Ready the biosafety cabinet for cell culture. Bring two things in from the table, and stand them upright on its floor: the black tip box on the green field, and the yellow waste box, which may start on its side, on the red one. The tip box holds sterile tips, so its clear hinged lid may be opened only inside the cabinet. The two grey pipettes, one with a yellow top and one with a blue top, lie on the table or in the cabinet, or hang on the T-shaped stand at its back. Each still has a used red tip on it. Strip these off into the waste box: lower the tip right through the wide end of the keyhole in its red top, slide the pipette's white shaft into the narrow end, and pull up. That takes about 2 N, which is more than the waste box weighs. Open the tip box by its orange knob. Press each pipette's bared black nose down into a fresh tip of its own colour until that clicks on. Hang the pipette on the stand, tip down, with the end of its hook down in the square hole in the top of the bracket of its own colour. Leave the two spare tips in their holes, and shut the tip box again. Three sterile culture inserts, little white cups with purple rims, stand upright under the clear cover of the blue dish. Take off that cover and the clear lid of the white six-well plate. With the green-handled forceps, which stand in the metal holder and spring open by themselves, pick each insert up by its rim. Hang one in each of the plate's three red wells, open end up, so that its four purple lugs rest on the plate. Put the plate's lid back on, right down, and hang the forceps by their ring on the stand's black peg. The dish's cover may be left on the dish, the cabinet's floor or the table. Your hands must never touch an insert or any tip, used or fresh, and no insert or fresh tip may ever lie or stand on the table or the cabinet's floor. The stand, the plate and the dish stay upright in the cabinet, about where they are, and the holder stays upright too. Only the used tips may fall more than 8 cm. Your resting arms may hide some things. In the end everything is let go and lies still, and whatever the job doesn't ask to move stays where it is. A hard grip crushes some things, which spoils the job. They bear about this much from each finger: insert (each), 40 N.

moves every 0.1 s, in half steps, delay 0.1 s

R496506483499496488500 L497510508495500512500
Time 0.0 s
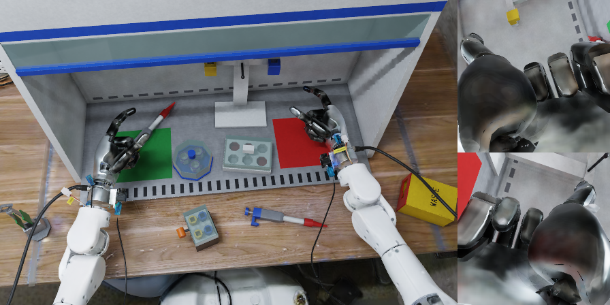C564 R543725395416480551460459418096e595697253 L446713371582472550462539584096e414698228

R489512467498492478500 L494522518490498523500
R483518446497486468492 L489530527485496535491
R475522431496484459492 L491534531480498540491
R473524423496482455491 L491536531477498546490
R468522419496480455495 L491534533479496548495
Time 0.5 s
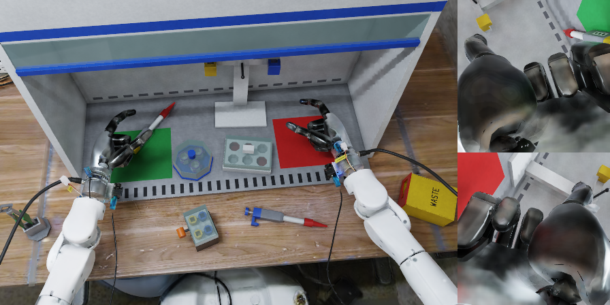C564 R540730383410508542458470415085e606693248 L443723377584506554448537577084e408693231

R468524417496480453492 L491534531479496548492
R468522417496480453495 L493534529479496548494
R466522414496480453493 L493532527479496548491
R468522415496482453495 L495528526479496548495
R468522411496482453492 L494526524479496548492
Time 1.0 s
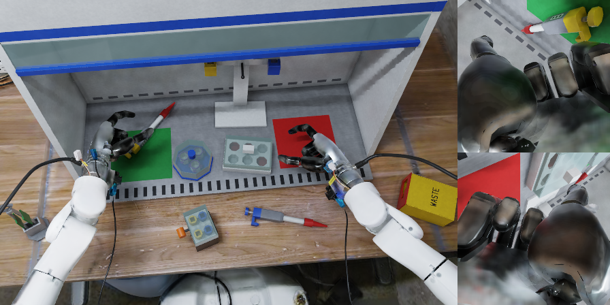C564 R534738361418551526462486408070e619682245 L439735383566555552429524566067e404687242

R469520409496480453495 L494524522479496548494
R469520407496480453492 L498522518479494546492
R469520407496480453495 L502520516480494544500
R469518407496480459493 L507514513484496537495
R471518409496482461495 L505510511487496531500
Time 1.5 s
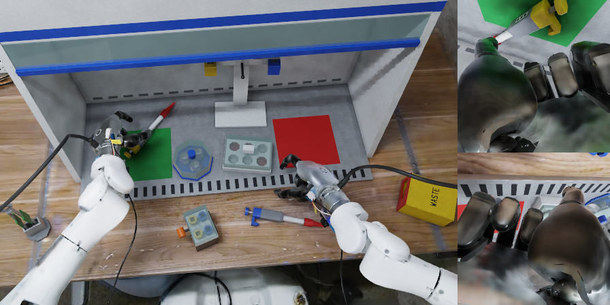C564 R529743340443581514473498404056e622677248 L437742386537583543419505559054e409683255

R477516425497486470500 L504510504490496523500
R478512440496490480500 L506508505490498519500
R486510454495492485500 L504504502495500510500
R488508463497494488500 L504498502
R492504479499496494500 L500500502
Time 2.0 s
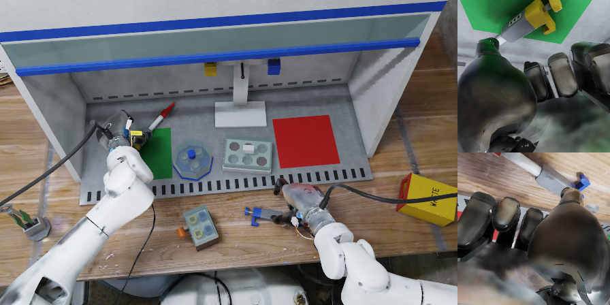C564 R527746329457590509480500402054e620677253 L437743387527588539418500558053e412682262

R493502489
hold
hold
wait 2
R498532500 L502526500
R500564500 L504554498
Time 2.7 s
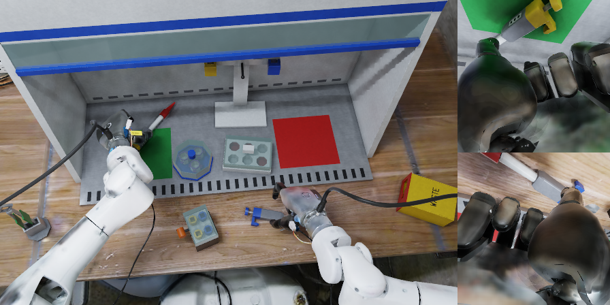C564 R526747328456590509481500402054e620678253 L437744388527588540418499558053e413682262

R505568494 L507558493
R507550493 L505546492
R502524498 L502528498
R500512498 L502524498
R500504498500500500460 L502518496
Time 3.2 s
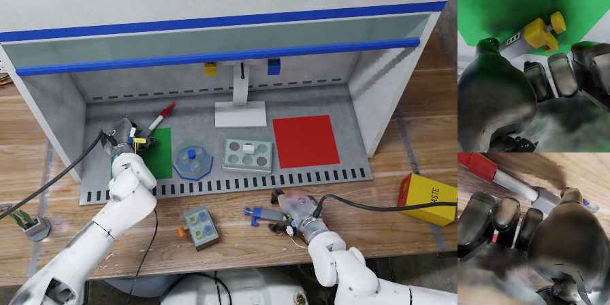C564 R526756328457590508481500402041e618681251 L437754387527588539418500558053e416684262

R500504498500500500460 L502510498
R500504498500500500472 L502504500498500500460
R500504500500500498479 L504502500498500500460
R500504500500500498479 L502500500500500500474
R502504500500500500479 L502500500500500500481
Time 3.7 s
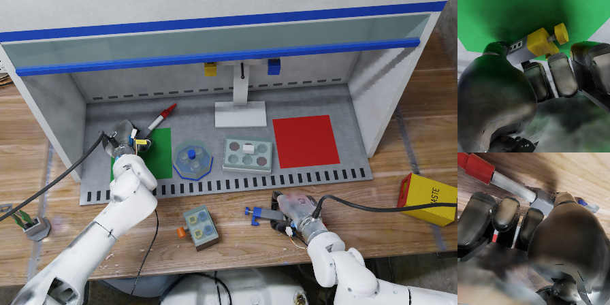C564 R526757328457590508481500402023e618681251 L437754387527588538418500558022e416685262

R502484498 L502500500500500500481
R502464498 L502500500500500500481
R498446502 L500480500
R493436507 L500460500
R495458506e500498500 L498444504
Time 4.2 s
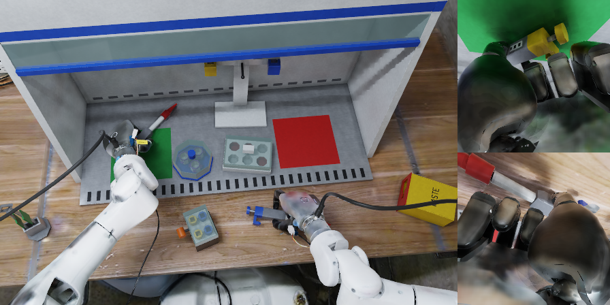C564 R527749327458590508481499402023e619679252 L438750386527588538418500558022e416684262

R495478506e497506494 L495442506
R496496500 L496464504
R496496500 L498484504
R496494504
R496496504
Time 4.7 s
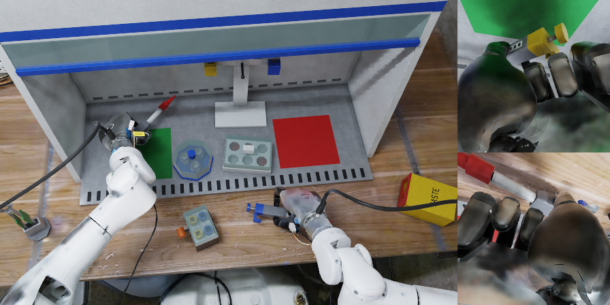C564 R527747327457590508481500402023e620679251 L438745387527588539418500558022e413682262

R496496502
hold
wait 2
R494502499500492500490 L491506471
R490504499500482500490 L486512442500504500490
R492510499498474498490 L479522406500508500490
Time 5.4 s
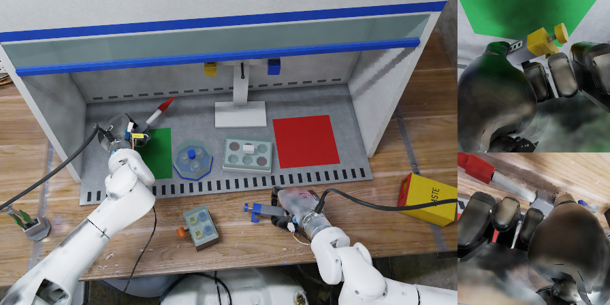C564 R524747327456590506487500401023e621677252 L437745382528588539419500559022e410682257

R494512499498468498490 L477524383500508500490
R492510499500464498490 L477520365500506500490
R494510499500464498490 L479516359498504500490
R496510498500464498490 L482510356498504502490
R498508498500464498490 L486508356
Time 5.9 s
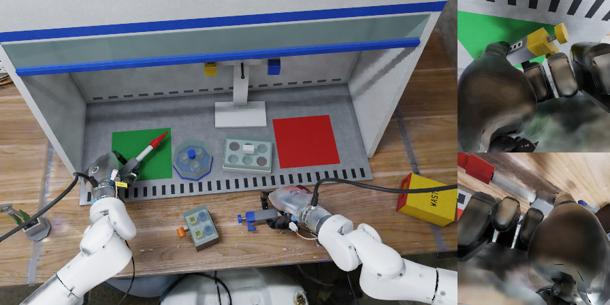C564 R520749325457590490522499402023e626667255 L431747350529588538422499563022e396681231

R500508496500462498490 L506508358500504500490
R502506496500462498490 L526512360500506500490
R507504495500464498490 L552520376498508498490
R507504493500464498490e495500512 L567526392496508498490
R509504489500462498490e493506513 L556536425496506498490
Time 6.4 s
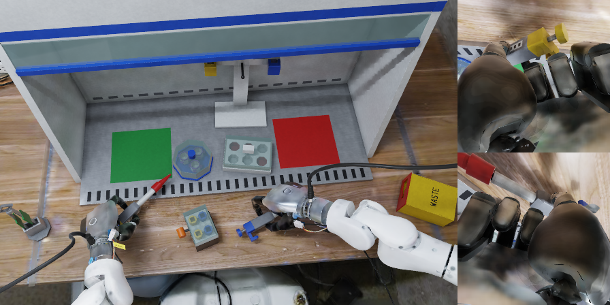C564 R520750322463590477551499414023e626664258 L438749324530588538425498566022e392679213

R509502491500462500490 L543544450
R513500491500462500490 L522542476
R513500489500462498490 L511536491
R513502485500460498490 L502520498
R514500481500458500490 L502504500
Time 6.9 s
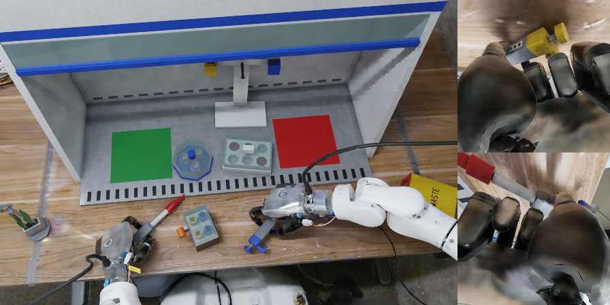C564 R521750315475590464581499442023e622666266 L443757317532588535426500567022e394681209

R516502483500458498490
R518504484500458498490
R515506485500460500490
R515508487500462498490
R511514493498472498490
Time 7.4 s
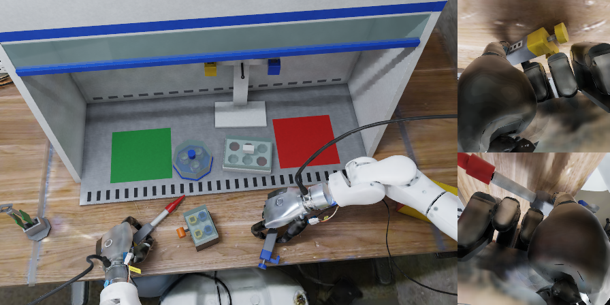C564 R525751310490590458596498472023e615668274 L443757317532588536426500567022e394681209

R506520497498482500490
R506526501500492500490
R502528500
R500516500
R500506498
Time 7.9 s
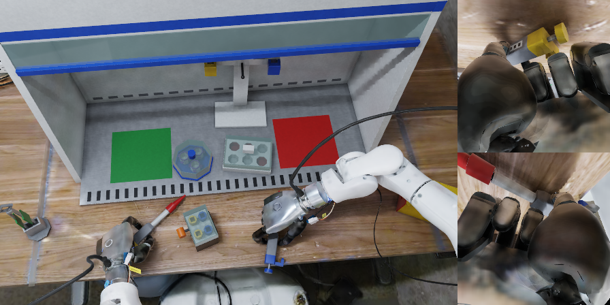C564 R525756310494590458598498481023e609670279 L443757317532588536426500567022e395682209

hold
hold
R502502500498502500529 L500500500500500502531
R502502500498502500529 L500502500500500502531
R500502500500500500522 L500502500500500500524
R500500498500500500505
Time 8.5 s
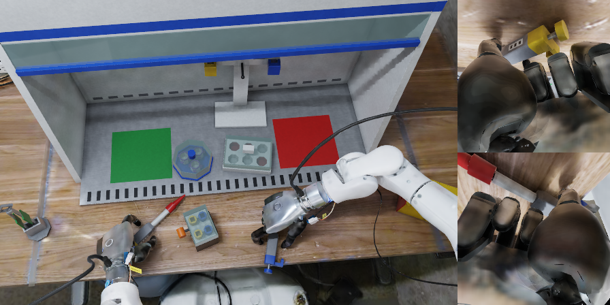C564 R525757310493590457598498480047e610669279 L444757318532588536426499567047e394680210

R504464502502504498500 L502468502500506502500
R509426507502508496500e545452492 L504432504500512502500
R528442523509516489505e556446477 L512442521504528504505
R543476532514526483505 L519476532505542507505
R557496532514532481507 L525500531503550510507
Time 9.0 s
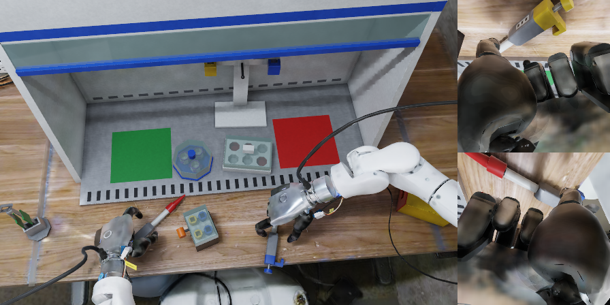C564 R531747314495592462594492467051e618662274 L448748320537588531439497579051e388672213

R557494534514534481505 L523502532503552512505
R563494536514534481507 L525498533503552510506
R567494537514536481505 L521496532503550510500
R575494537514538479507 L519490530503548510506e494486518
R577494536514540477505 L517486530503546510505e500498518
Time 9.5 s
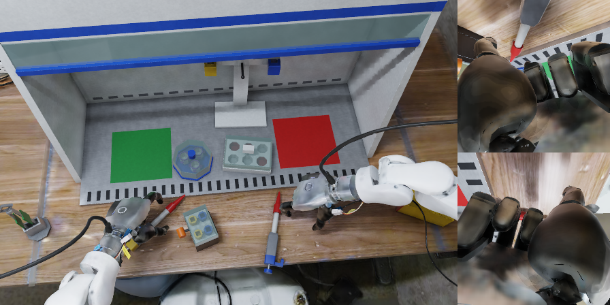C564 R548746324501597475576483438061e629652262 L456748326540591515482492598060e383662221

R581492534514540477507 L517482528503546510506
R583490530516540479506 L518480526503546510500
R588488527518540480508 L516476524505546511505
R588486523516540477505 L516474522505544509500
R600480524520546478507 L516472518503544508506
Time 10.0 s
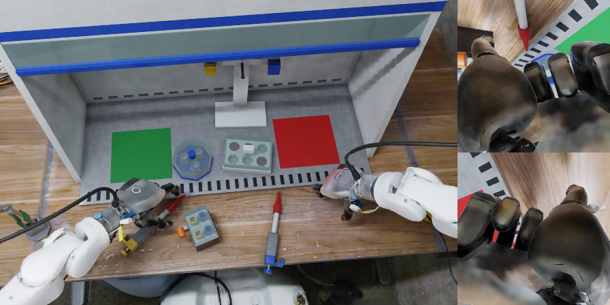C564 R570745332513598485545481413073e634646250 L462744330534594499528491596068e384663230

R614474527522552476505e508510440 L517470516503546510505e519528548
R623472520525554474507e507506444 L519468514505548511506e525528557
R619470514524554476506 L521464516505548509505
R602472504520546482508 L523464512505550511506
R592476501518542484505e499536468 L527466507505550511505
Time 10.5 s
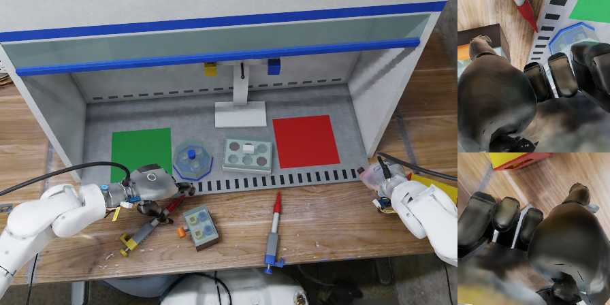C564 R595739337528596495506493400083e635649241 L466739329524596489563494577076e389667243

R593476499518542484507e497548470 L532468503505550511506
R587478496517542486505 L534472501505550511500
R577476497517538486507 L530478501503542508500
R567480496517536486505e487552493 L524482502501534506500
R549498495511528489500e483564484 L518488500501526506500
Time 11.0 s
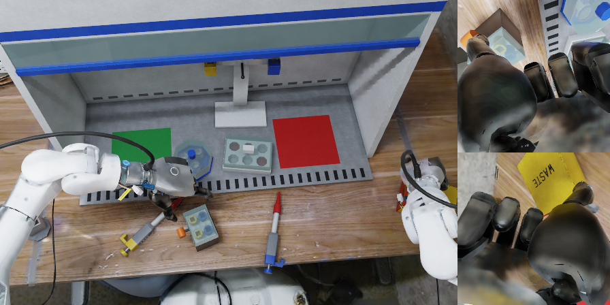C564 R618732337542591499470512405092e633658237 L474733327510598484589498545081e398666262

R537516492507520495500 L516492500501522506500
R526530497504510498500 L508496499502514504500
R521546494 Le501482514
R513534495e490528483 Le493484505
R507514495e493518487 L494502501
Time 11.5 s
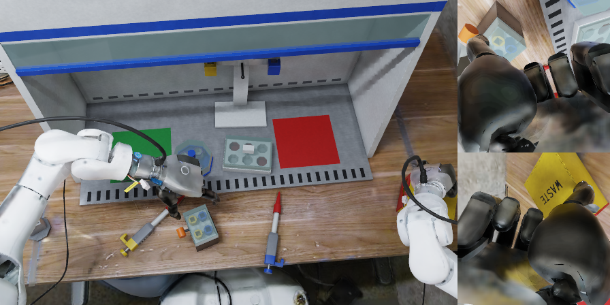C564 R623739336543590498464515408092e631666235 L476732327508598484593499538081e402664268

L496502502
R504498502
hold
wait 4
R502504500
R504510500
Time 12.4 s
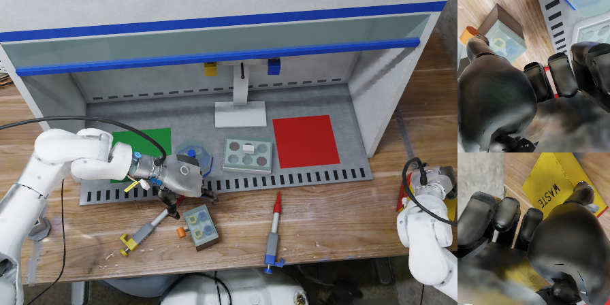C564 R623739336543590498464515408092e630668233 L475732327507598484593500538081e401663268

R504514498
R502516498
R504514500
R504510502e493516493
R504508504e492514495
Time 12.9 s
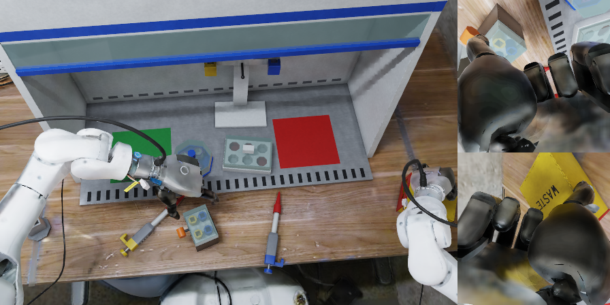C564 R624742336543590498464515408092e629669233 L475732327507598484593500538081e401663268

R505506509
R505504509498500500500
R504508502494500501500
R504512498490500503500
R506510499490500503500
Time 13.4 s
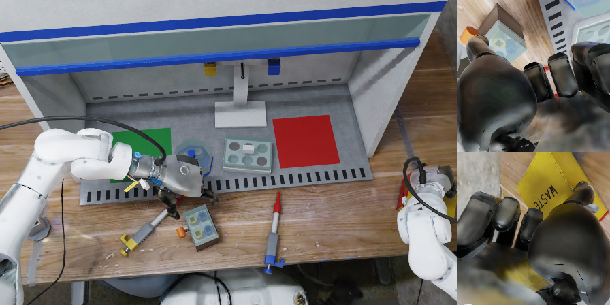C564 R625744337542591494464510407092e629671234 L475732327507598484593500538081e401663268

R506508503492500503500
R506512499494500503500
R506510499494500501500
R506510499
R504512498494500501500
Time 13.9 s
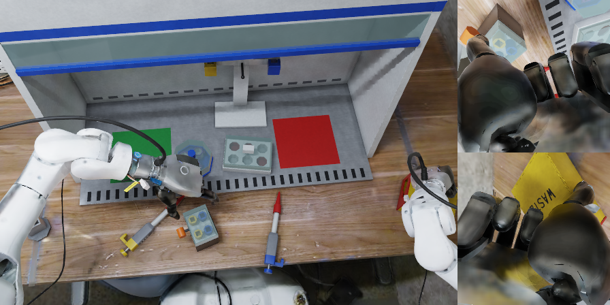C564 R626746337540591490464505407092e629670235 L475732327507598484593500538081e401663268

R502514496494500501500
R504512498496500502500
R504516496496500504500
R504514496494500501500
R500500500500500500500
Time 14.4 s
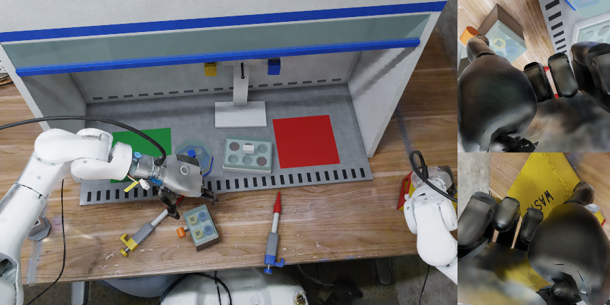C564 R627749337539591487464502407093e629670236 L475732327507598484593500538081e401663268

R500500500
hold
hold
hold
hold
R500502498498500500460 L502540496
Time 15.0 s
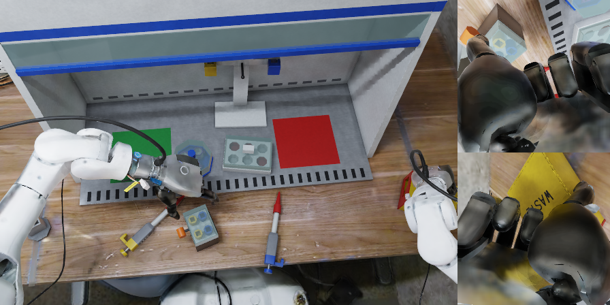C564 R627749337539591487464502407093e629670236 L475732327507598484593500538081e402664268

R500502498498500500460 L505578490
R500502500498500500460 L510590481
R500502498500500500460 L514578481
R500502498500500500460 L511544489498500498460e506506501
L509514493498498498460e496490504
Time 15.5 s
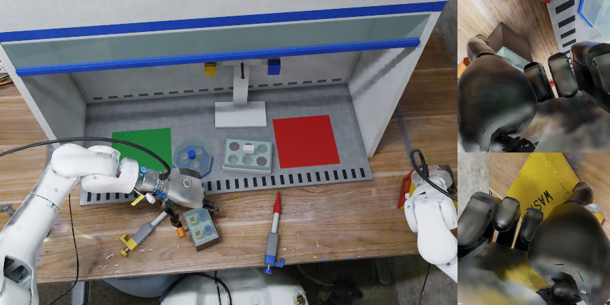C564 R627749338539591487464502407091e629670236 L476750325507598484592500538059e405669267

R500480498 L500500498500500500460
R500456498 L500500498500502500460
R499436506 L500500500500502500460
R499430512e509480495 L500500500500500500460
R497456510e503498492 L502478500
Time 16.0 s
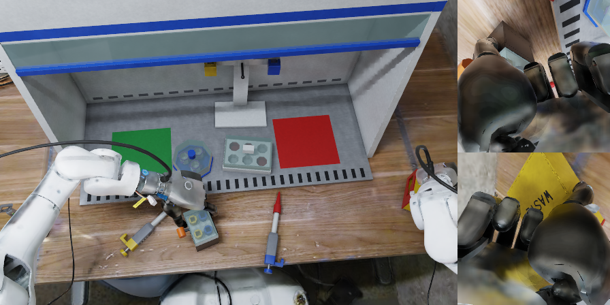C564 R628740336539591485464500407091e631666236 L476750325507598484592500538058e404667268

R497480508 L502454500e480470502
R498494504 L504436502e476460504
R499494506 L499434506
R499494506 L500460504
R499494506 L504482504
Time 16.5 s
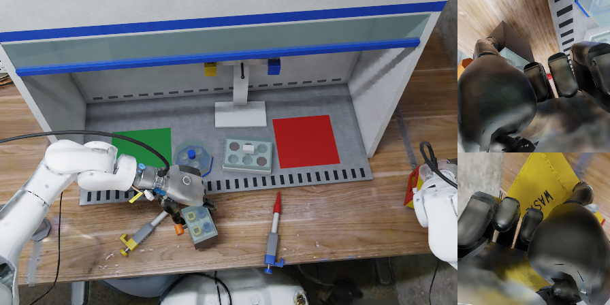C564 R627738337539591486464501407091e631666235 L476739325506598484592501539058e400663267

R499494506 L504494502
R500496504 L504494502
L504494502
L504494502
L504494502
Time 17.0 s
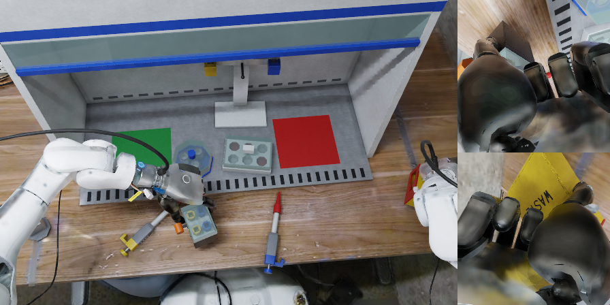C564 R627738337539591487464502407091e631666235 L476739325507598484592500539058e400662267

L504496500
hold
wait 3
R479500506505502509490 L485500515500488500490
R461498512512504519490 L467500527500478500490
R438496518519506530490 L439502544500464502490
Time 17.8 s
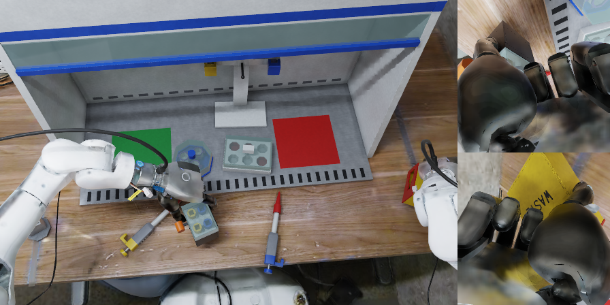C564 R623737339533594490463503407091e630669233 L474738328509598484589499545058e398661265

R430494519523508534490 L429500551498456502490
R418494520524508539490 L416500558500452502490
R413492522524508541490 L410502558500450502490
R412490522526510541490 L406504559500448502490
R413488522526510541490 L406506559500450502490
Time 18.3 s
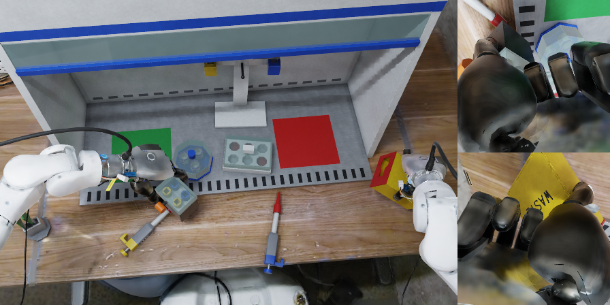C564 R603735345501599510455509411091e622680227 L455738343514598489563500578058e391659256

R409488523526510541490 L408506561498450502490
R409488525526510541490 L411506564498448500490
R409490529526510543490 L427510571500450500490
R411492532524512543490 L441512575500450502490
R412494540524512541490 L467514567500458500490
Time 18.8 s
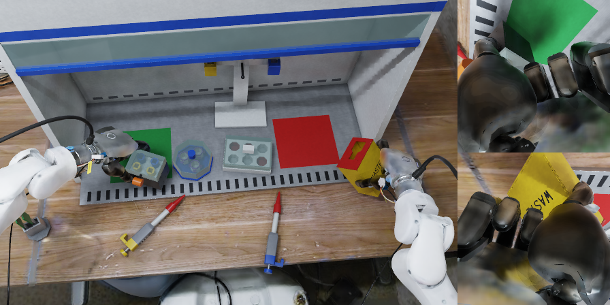C564 R579732353465586537441511420090e604696220 L434740362518598496519500598058e389660251

R411498546526512541490 L488514557500466500490
R415506550524514539490 L501524534500480500490
R415512550522514538490 L504532518500488500490
R415516552524514539490 L501532506
R417520550524516539490 L498530500
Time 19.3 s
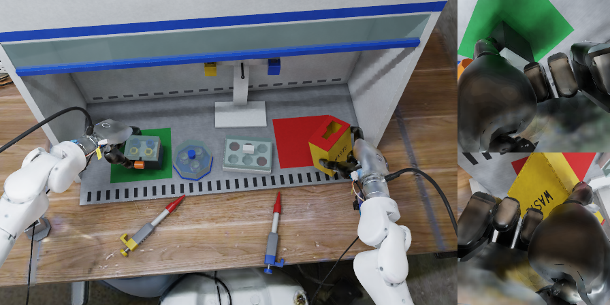C564 R559731367447559561428507431090e583705220 L433746368518598499505500600058e391664253

R430530539519516534490 L498516500
R441532532515512530490 L500506500
R464538521508508519490e469504513
R479544510503504508490
R490538503
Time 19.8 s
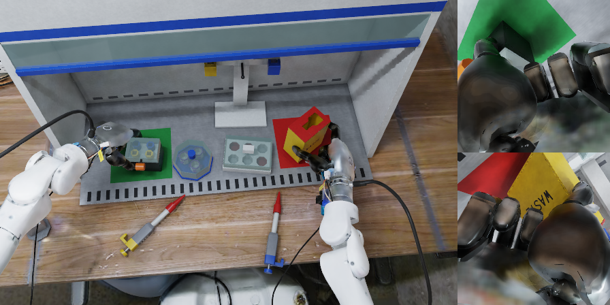C564 R550738373444542571422501438090e570708221 L433747368518598499505500600058e392665253

R490532499
R494518499
R496508500
R496504498
R496504498
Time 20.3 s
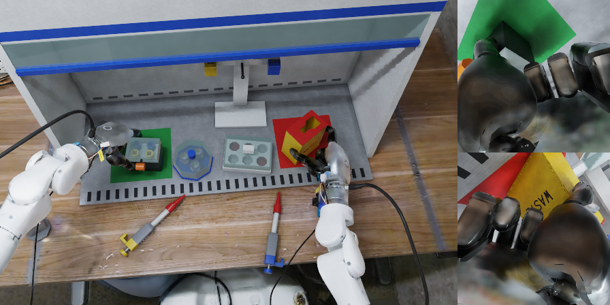C564 R549741373443542571422501437090e569708222 L433747369518598499505500600058e392665254

R496504498
R498504498
R498504498
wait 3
L500502498500500500528
L500502498500500500528
L500502500500500500522
hold
L492454501
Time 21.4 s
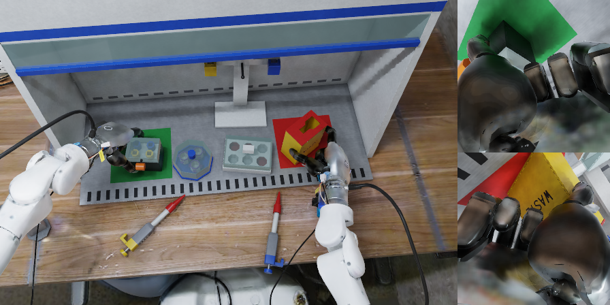C564 R549741373443542571422501437090e569708222 L434747368518598499505500600079e391664253

L486404501
L483404508507484493500
L489436511511470485500
L501480490510464479494
L506492484510462477494
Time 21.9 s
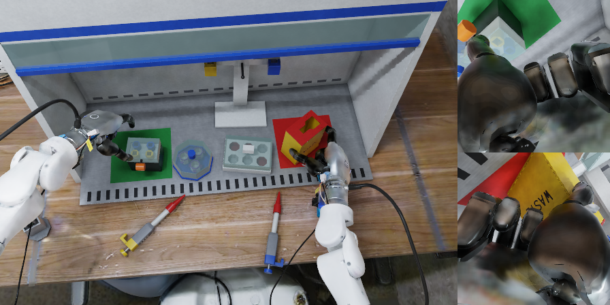C564 R549741373443542571422501437090e569708222 L433730370529595510484494599077e387661245

L506498480510460479493
L510500477510458479500
L515502473512458477494
L515504471512460477500e512548457
L515508467512460479494e522560458
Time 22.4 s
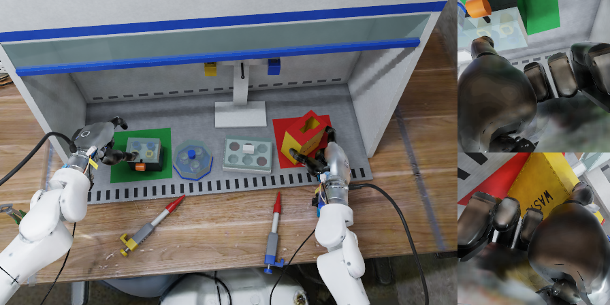C564 R549741373443542571422501437090e569708222 L434728367538587532451490587066e387667236

L518510464514458477500
L518514460514458477494
L518514458514458477500
L516516455512458479494
L514518455512456479500
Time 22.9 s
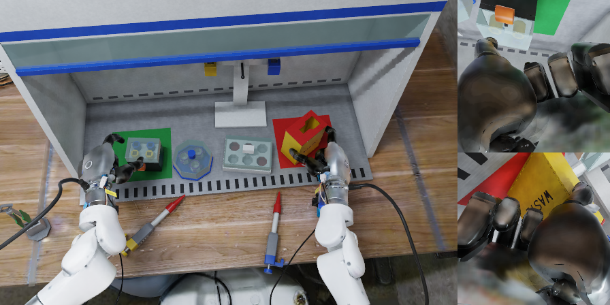C564 R549741373443542571422501437090e569708222 L437729358534572561419490558054e401686226

L514520457510456479495
L514522457510458481500
L511520465508464485500
L507522471503470488500
L502518478503478492500
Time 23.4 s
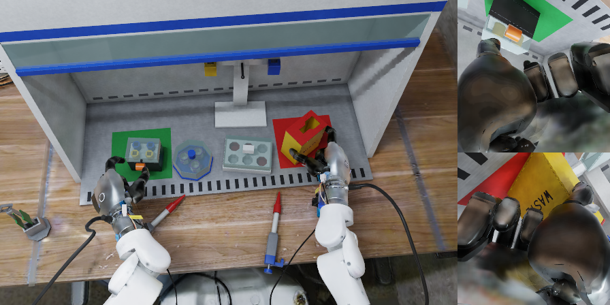C564 R549741373443542571422501437090e569708222 L439731351522563574405497531049e420701218

L502514482503480492500e577528475
L501510490500488496500e556518481
L505512492498496496500
L496506498
hold
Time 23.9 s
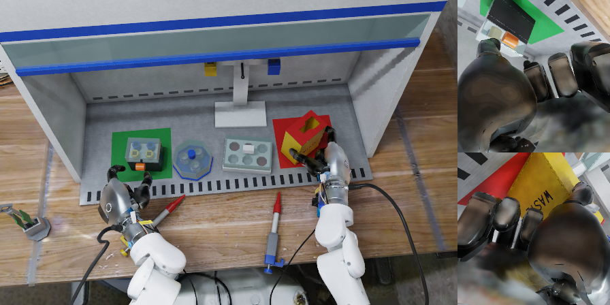C564 R549741373443542571422501437090e569708222 L439733349518561577403500523049e431706216

hold
hold
L504518520
L510536543
L512534545
L511522535e538508524
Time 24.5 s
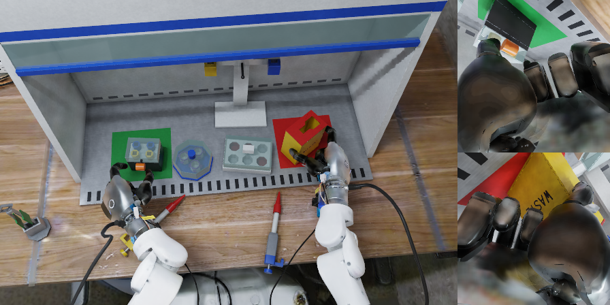C564 R549741373443542571422501437090e569708222 L440738354518561577403500523049e433706218

L506510519e535508507
L506508505
L500504498498498498460
L500500500498498500460
L500500500500498500480
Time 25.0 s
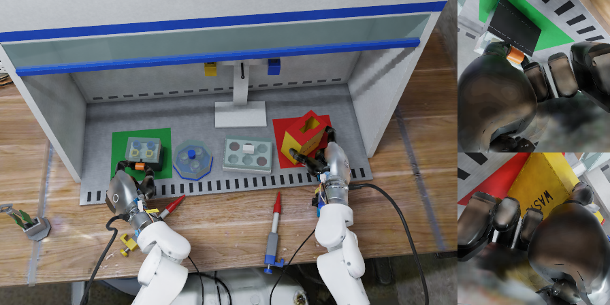C564 R549741373443542571422501437090e569708222 L441740357517562577402500522019e437707220

L502500502500500500484
L502500502500500500484
L500500502500500500484e519504494
L502490504e518504498
L502482504
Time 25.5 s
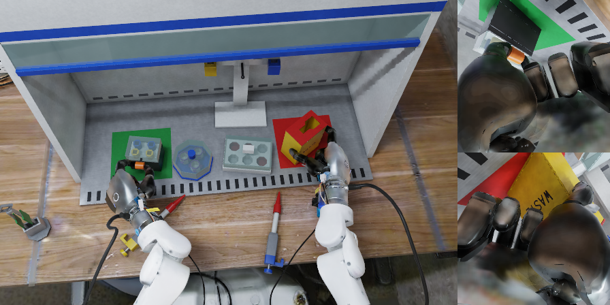C564 R549741373443542571422501437090e569708222 L441739357517562577402500522019e438707221

L501464512
L502450522
L503446534
L502446540
L501450548
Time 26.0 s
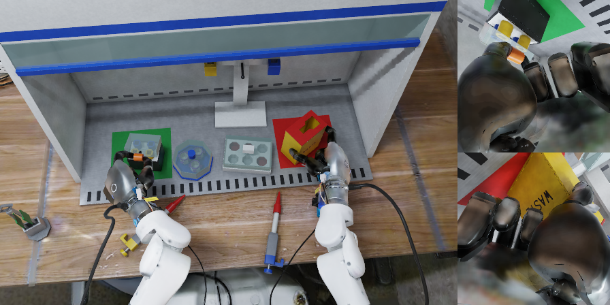C564 R549741373443542571422501437090e569708222 L441730362517562576402500522019e439706227

L503452553
L503462557
L502470560
L502480564
L502490564e525486553
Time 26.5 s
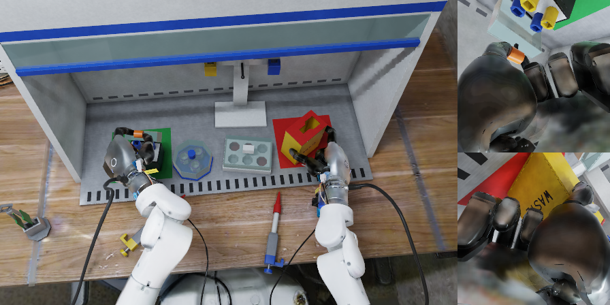C564 R549741373443542571422501437090e569708222 L442723375518562577402500522019e441704240

L500502562e528486547
L500510558
L497518548
L496522540
L496514522
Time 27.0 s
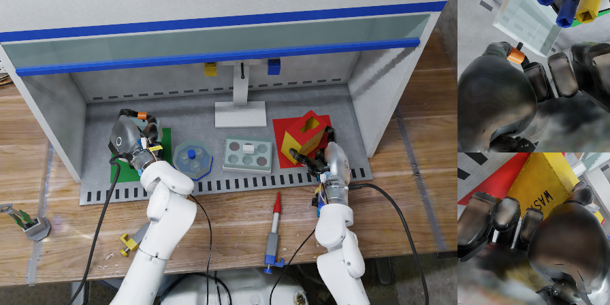C564 R549741373443542571422501437090e569708222 L443726388518561577403500523019e444701249

L495506508
L496502502
L496502500
hold
hold
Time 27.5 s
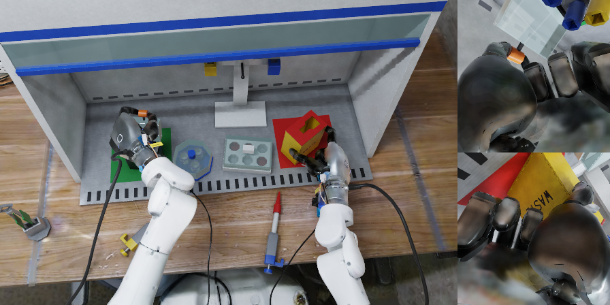C564 R549741373443542571422501437090e569708222 L443727389518561577402500522019e445700251

hold
hold
hold
L500500500500500500528
L500500500500500500528
L500500500500500500522
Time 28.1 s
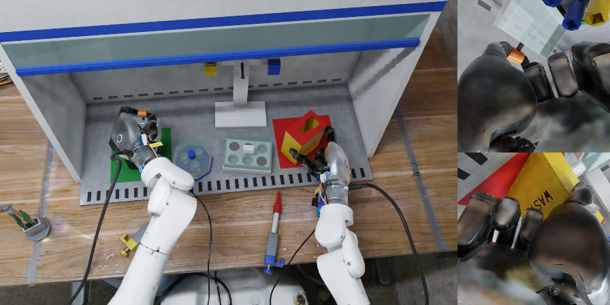C564 R549741373443542571422501437090e569708222 L442727389517561577402500522039e445701250

hold
L501480472502506502500
L500458442501510506500
L514474443506522517500
L534498459510534523500
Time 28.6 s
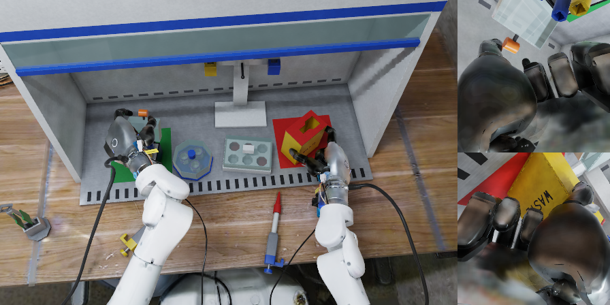C564 R549741373443542571422501437090e569708222 L442721382520560577404494528042e438702244

L550522465509542527500
L552522465511544529500
L556524463511544529500
L558526461509544531500
L560528462509544529496
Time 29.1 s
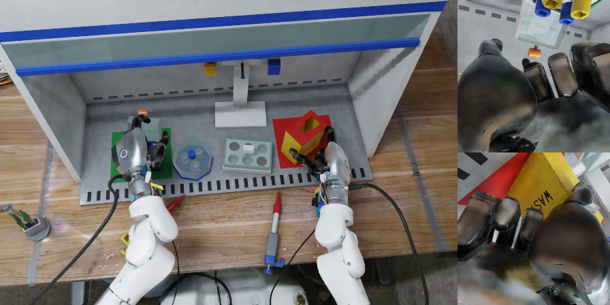C564 R549741373443542571422501437090e569708222 L455725374533559574425469558042e419700232

L562526464509544529500
L558528461509544529500
L558524461507544529500
L556522463509544529500
L558520463509544529500
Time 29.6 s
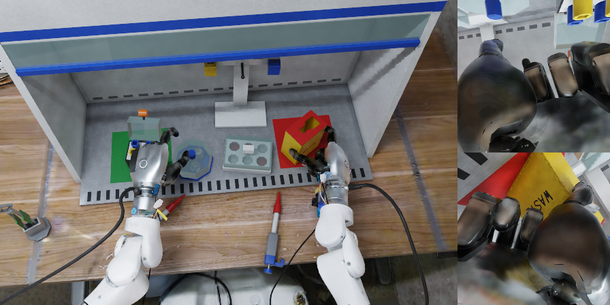C564 R549741373443542571422501437090e569708222 L470730365544562564462448577041e406692230

L556522463509544529500
L556520463509544529500
L554518463509544529500
L554518463509544527500
L552516465509544527500
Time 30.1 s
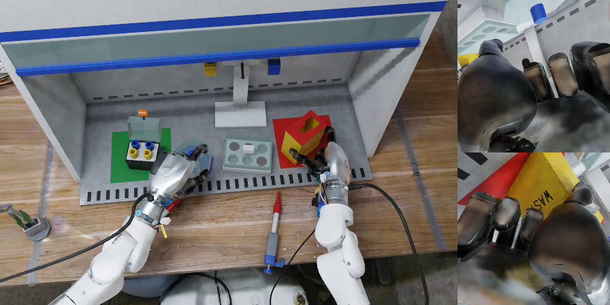C564 R549741373443542571422501437090e569708222 L485735355551569551507437578041e400685236

L550516465509544527500
L550512465509544527495
L550512465509544527495
L550512465509544527500
L552510465509544527500
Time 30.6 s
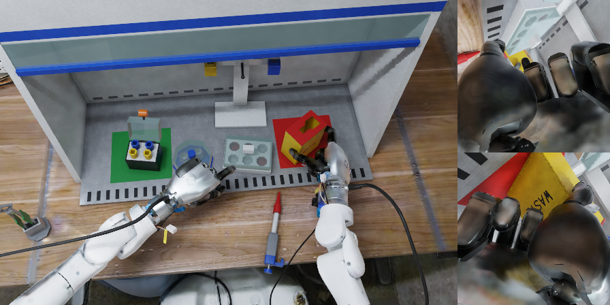C564 R549741373443542571422501437090e569708222 L497740344550578537550439561035e399680246

L556508463509544527500
L554506463510544525500
L554506461510544525500
L554506461512544525500
L554506461512544525500
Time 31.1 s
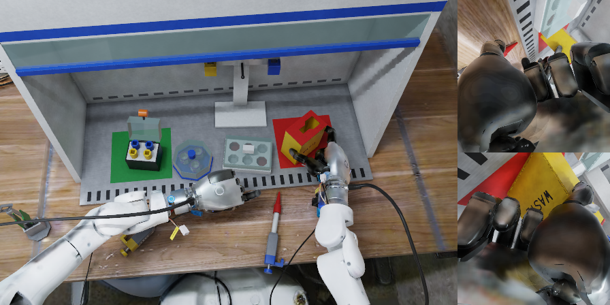C564 R549741373443542571422501437090e569708222 L510743334543587526581451531035e404676259

L554506459510546525500
L552506461510544525495
L552504463510542525495
L541502466508536521500
L535502471506530517500
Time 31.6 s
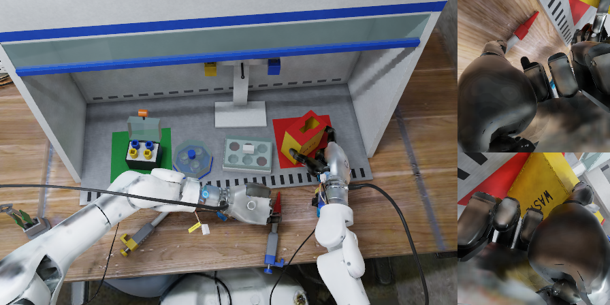C564 R549741373443542571422501437090e569708222 L522746324532593520595468496030e413672272

L528504477507524515500
L526504476505522515500
L515502487503514508500
L504498496502506502500
hold
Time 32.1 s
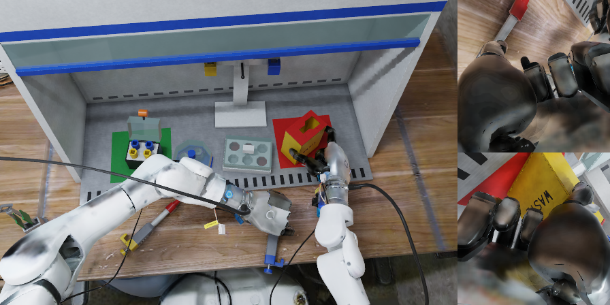C564 R549741373443542571422501437090e569708222 L527746320527594519595477481030e420669279

hold
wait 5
L498528502
L498554504
L498556500
L503540494
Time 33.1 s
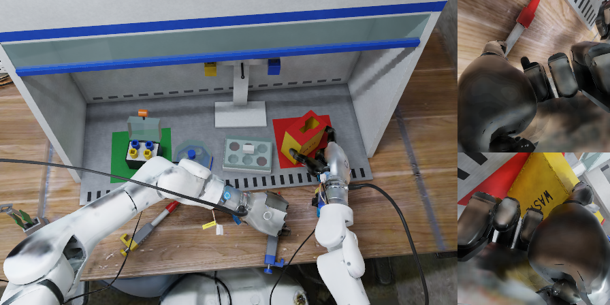C564 R549741373443542571422501437090e569708222 L526754320526595519595477481030e422670279

L504526498
L504522498
L504514498
L504506498
L504506498500500502472
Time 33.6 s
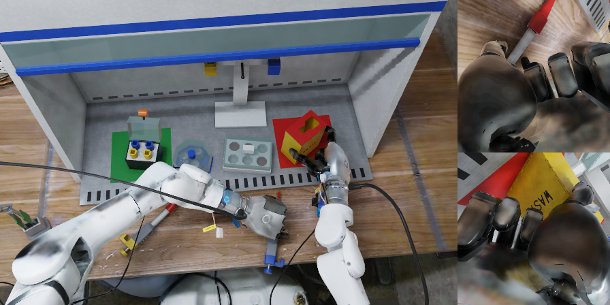C564 R549741373443542571422501437090e569708222 L526757320527594519595477481030e424672279

L504506498500500502472
L502502498500500500493
L500502498500500500493
L500502498500500500493
hold
L500482498
L500462498
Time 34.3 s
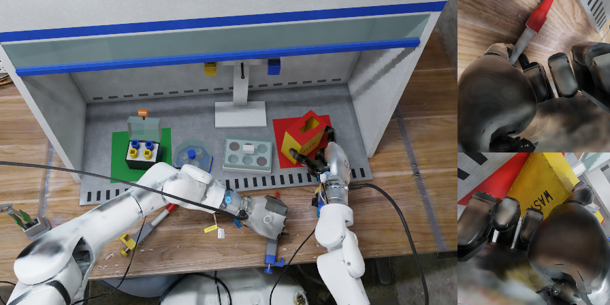C564 R549741373443542571422501437090e569708222 L526758320526595519596478481010e423671279

L500446504
L501438512
L499460510
L501480508
L499494506
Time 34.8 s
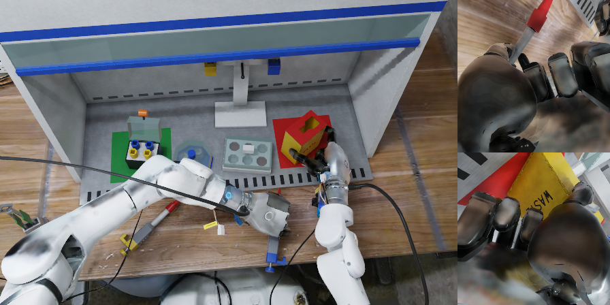C564 R549741373443542571422501437090e569708222 L526749320526595519595477481010e421669279

L500494504
L500494504
L500494504
L500494504
L500496502
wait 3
L496482516492492495493
L493466529487484491493
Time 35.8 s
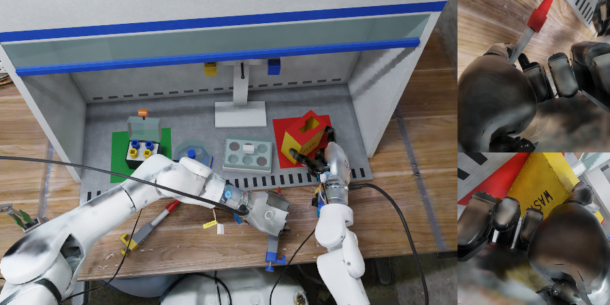C564 R549741373443542571422501437090e569708222 L526746321528595516595474485010e420668279

L487448551481474486493
L482438559476468482493
L483434567474466479493
L485436569472464479493
L497434568470464479493
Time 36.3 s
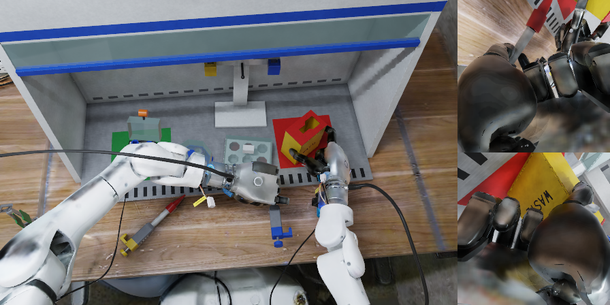C564 R549741373443542571422501437090e569708222 L524731334540591505590460515010e419667279

L506436567470466479493
L522438564470466477493
L532440563470466477493
L538444562470468479493
L542444562468468479493
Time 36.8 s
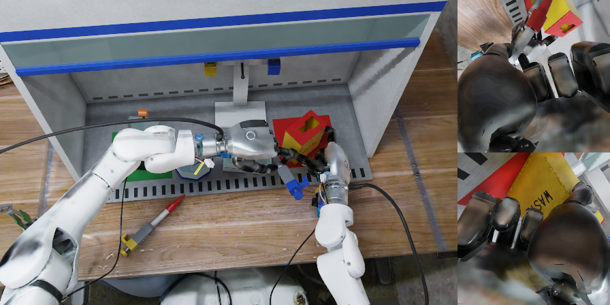C564 R549741373443542571422501437090e569708222 L529714350557582496571453552010e422669279

L548446563468470477493
L550450561466470477493
L553456557466470477493
L553460553464472476493
L556468548464474478493
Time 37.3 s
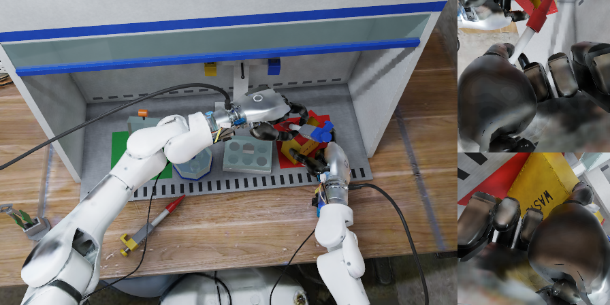C564 R549741373443542571422501437090e569708222 L541701365574566491544461581010e430673280

L558474546464474478493
L556484542464474478493
L555492535464476478493
L546502527470482483493
L538508522475484486493
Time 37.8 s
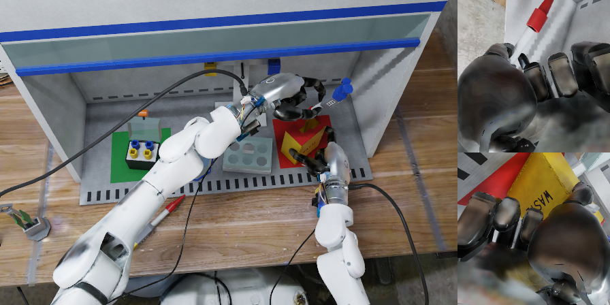C564 R549741373443542571422501437090e569708222 L553697376587549491520483596010e440677279

L530510519479486488493
L527508515483490490493
L515506508490494495493
L506502503
hold
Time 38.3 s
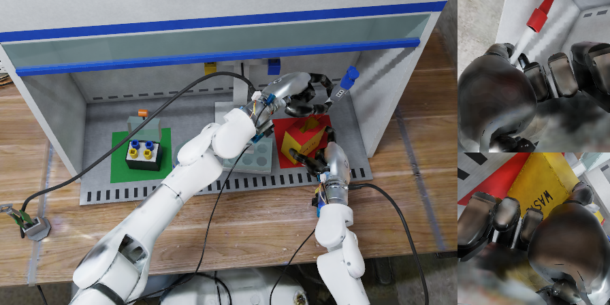C564 R549741373443542571422501437090e569708222 L558698379590543492512493599010e447679279

hold
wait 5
L496526500
L492554501500498500493
L488578503
L488580501
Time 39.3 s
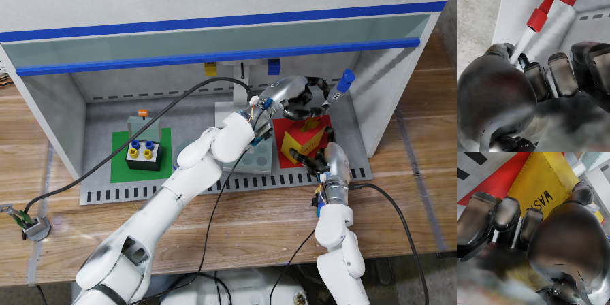C564 R549741373443542571422501437090e569708222 L556705380590542493511493599010e449679279

L486576503
L485572505
L479544492
L472518479
L466502473
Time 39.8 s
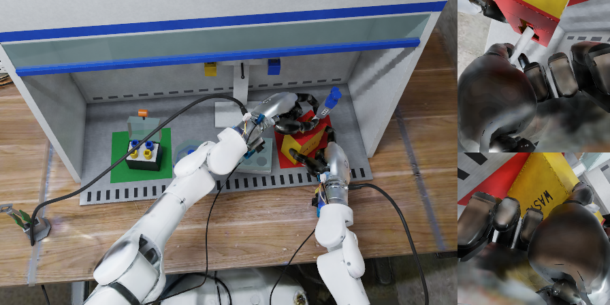C564 R549741373443542571422501437090e569708222 L552717379590542493511493599010e453680278

L465506470
L480494480
L495482491
L505466494
L507458495
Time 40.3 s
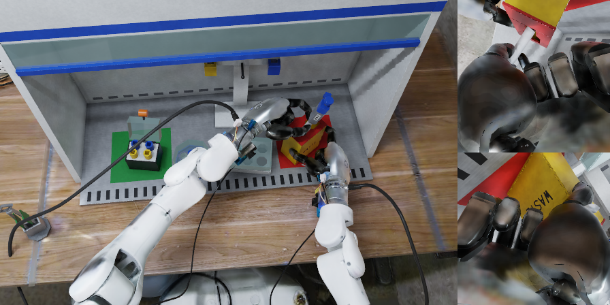C564 R549741373443542571422501437090e569708222 L548715375590543493511494599010e443684274

L511444495
L508440497
L504460498
L500484500
L496504500
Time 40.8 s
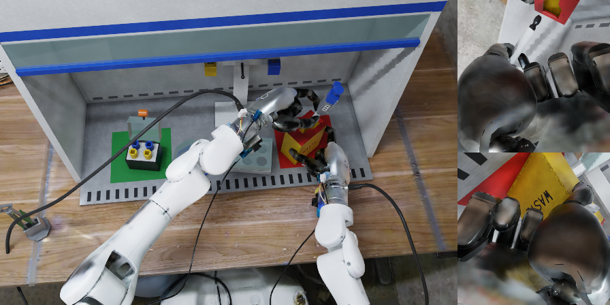C564 R549741373443542571422501437090e569708222 L551705374590542493511493599010e440684273

L496504500
L498504500
hold
hold
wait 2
R500502500500500500514 L471496505500496502493
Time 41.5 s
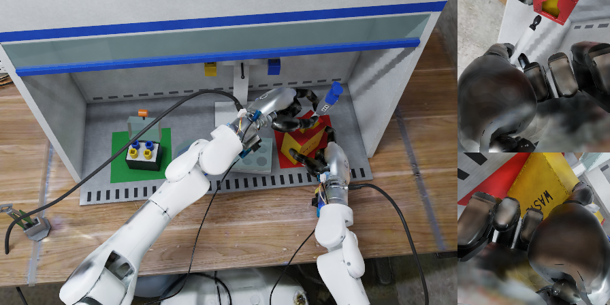C564 R549741373443542571422501437090e569708222 L550705374590543493511493599010e437685272

R500502500500500500509 L445490511498492502493
R500502500500500500509 L410488517498488500493
L392490516500486498493
R502490504 L376500514500482498493
R501490506 L370506512500480496493
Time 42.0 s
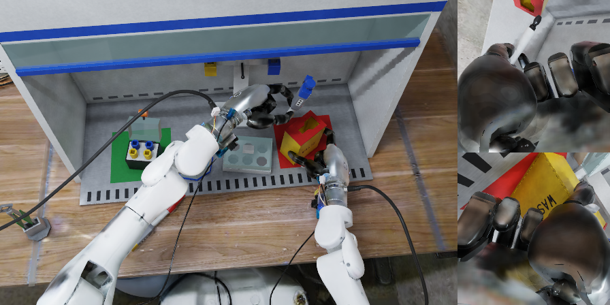C564 R548743372443542570422500437093e569708222 L530703377591542502501494600010e427686266

R501490506 L369512505501480494493
R500492504 L369516503501480494493
R511482487 L369518499501478494493
R523468472 L370516497501478492493
R534464463 L372518494501478492493
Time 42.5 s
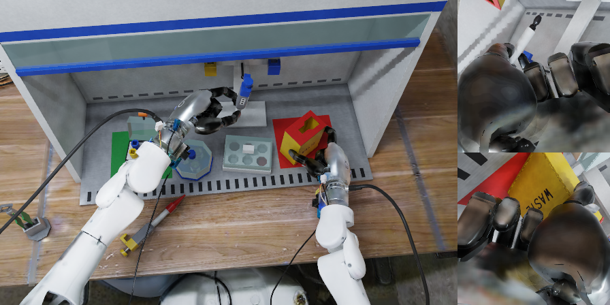C564 R550739371443541571422500437093e571707219 L498706379591537518483494598010e414688253

R536466461 L370522491501476492493
R522472458498496496500 L370522489501476494493
R511480453499490490500 L371524485499476494493
R480496438500480476492 L371520485501474492493
R455508425499470466492 L373522484501474492493
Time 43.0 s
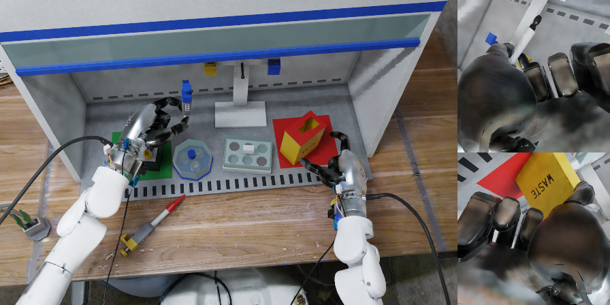C564 R554732360442546567427507432092e578705210 L466710377587531537462495592010e405688239

R425518420498462464490 L375524482501474492493
R415518423499460464494 L375526482499472494493
R401518440499460466491 L393524484499474494493
R394520454497460466494 L413520484501478494493
R386516473499458466491 L449528489500488496493
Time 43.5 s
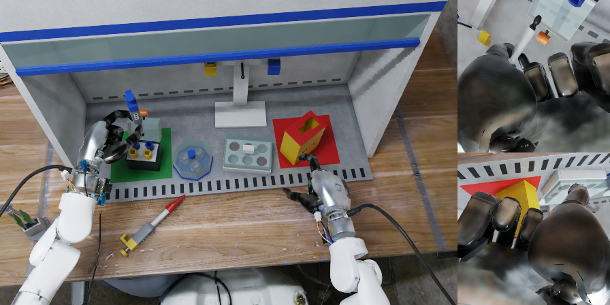C564 R533737344442567547459526412074e590701207 L439715374579525556443498582010e401688230

R381512482501458466494e531506571 L475538494
R378514490501458466492 L492526497
R378516492501458468495 L502508500
R378514494501458468491 L502496502
R376514492501456466494 L504496502
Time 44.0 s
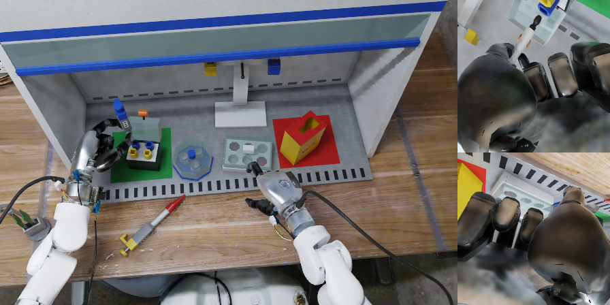C564 R505740341451583528501532405058e593702225 L436720373578525557441499581010e402689228

R376512490503456466491 L504496500
R379512488505458466494 L504496500
R375512482505458466491
R374512476505458464494
R377512464507462465491
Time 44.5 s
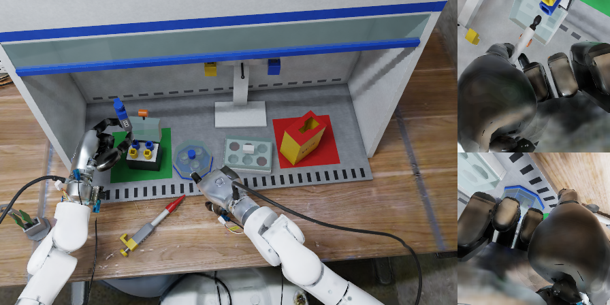C564 R476744337471594516544528415041e583704246 L436720373578525557441499581010e402689228

R378514452509464467494
R399516446509470473494
R422514452508478477500
R444514460508484481500
R449510463506486484500
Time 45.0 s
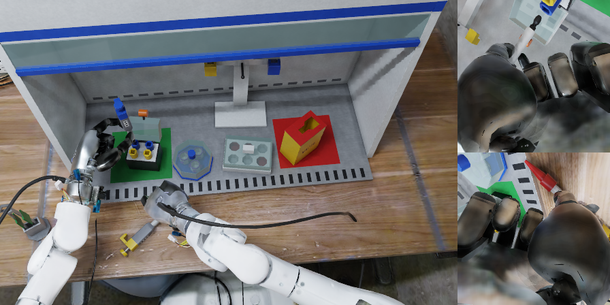C564 R453746326488597519567522429031e568702258 L436720373578525557441499581010e402689228

R474510479503494492500
R493506493
R504506502e503496508
R504504500e503496508
hold
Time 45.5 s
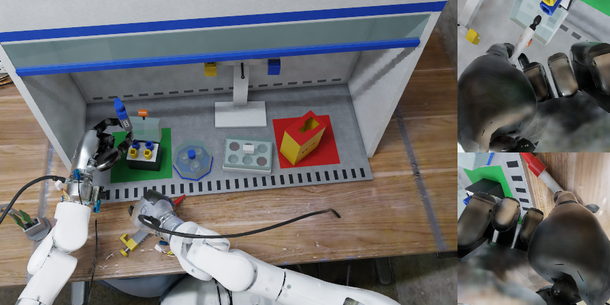C564 R449747324491598520570520432031e564702259 L436720373578525557441499581010e402689229

hold
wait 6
L498506502502510500493
L498512504502520498493
L493516505500512500493
L493512505
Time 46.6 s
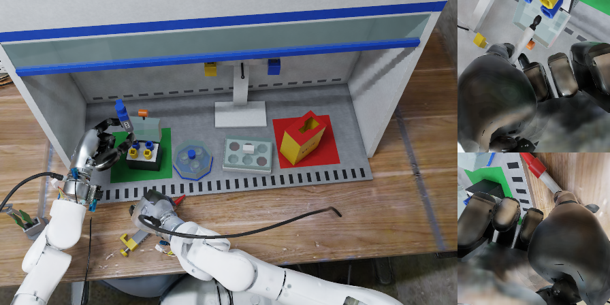C564 R450747324491598520570520431031e564702260 L436721373583524551448498586010e403689232

L500512502
L500516500
L500516500
L500518498
L502516498
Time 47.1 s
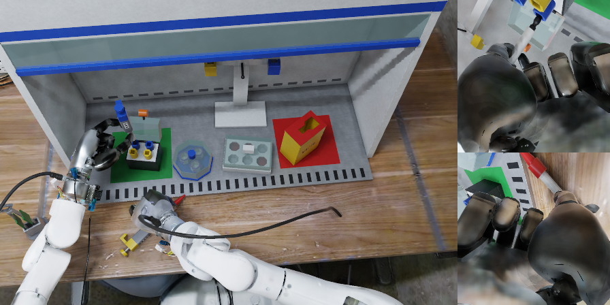C564 R450747324491598520570520431031e564702260 L436724373583524551448498585010e405690234

L502516498
L500516500
L500514500
L500518500
L500522498
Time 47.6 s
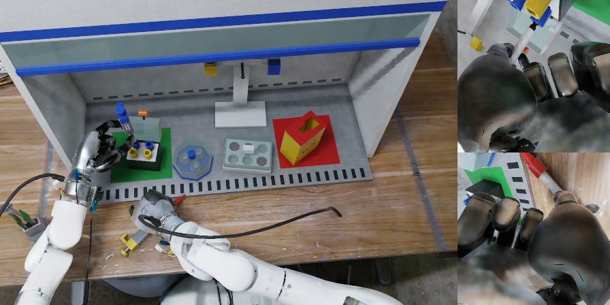C564 R450747324491598520570520431031e564702260 L436725374583523551448497586010e406691235

L500522498
L500514498
L500510498
L500504498
L500504498
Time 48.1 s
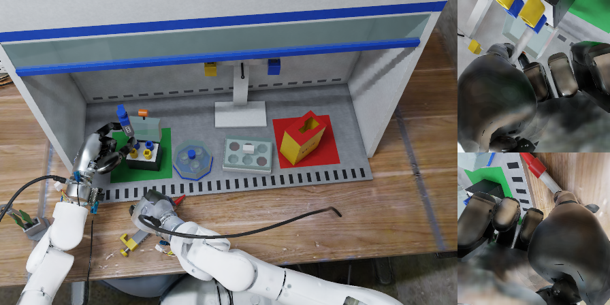C564 R450747324491598520570520431031e564702260 L436728373583524551448498586010e406691235

L500504500
L500504500
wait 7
R500528500500498498500 L500490498
R500554502 L500476498
R502558500 L500448498
R502542496 L498424502
R498528498 L498410502
R498524498 L498406500
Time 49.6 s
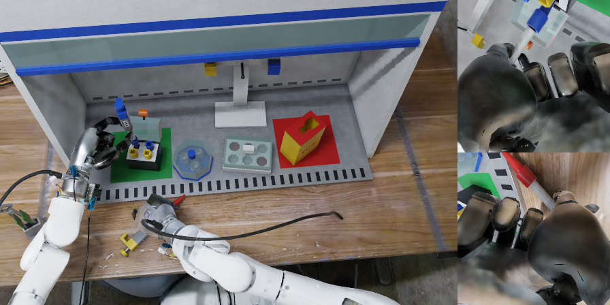C564 R450756324492598520571520432031e564702259 L436717373583525551448499585010e402688232

R498516498 L500438498
R500508498 L500470498
R500506496500498500470 L498494498
R500506496500498500470 L498494500
R500506496500498500493 L498492502
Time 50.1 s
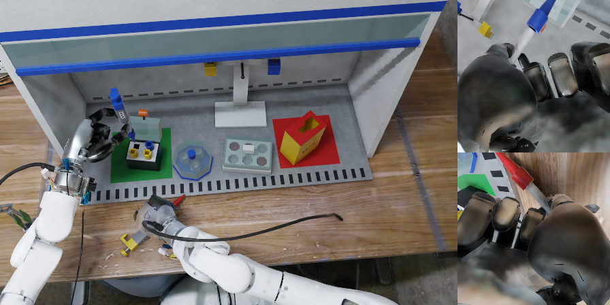C564 R449758324491597521571521432010e564702259 L436710373583525550448499586010e398685229

R500506496500500498493 L500494502
R502506496500500498493 L500494502
R502506496 L500496500
R502486498
R502464498
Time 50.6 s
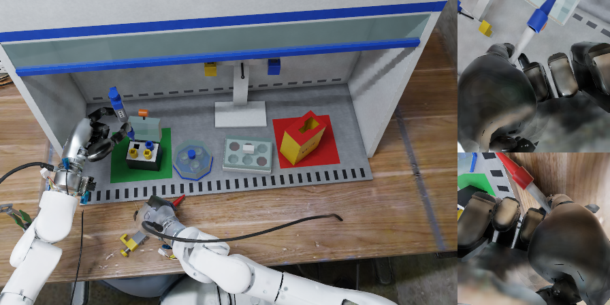C564 R450757323493598520571519432010e564702259 L436709373583524551448498586010e398685229

R498446502
R493432509
R493454509
R495476510
R497488506
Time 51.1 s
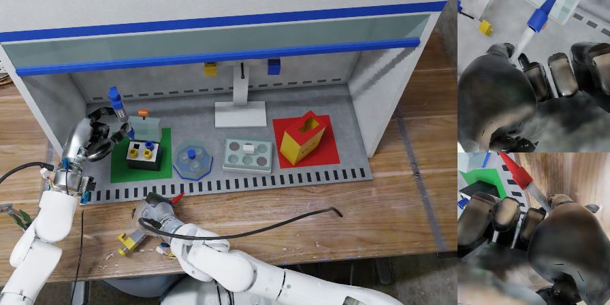C564 R450750323493598520571519433010e564702260 L436709373583524551448498586010e398685229

R497488506
R497488506
R497490508
R497492506
R498494504
R498496502
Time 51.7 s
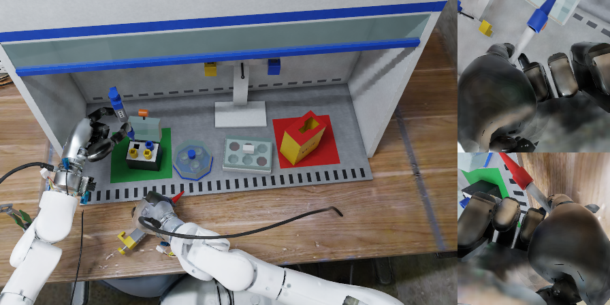C564 R450749324492598520571520433010e565702260 L436710373583524551448498586010e398685229

R498496502
hold
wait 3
R487504493503490510493 L528490503500504498493
R475510486508478519493 L558480504500506498493
R480520478510474521493 L598478507500508496493
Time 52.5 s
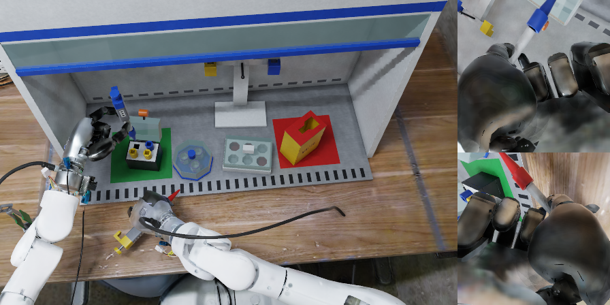C564 R446748323480595524575530441010e568702260 L442707374584524549450498587010e401687231

R482524476510476519493 L619482512501510494493
R487522473508476521493 L635496517499510494493
R491520471508476525493 L636504525498510496493
R503520472508478525493 L640512530498510496493
R511522469506480525493 L640516532498508496493
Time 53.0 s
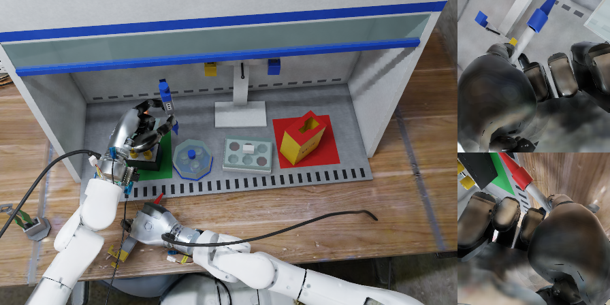C564 R442749318456586526576551459010e577701258 L470708378588522543456500590010e409692238

R527520468503484528493 L638520531498508498493
R539518470503488530493 L640520532496508498493
R571514477497494530493 L638520531496506498493
R592506481493496531493 L640518530496506500493
R619498497487504529493 L638522525494508499493
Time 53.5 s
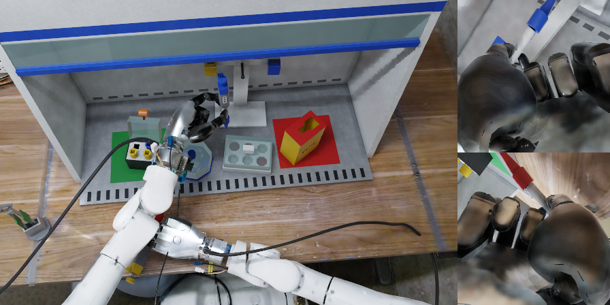C564 R456749311429567521559573466010e591699252 L505715386590522537461504592010e429696252

R630490505481510526493 L636520523494508501493
R633482513476516524493 L618514522494508501493
R629474515472520521493 L603508520494506501493
R629474519468524519493 L559502532
R628472523466526519493 L530498539
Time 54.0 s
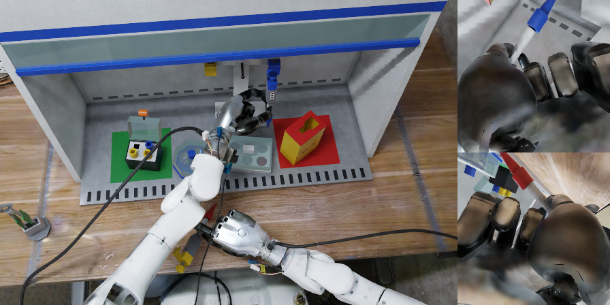C564 R489743316419556519535572440010e609691243 L527718392591524532465508593010e444693263

R620470530464528517493 L505496549
R615468535464528517493 L503494551
R602464542464528519493 L503494532
R594464549462530516493 L503494512
R579458556462530516493 L506496501
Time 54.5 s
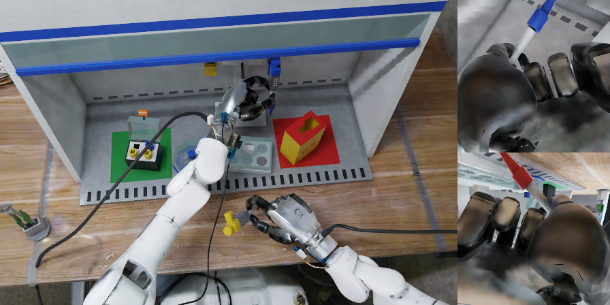C564 R516734328416550524505549413010e623679237 L527717399591524533465507593010e449688270

R572454563464528519493 L506500499
R566450569466528521493 L506500499
R565450575466528519493 L506498499
R561446574466526521493 L506498499
R563442578466526523493
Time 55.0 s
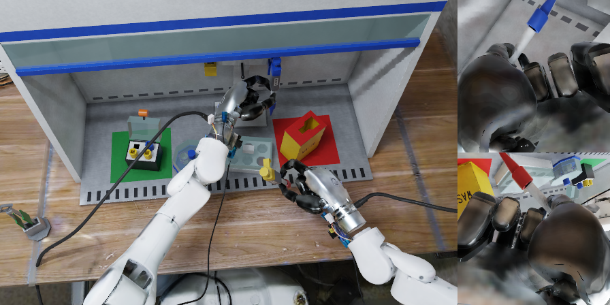C564 R531724344414543529477519405010e628671236 L528717399591524532465507593010e449688270

R565442579468526523493
R565442579470526523493e502494498
R563444576472526523493e496508498
R563442576471526525493
R561444576473524526493
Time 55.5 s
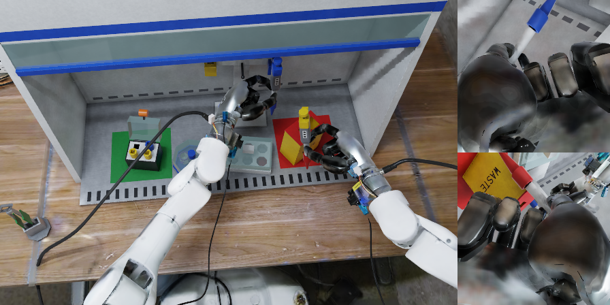C564 R546712363414534538455482413010e630668238 L528717399591524532465507593010e449688270

R559444574478522524493
R554456564480520520493
R545462553484516517493
R536468542487512513493
R534472540487512513493
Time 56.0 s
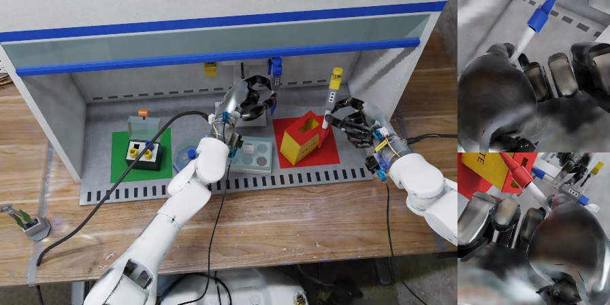C564 R557703376415526545448458426010e628669243 L528717399591524532465508593010e449688270

R522482524493508507493e493508513
R511492511
hold
hold
hold
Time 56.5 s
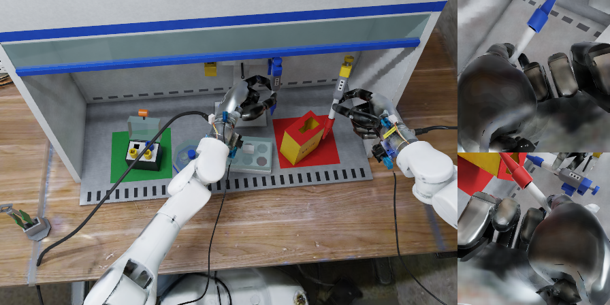C564 R560700379416525548446455429010e627670246 L528717399591524532465508593010e450688270

L500500504
L501502508500500502493
L503500512
L505498513500498502493
L503504506
L502510502
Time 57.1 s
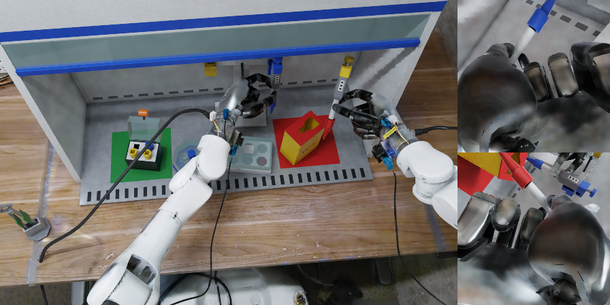C564 R560701379416525548446455429010e627670246 L528718401591526533464508593010e451686272

L500512500
L500510500
L500510500
L500510500
L500506500
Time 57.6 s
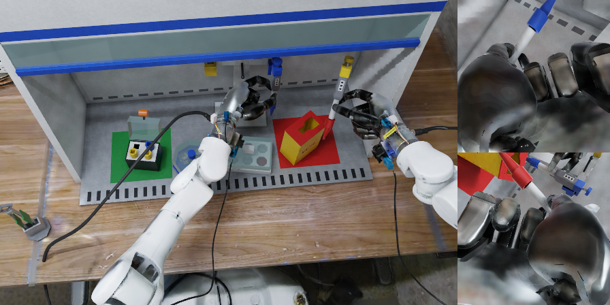C564 R560701379416525548446455429010e627670246 L528722401591526533464508593010e453685273

hold
hold
hold
R494498495508494501493 L500498500502500500533
R491496491516486502493 L500498500502500500533
R488498483522480502493 L502500500500500500524
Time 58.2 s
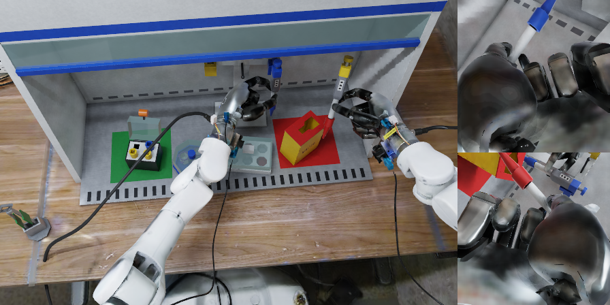C564 R559699379413522545450459424010e627670244 L528721401591526533464507593035e453685273

R488500479526478503493
R489498473528476505493 L483502492
R489500471528476505493 L465502487
R491494471530474503493 L453506465
R491488473532474501493 L457508446
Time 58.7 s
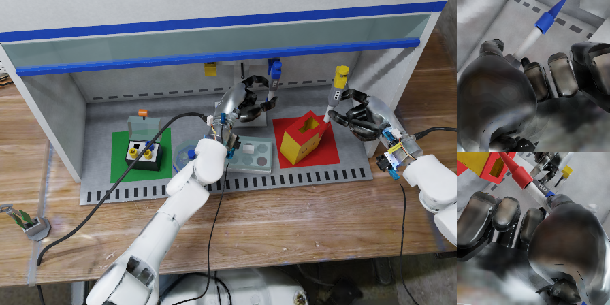C564 R555697372404510528471481406010e626674240 L524721399591526533464507593038e448689269

R491488493530476501493 L478510442498498504505
R487490513528476501493 L493510449497496510505
R488498537518484500493 L515500453496494516511
R491506551508492499493 L527496454494494520509
R493508552 L543494454494494520512
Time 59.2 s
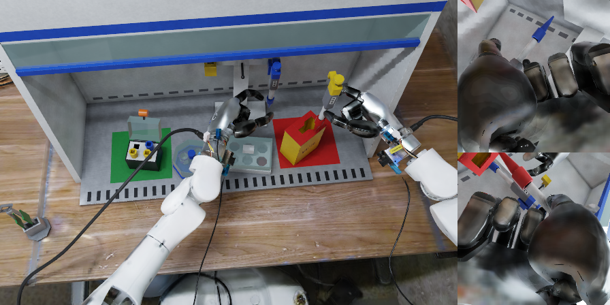C564 R552696375401507513487499401010e619681248 L523722387586536536459506591049e441696259

R492504545502496498493 L548492458494494522509
R495500528 L554494459494496524513
R499496512 L558492457492496523510
L552496459492496523512
L548496458492496521508
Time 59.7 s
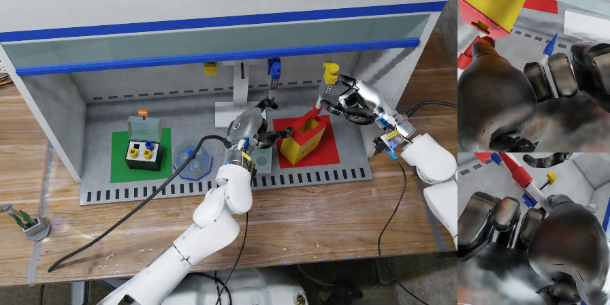C564 R551697381401508511489500401010e615682255 L534722378574556538453503588068e445697257

L536506463492496521509
L529510469492498519507
L518518478494498516508
L512522483497498514505
L505518490497498510500
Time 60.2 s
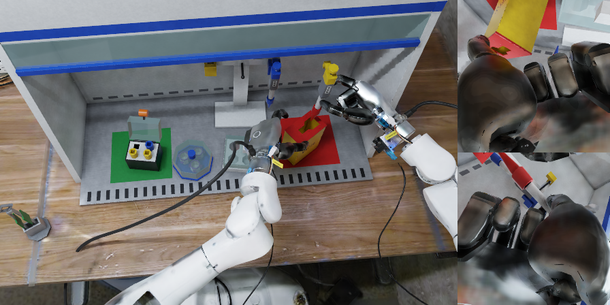C564 R551697380401508511489500401010e615683255 L539725371563569536450500587080e452696260

L502508496
hold
hold
hold
L504530502500502500500
L510560505500504500500
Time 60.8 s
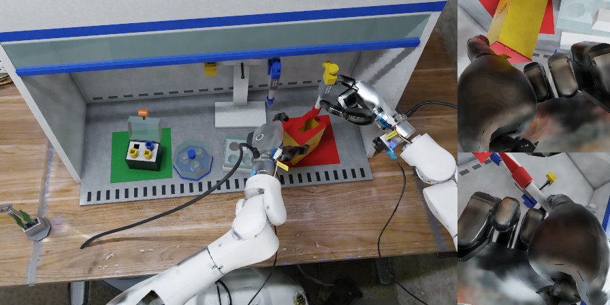C564 R551697380401508511489500401010e615683255 L540727371562570536450499587080e454695260

L512572503
L512562503
L510534501498502500460
L504516498498502500460
L500504500500500500460
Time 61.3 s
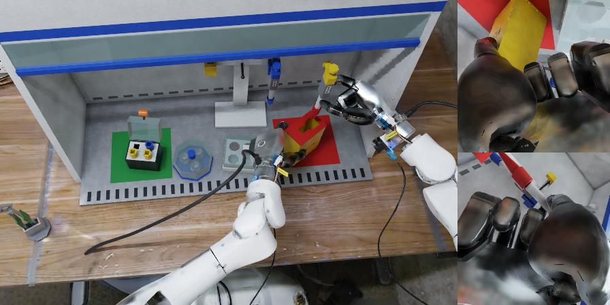C564 R551697380401508511489500401010e615683255 L542738372562570534452500588056e456696259

L500504500500500500460
L498504500500500500460
L498504498500500500460
L500506498
L500506498
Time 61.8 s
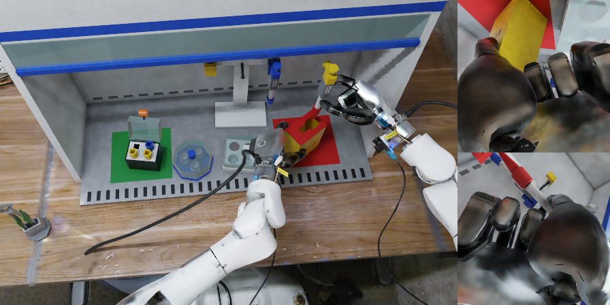C564 R551697380401508511489500401010e615683255 L542738372562570535452499588056e456696259

L498506498
L498506498
L498506498
L498506498
L498506498
L498504498
L498504498
L498504498
R500528500496502498493 L498504498
R502554500494506495493 L498504498
R502572500494504497493 L498504498
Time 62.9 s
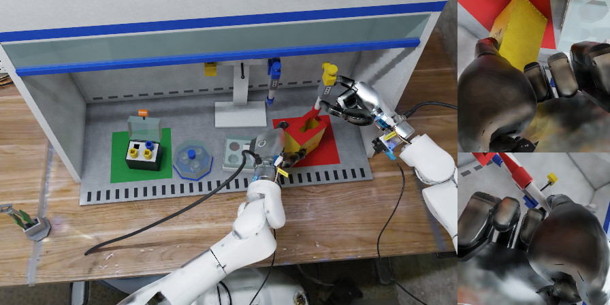C564 R551701381401509512487499401010e613684256 L542738372562570535452499588056e456696259

R500576498 L498504498
R502576500 L498504498
R504572500 L498504498
R491544491 L498504498
R478518482 L498504498
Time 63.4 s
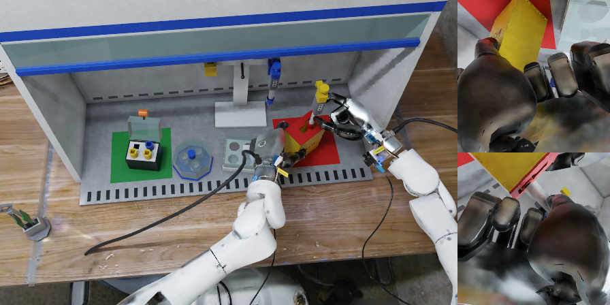C564 R550717380401509513487497401010e608688257 L542738372562570535452499588056e456696259

R468502475 L498504500
R467502471 L498504498
R476494478 L500504498
R487482487 L500504498
R502468498 L500504498
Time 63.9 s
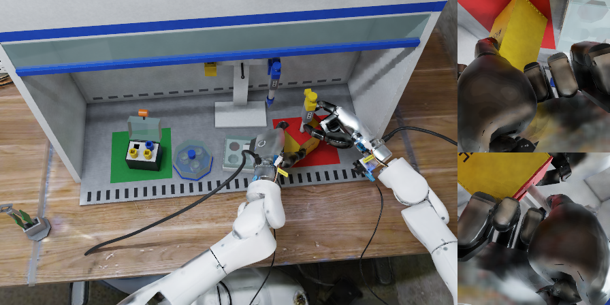C564 R545715375401510512487497401010e611688253 L542738372562570535452499588056e456696259

R502458500 L500504498
R502446500 L500504498
R500442500 L500504498
R500462500 L500504498
R500486498 L500504498
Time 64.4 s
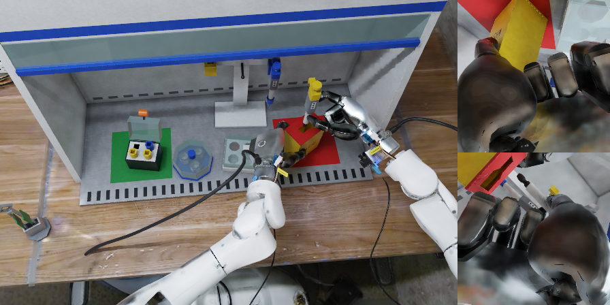C564 R545704376401509513487498401010e615685251 L542738372562570535452499588056e456696259

R500504498 L500504498
L500504498
L500504498
L500504498
L500504498
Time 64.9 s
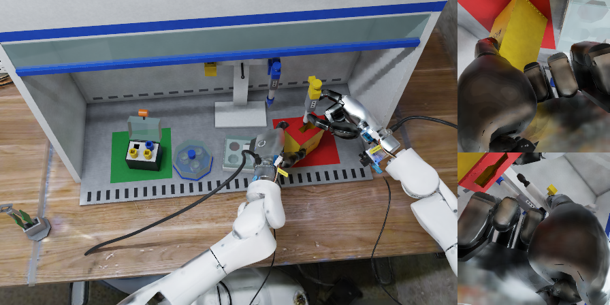C564 R544704375401509513487497401010e615684251 L542738372562570535452499588056e456696259

L500504498
L500504498
L500504498
L500504498
L500504498498500500527
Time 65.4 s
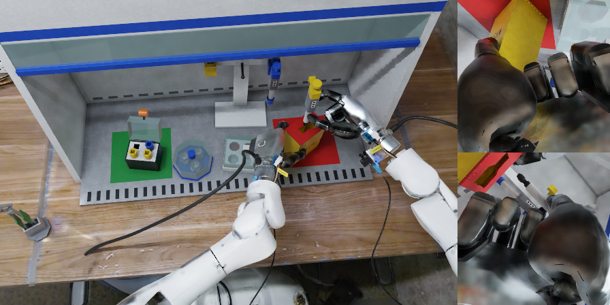C564 R545704375401509513487497401010e615684250 L542738372562570535452499588056e456696259

L500504498498500500527
L500504498498500500522
L502492504502500500505
L488440501
L473392493
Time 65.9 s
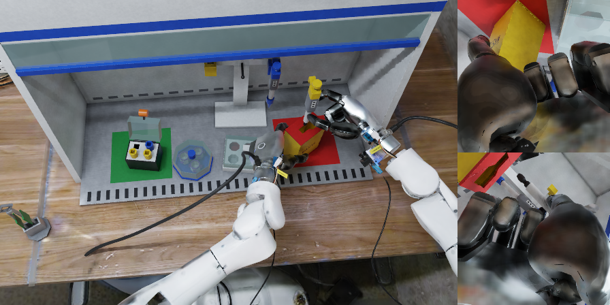C564 R545704375401509513487497401010e615684250 L540735370561572533452501588078e453695260

L457374504506498497500
L446386515505496494500
R472500499 L428396519504494496500
R444502499 L415390522505494494500
R406500493502500502493 L406392519507494495500
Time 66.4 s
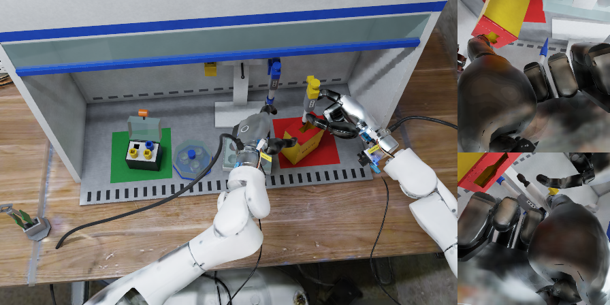C564 R540705376401510514486497401010e613686251 L527713372563569536449501586078e442693262

R388500493 L398398516507492495500
R372502490502498504493 L391410507506492497500
R368504489 L385418503504492496500
R367508487502500504493 L376434496504490496500e431494469
R367510485 L372444492506490497500e432500453
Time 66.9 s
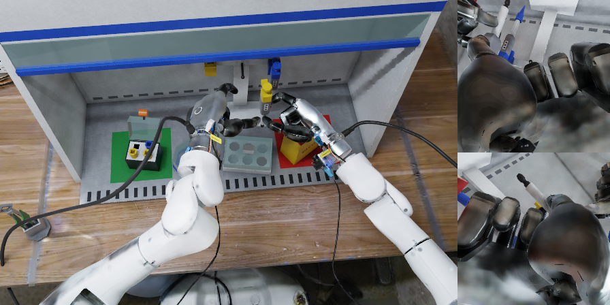C564 R512706375402508516484499401010e603693254 L500693373562566542444500583078e425689260

R367514483500500502493 L371464481504490496500
R367516483500502502493 L370472477504488496500
R367514481 L366474475502488498500
R367518479498502502493 L368480471500488498500
R371520479498504500493 L364478475500488500500
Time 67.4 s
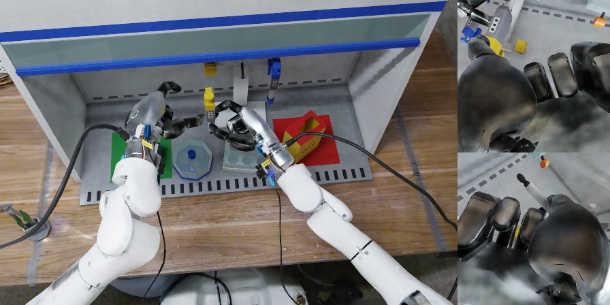C564 R477710371402507519481499402010e584700258 L466686367559564549436500577078e408688245

R370518477498504500493 L366482477500488500500
R372518477498504500493 L364494475496486502500
R376518478496504500493 L366508471492486501500
R394518478 L378532474488486503500
R409516481498502498493 L388550477485484505500
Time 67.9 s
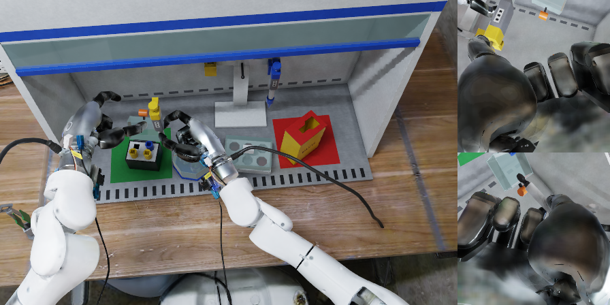C564 R449714366403507523477497403010e566701260 L436689361553568551428504569078e398684231

R449528491 L415560488484488502500
R473538493 L434554498486490503500
R494532499 L451542503490492501500
R494512497 L461534504492494501500e504504500
R494496499 L480520502
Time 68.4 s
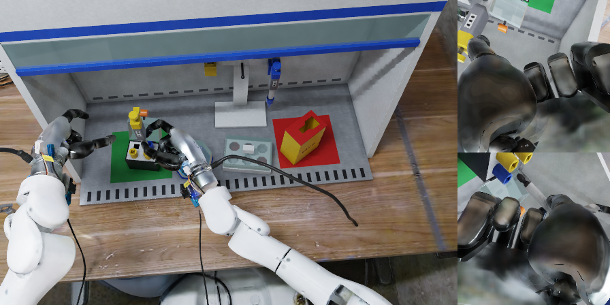C564 R444719365403508524476497403010e559701261 L422701360548574547423510563078e396683227

R496496500 L496504502
R496496498 L502496502
R496498498 L502496502
L502496502
L502496502
L500496502
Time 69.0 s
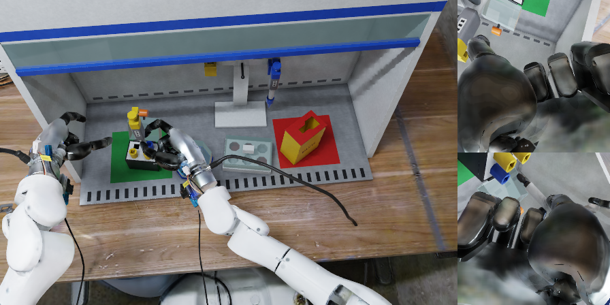C564 R444719365403508524476497403010e558701261 L422701360548574547423510563078e396683227

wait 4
R500506500500504500493
R500512498500506500493
R498516496498506500493
R500516496
R500514498
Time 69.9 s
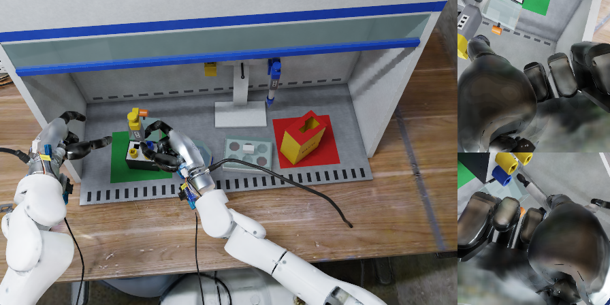C564 R444720365404508527473497404010e557701261 L422701360548574547423510563078e396683227

R502514500
R500512500
R500512500
R500514500
R500512500
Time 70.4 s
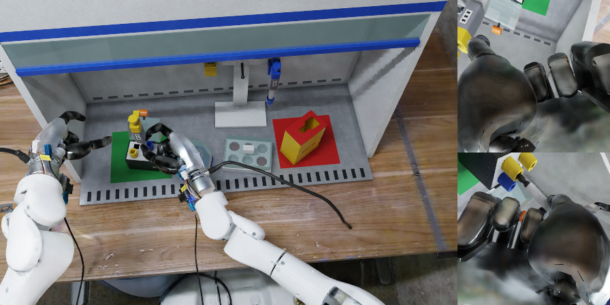C564 R444723365404508527473497404010e556701261 L422701360548574547423510563078e396683227

R500512500
R500514500
R502512500
R502516500
R502520500
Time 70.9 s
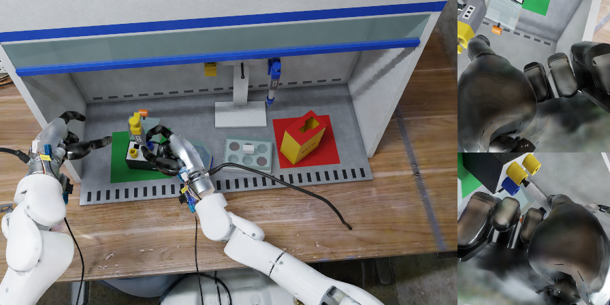C564 R444725365404507527473497404010e555700261 L422701360548574547423510563078e396683227

R502520500
R502510500
hold
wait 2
R500490500
R500476500
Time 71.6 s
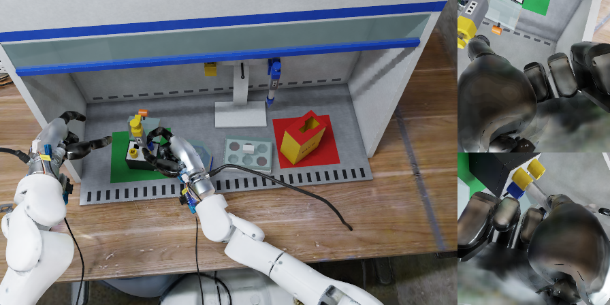C564 R444727365404508527472497404010e555700261 L422701360548574547423510563078e396683227

R500448500
R502430500
R500414500
R500412500
R500442500
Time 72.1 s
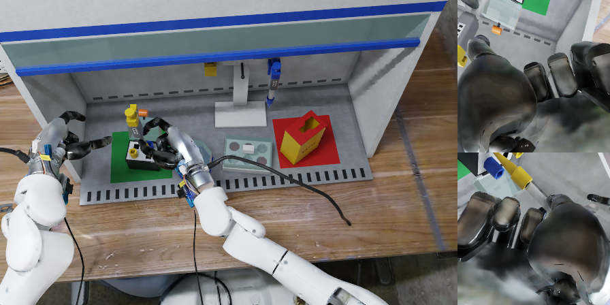C564 R444712365404509527473497404010e558701260 L422701360548574547423510563078e396683227

R502476500
hold
hold
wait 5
R523494512
R546486527
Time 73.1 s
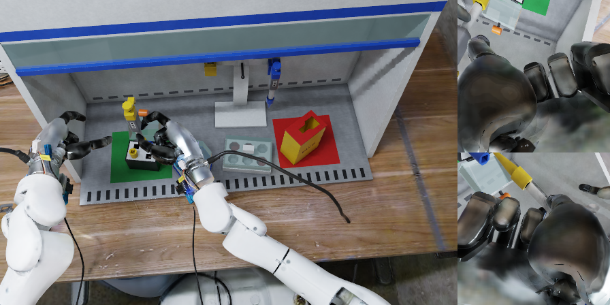C564 R445709365404508526473496404010e561701261 L422701360548574547423510563078e396683227

R576494548
R589504559502502502493
R602520566500504502493
R606532569
R606536565498504500493
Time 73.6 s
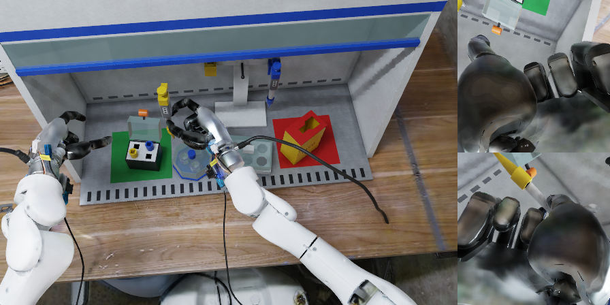C564 R466712378404507527472495404010e571700263 L422701360548574547423510563078e396683227

R604536564496504500493
R587530557
R573522551498504500493
R542510546
R520504546
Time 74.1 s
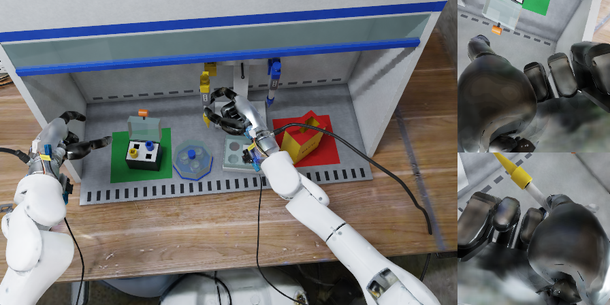C564 R485719392405508529470493405010e576696269 L422701360548574547423510563078e396683227

R506496547
R503496549
R501498530
R499498512
hold
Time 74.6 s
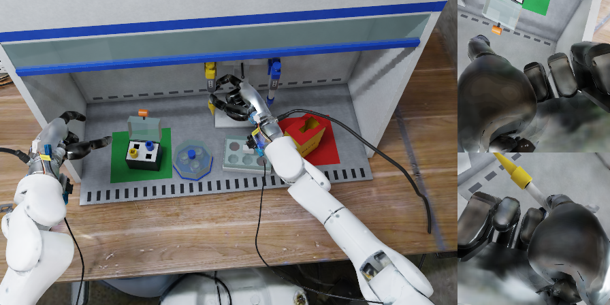C564 R486718399405508530470493405010e573694274 L422701360548574547423510563078e396683227

hold
hold
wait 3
R499500506
R499498510
R499498512
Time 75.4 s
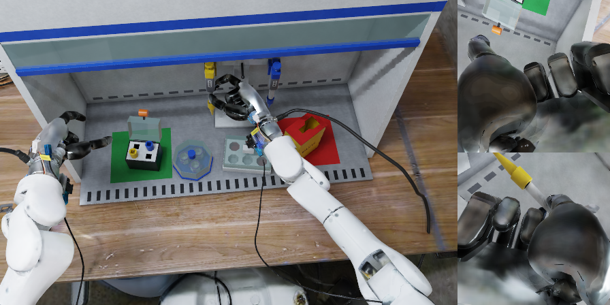C564 R486718400405508530470493405010e572693275 L422701360548574547423510563078e396683227

R499498512
R499506508
R502512504
R502514500
R500514500
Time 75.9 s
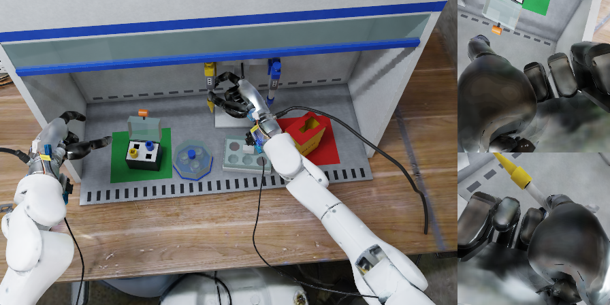C564 R486720401405508530470493405010e570692276 L422701360548574547423510563078e396683227

R500514500
R500512500
R502508500
hold
hold
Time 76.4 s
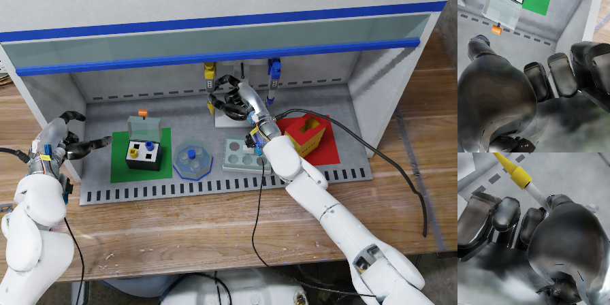C564 R485722401405508529470493405010e569692277 L422701360548574547423510563078e397684227

hold
R500500500500500498530 L505514513506496499496
R500500500500500498530 L509530527512492499500
R500500500500500498521 L523554536514488497492
R502504500 L532564543515486495493
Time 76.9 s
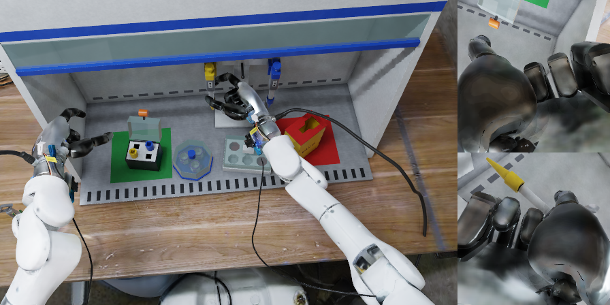C564 R485721401405508530470493405034e571692276 L423706367544569557419504558071e406691228

R519504494 L546568547515482495489
R535504487 L551562551514478497493
R544506464 L562552548510476497490
R540502442 L562544546508474497493
R519504448497498488500 L557530538504476498492
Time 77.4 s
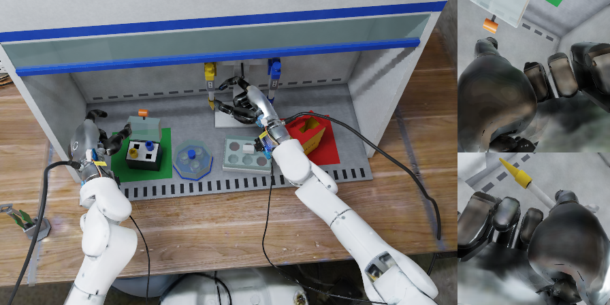C564 R493722395405509530470494405035e578694272 L431717377532561572409499541053e424701234

R501506464496494476500 L551522529500478498500
R494500475496490463500 L540510524500482498495
R498504478494488457500 L534506519500486498500
R506504480494488453500 L517504510500492500500
R508502481495488451500 L508502503
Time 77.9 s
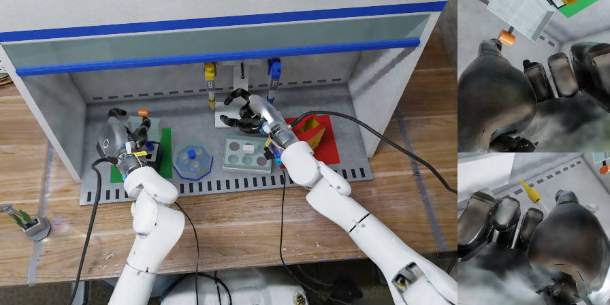C564 R496726389412541522475497403035e589691270 L440721382522561576404500528045e441703242

R512504479495488451500
R514504477495488451500 Le515502495
R519506474493488451505 Le517504496
R519504472493488451505 L502504498
R521502470493490451500
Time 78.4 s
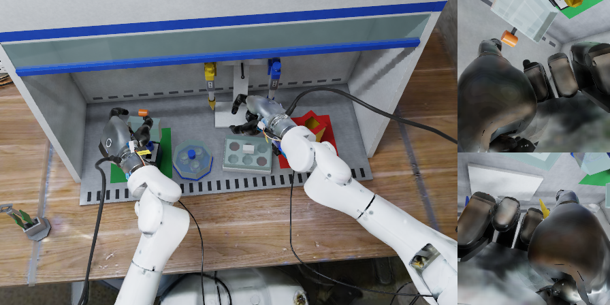C564 R502730383437577511483500401038e595681280 L440721382522561576404500528045e444704243

R521504466493490449500
R522506462495490451500
R522506462494492453500
R521506466494494459500
R515502469497496468500 Le517502496
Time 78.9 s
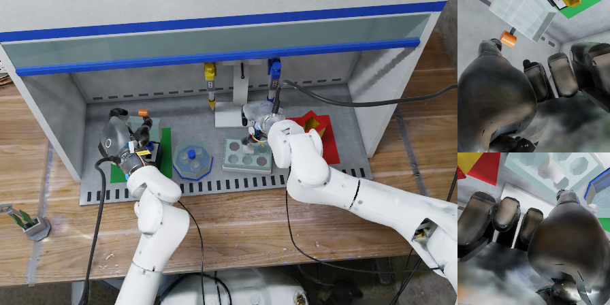C564 R508732375473596502489499401039e593670291 L440721382521561576404500527045e444704242

R512502477499496474500 Le517502496
R510506479498496480500 L504504500
R505502488499498490500e491494507
R503500494
R498502496
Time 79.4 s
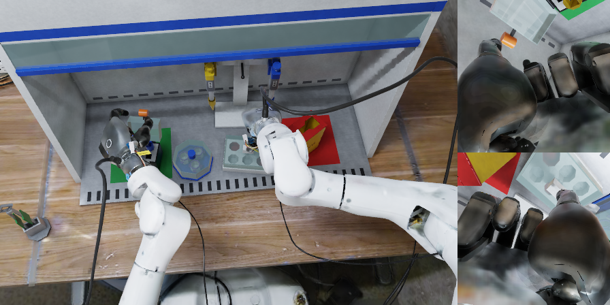C564 R511732371486599501491500400039e590664296 L440721382521561576404500527045e446704242

hold
hold
hold
hold
R494530499 L506518521
R492562499 L512536541
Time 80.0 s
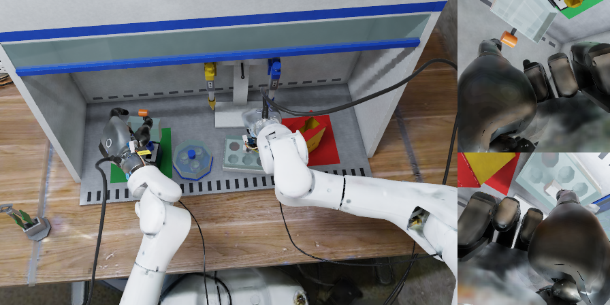C564 R510733372486599502491501400039e590666295 L440722384521561576404500527045e447704243

R498568496 L512534541
R504552496 L507522533
R504524502500502498460 L502508518
R504510500498502498460 L501502508
R504502502500502498489 L500498502500500500460
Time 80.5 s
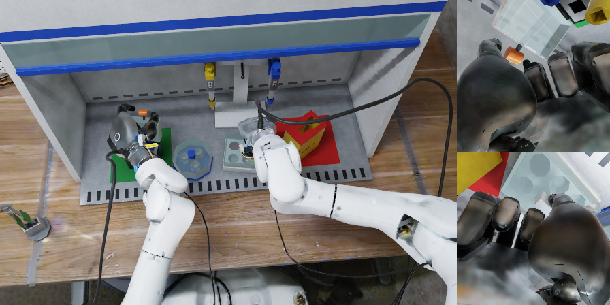C564 R509743371486599501491500400014e587671293 L442728390522561576404500527032e450702247

R506504501500502500489 L500498502500502500460
R504504500500500500489 L500498502500500500484
R506504501 L498498502500500500484
R504496500e501508494 L500498502500500500484
R504490500e500506496
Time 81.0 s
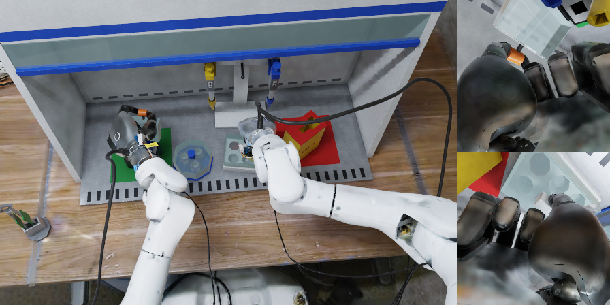C564 R510743371487599501491500400014e587670293 L442728390522561576404500528019e449702247

R502474500 L497488486
R500458502 L497476472
R497438506 L496474455
R495430506 L497476449
R495452508 L495486443
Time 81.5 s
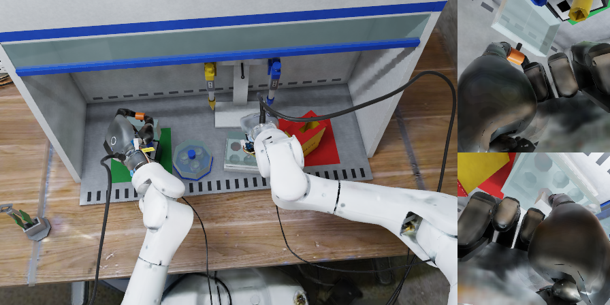C564 R510734370487599500491498400014e589668294 L441723383522561576404501528019e447704242

R497478506 L496494439
R500496502 L494508437
R500496502 L496518437e506514434
R500496502e497512494 L496530441e511512433
R500496502e497514494 L493536443
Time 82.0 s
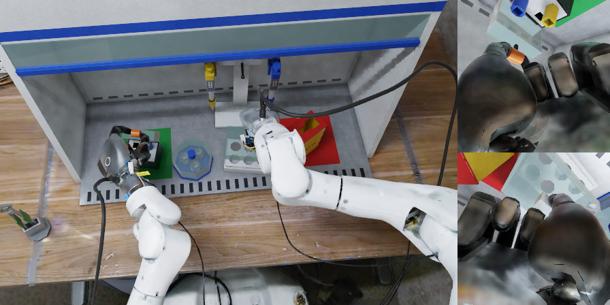C564 R510731371487599501491500400014e589666295 L440724369522561576404500528019e446707229

L495544447
L495548451
L496554459
L495556467
L496552476
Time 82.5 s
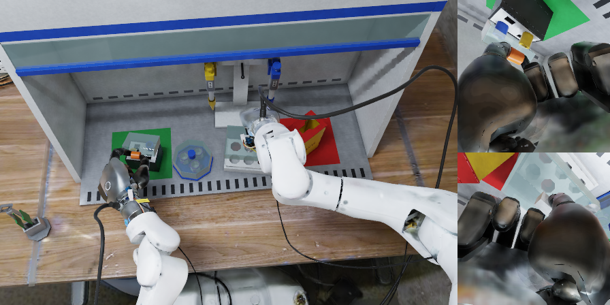C564 R510731371486599501491500400014e589667294 L439734360522560577404500528019e447708217

L496548482
Re497512494 L497528490
Re496510496 L499512494
L500504498
hold
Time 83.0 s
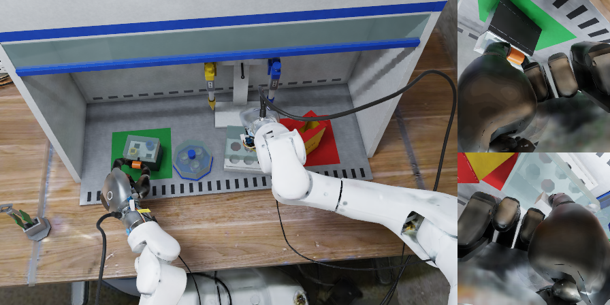C564 R510732371486599500491499400014e589668294 L439739358522561576404500528019e448708214

hold
hold
hold
hold
hold
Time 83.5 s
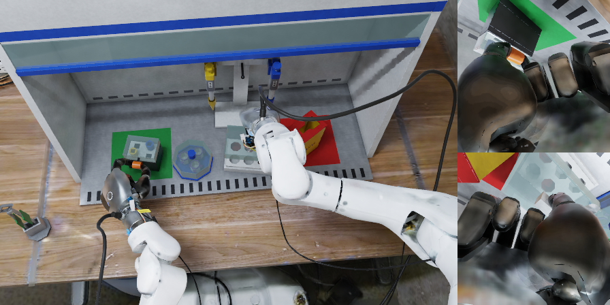C564 R510731371486599501491500400014e590668293 L439740358522561576404500528019e448708214

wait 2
R499502490498490498490 L500500500500500500528
R500502482497478494490 L500500500500500500528
R503502472495466491490 L500500500500500500522
R503500468493458491490
R510500463493456491490 L492474475500504502500
R515498465495456489490 L485450450500508504500
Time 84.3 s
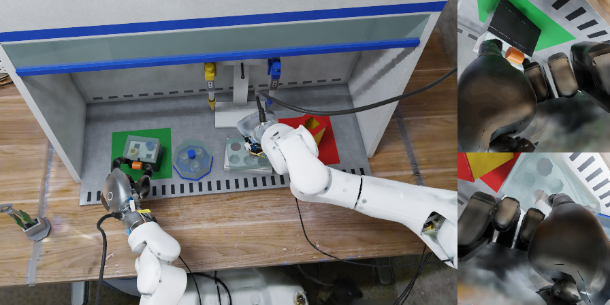C564 R511733364495600492520493402014e598664292 L439738356523561575404501529042e444708213

R520498464495454489490 L493454469497522512500
R524498462493454489490 L508472501492534517500
R528498463493456489490 L522482522492542521500
R530498463495458489490 L531480531492546521500
R536500463495460489490 L539486532490546523500
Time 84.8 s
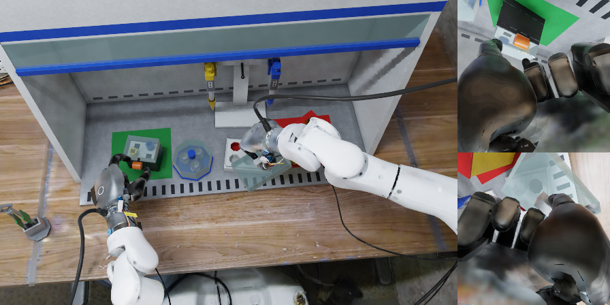C564 R518733353510599487558484420014e609655289 L443732356536571560419491559042e425703213

R536500459493458489490 L541486532490544523500
R538498459493456489490 L545490531490544523500
R538498459493456489490 L543492530490544523500
R542498458493456487490 L543494528488544523500
R542498456493456487490 L539494528488544523500
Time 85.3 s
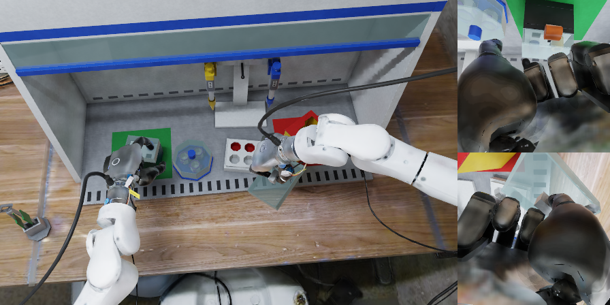C564 R527733342524596487580473447014e613649288 L454732361541583539447488584042e410695225

R543498454493454487490 L539496528490544525500
R545498452491454487490 L536496528490544525500
R543496454491456487490 L536498526490542525500
R540496458493456489490 L534496525490542523500
R534496465493464491490 L534498523490542523500
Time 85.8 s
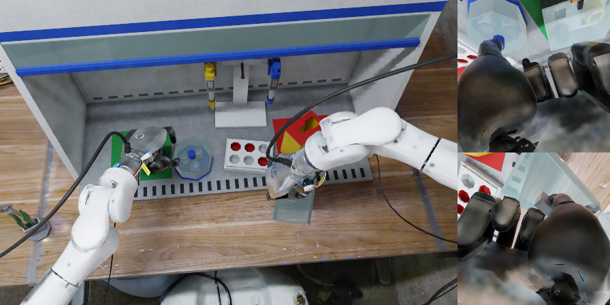C564 R538733331538592494591462484014e613645289 L465734365534593514485491598042e403685241

R527498470493470491490 L530496523490540523500
R520498478497476494490e493502505 L522494520492532519500
R518498480496480496490e496504504 L520492518495526514500
R509498489498490498490 L515496513497520512500
R500498496 L515498510497516510500
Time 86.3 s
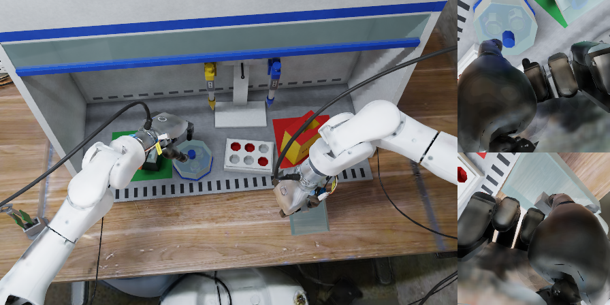C564 R543733325544590498590456503014e611644291 L471734368521598498514499599042e404679256

L509498507497508506500
R496498498 L502498504
hold
hold
hold
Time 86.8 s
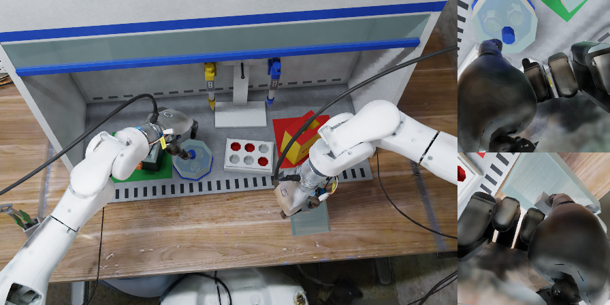C564 R543732325544590498590456503014e611644291 L472734369520598497516500599042e405678259

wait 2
L502530500
L506562501500502500500
L509566495
L507552493
L504524498500500500460
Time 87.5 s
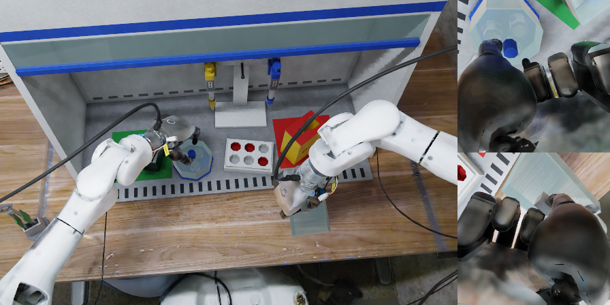C564 R543732325544590498590457503014e611644291 L472744369519598497517500599042e407679259

L504510498500500500460
L504502500500500500487
L502504498500500500487
L502504498500500500487
L502504498
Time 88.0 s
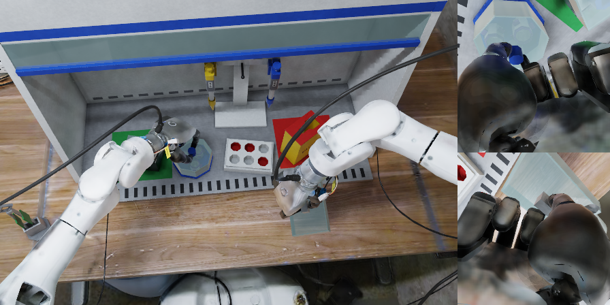C564 R543732325543590498590457503014e611644291 L473745369519598497517499599016e407680259

L500484498
L500464498
L500430502
L497406510
L497428514
L497464512
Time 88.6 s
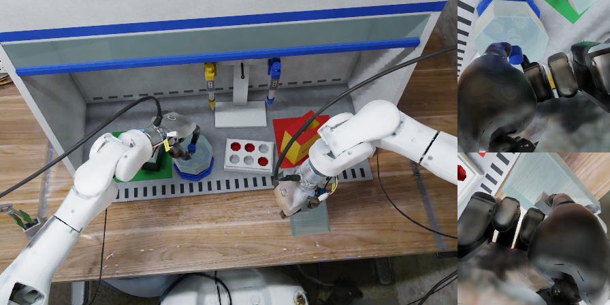C564 R543732325544590498590457503014e611644291 L473732368519598496517500599016e405678259

L495490506
L498494504
L498494504
L498494504
L498494504
L498494504
L500496504
L500496502
hold
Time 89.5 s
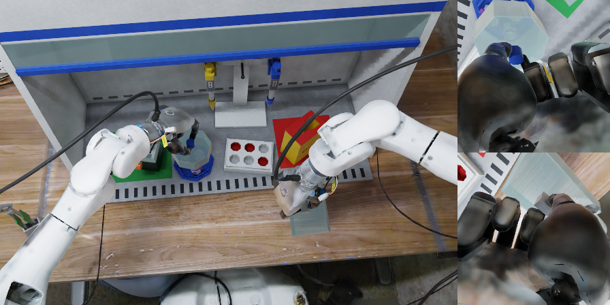C564 R543732325544590498590457503014e611644291 L473731368519598497517500599016e404677258

hold
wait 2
L494500477
L489500453
L480504420502502500490
L478506399
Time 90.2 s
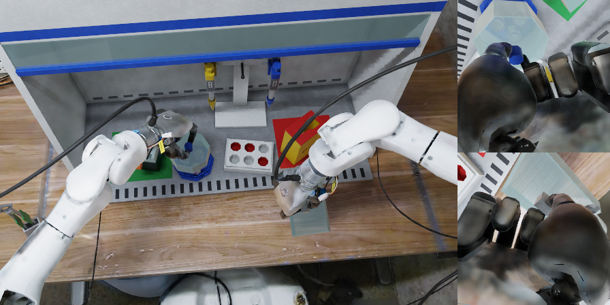C564 R543732325544590498590457503014e611644291 L471730359520598499517498598016e399676249

L475520385502502500490
L478532379504500500490
L478554379
L482568380500500500490
L484566398
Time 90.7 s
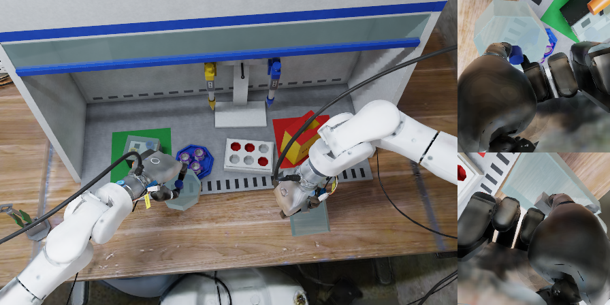C564 R543732325544590498590457503014e611644291 L466736336520598503517493598016e389672231

L485560410
L489552443
L493550467
L499540486e512524481
L503530490e513526485
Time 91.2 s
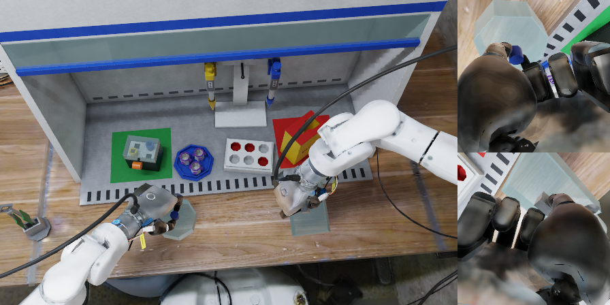C564 R543732325544590498590457503014e611644291 L463748324519598502517494598016e386669222

L505516494
L500508496
L500506496
L500506496
L500506496
L500506496
L500504496
L500504496
L500504496500500500533
L500506496500500500533
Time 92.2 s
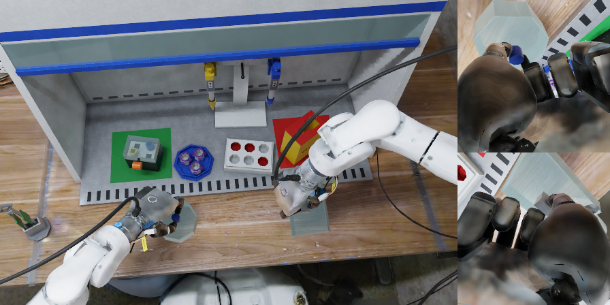C564 R543732325544590498590457503014e611644291 L464749324520598503517494598019e387671220

L500504496500500500524
L501510490
L495470489498502502500
L489432489500502504500
L464438502514508517500e480456482
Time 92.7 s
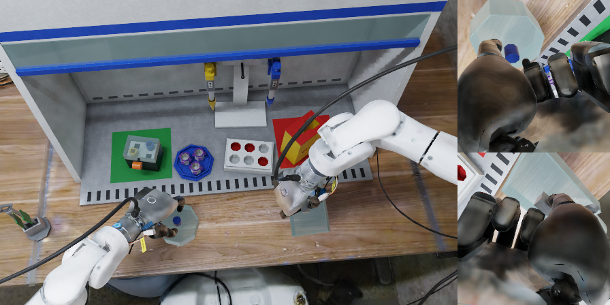C564 R543732325544590498590457503014e611644291 L462742324517598504519493598043e385666219

L445474507525514529500e484464474
L430506493525516533500
L421510490525518535500
L411508489524518539500
L407508487524518541500e488432481
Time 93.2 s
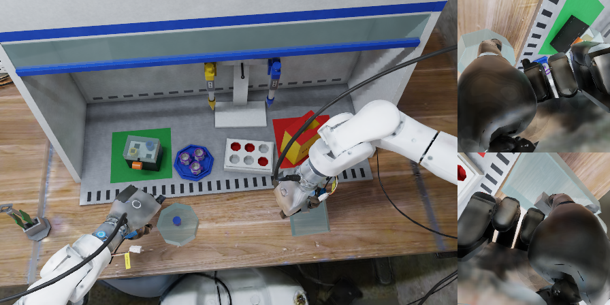C564 R543732325544590498590457503014e611644291 L445741324493597525535479591043e381655214

L405506485522520540500e496458461
L404508479520518538500
L396506476522518538496
L392504473522520540500e513524405
L388504469518516538500e517530403
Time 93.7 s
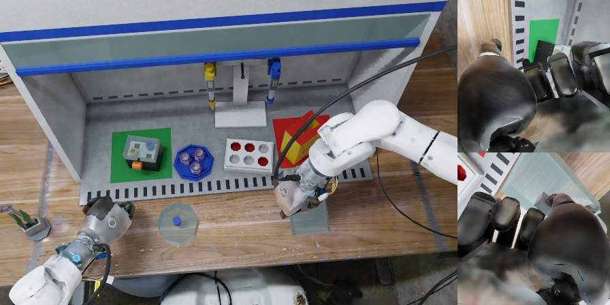C564 R543732325544590498590457503014e611644291 L419741321465579551562478576042e381648202

L391490479521514536500
L391480481521516536500
L392480477520518538500
L394478476518518538500e515500449
L400478474517516536500e514502455
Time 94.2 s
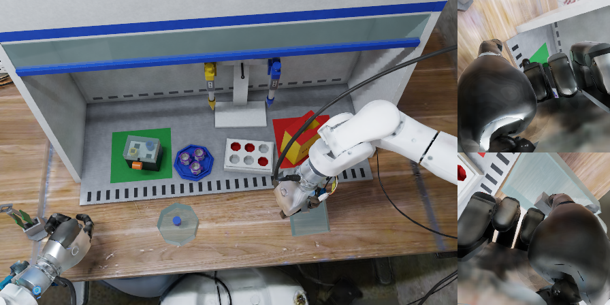C564 R543732325544590498590457503014e611644291 L396737316454556569578488561042e384650188

L415478482515512528500
L431478485514510523500
L447482489510510519500
L457484490509508515500
L474488497505504509500
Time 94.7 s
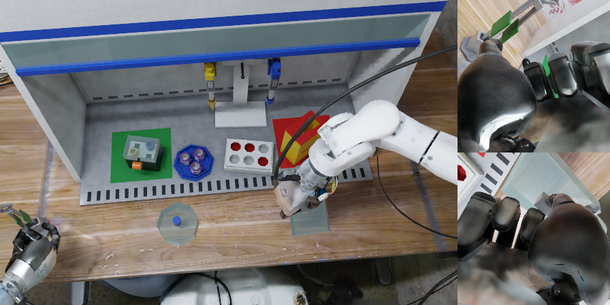C564 R543732325544590498590457503014e611644291 L379733312452539579585500553042e386650182

L490494501
L502494504
L504494504
L504494504
L504494504
L504494504
L502496502
hold
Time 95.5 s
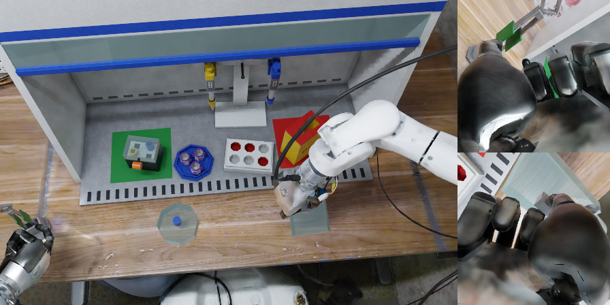C564 R543732325544590498590457503014e611644291 L378732312452538579585500552042e385650185

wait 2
L483512529
L464526557
L466524557
L476516542
L490510521500500500476
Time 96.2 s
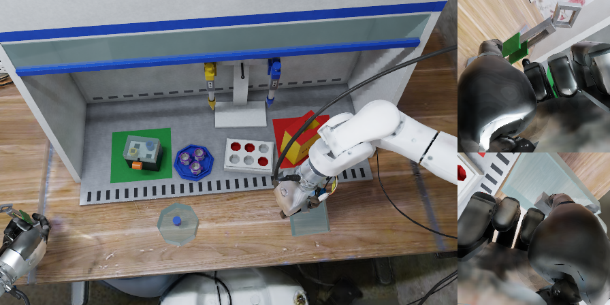C564 R543732325544590498590457503014e611644291 L373736321452538579585500552034e384653191

L495504510500500500476e506518501
L500502502500500500492e507518491
hold
hold
L500502500
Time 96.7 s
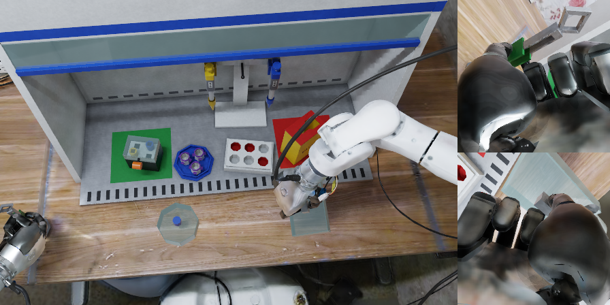C564 R543732325544590498590457503014e611644291 L372737322451537579585500552015e384655192

L500482500
L500462500
L498426502
L498408498
L496434498
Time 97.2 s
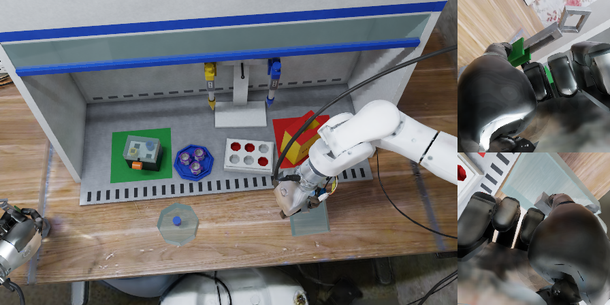C564 R543732325544590498590457503014e611644291 L373725323452538579585500552015e384652189

L496474498
L497504494
L498502496
hold
hold
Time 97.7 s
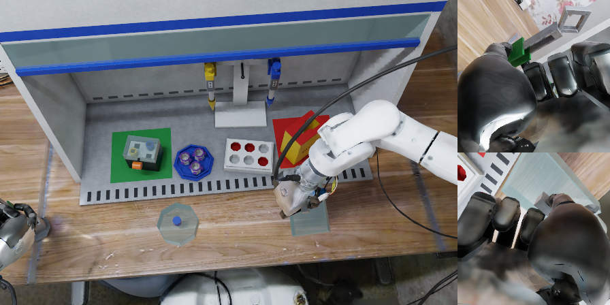C564 R543732325544590498590457503014e611644291 L372722322452538579585500552015e384649187

hold
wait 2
L525496512
L552490525500498498500
L589490539502498496500
L608494547503498494500
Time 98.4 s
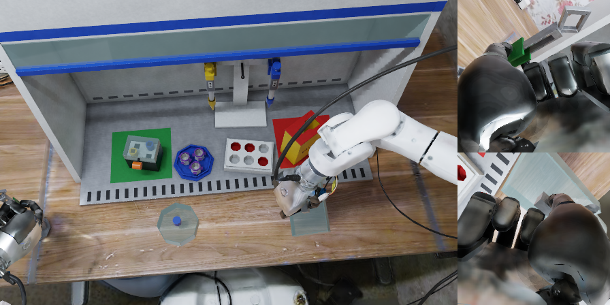C564 R543732325544590498590457503014e611644291 L382720327449538578583498555015e383650190

L626502548
L632504549500500496500
L636506545500498496500e494524558
L636506543e496530566
L634500543500500496500
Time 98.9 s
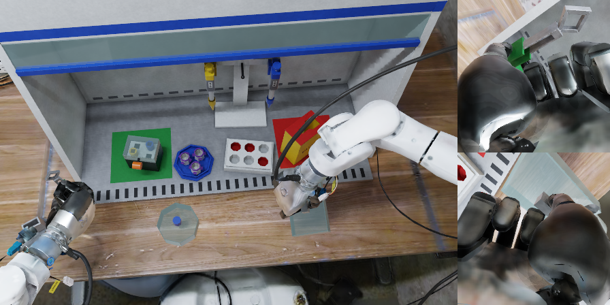C564 R543732325544590498590457503014e611644291 L409723337448539576581496558015e382654201

L630494545
L625494542502500500500e518580562
L622492544e540622548
L636482551502498496500
L633476555
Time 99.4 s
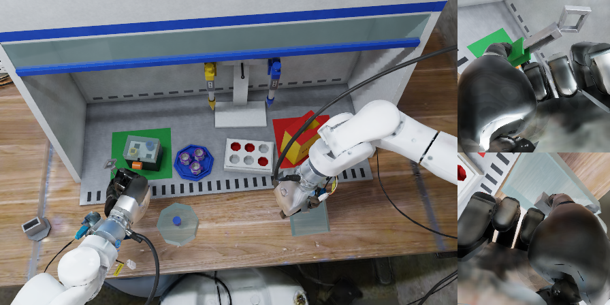C564 R543732325544590498590457503014e611644291 L437724345446540574580498560015e388670217

L635480557504498498500
L633484557
L624488550502498500500
L608488547502498502500
L577502532500498502500
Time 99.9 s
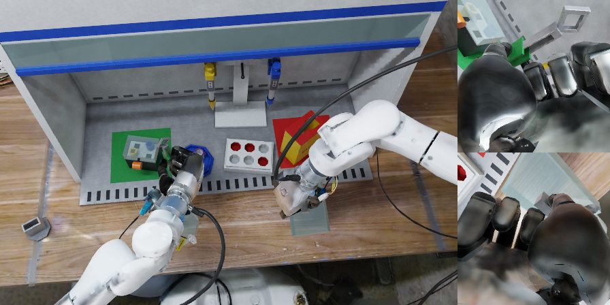C564 R543732325544590498590457503014e611644291 L466722357443538572578498563015e406691234

L552516521
L521516510
L510508503
hold
hold
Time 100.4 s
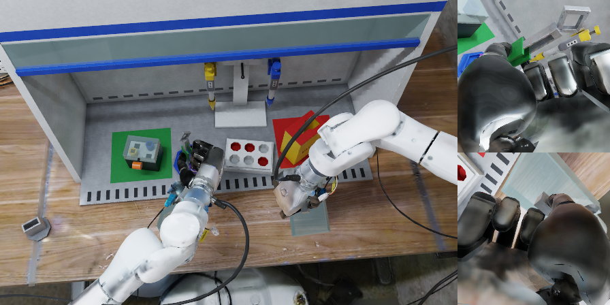C564 R543732325544590498590457503014e611644291 L472724359443538572578498563015e413695240

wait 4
L500510500
L500522498500502502500
L500532496
L500538496
L498526498
L498514496500502498500
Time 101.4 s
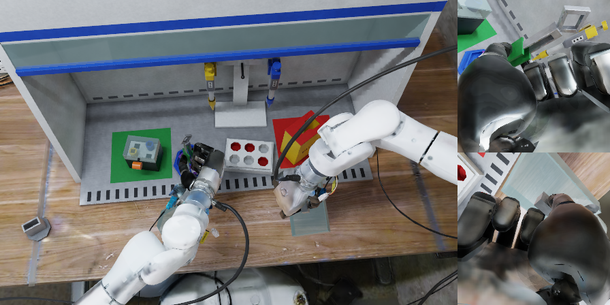C564 R543732325544590498590457503014e611644291 L472729360443538573578498562015e413695238

L500502498505504494495
L496504498507504493495
L494504497507504491487
L492506495507504491490
L490508495503502494494
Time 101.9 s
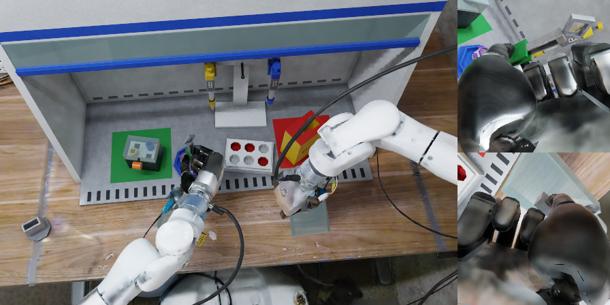C564 R543732325544590498590457503014e611644291 L473729360449537577580489559009e411694236

L492508495500500498494
L494490497498500500494
L496474498
L496446500
L496426504
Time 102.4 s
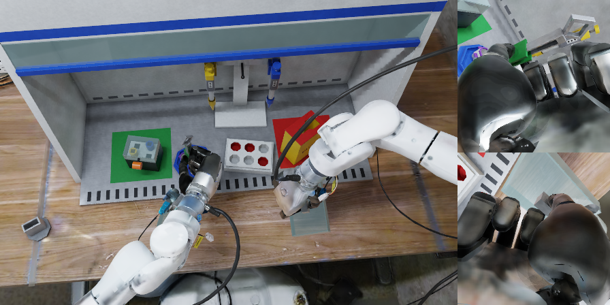C564 R543732325544590498590457503014e611644291 L473725358449539577580489559009e409693235

L497446506
L497474506
hold
hold
hold
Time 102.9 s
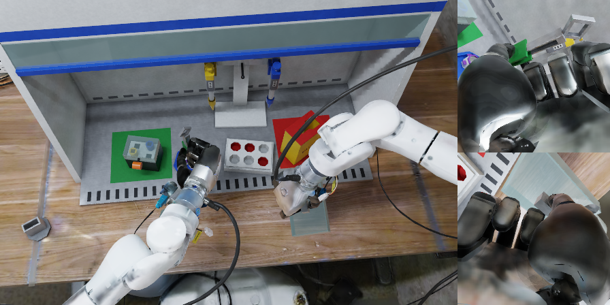C564 R543732325544590498590457503014e611644291 L472718359449538577580488559009e408692237

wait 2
L511500509500510500494
L526500521500520500494
L537500534500530498494
L544500540500536498494
L546498543500540498494
L546496545502540498494
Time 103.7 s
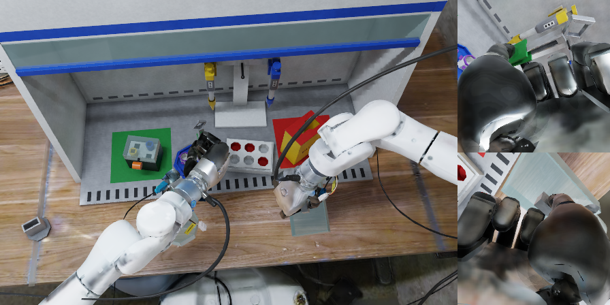C564 R543732325544590498590457503014e611644291 L485719367477540589594486530009e405687244

L544494542502540498494
L542496540502538500494
L541496538504536500494
L543494536504536498494
L537496528504532500494
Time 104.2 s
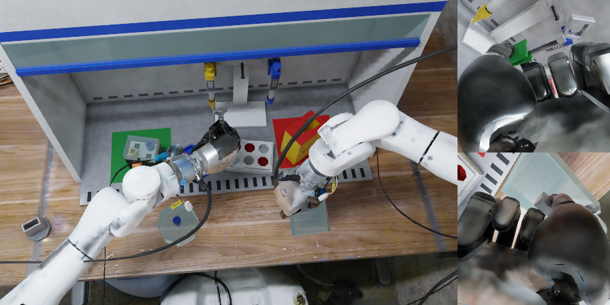C564 R543732325544590498590457503014e611644291 L496718374508538592599485497009e406682254

L528496525504526500494
L519510516502516500494
L509522509502510500494
L506520501
L504510498
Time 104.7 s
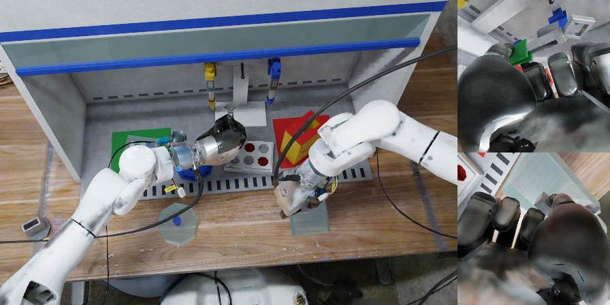C564 R543732325544590498590457503014e611644291 L498721377518537591598486486009e409680260

L506500501
L506500499
L504500498
L504502498
hold
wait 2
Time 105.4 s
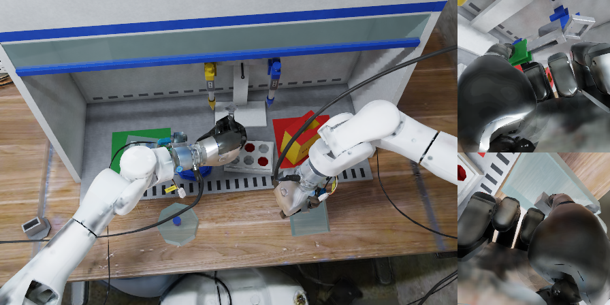C564 R543732325544590498590457503014e611644291 L499721377519536591598486486009e410681260

hold
L502506500498498500494
L504510498
L504516498
L500518498
L500516500
L500516500
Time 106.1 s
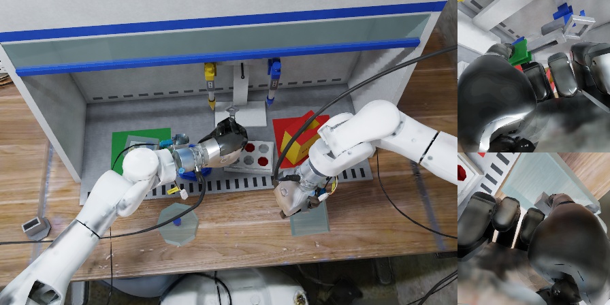C564 R543732325544590498590457503014e611644291 L500724377518537591598486487009e411682260

L500516498
L500514498
L500514498
L500516500
L500516500
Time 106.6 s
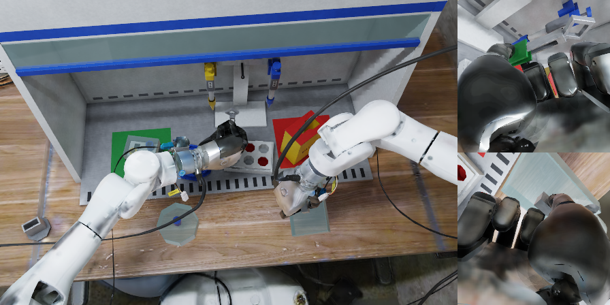C564 R543732325544590498590457503014e611644291 L500727377518537591598486486009e412682260

L500510498
hold
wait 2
L500500500499498506514
L500500500501494512500
L500498500502492520508
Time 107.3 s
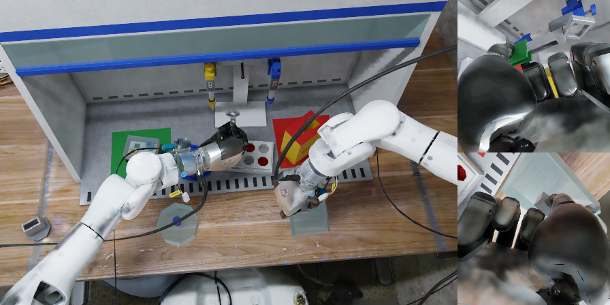C564 R543732325544590498590457503014e611644291 L500728377515538592599489489017e412683260

L502496498503490526500
L504494498502494518500
L504492498501498508500
L500470502
L500446502
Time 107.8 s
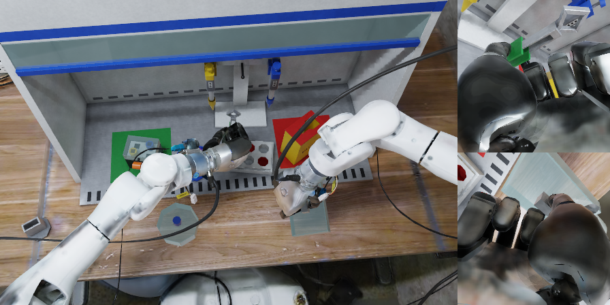C564 R543732325544590498590457503014e611644291 L501726376506538592600502493017e411682261

L489446505502488500500
L477462506502476500500
L474488495498470500500
L473498491498466498500
L473500489498462498500
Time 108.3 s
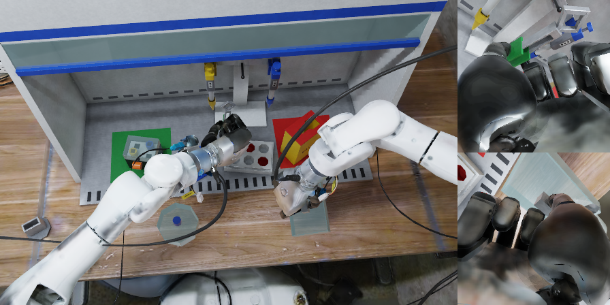C564 R543732325544590498590457503014e611644291 L495719377486538592599502514017e412683259

L471504487498462498500
L471504485498462496500e526530480
L467506485498460498500e530530483
L463506484498460500500
L466504483498458498500
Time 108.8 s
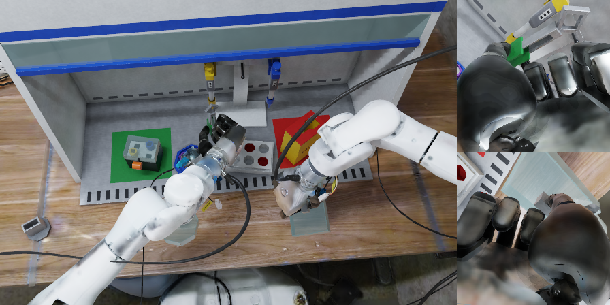C564 R543732325544590498590457503014e611644291 L485720375455538581588502548017e420691255

L464504480498456498500
L466506479498454498500
L470508479498458500500
L474508481498462500500
L483516486498472498500
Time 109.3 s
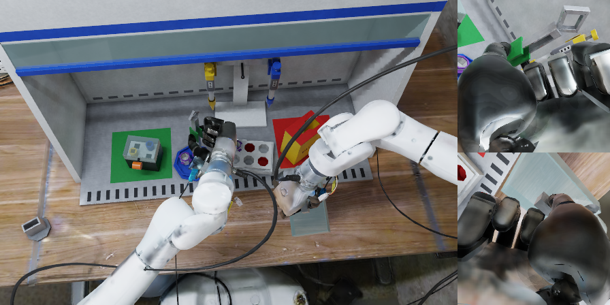C564 R543732325544590498590457503014e611644291 L476721370427539556562502579017e433698252

L491524493498482498500
L496520496498492500500
L500508498
hold
hold
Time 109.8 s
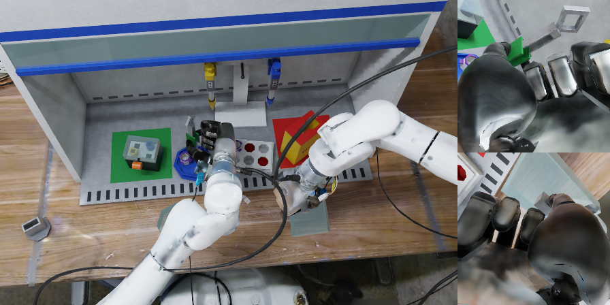C564 R543732325544590498590457503014e611644291 L475724369424540552557502582017e437699251

hold
L498510500504504498500
L498520498508510497500
L497534494504506500500
L497538494
L500524498500502498500
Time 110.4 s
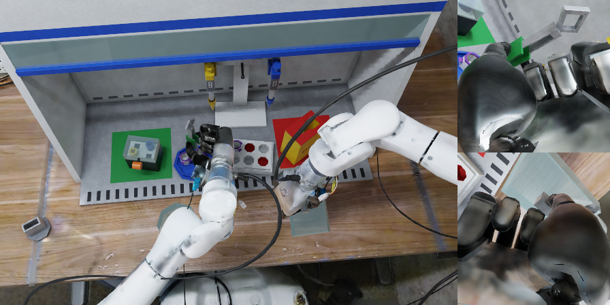C564 R543732325544590498590457503014e611644291 L475728369426538556560498580017e434700248

L500510498502504496500
L496502498509504493494
L494502497513506491494
L494506495515508489486
L495508493515508487489
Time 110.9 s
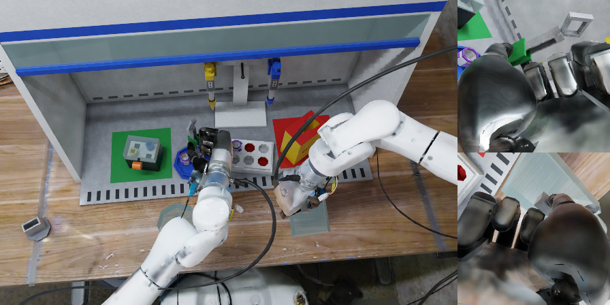C564 R543732325544590498590457503014e611644291 L475728369433538564564485576009e430701243

L495510491509504493494
L497508494502502498494
L498490496500502502494
L498474498
L498446500
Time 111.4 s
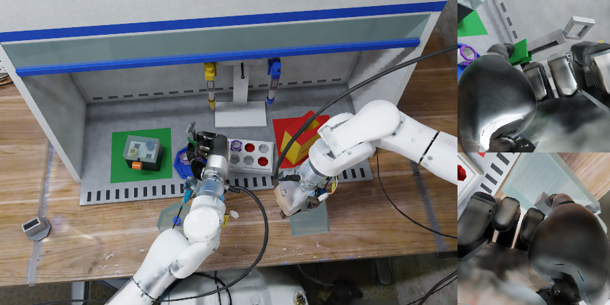C564 R543732325544590498590457503014e611644291 L475728368435538566565482574009e427701241

L496424504
L495444506
L495474506
L496498502
hold
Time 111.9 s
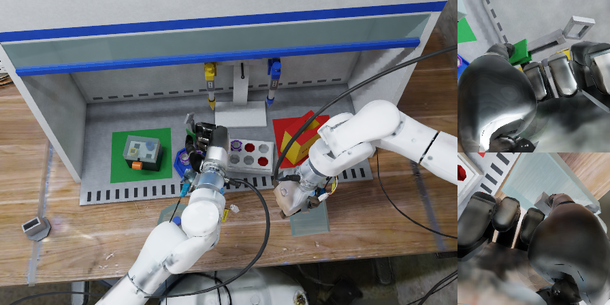C564 R543732325544590498590457503014e611644291 L475718368435537566565482574009e426700243

hold
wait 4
L514500503498510500494
L527502509498520500494
L539498516500532500494
L546498519500540500494
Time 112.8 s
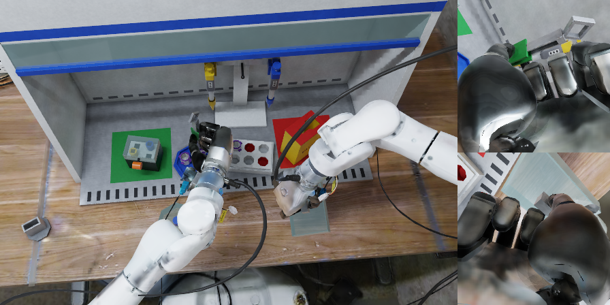C564 R543732325544590498590457503014e611644291 L480719370445538574574482565009e423698244

L550498519500544500494
L552498521500546500494
L552498519502546500494
L550496519502544500494
L549498515502544502494
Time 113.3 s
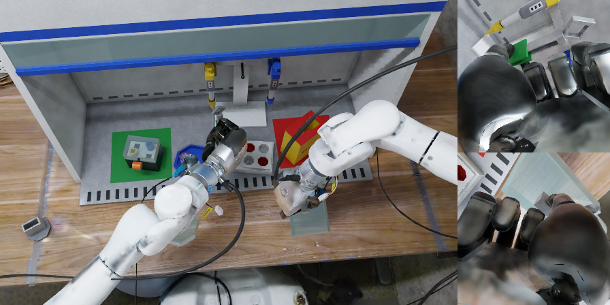C564 R543732325544590498590457503014e611644291 L495719374480539590594481529009e414691250

L547496513502544502494
L543496512504542502494
L541496512504540502494
L533498511502534502494
L527496511502528502494
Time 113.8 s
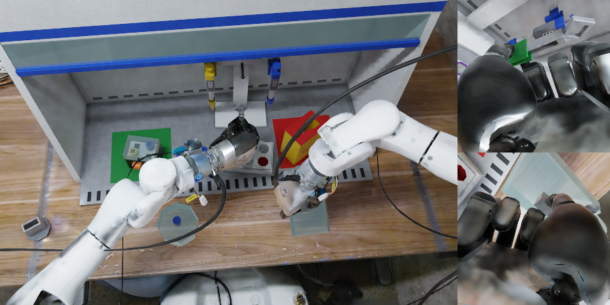C564 R543732325544590498590457503014e611644291 L507718375515538591598483491009e412684259

L520506506502518502494
L512520503502510500494
L508520499
L506512499
L506502499e499494506
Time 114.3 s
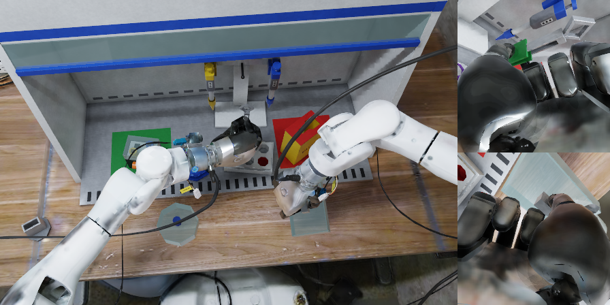C564 R543732325544590498590457503014e611644291 L508720376521537591597483485009e414682262

L506500499
hold
hold
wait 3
L502508498500502500494
L502512498
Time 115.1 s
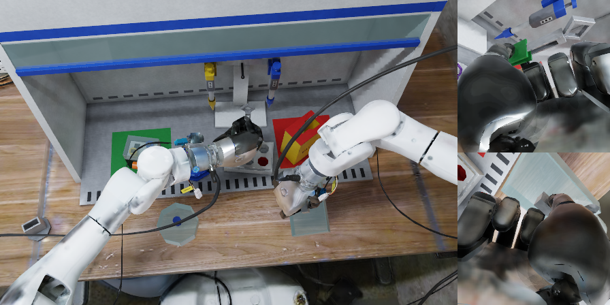C564 R543732325544590498590457503014e611644291 L509721376521537591597483484009e414682263

L502512500500502502494
L504512498
L504514500
L502512500
L502514498
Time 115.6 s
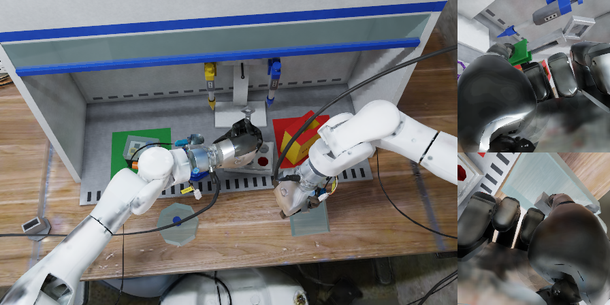C564 R543732325544590498590457503014e611644291 L509724376522537590597484483009e414682263

L502516498
L504516496
L502516496
L502516498
L502516498
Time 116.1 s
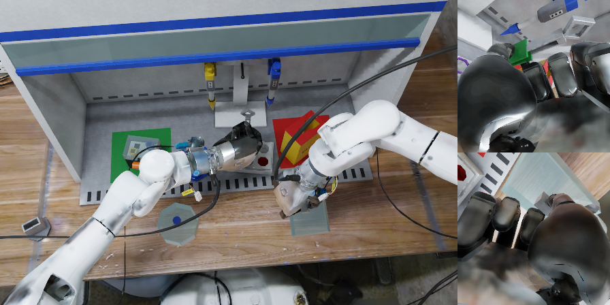C564 R543732325544590498590457503014e611644291 L509727376522537590597484483009e415683263

L502510498
L502504498
L502502498
L502502498
L502502498
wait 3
L502502498501498506514
L502500498501496510500
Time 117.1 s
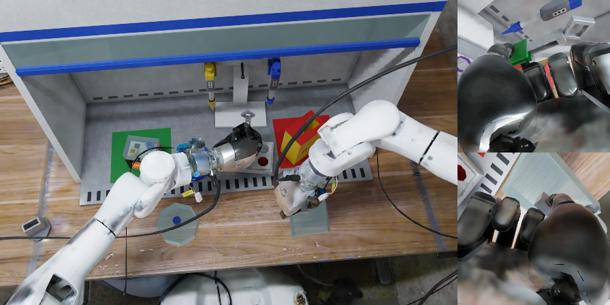C564 R543732325544590498590457503014e611644291 L510728376521536591597485484009e416683263

L500500498502492518509
L500492502504490524500
L502490500502494516500
L502488500503498508500
L500466502
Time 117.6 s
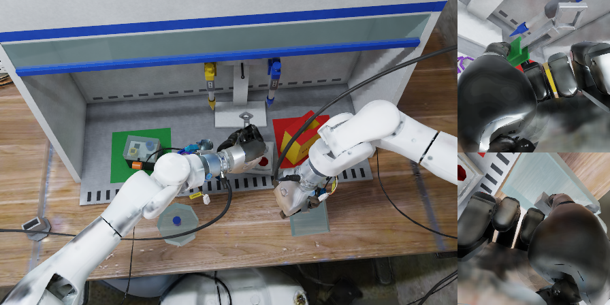C564 R543732325544590498590457503014e611644291 L510728376511538592599499489017e415682264

L498442504
L466442503500488498500
L434458500500476498500
L397488486498466500500
L380500478496464500500
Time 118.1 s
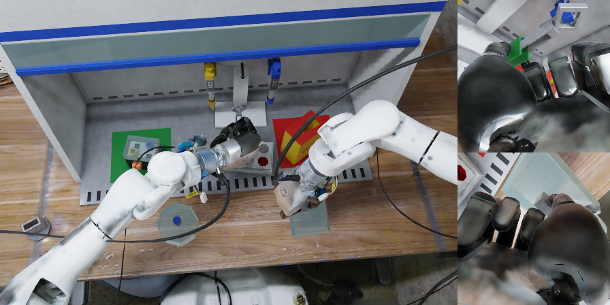C564 R543732325544590498590457503014e611644291 L500719375498538592600498503017e409680259

L370508473496462500500
L370508473498460500500
L384510473500464502500e455488441
L398510474500468502500e462486452
L429514483500478502500
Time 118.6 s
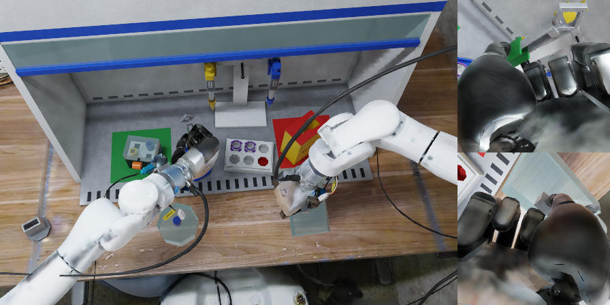C564 R543732325544590498590457503014e611644291 L470721369469540586594499535017e400681246

L457522488500486500500
L480516494500494500500
L488506497
L494496501
L496494502
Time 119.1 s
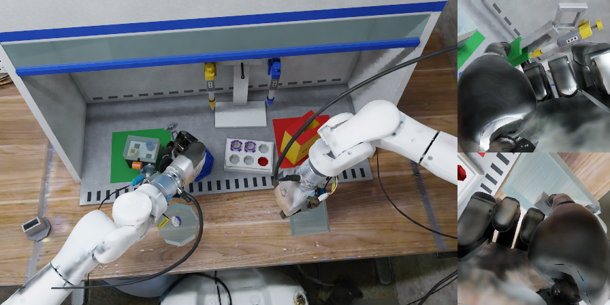C564 R543732325544590498590457503014e611644291 L465725367464540584592499540017e398680242

L496494504
L496494504
L496496502
hold
hold
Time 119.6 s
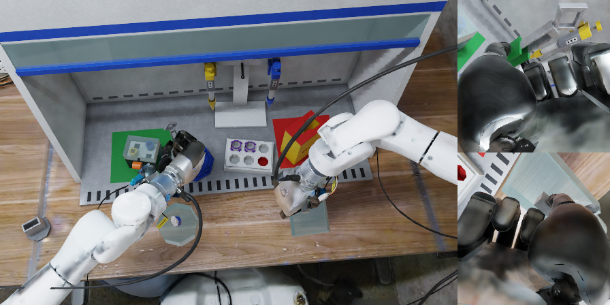C564 R543732325544590498590457503014e611644291 L465724367463540584592499540017e397679243

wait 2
L500500500497510506500
L500500500493520513500
L496510504495514512500
L493516505499504506500
L500530498
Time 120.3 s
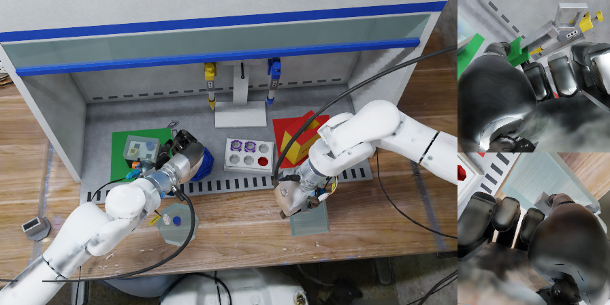C564 R543732325544590498590457503014e611644291 L464725368468540586594506532017e396677244

L504536496
L504526496500502496500
L502514496501502492500
L498508496503506486494
L494506497506508482494
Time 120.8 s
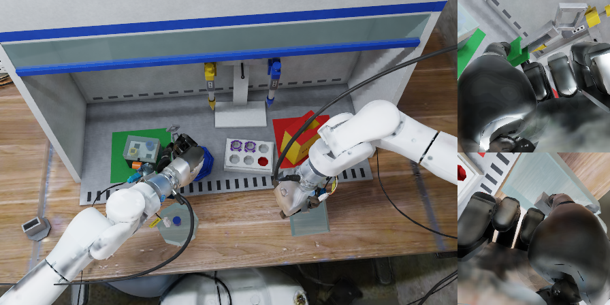C564 R543732325544590498590457503014e611644291 L466728368473540588596500530016e396678242

L490510497506508480486
L490512495506508478489
L490512495501504488494
L492512495498500498494
L496494498498500502494
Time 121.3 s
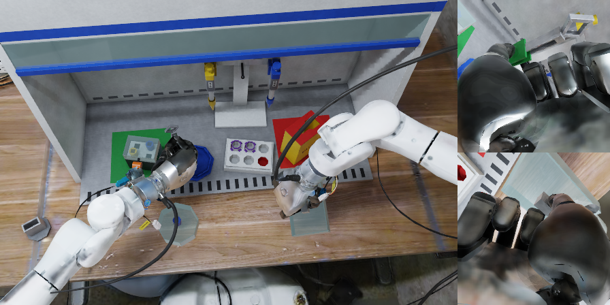C564 R543732325544590498590457503014e611644291 L465728368483539591596486524009e394678238

L498478498
L498450500
L500428502
L498448502
L500478502
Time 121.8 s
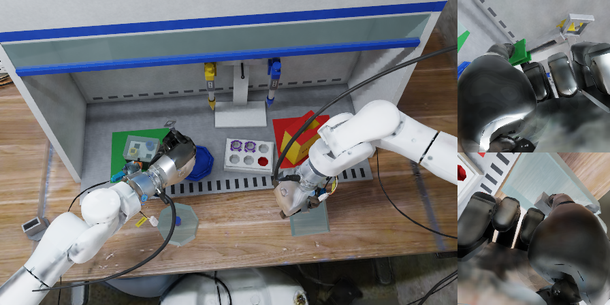C564 R543732325544590498590457503014e611644291 L464718367483539590596486524009e392675238

hold
L500504498
hold
L500504498
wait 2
L528502499500506500494
L555500497500512500494
L589496499498520498494
L606492500500524498494
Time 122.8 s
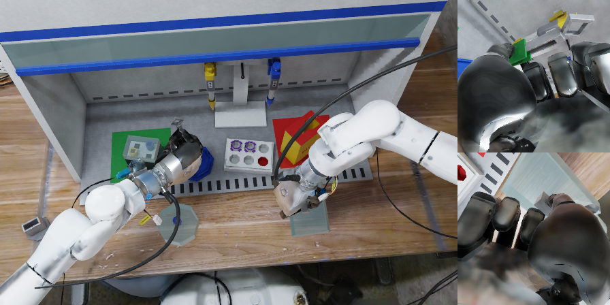C564 R543732325544590498590457503014e611644291 L473719366489540591598487517009e395676242

L620490502502526500494
L627492500502528500494
L631492499502530500494
L629492498502530502494
L613494497504526502494
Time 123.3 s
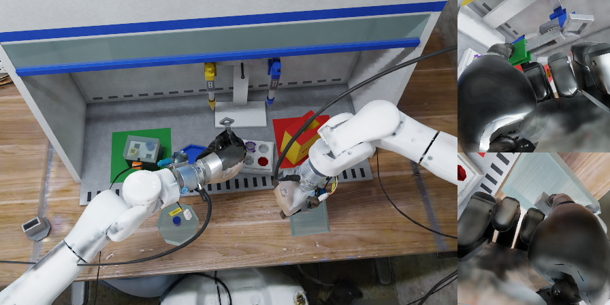C564 R543732325544590498590457503014e611644291 L506718365513539591599489490009e405680255

L599492498506524503494
L564508500504516500494
L540518502502510500494
L514518501
L508504501
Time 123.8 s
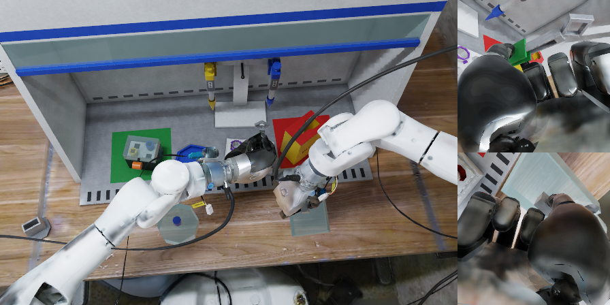C564 R543732325544590498590457503014e611644291 L517721365522538590598490480009e412682261

L504494502
L504496502
L504496500
L504496500
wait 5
L500504502
L502508502502502502494
L500514500
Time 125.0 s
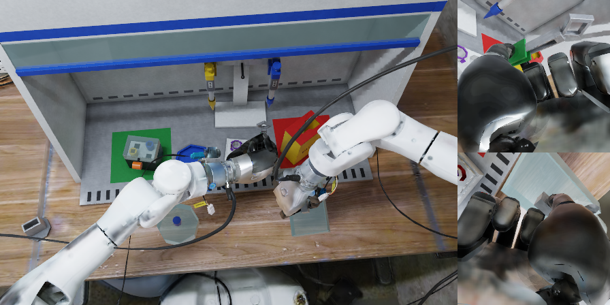C564 R543732325544590498590457503014e611644291 L518721365523537590597491479009e412682262

L500516500
L500516500
L500518498
L498520498
L498518498
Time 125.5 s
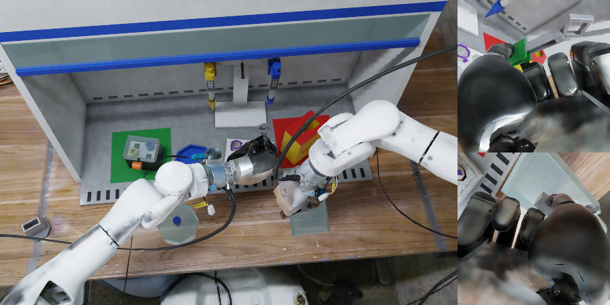C564 R543732325544590498590457503014e611644291 L518723365523536590597491479009e413683262

L498520498
L500520498
L500518498
L498512498
L498506498
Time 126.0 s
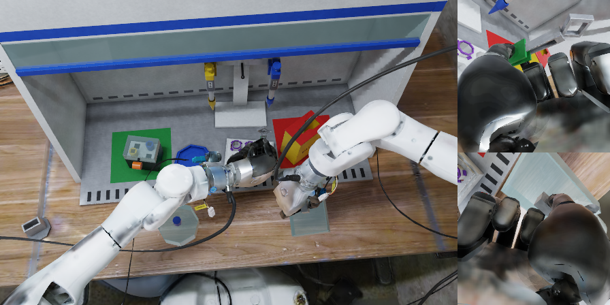C564 R543732325544590498590457503014e611644291 L518727365523537590597491479009e414683261

L498504500
L498504500
L498504500
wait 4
L500500500502498504514
L500500500501496510500
L502498498502492518510
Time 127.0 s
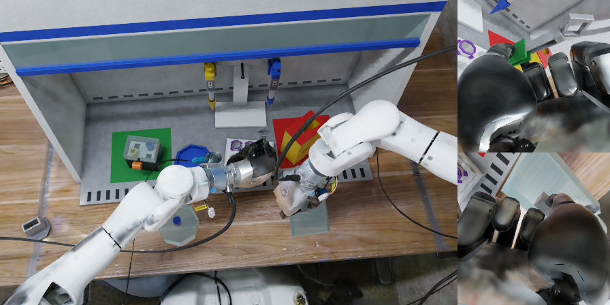C564 R543732325544590498590457503014e611644291 L518728365520538590598494480017e414683262

L506490499504490522500
L508488497502494516500
L506490499503498508500
L502470502
L500446500
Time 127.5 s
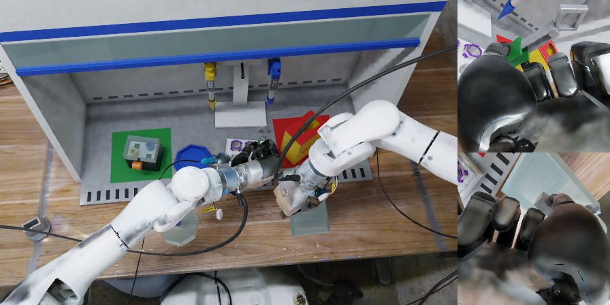C564 R543732325544590498590457503014e611644291 L519725364512539592599506485017e416681265

L487446535498496500500
L469466567496490500500
L452490598496486502500
L449500612498486504500
L452510604500488504500
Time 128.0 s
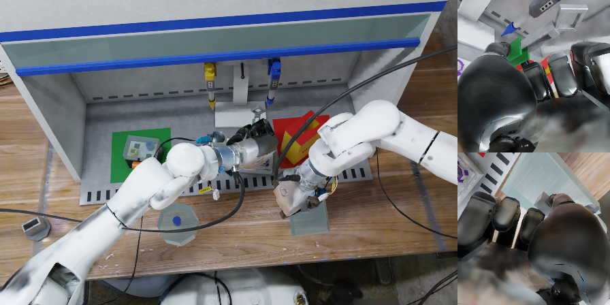C564 R543732325544590498590457503014e611644291 L511721380505542591599506492017e418678271

L461514587500490504500
L479516568
L490510561
L499500536
L497498514
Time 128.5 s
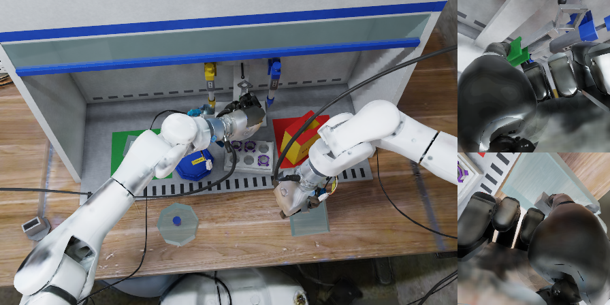C564 R543732325544590498590457503014e611644291 L506724396501542591600507496017e425674278

hold
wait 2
L499498508502500500500
L499498514
L499498514504500498500
L501498514
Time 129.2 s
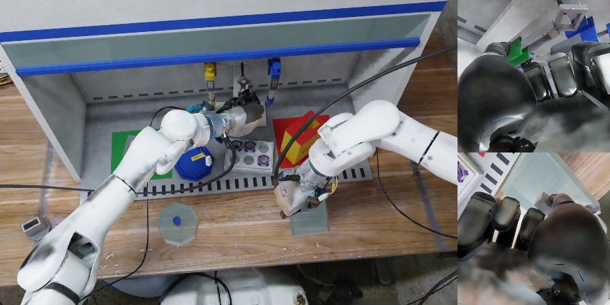C564 R543732325544590498590457503014e611644291 L506723398501541591600507496017e427673279

L501502514
L501504510
L501500512
L501500514
L499500512
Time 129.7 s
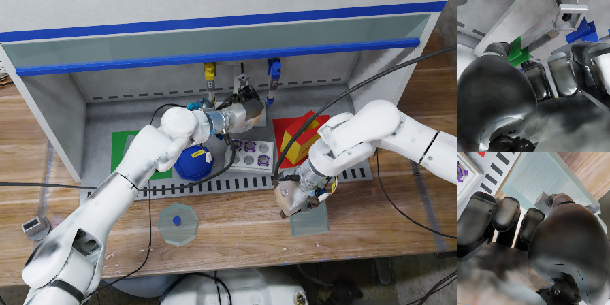C564 R543732325544590498590457503014e611644291 L506724401501540592600507496017e429672281

L499500512
L501500514
L501500512
L501500512
L499502514
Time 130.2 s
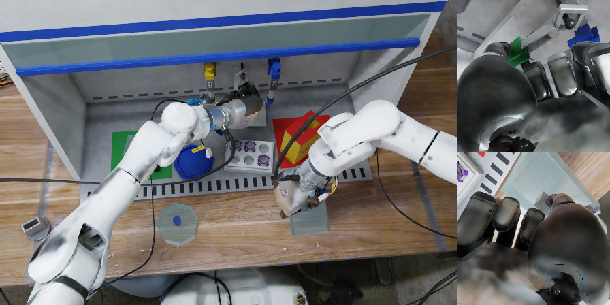C564 R543732325544590498590457503014e611644291 L506724404501540592600507496017e431671282

L499500510
L499504510
L501508508
L501508506
hold
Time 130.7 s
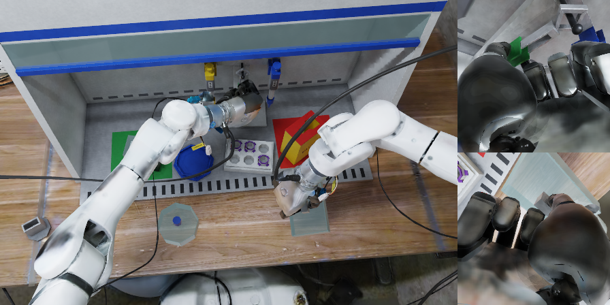C564 R543732325544590498590457503014e611644291 L506726405501540592600507496018e433670283

hold
hold
hold
R491502509500512504490 L500500500500500500526
R480502518499522506490 L500500500500500500526
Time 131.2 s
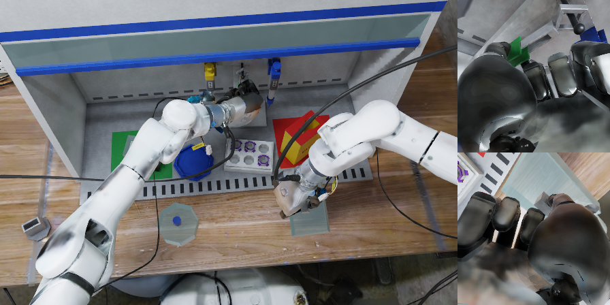C564 R541732326542591496591458499014e612645290 L506726405501540592600507496035e434670283

R471502529499536510490 L500500500500500500514
R466500535501542512490
R464502541501546514490
R460500538500548516490 L500500502
R460500540503548514490 L498490476
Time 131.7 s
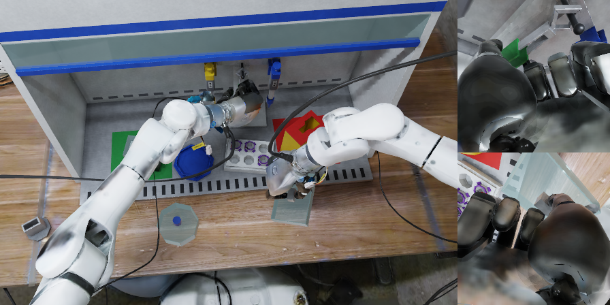C564 R533732334529594484589468468014e613647289 L506726406501540592600507496042e432671282

R460500542503548514490 L499478450
R458500542502548516490 L498472441496500500500
R462500543505548515490 L497468449494500497500
R464500541507546513490 L495438489485498485500
R462498539507542513490 L492418523476496476500
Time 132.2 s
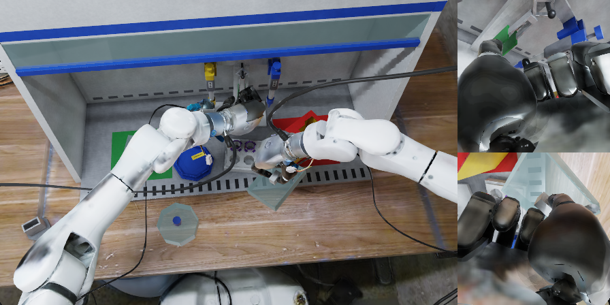C564 R523732347507598480567481429014e613652286 L507717395504548588600500495042e424671279

R464498537507542513490 L486408519473492467500
R464498537509540513490 L487416491474492461500
R468500535509540511490 L455448449481498470500
R468502535509540509490 L421468426488500479500
R473502534509540509490e468546503 L402494412495502493500
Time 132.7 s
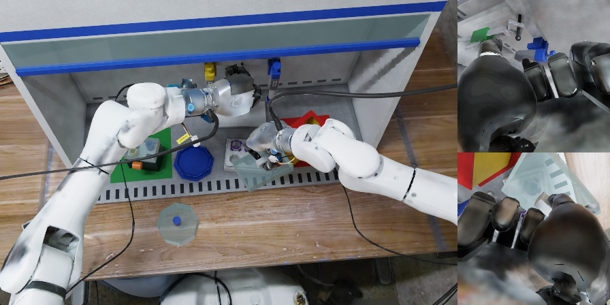C564 R516732357494599487541491409014e610658286 L500701389516559579597475500042e417668276

R475502532509540509490e464550502 L404508408498504504500e399496420
R479506530509540509490 L427534399501506514500e413492421
R481506530511540509490 L448554396504506522500
R487508529511540507490 L481576388504508524500
R494510525510538505490 L495582391506506525500
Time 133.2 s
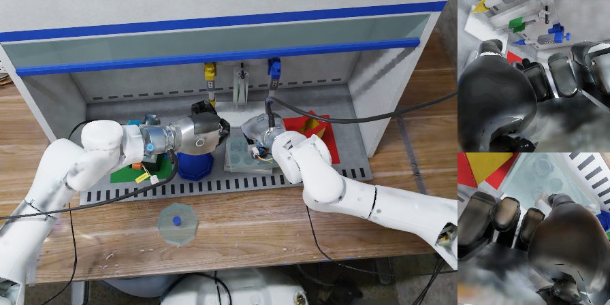C564 R511732366484599502507503400014e600668288 L485708365512559580599487495042e398669259

R494516516508530503490 L506584396504506524500
R499522510506522503490 L510584398502508522500
R502536502502512500490 L510570415502508518500
R506546499 L507560428503506514500
R504532498 L505544446501504510500
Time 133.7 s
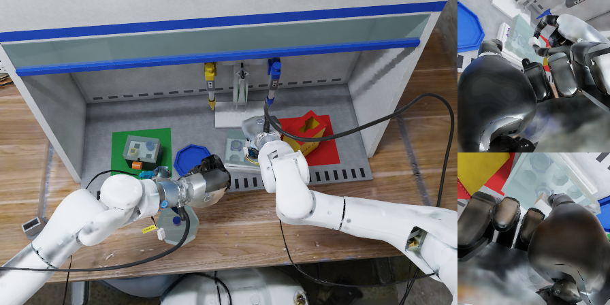C564 R511739369484598509490507401014e591675288 L487726344506557582599506489042e393671247

R502516498e499518486 L504538454501502510500
Re499512490 L500522476499502506500
L501512486
L496504498
L496504500
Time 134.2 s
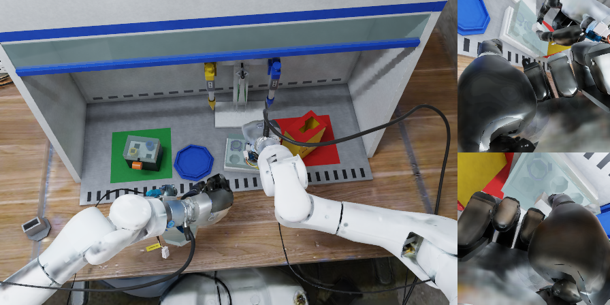C564 R511740369484598509490507401014e591677286 L488729340505557582599509488042e392672245

L496504500
L496504500
L496502500
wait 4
R502508498500498500490
R504514498502494500490
R504514500
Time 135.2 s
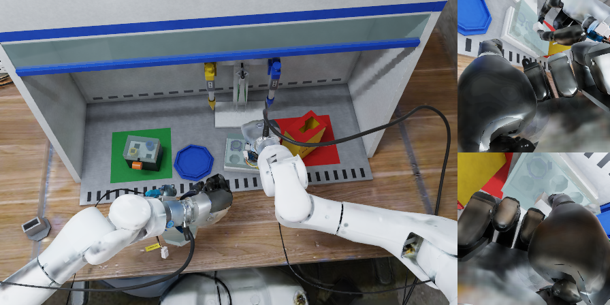C564 R511741369483598509492508401014e591677286 L487730340505557582599509488042e392672245

R500508504
R493500507
R493500509
R495502510496502498490
R495504508492500495490
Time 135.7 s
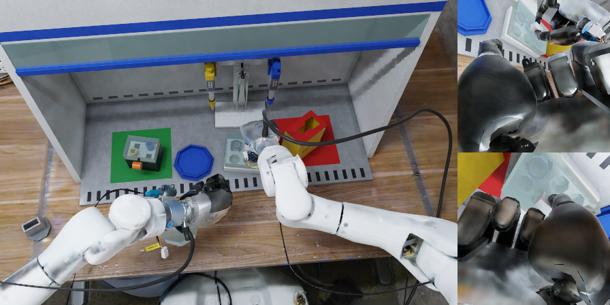C564 R510742370484598508492507401014e590678286 L487730340505557582599509488042e392672245

R495506506490500495490
R497508506488500495490
R500504504492500495490
hold
Re498506496
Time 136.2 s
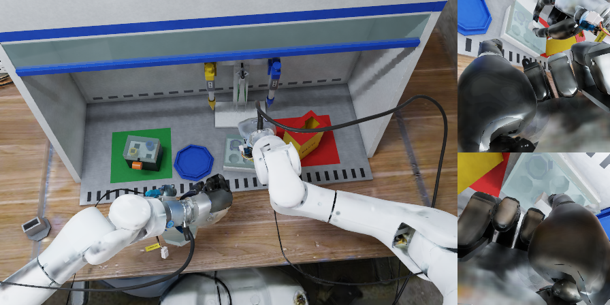C564 R509743371487599502493501400014e587676289 L487730340505557582599509488042e392672245

Re501508494
hold
hold
hold
R500502500500500500533
R500502500500500500533
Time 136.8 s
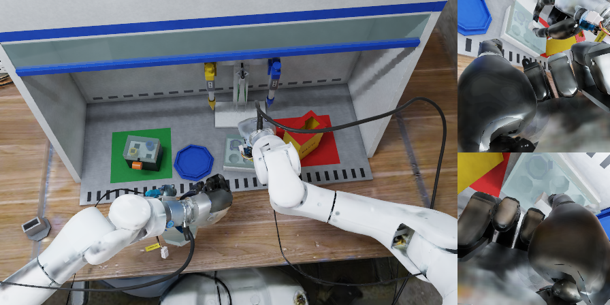C564 R509743371488599502492501400018e587676289 L487730340505557582599509488042e392672245

R500502500500500500523
hold
R500450496
R505400494
R530390485506492505500
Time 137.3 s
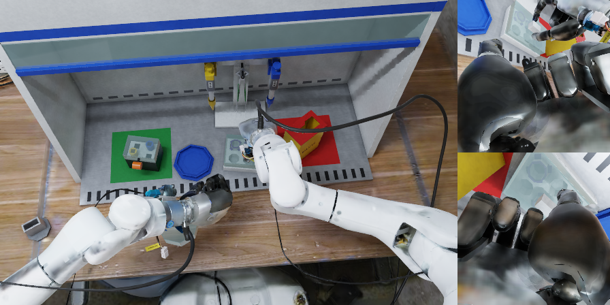C564 R511736370488599500492499400041e591673289 L487730340505557582599509488042e392672245

R554418463505486507500
R565440428500492502500
R551434412
R530438421502502500500
R522450434502506500500
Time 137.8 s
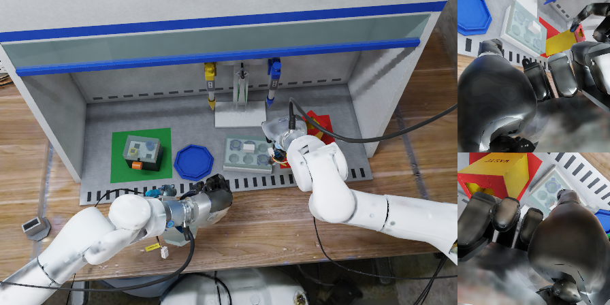C564 R525719355487599502496501400041e607665285 L487730340505557582599509488042e392672245

R511464451500504500500
R510474463500504500500
R504484482e500500498
R501494492e498506496
hold
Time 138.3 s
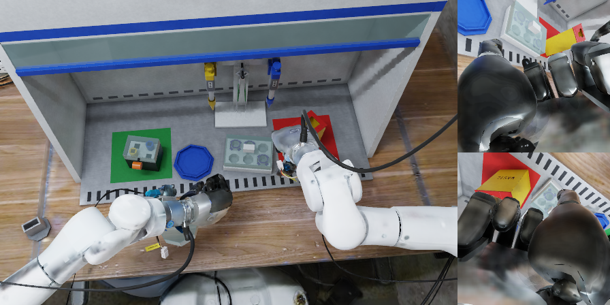C564 R527714347487599502493501400041e610662284 L487730340505557582599509488042e392672245

hold
hold
hold
hold
hold
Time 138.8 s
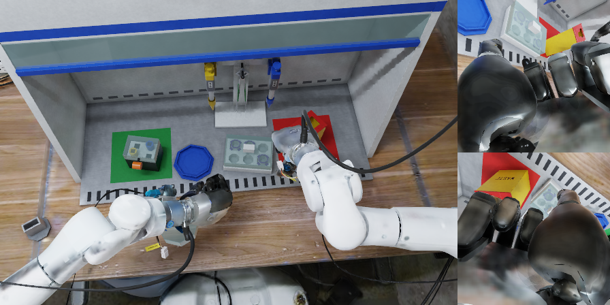C564 R527713347487599502493501400041e610662284 L487730340505557582599509488042e392672245

hold
hold
hold
hold
hold
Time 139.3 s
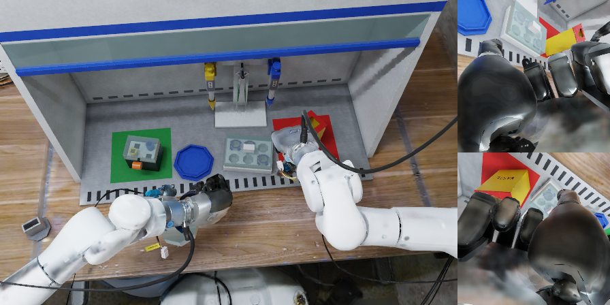C564 R527713347487599502493501400041e610662284 L487730340505557582599509488042e392672245

hold
hold
hold
hold
hold
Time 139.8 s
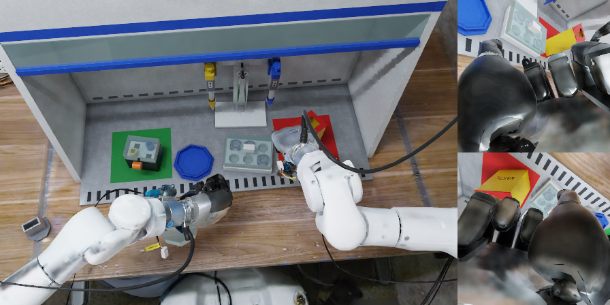C564 R527713347487599502493501400041e610662284 L487730340505557582599509488042e392672245

done
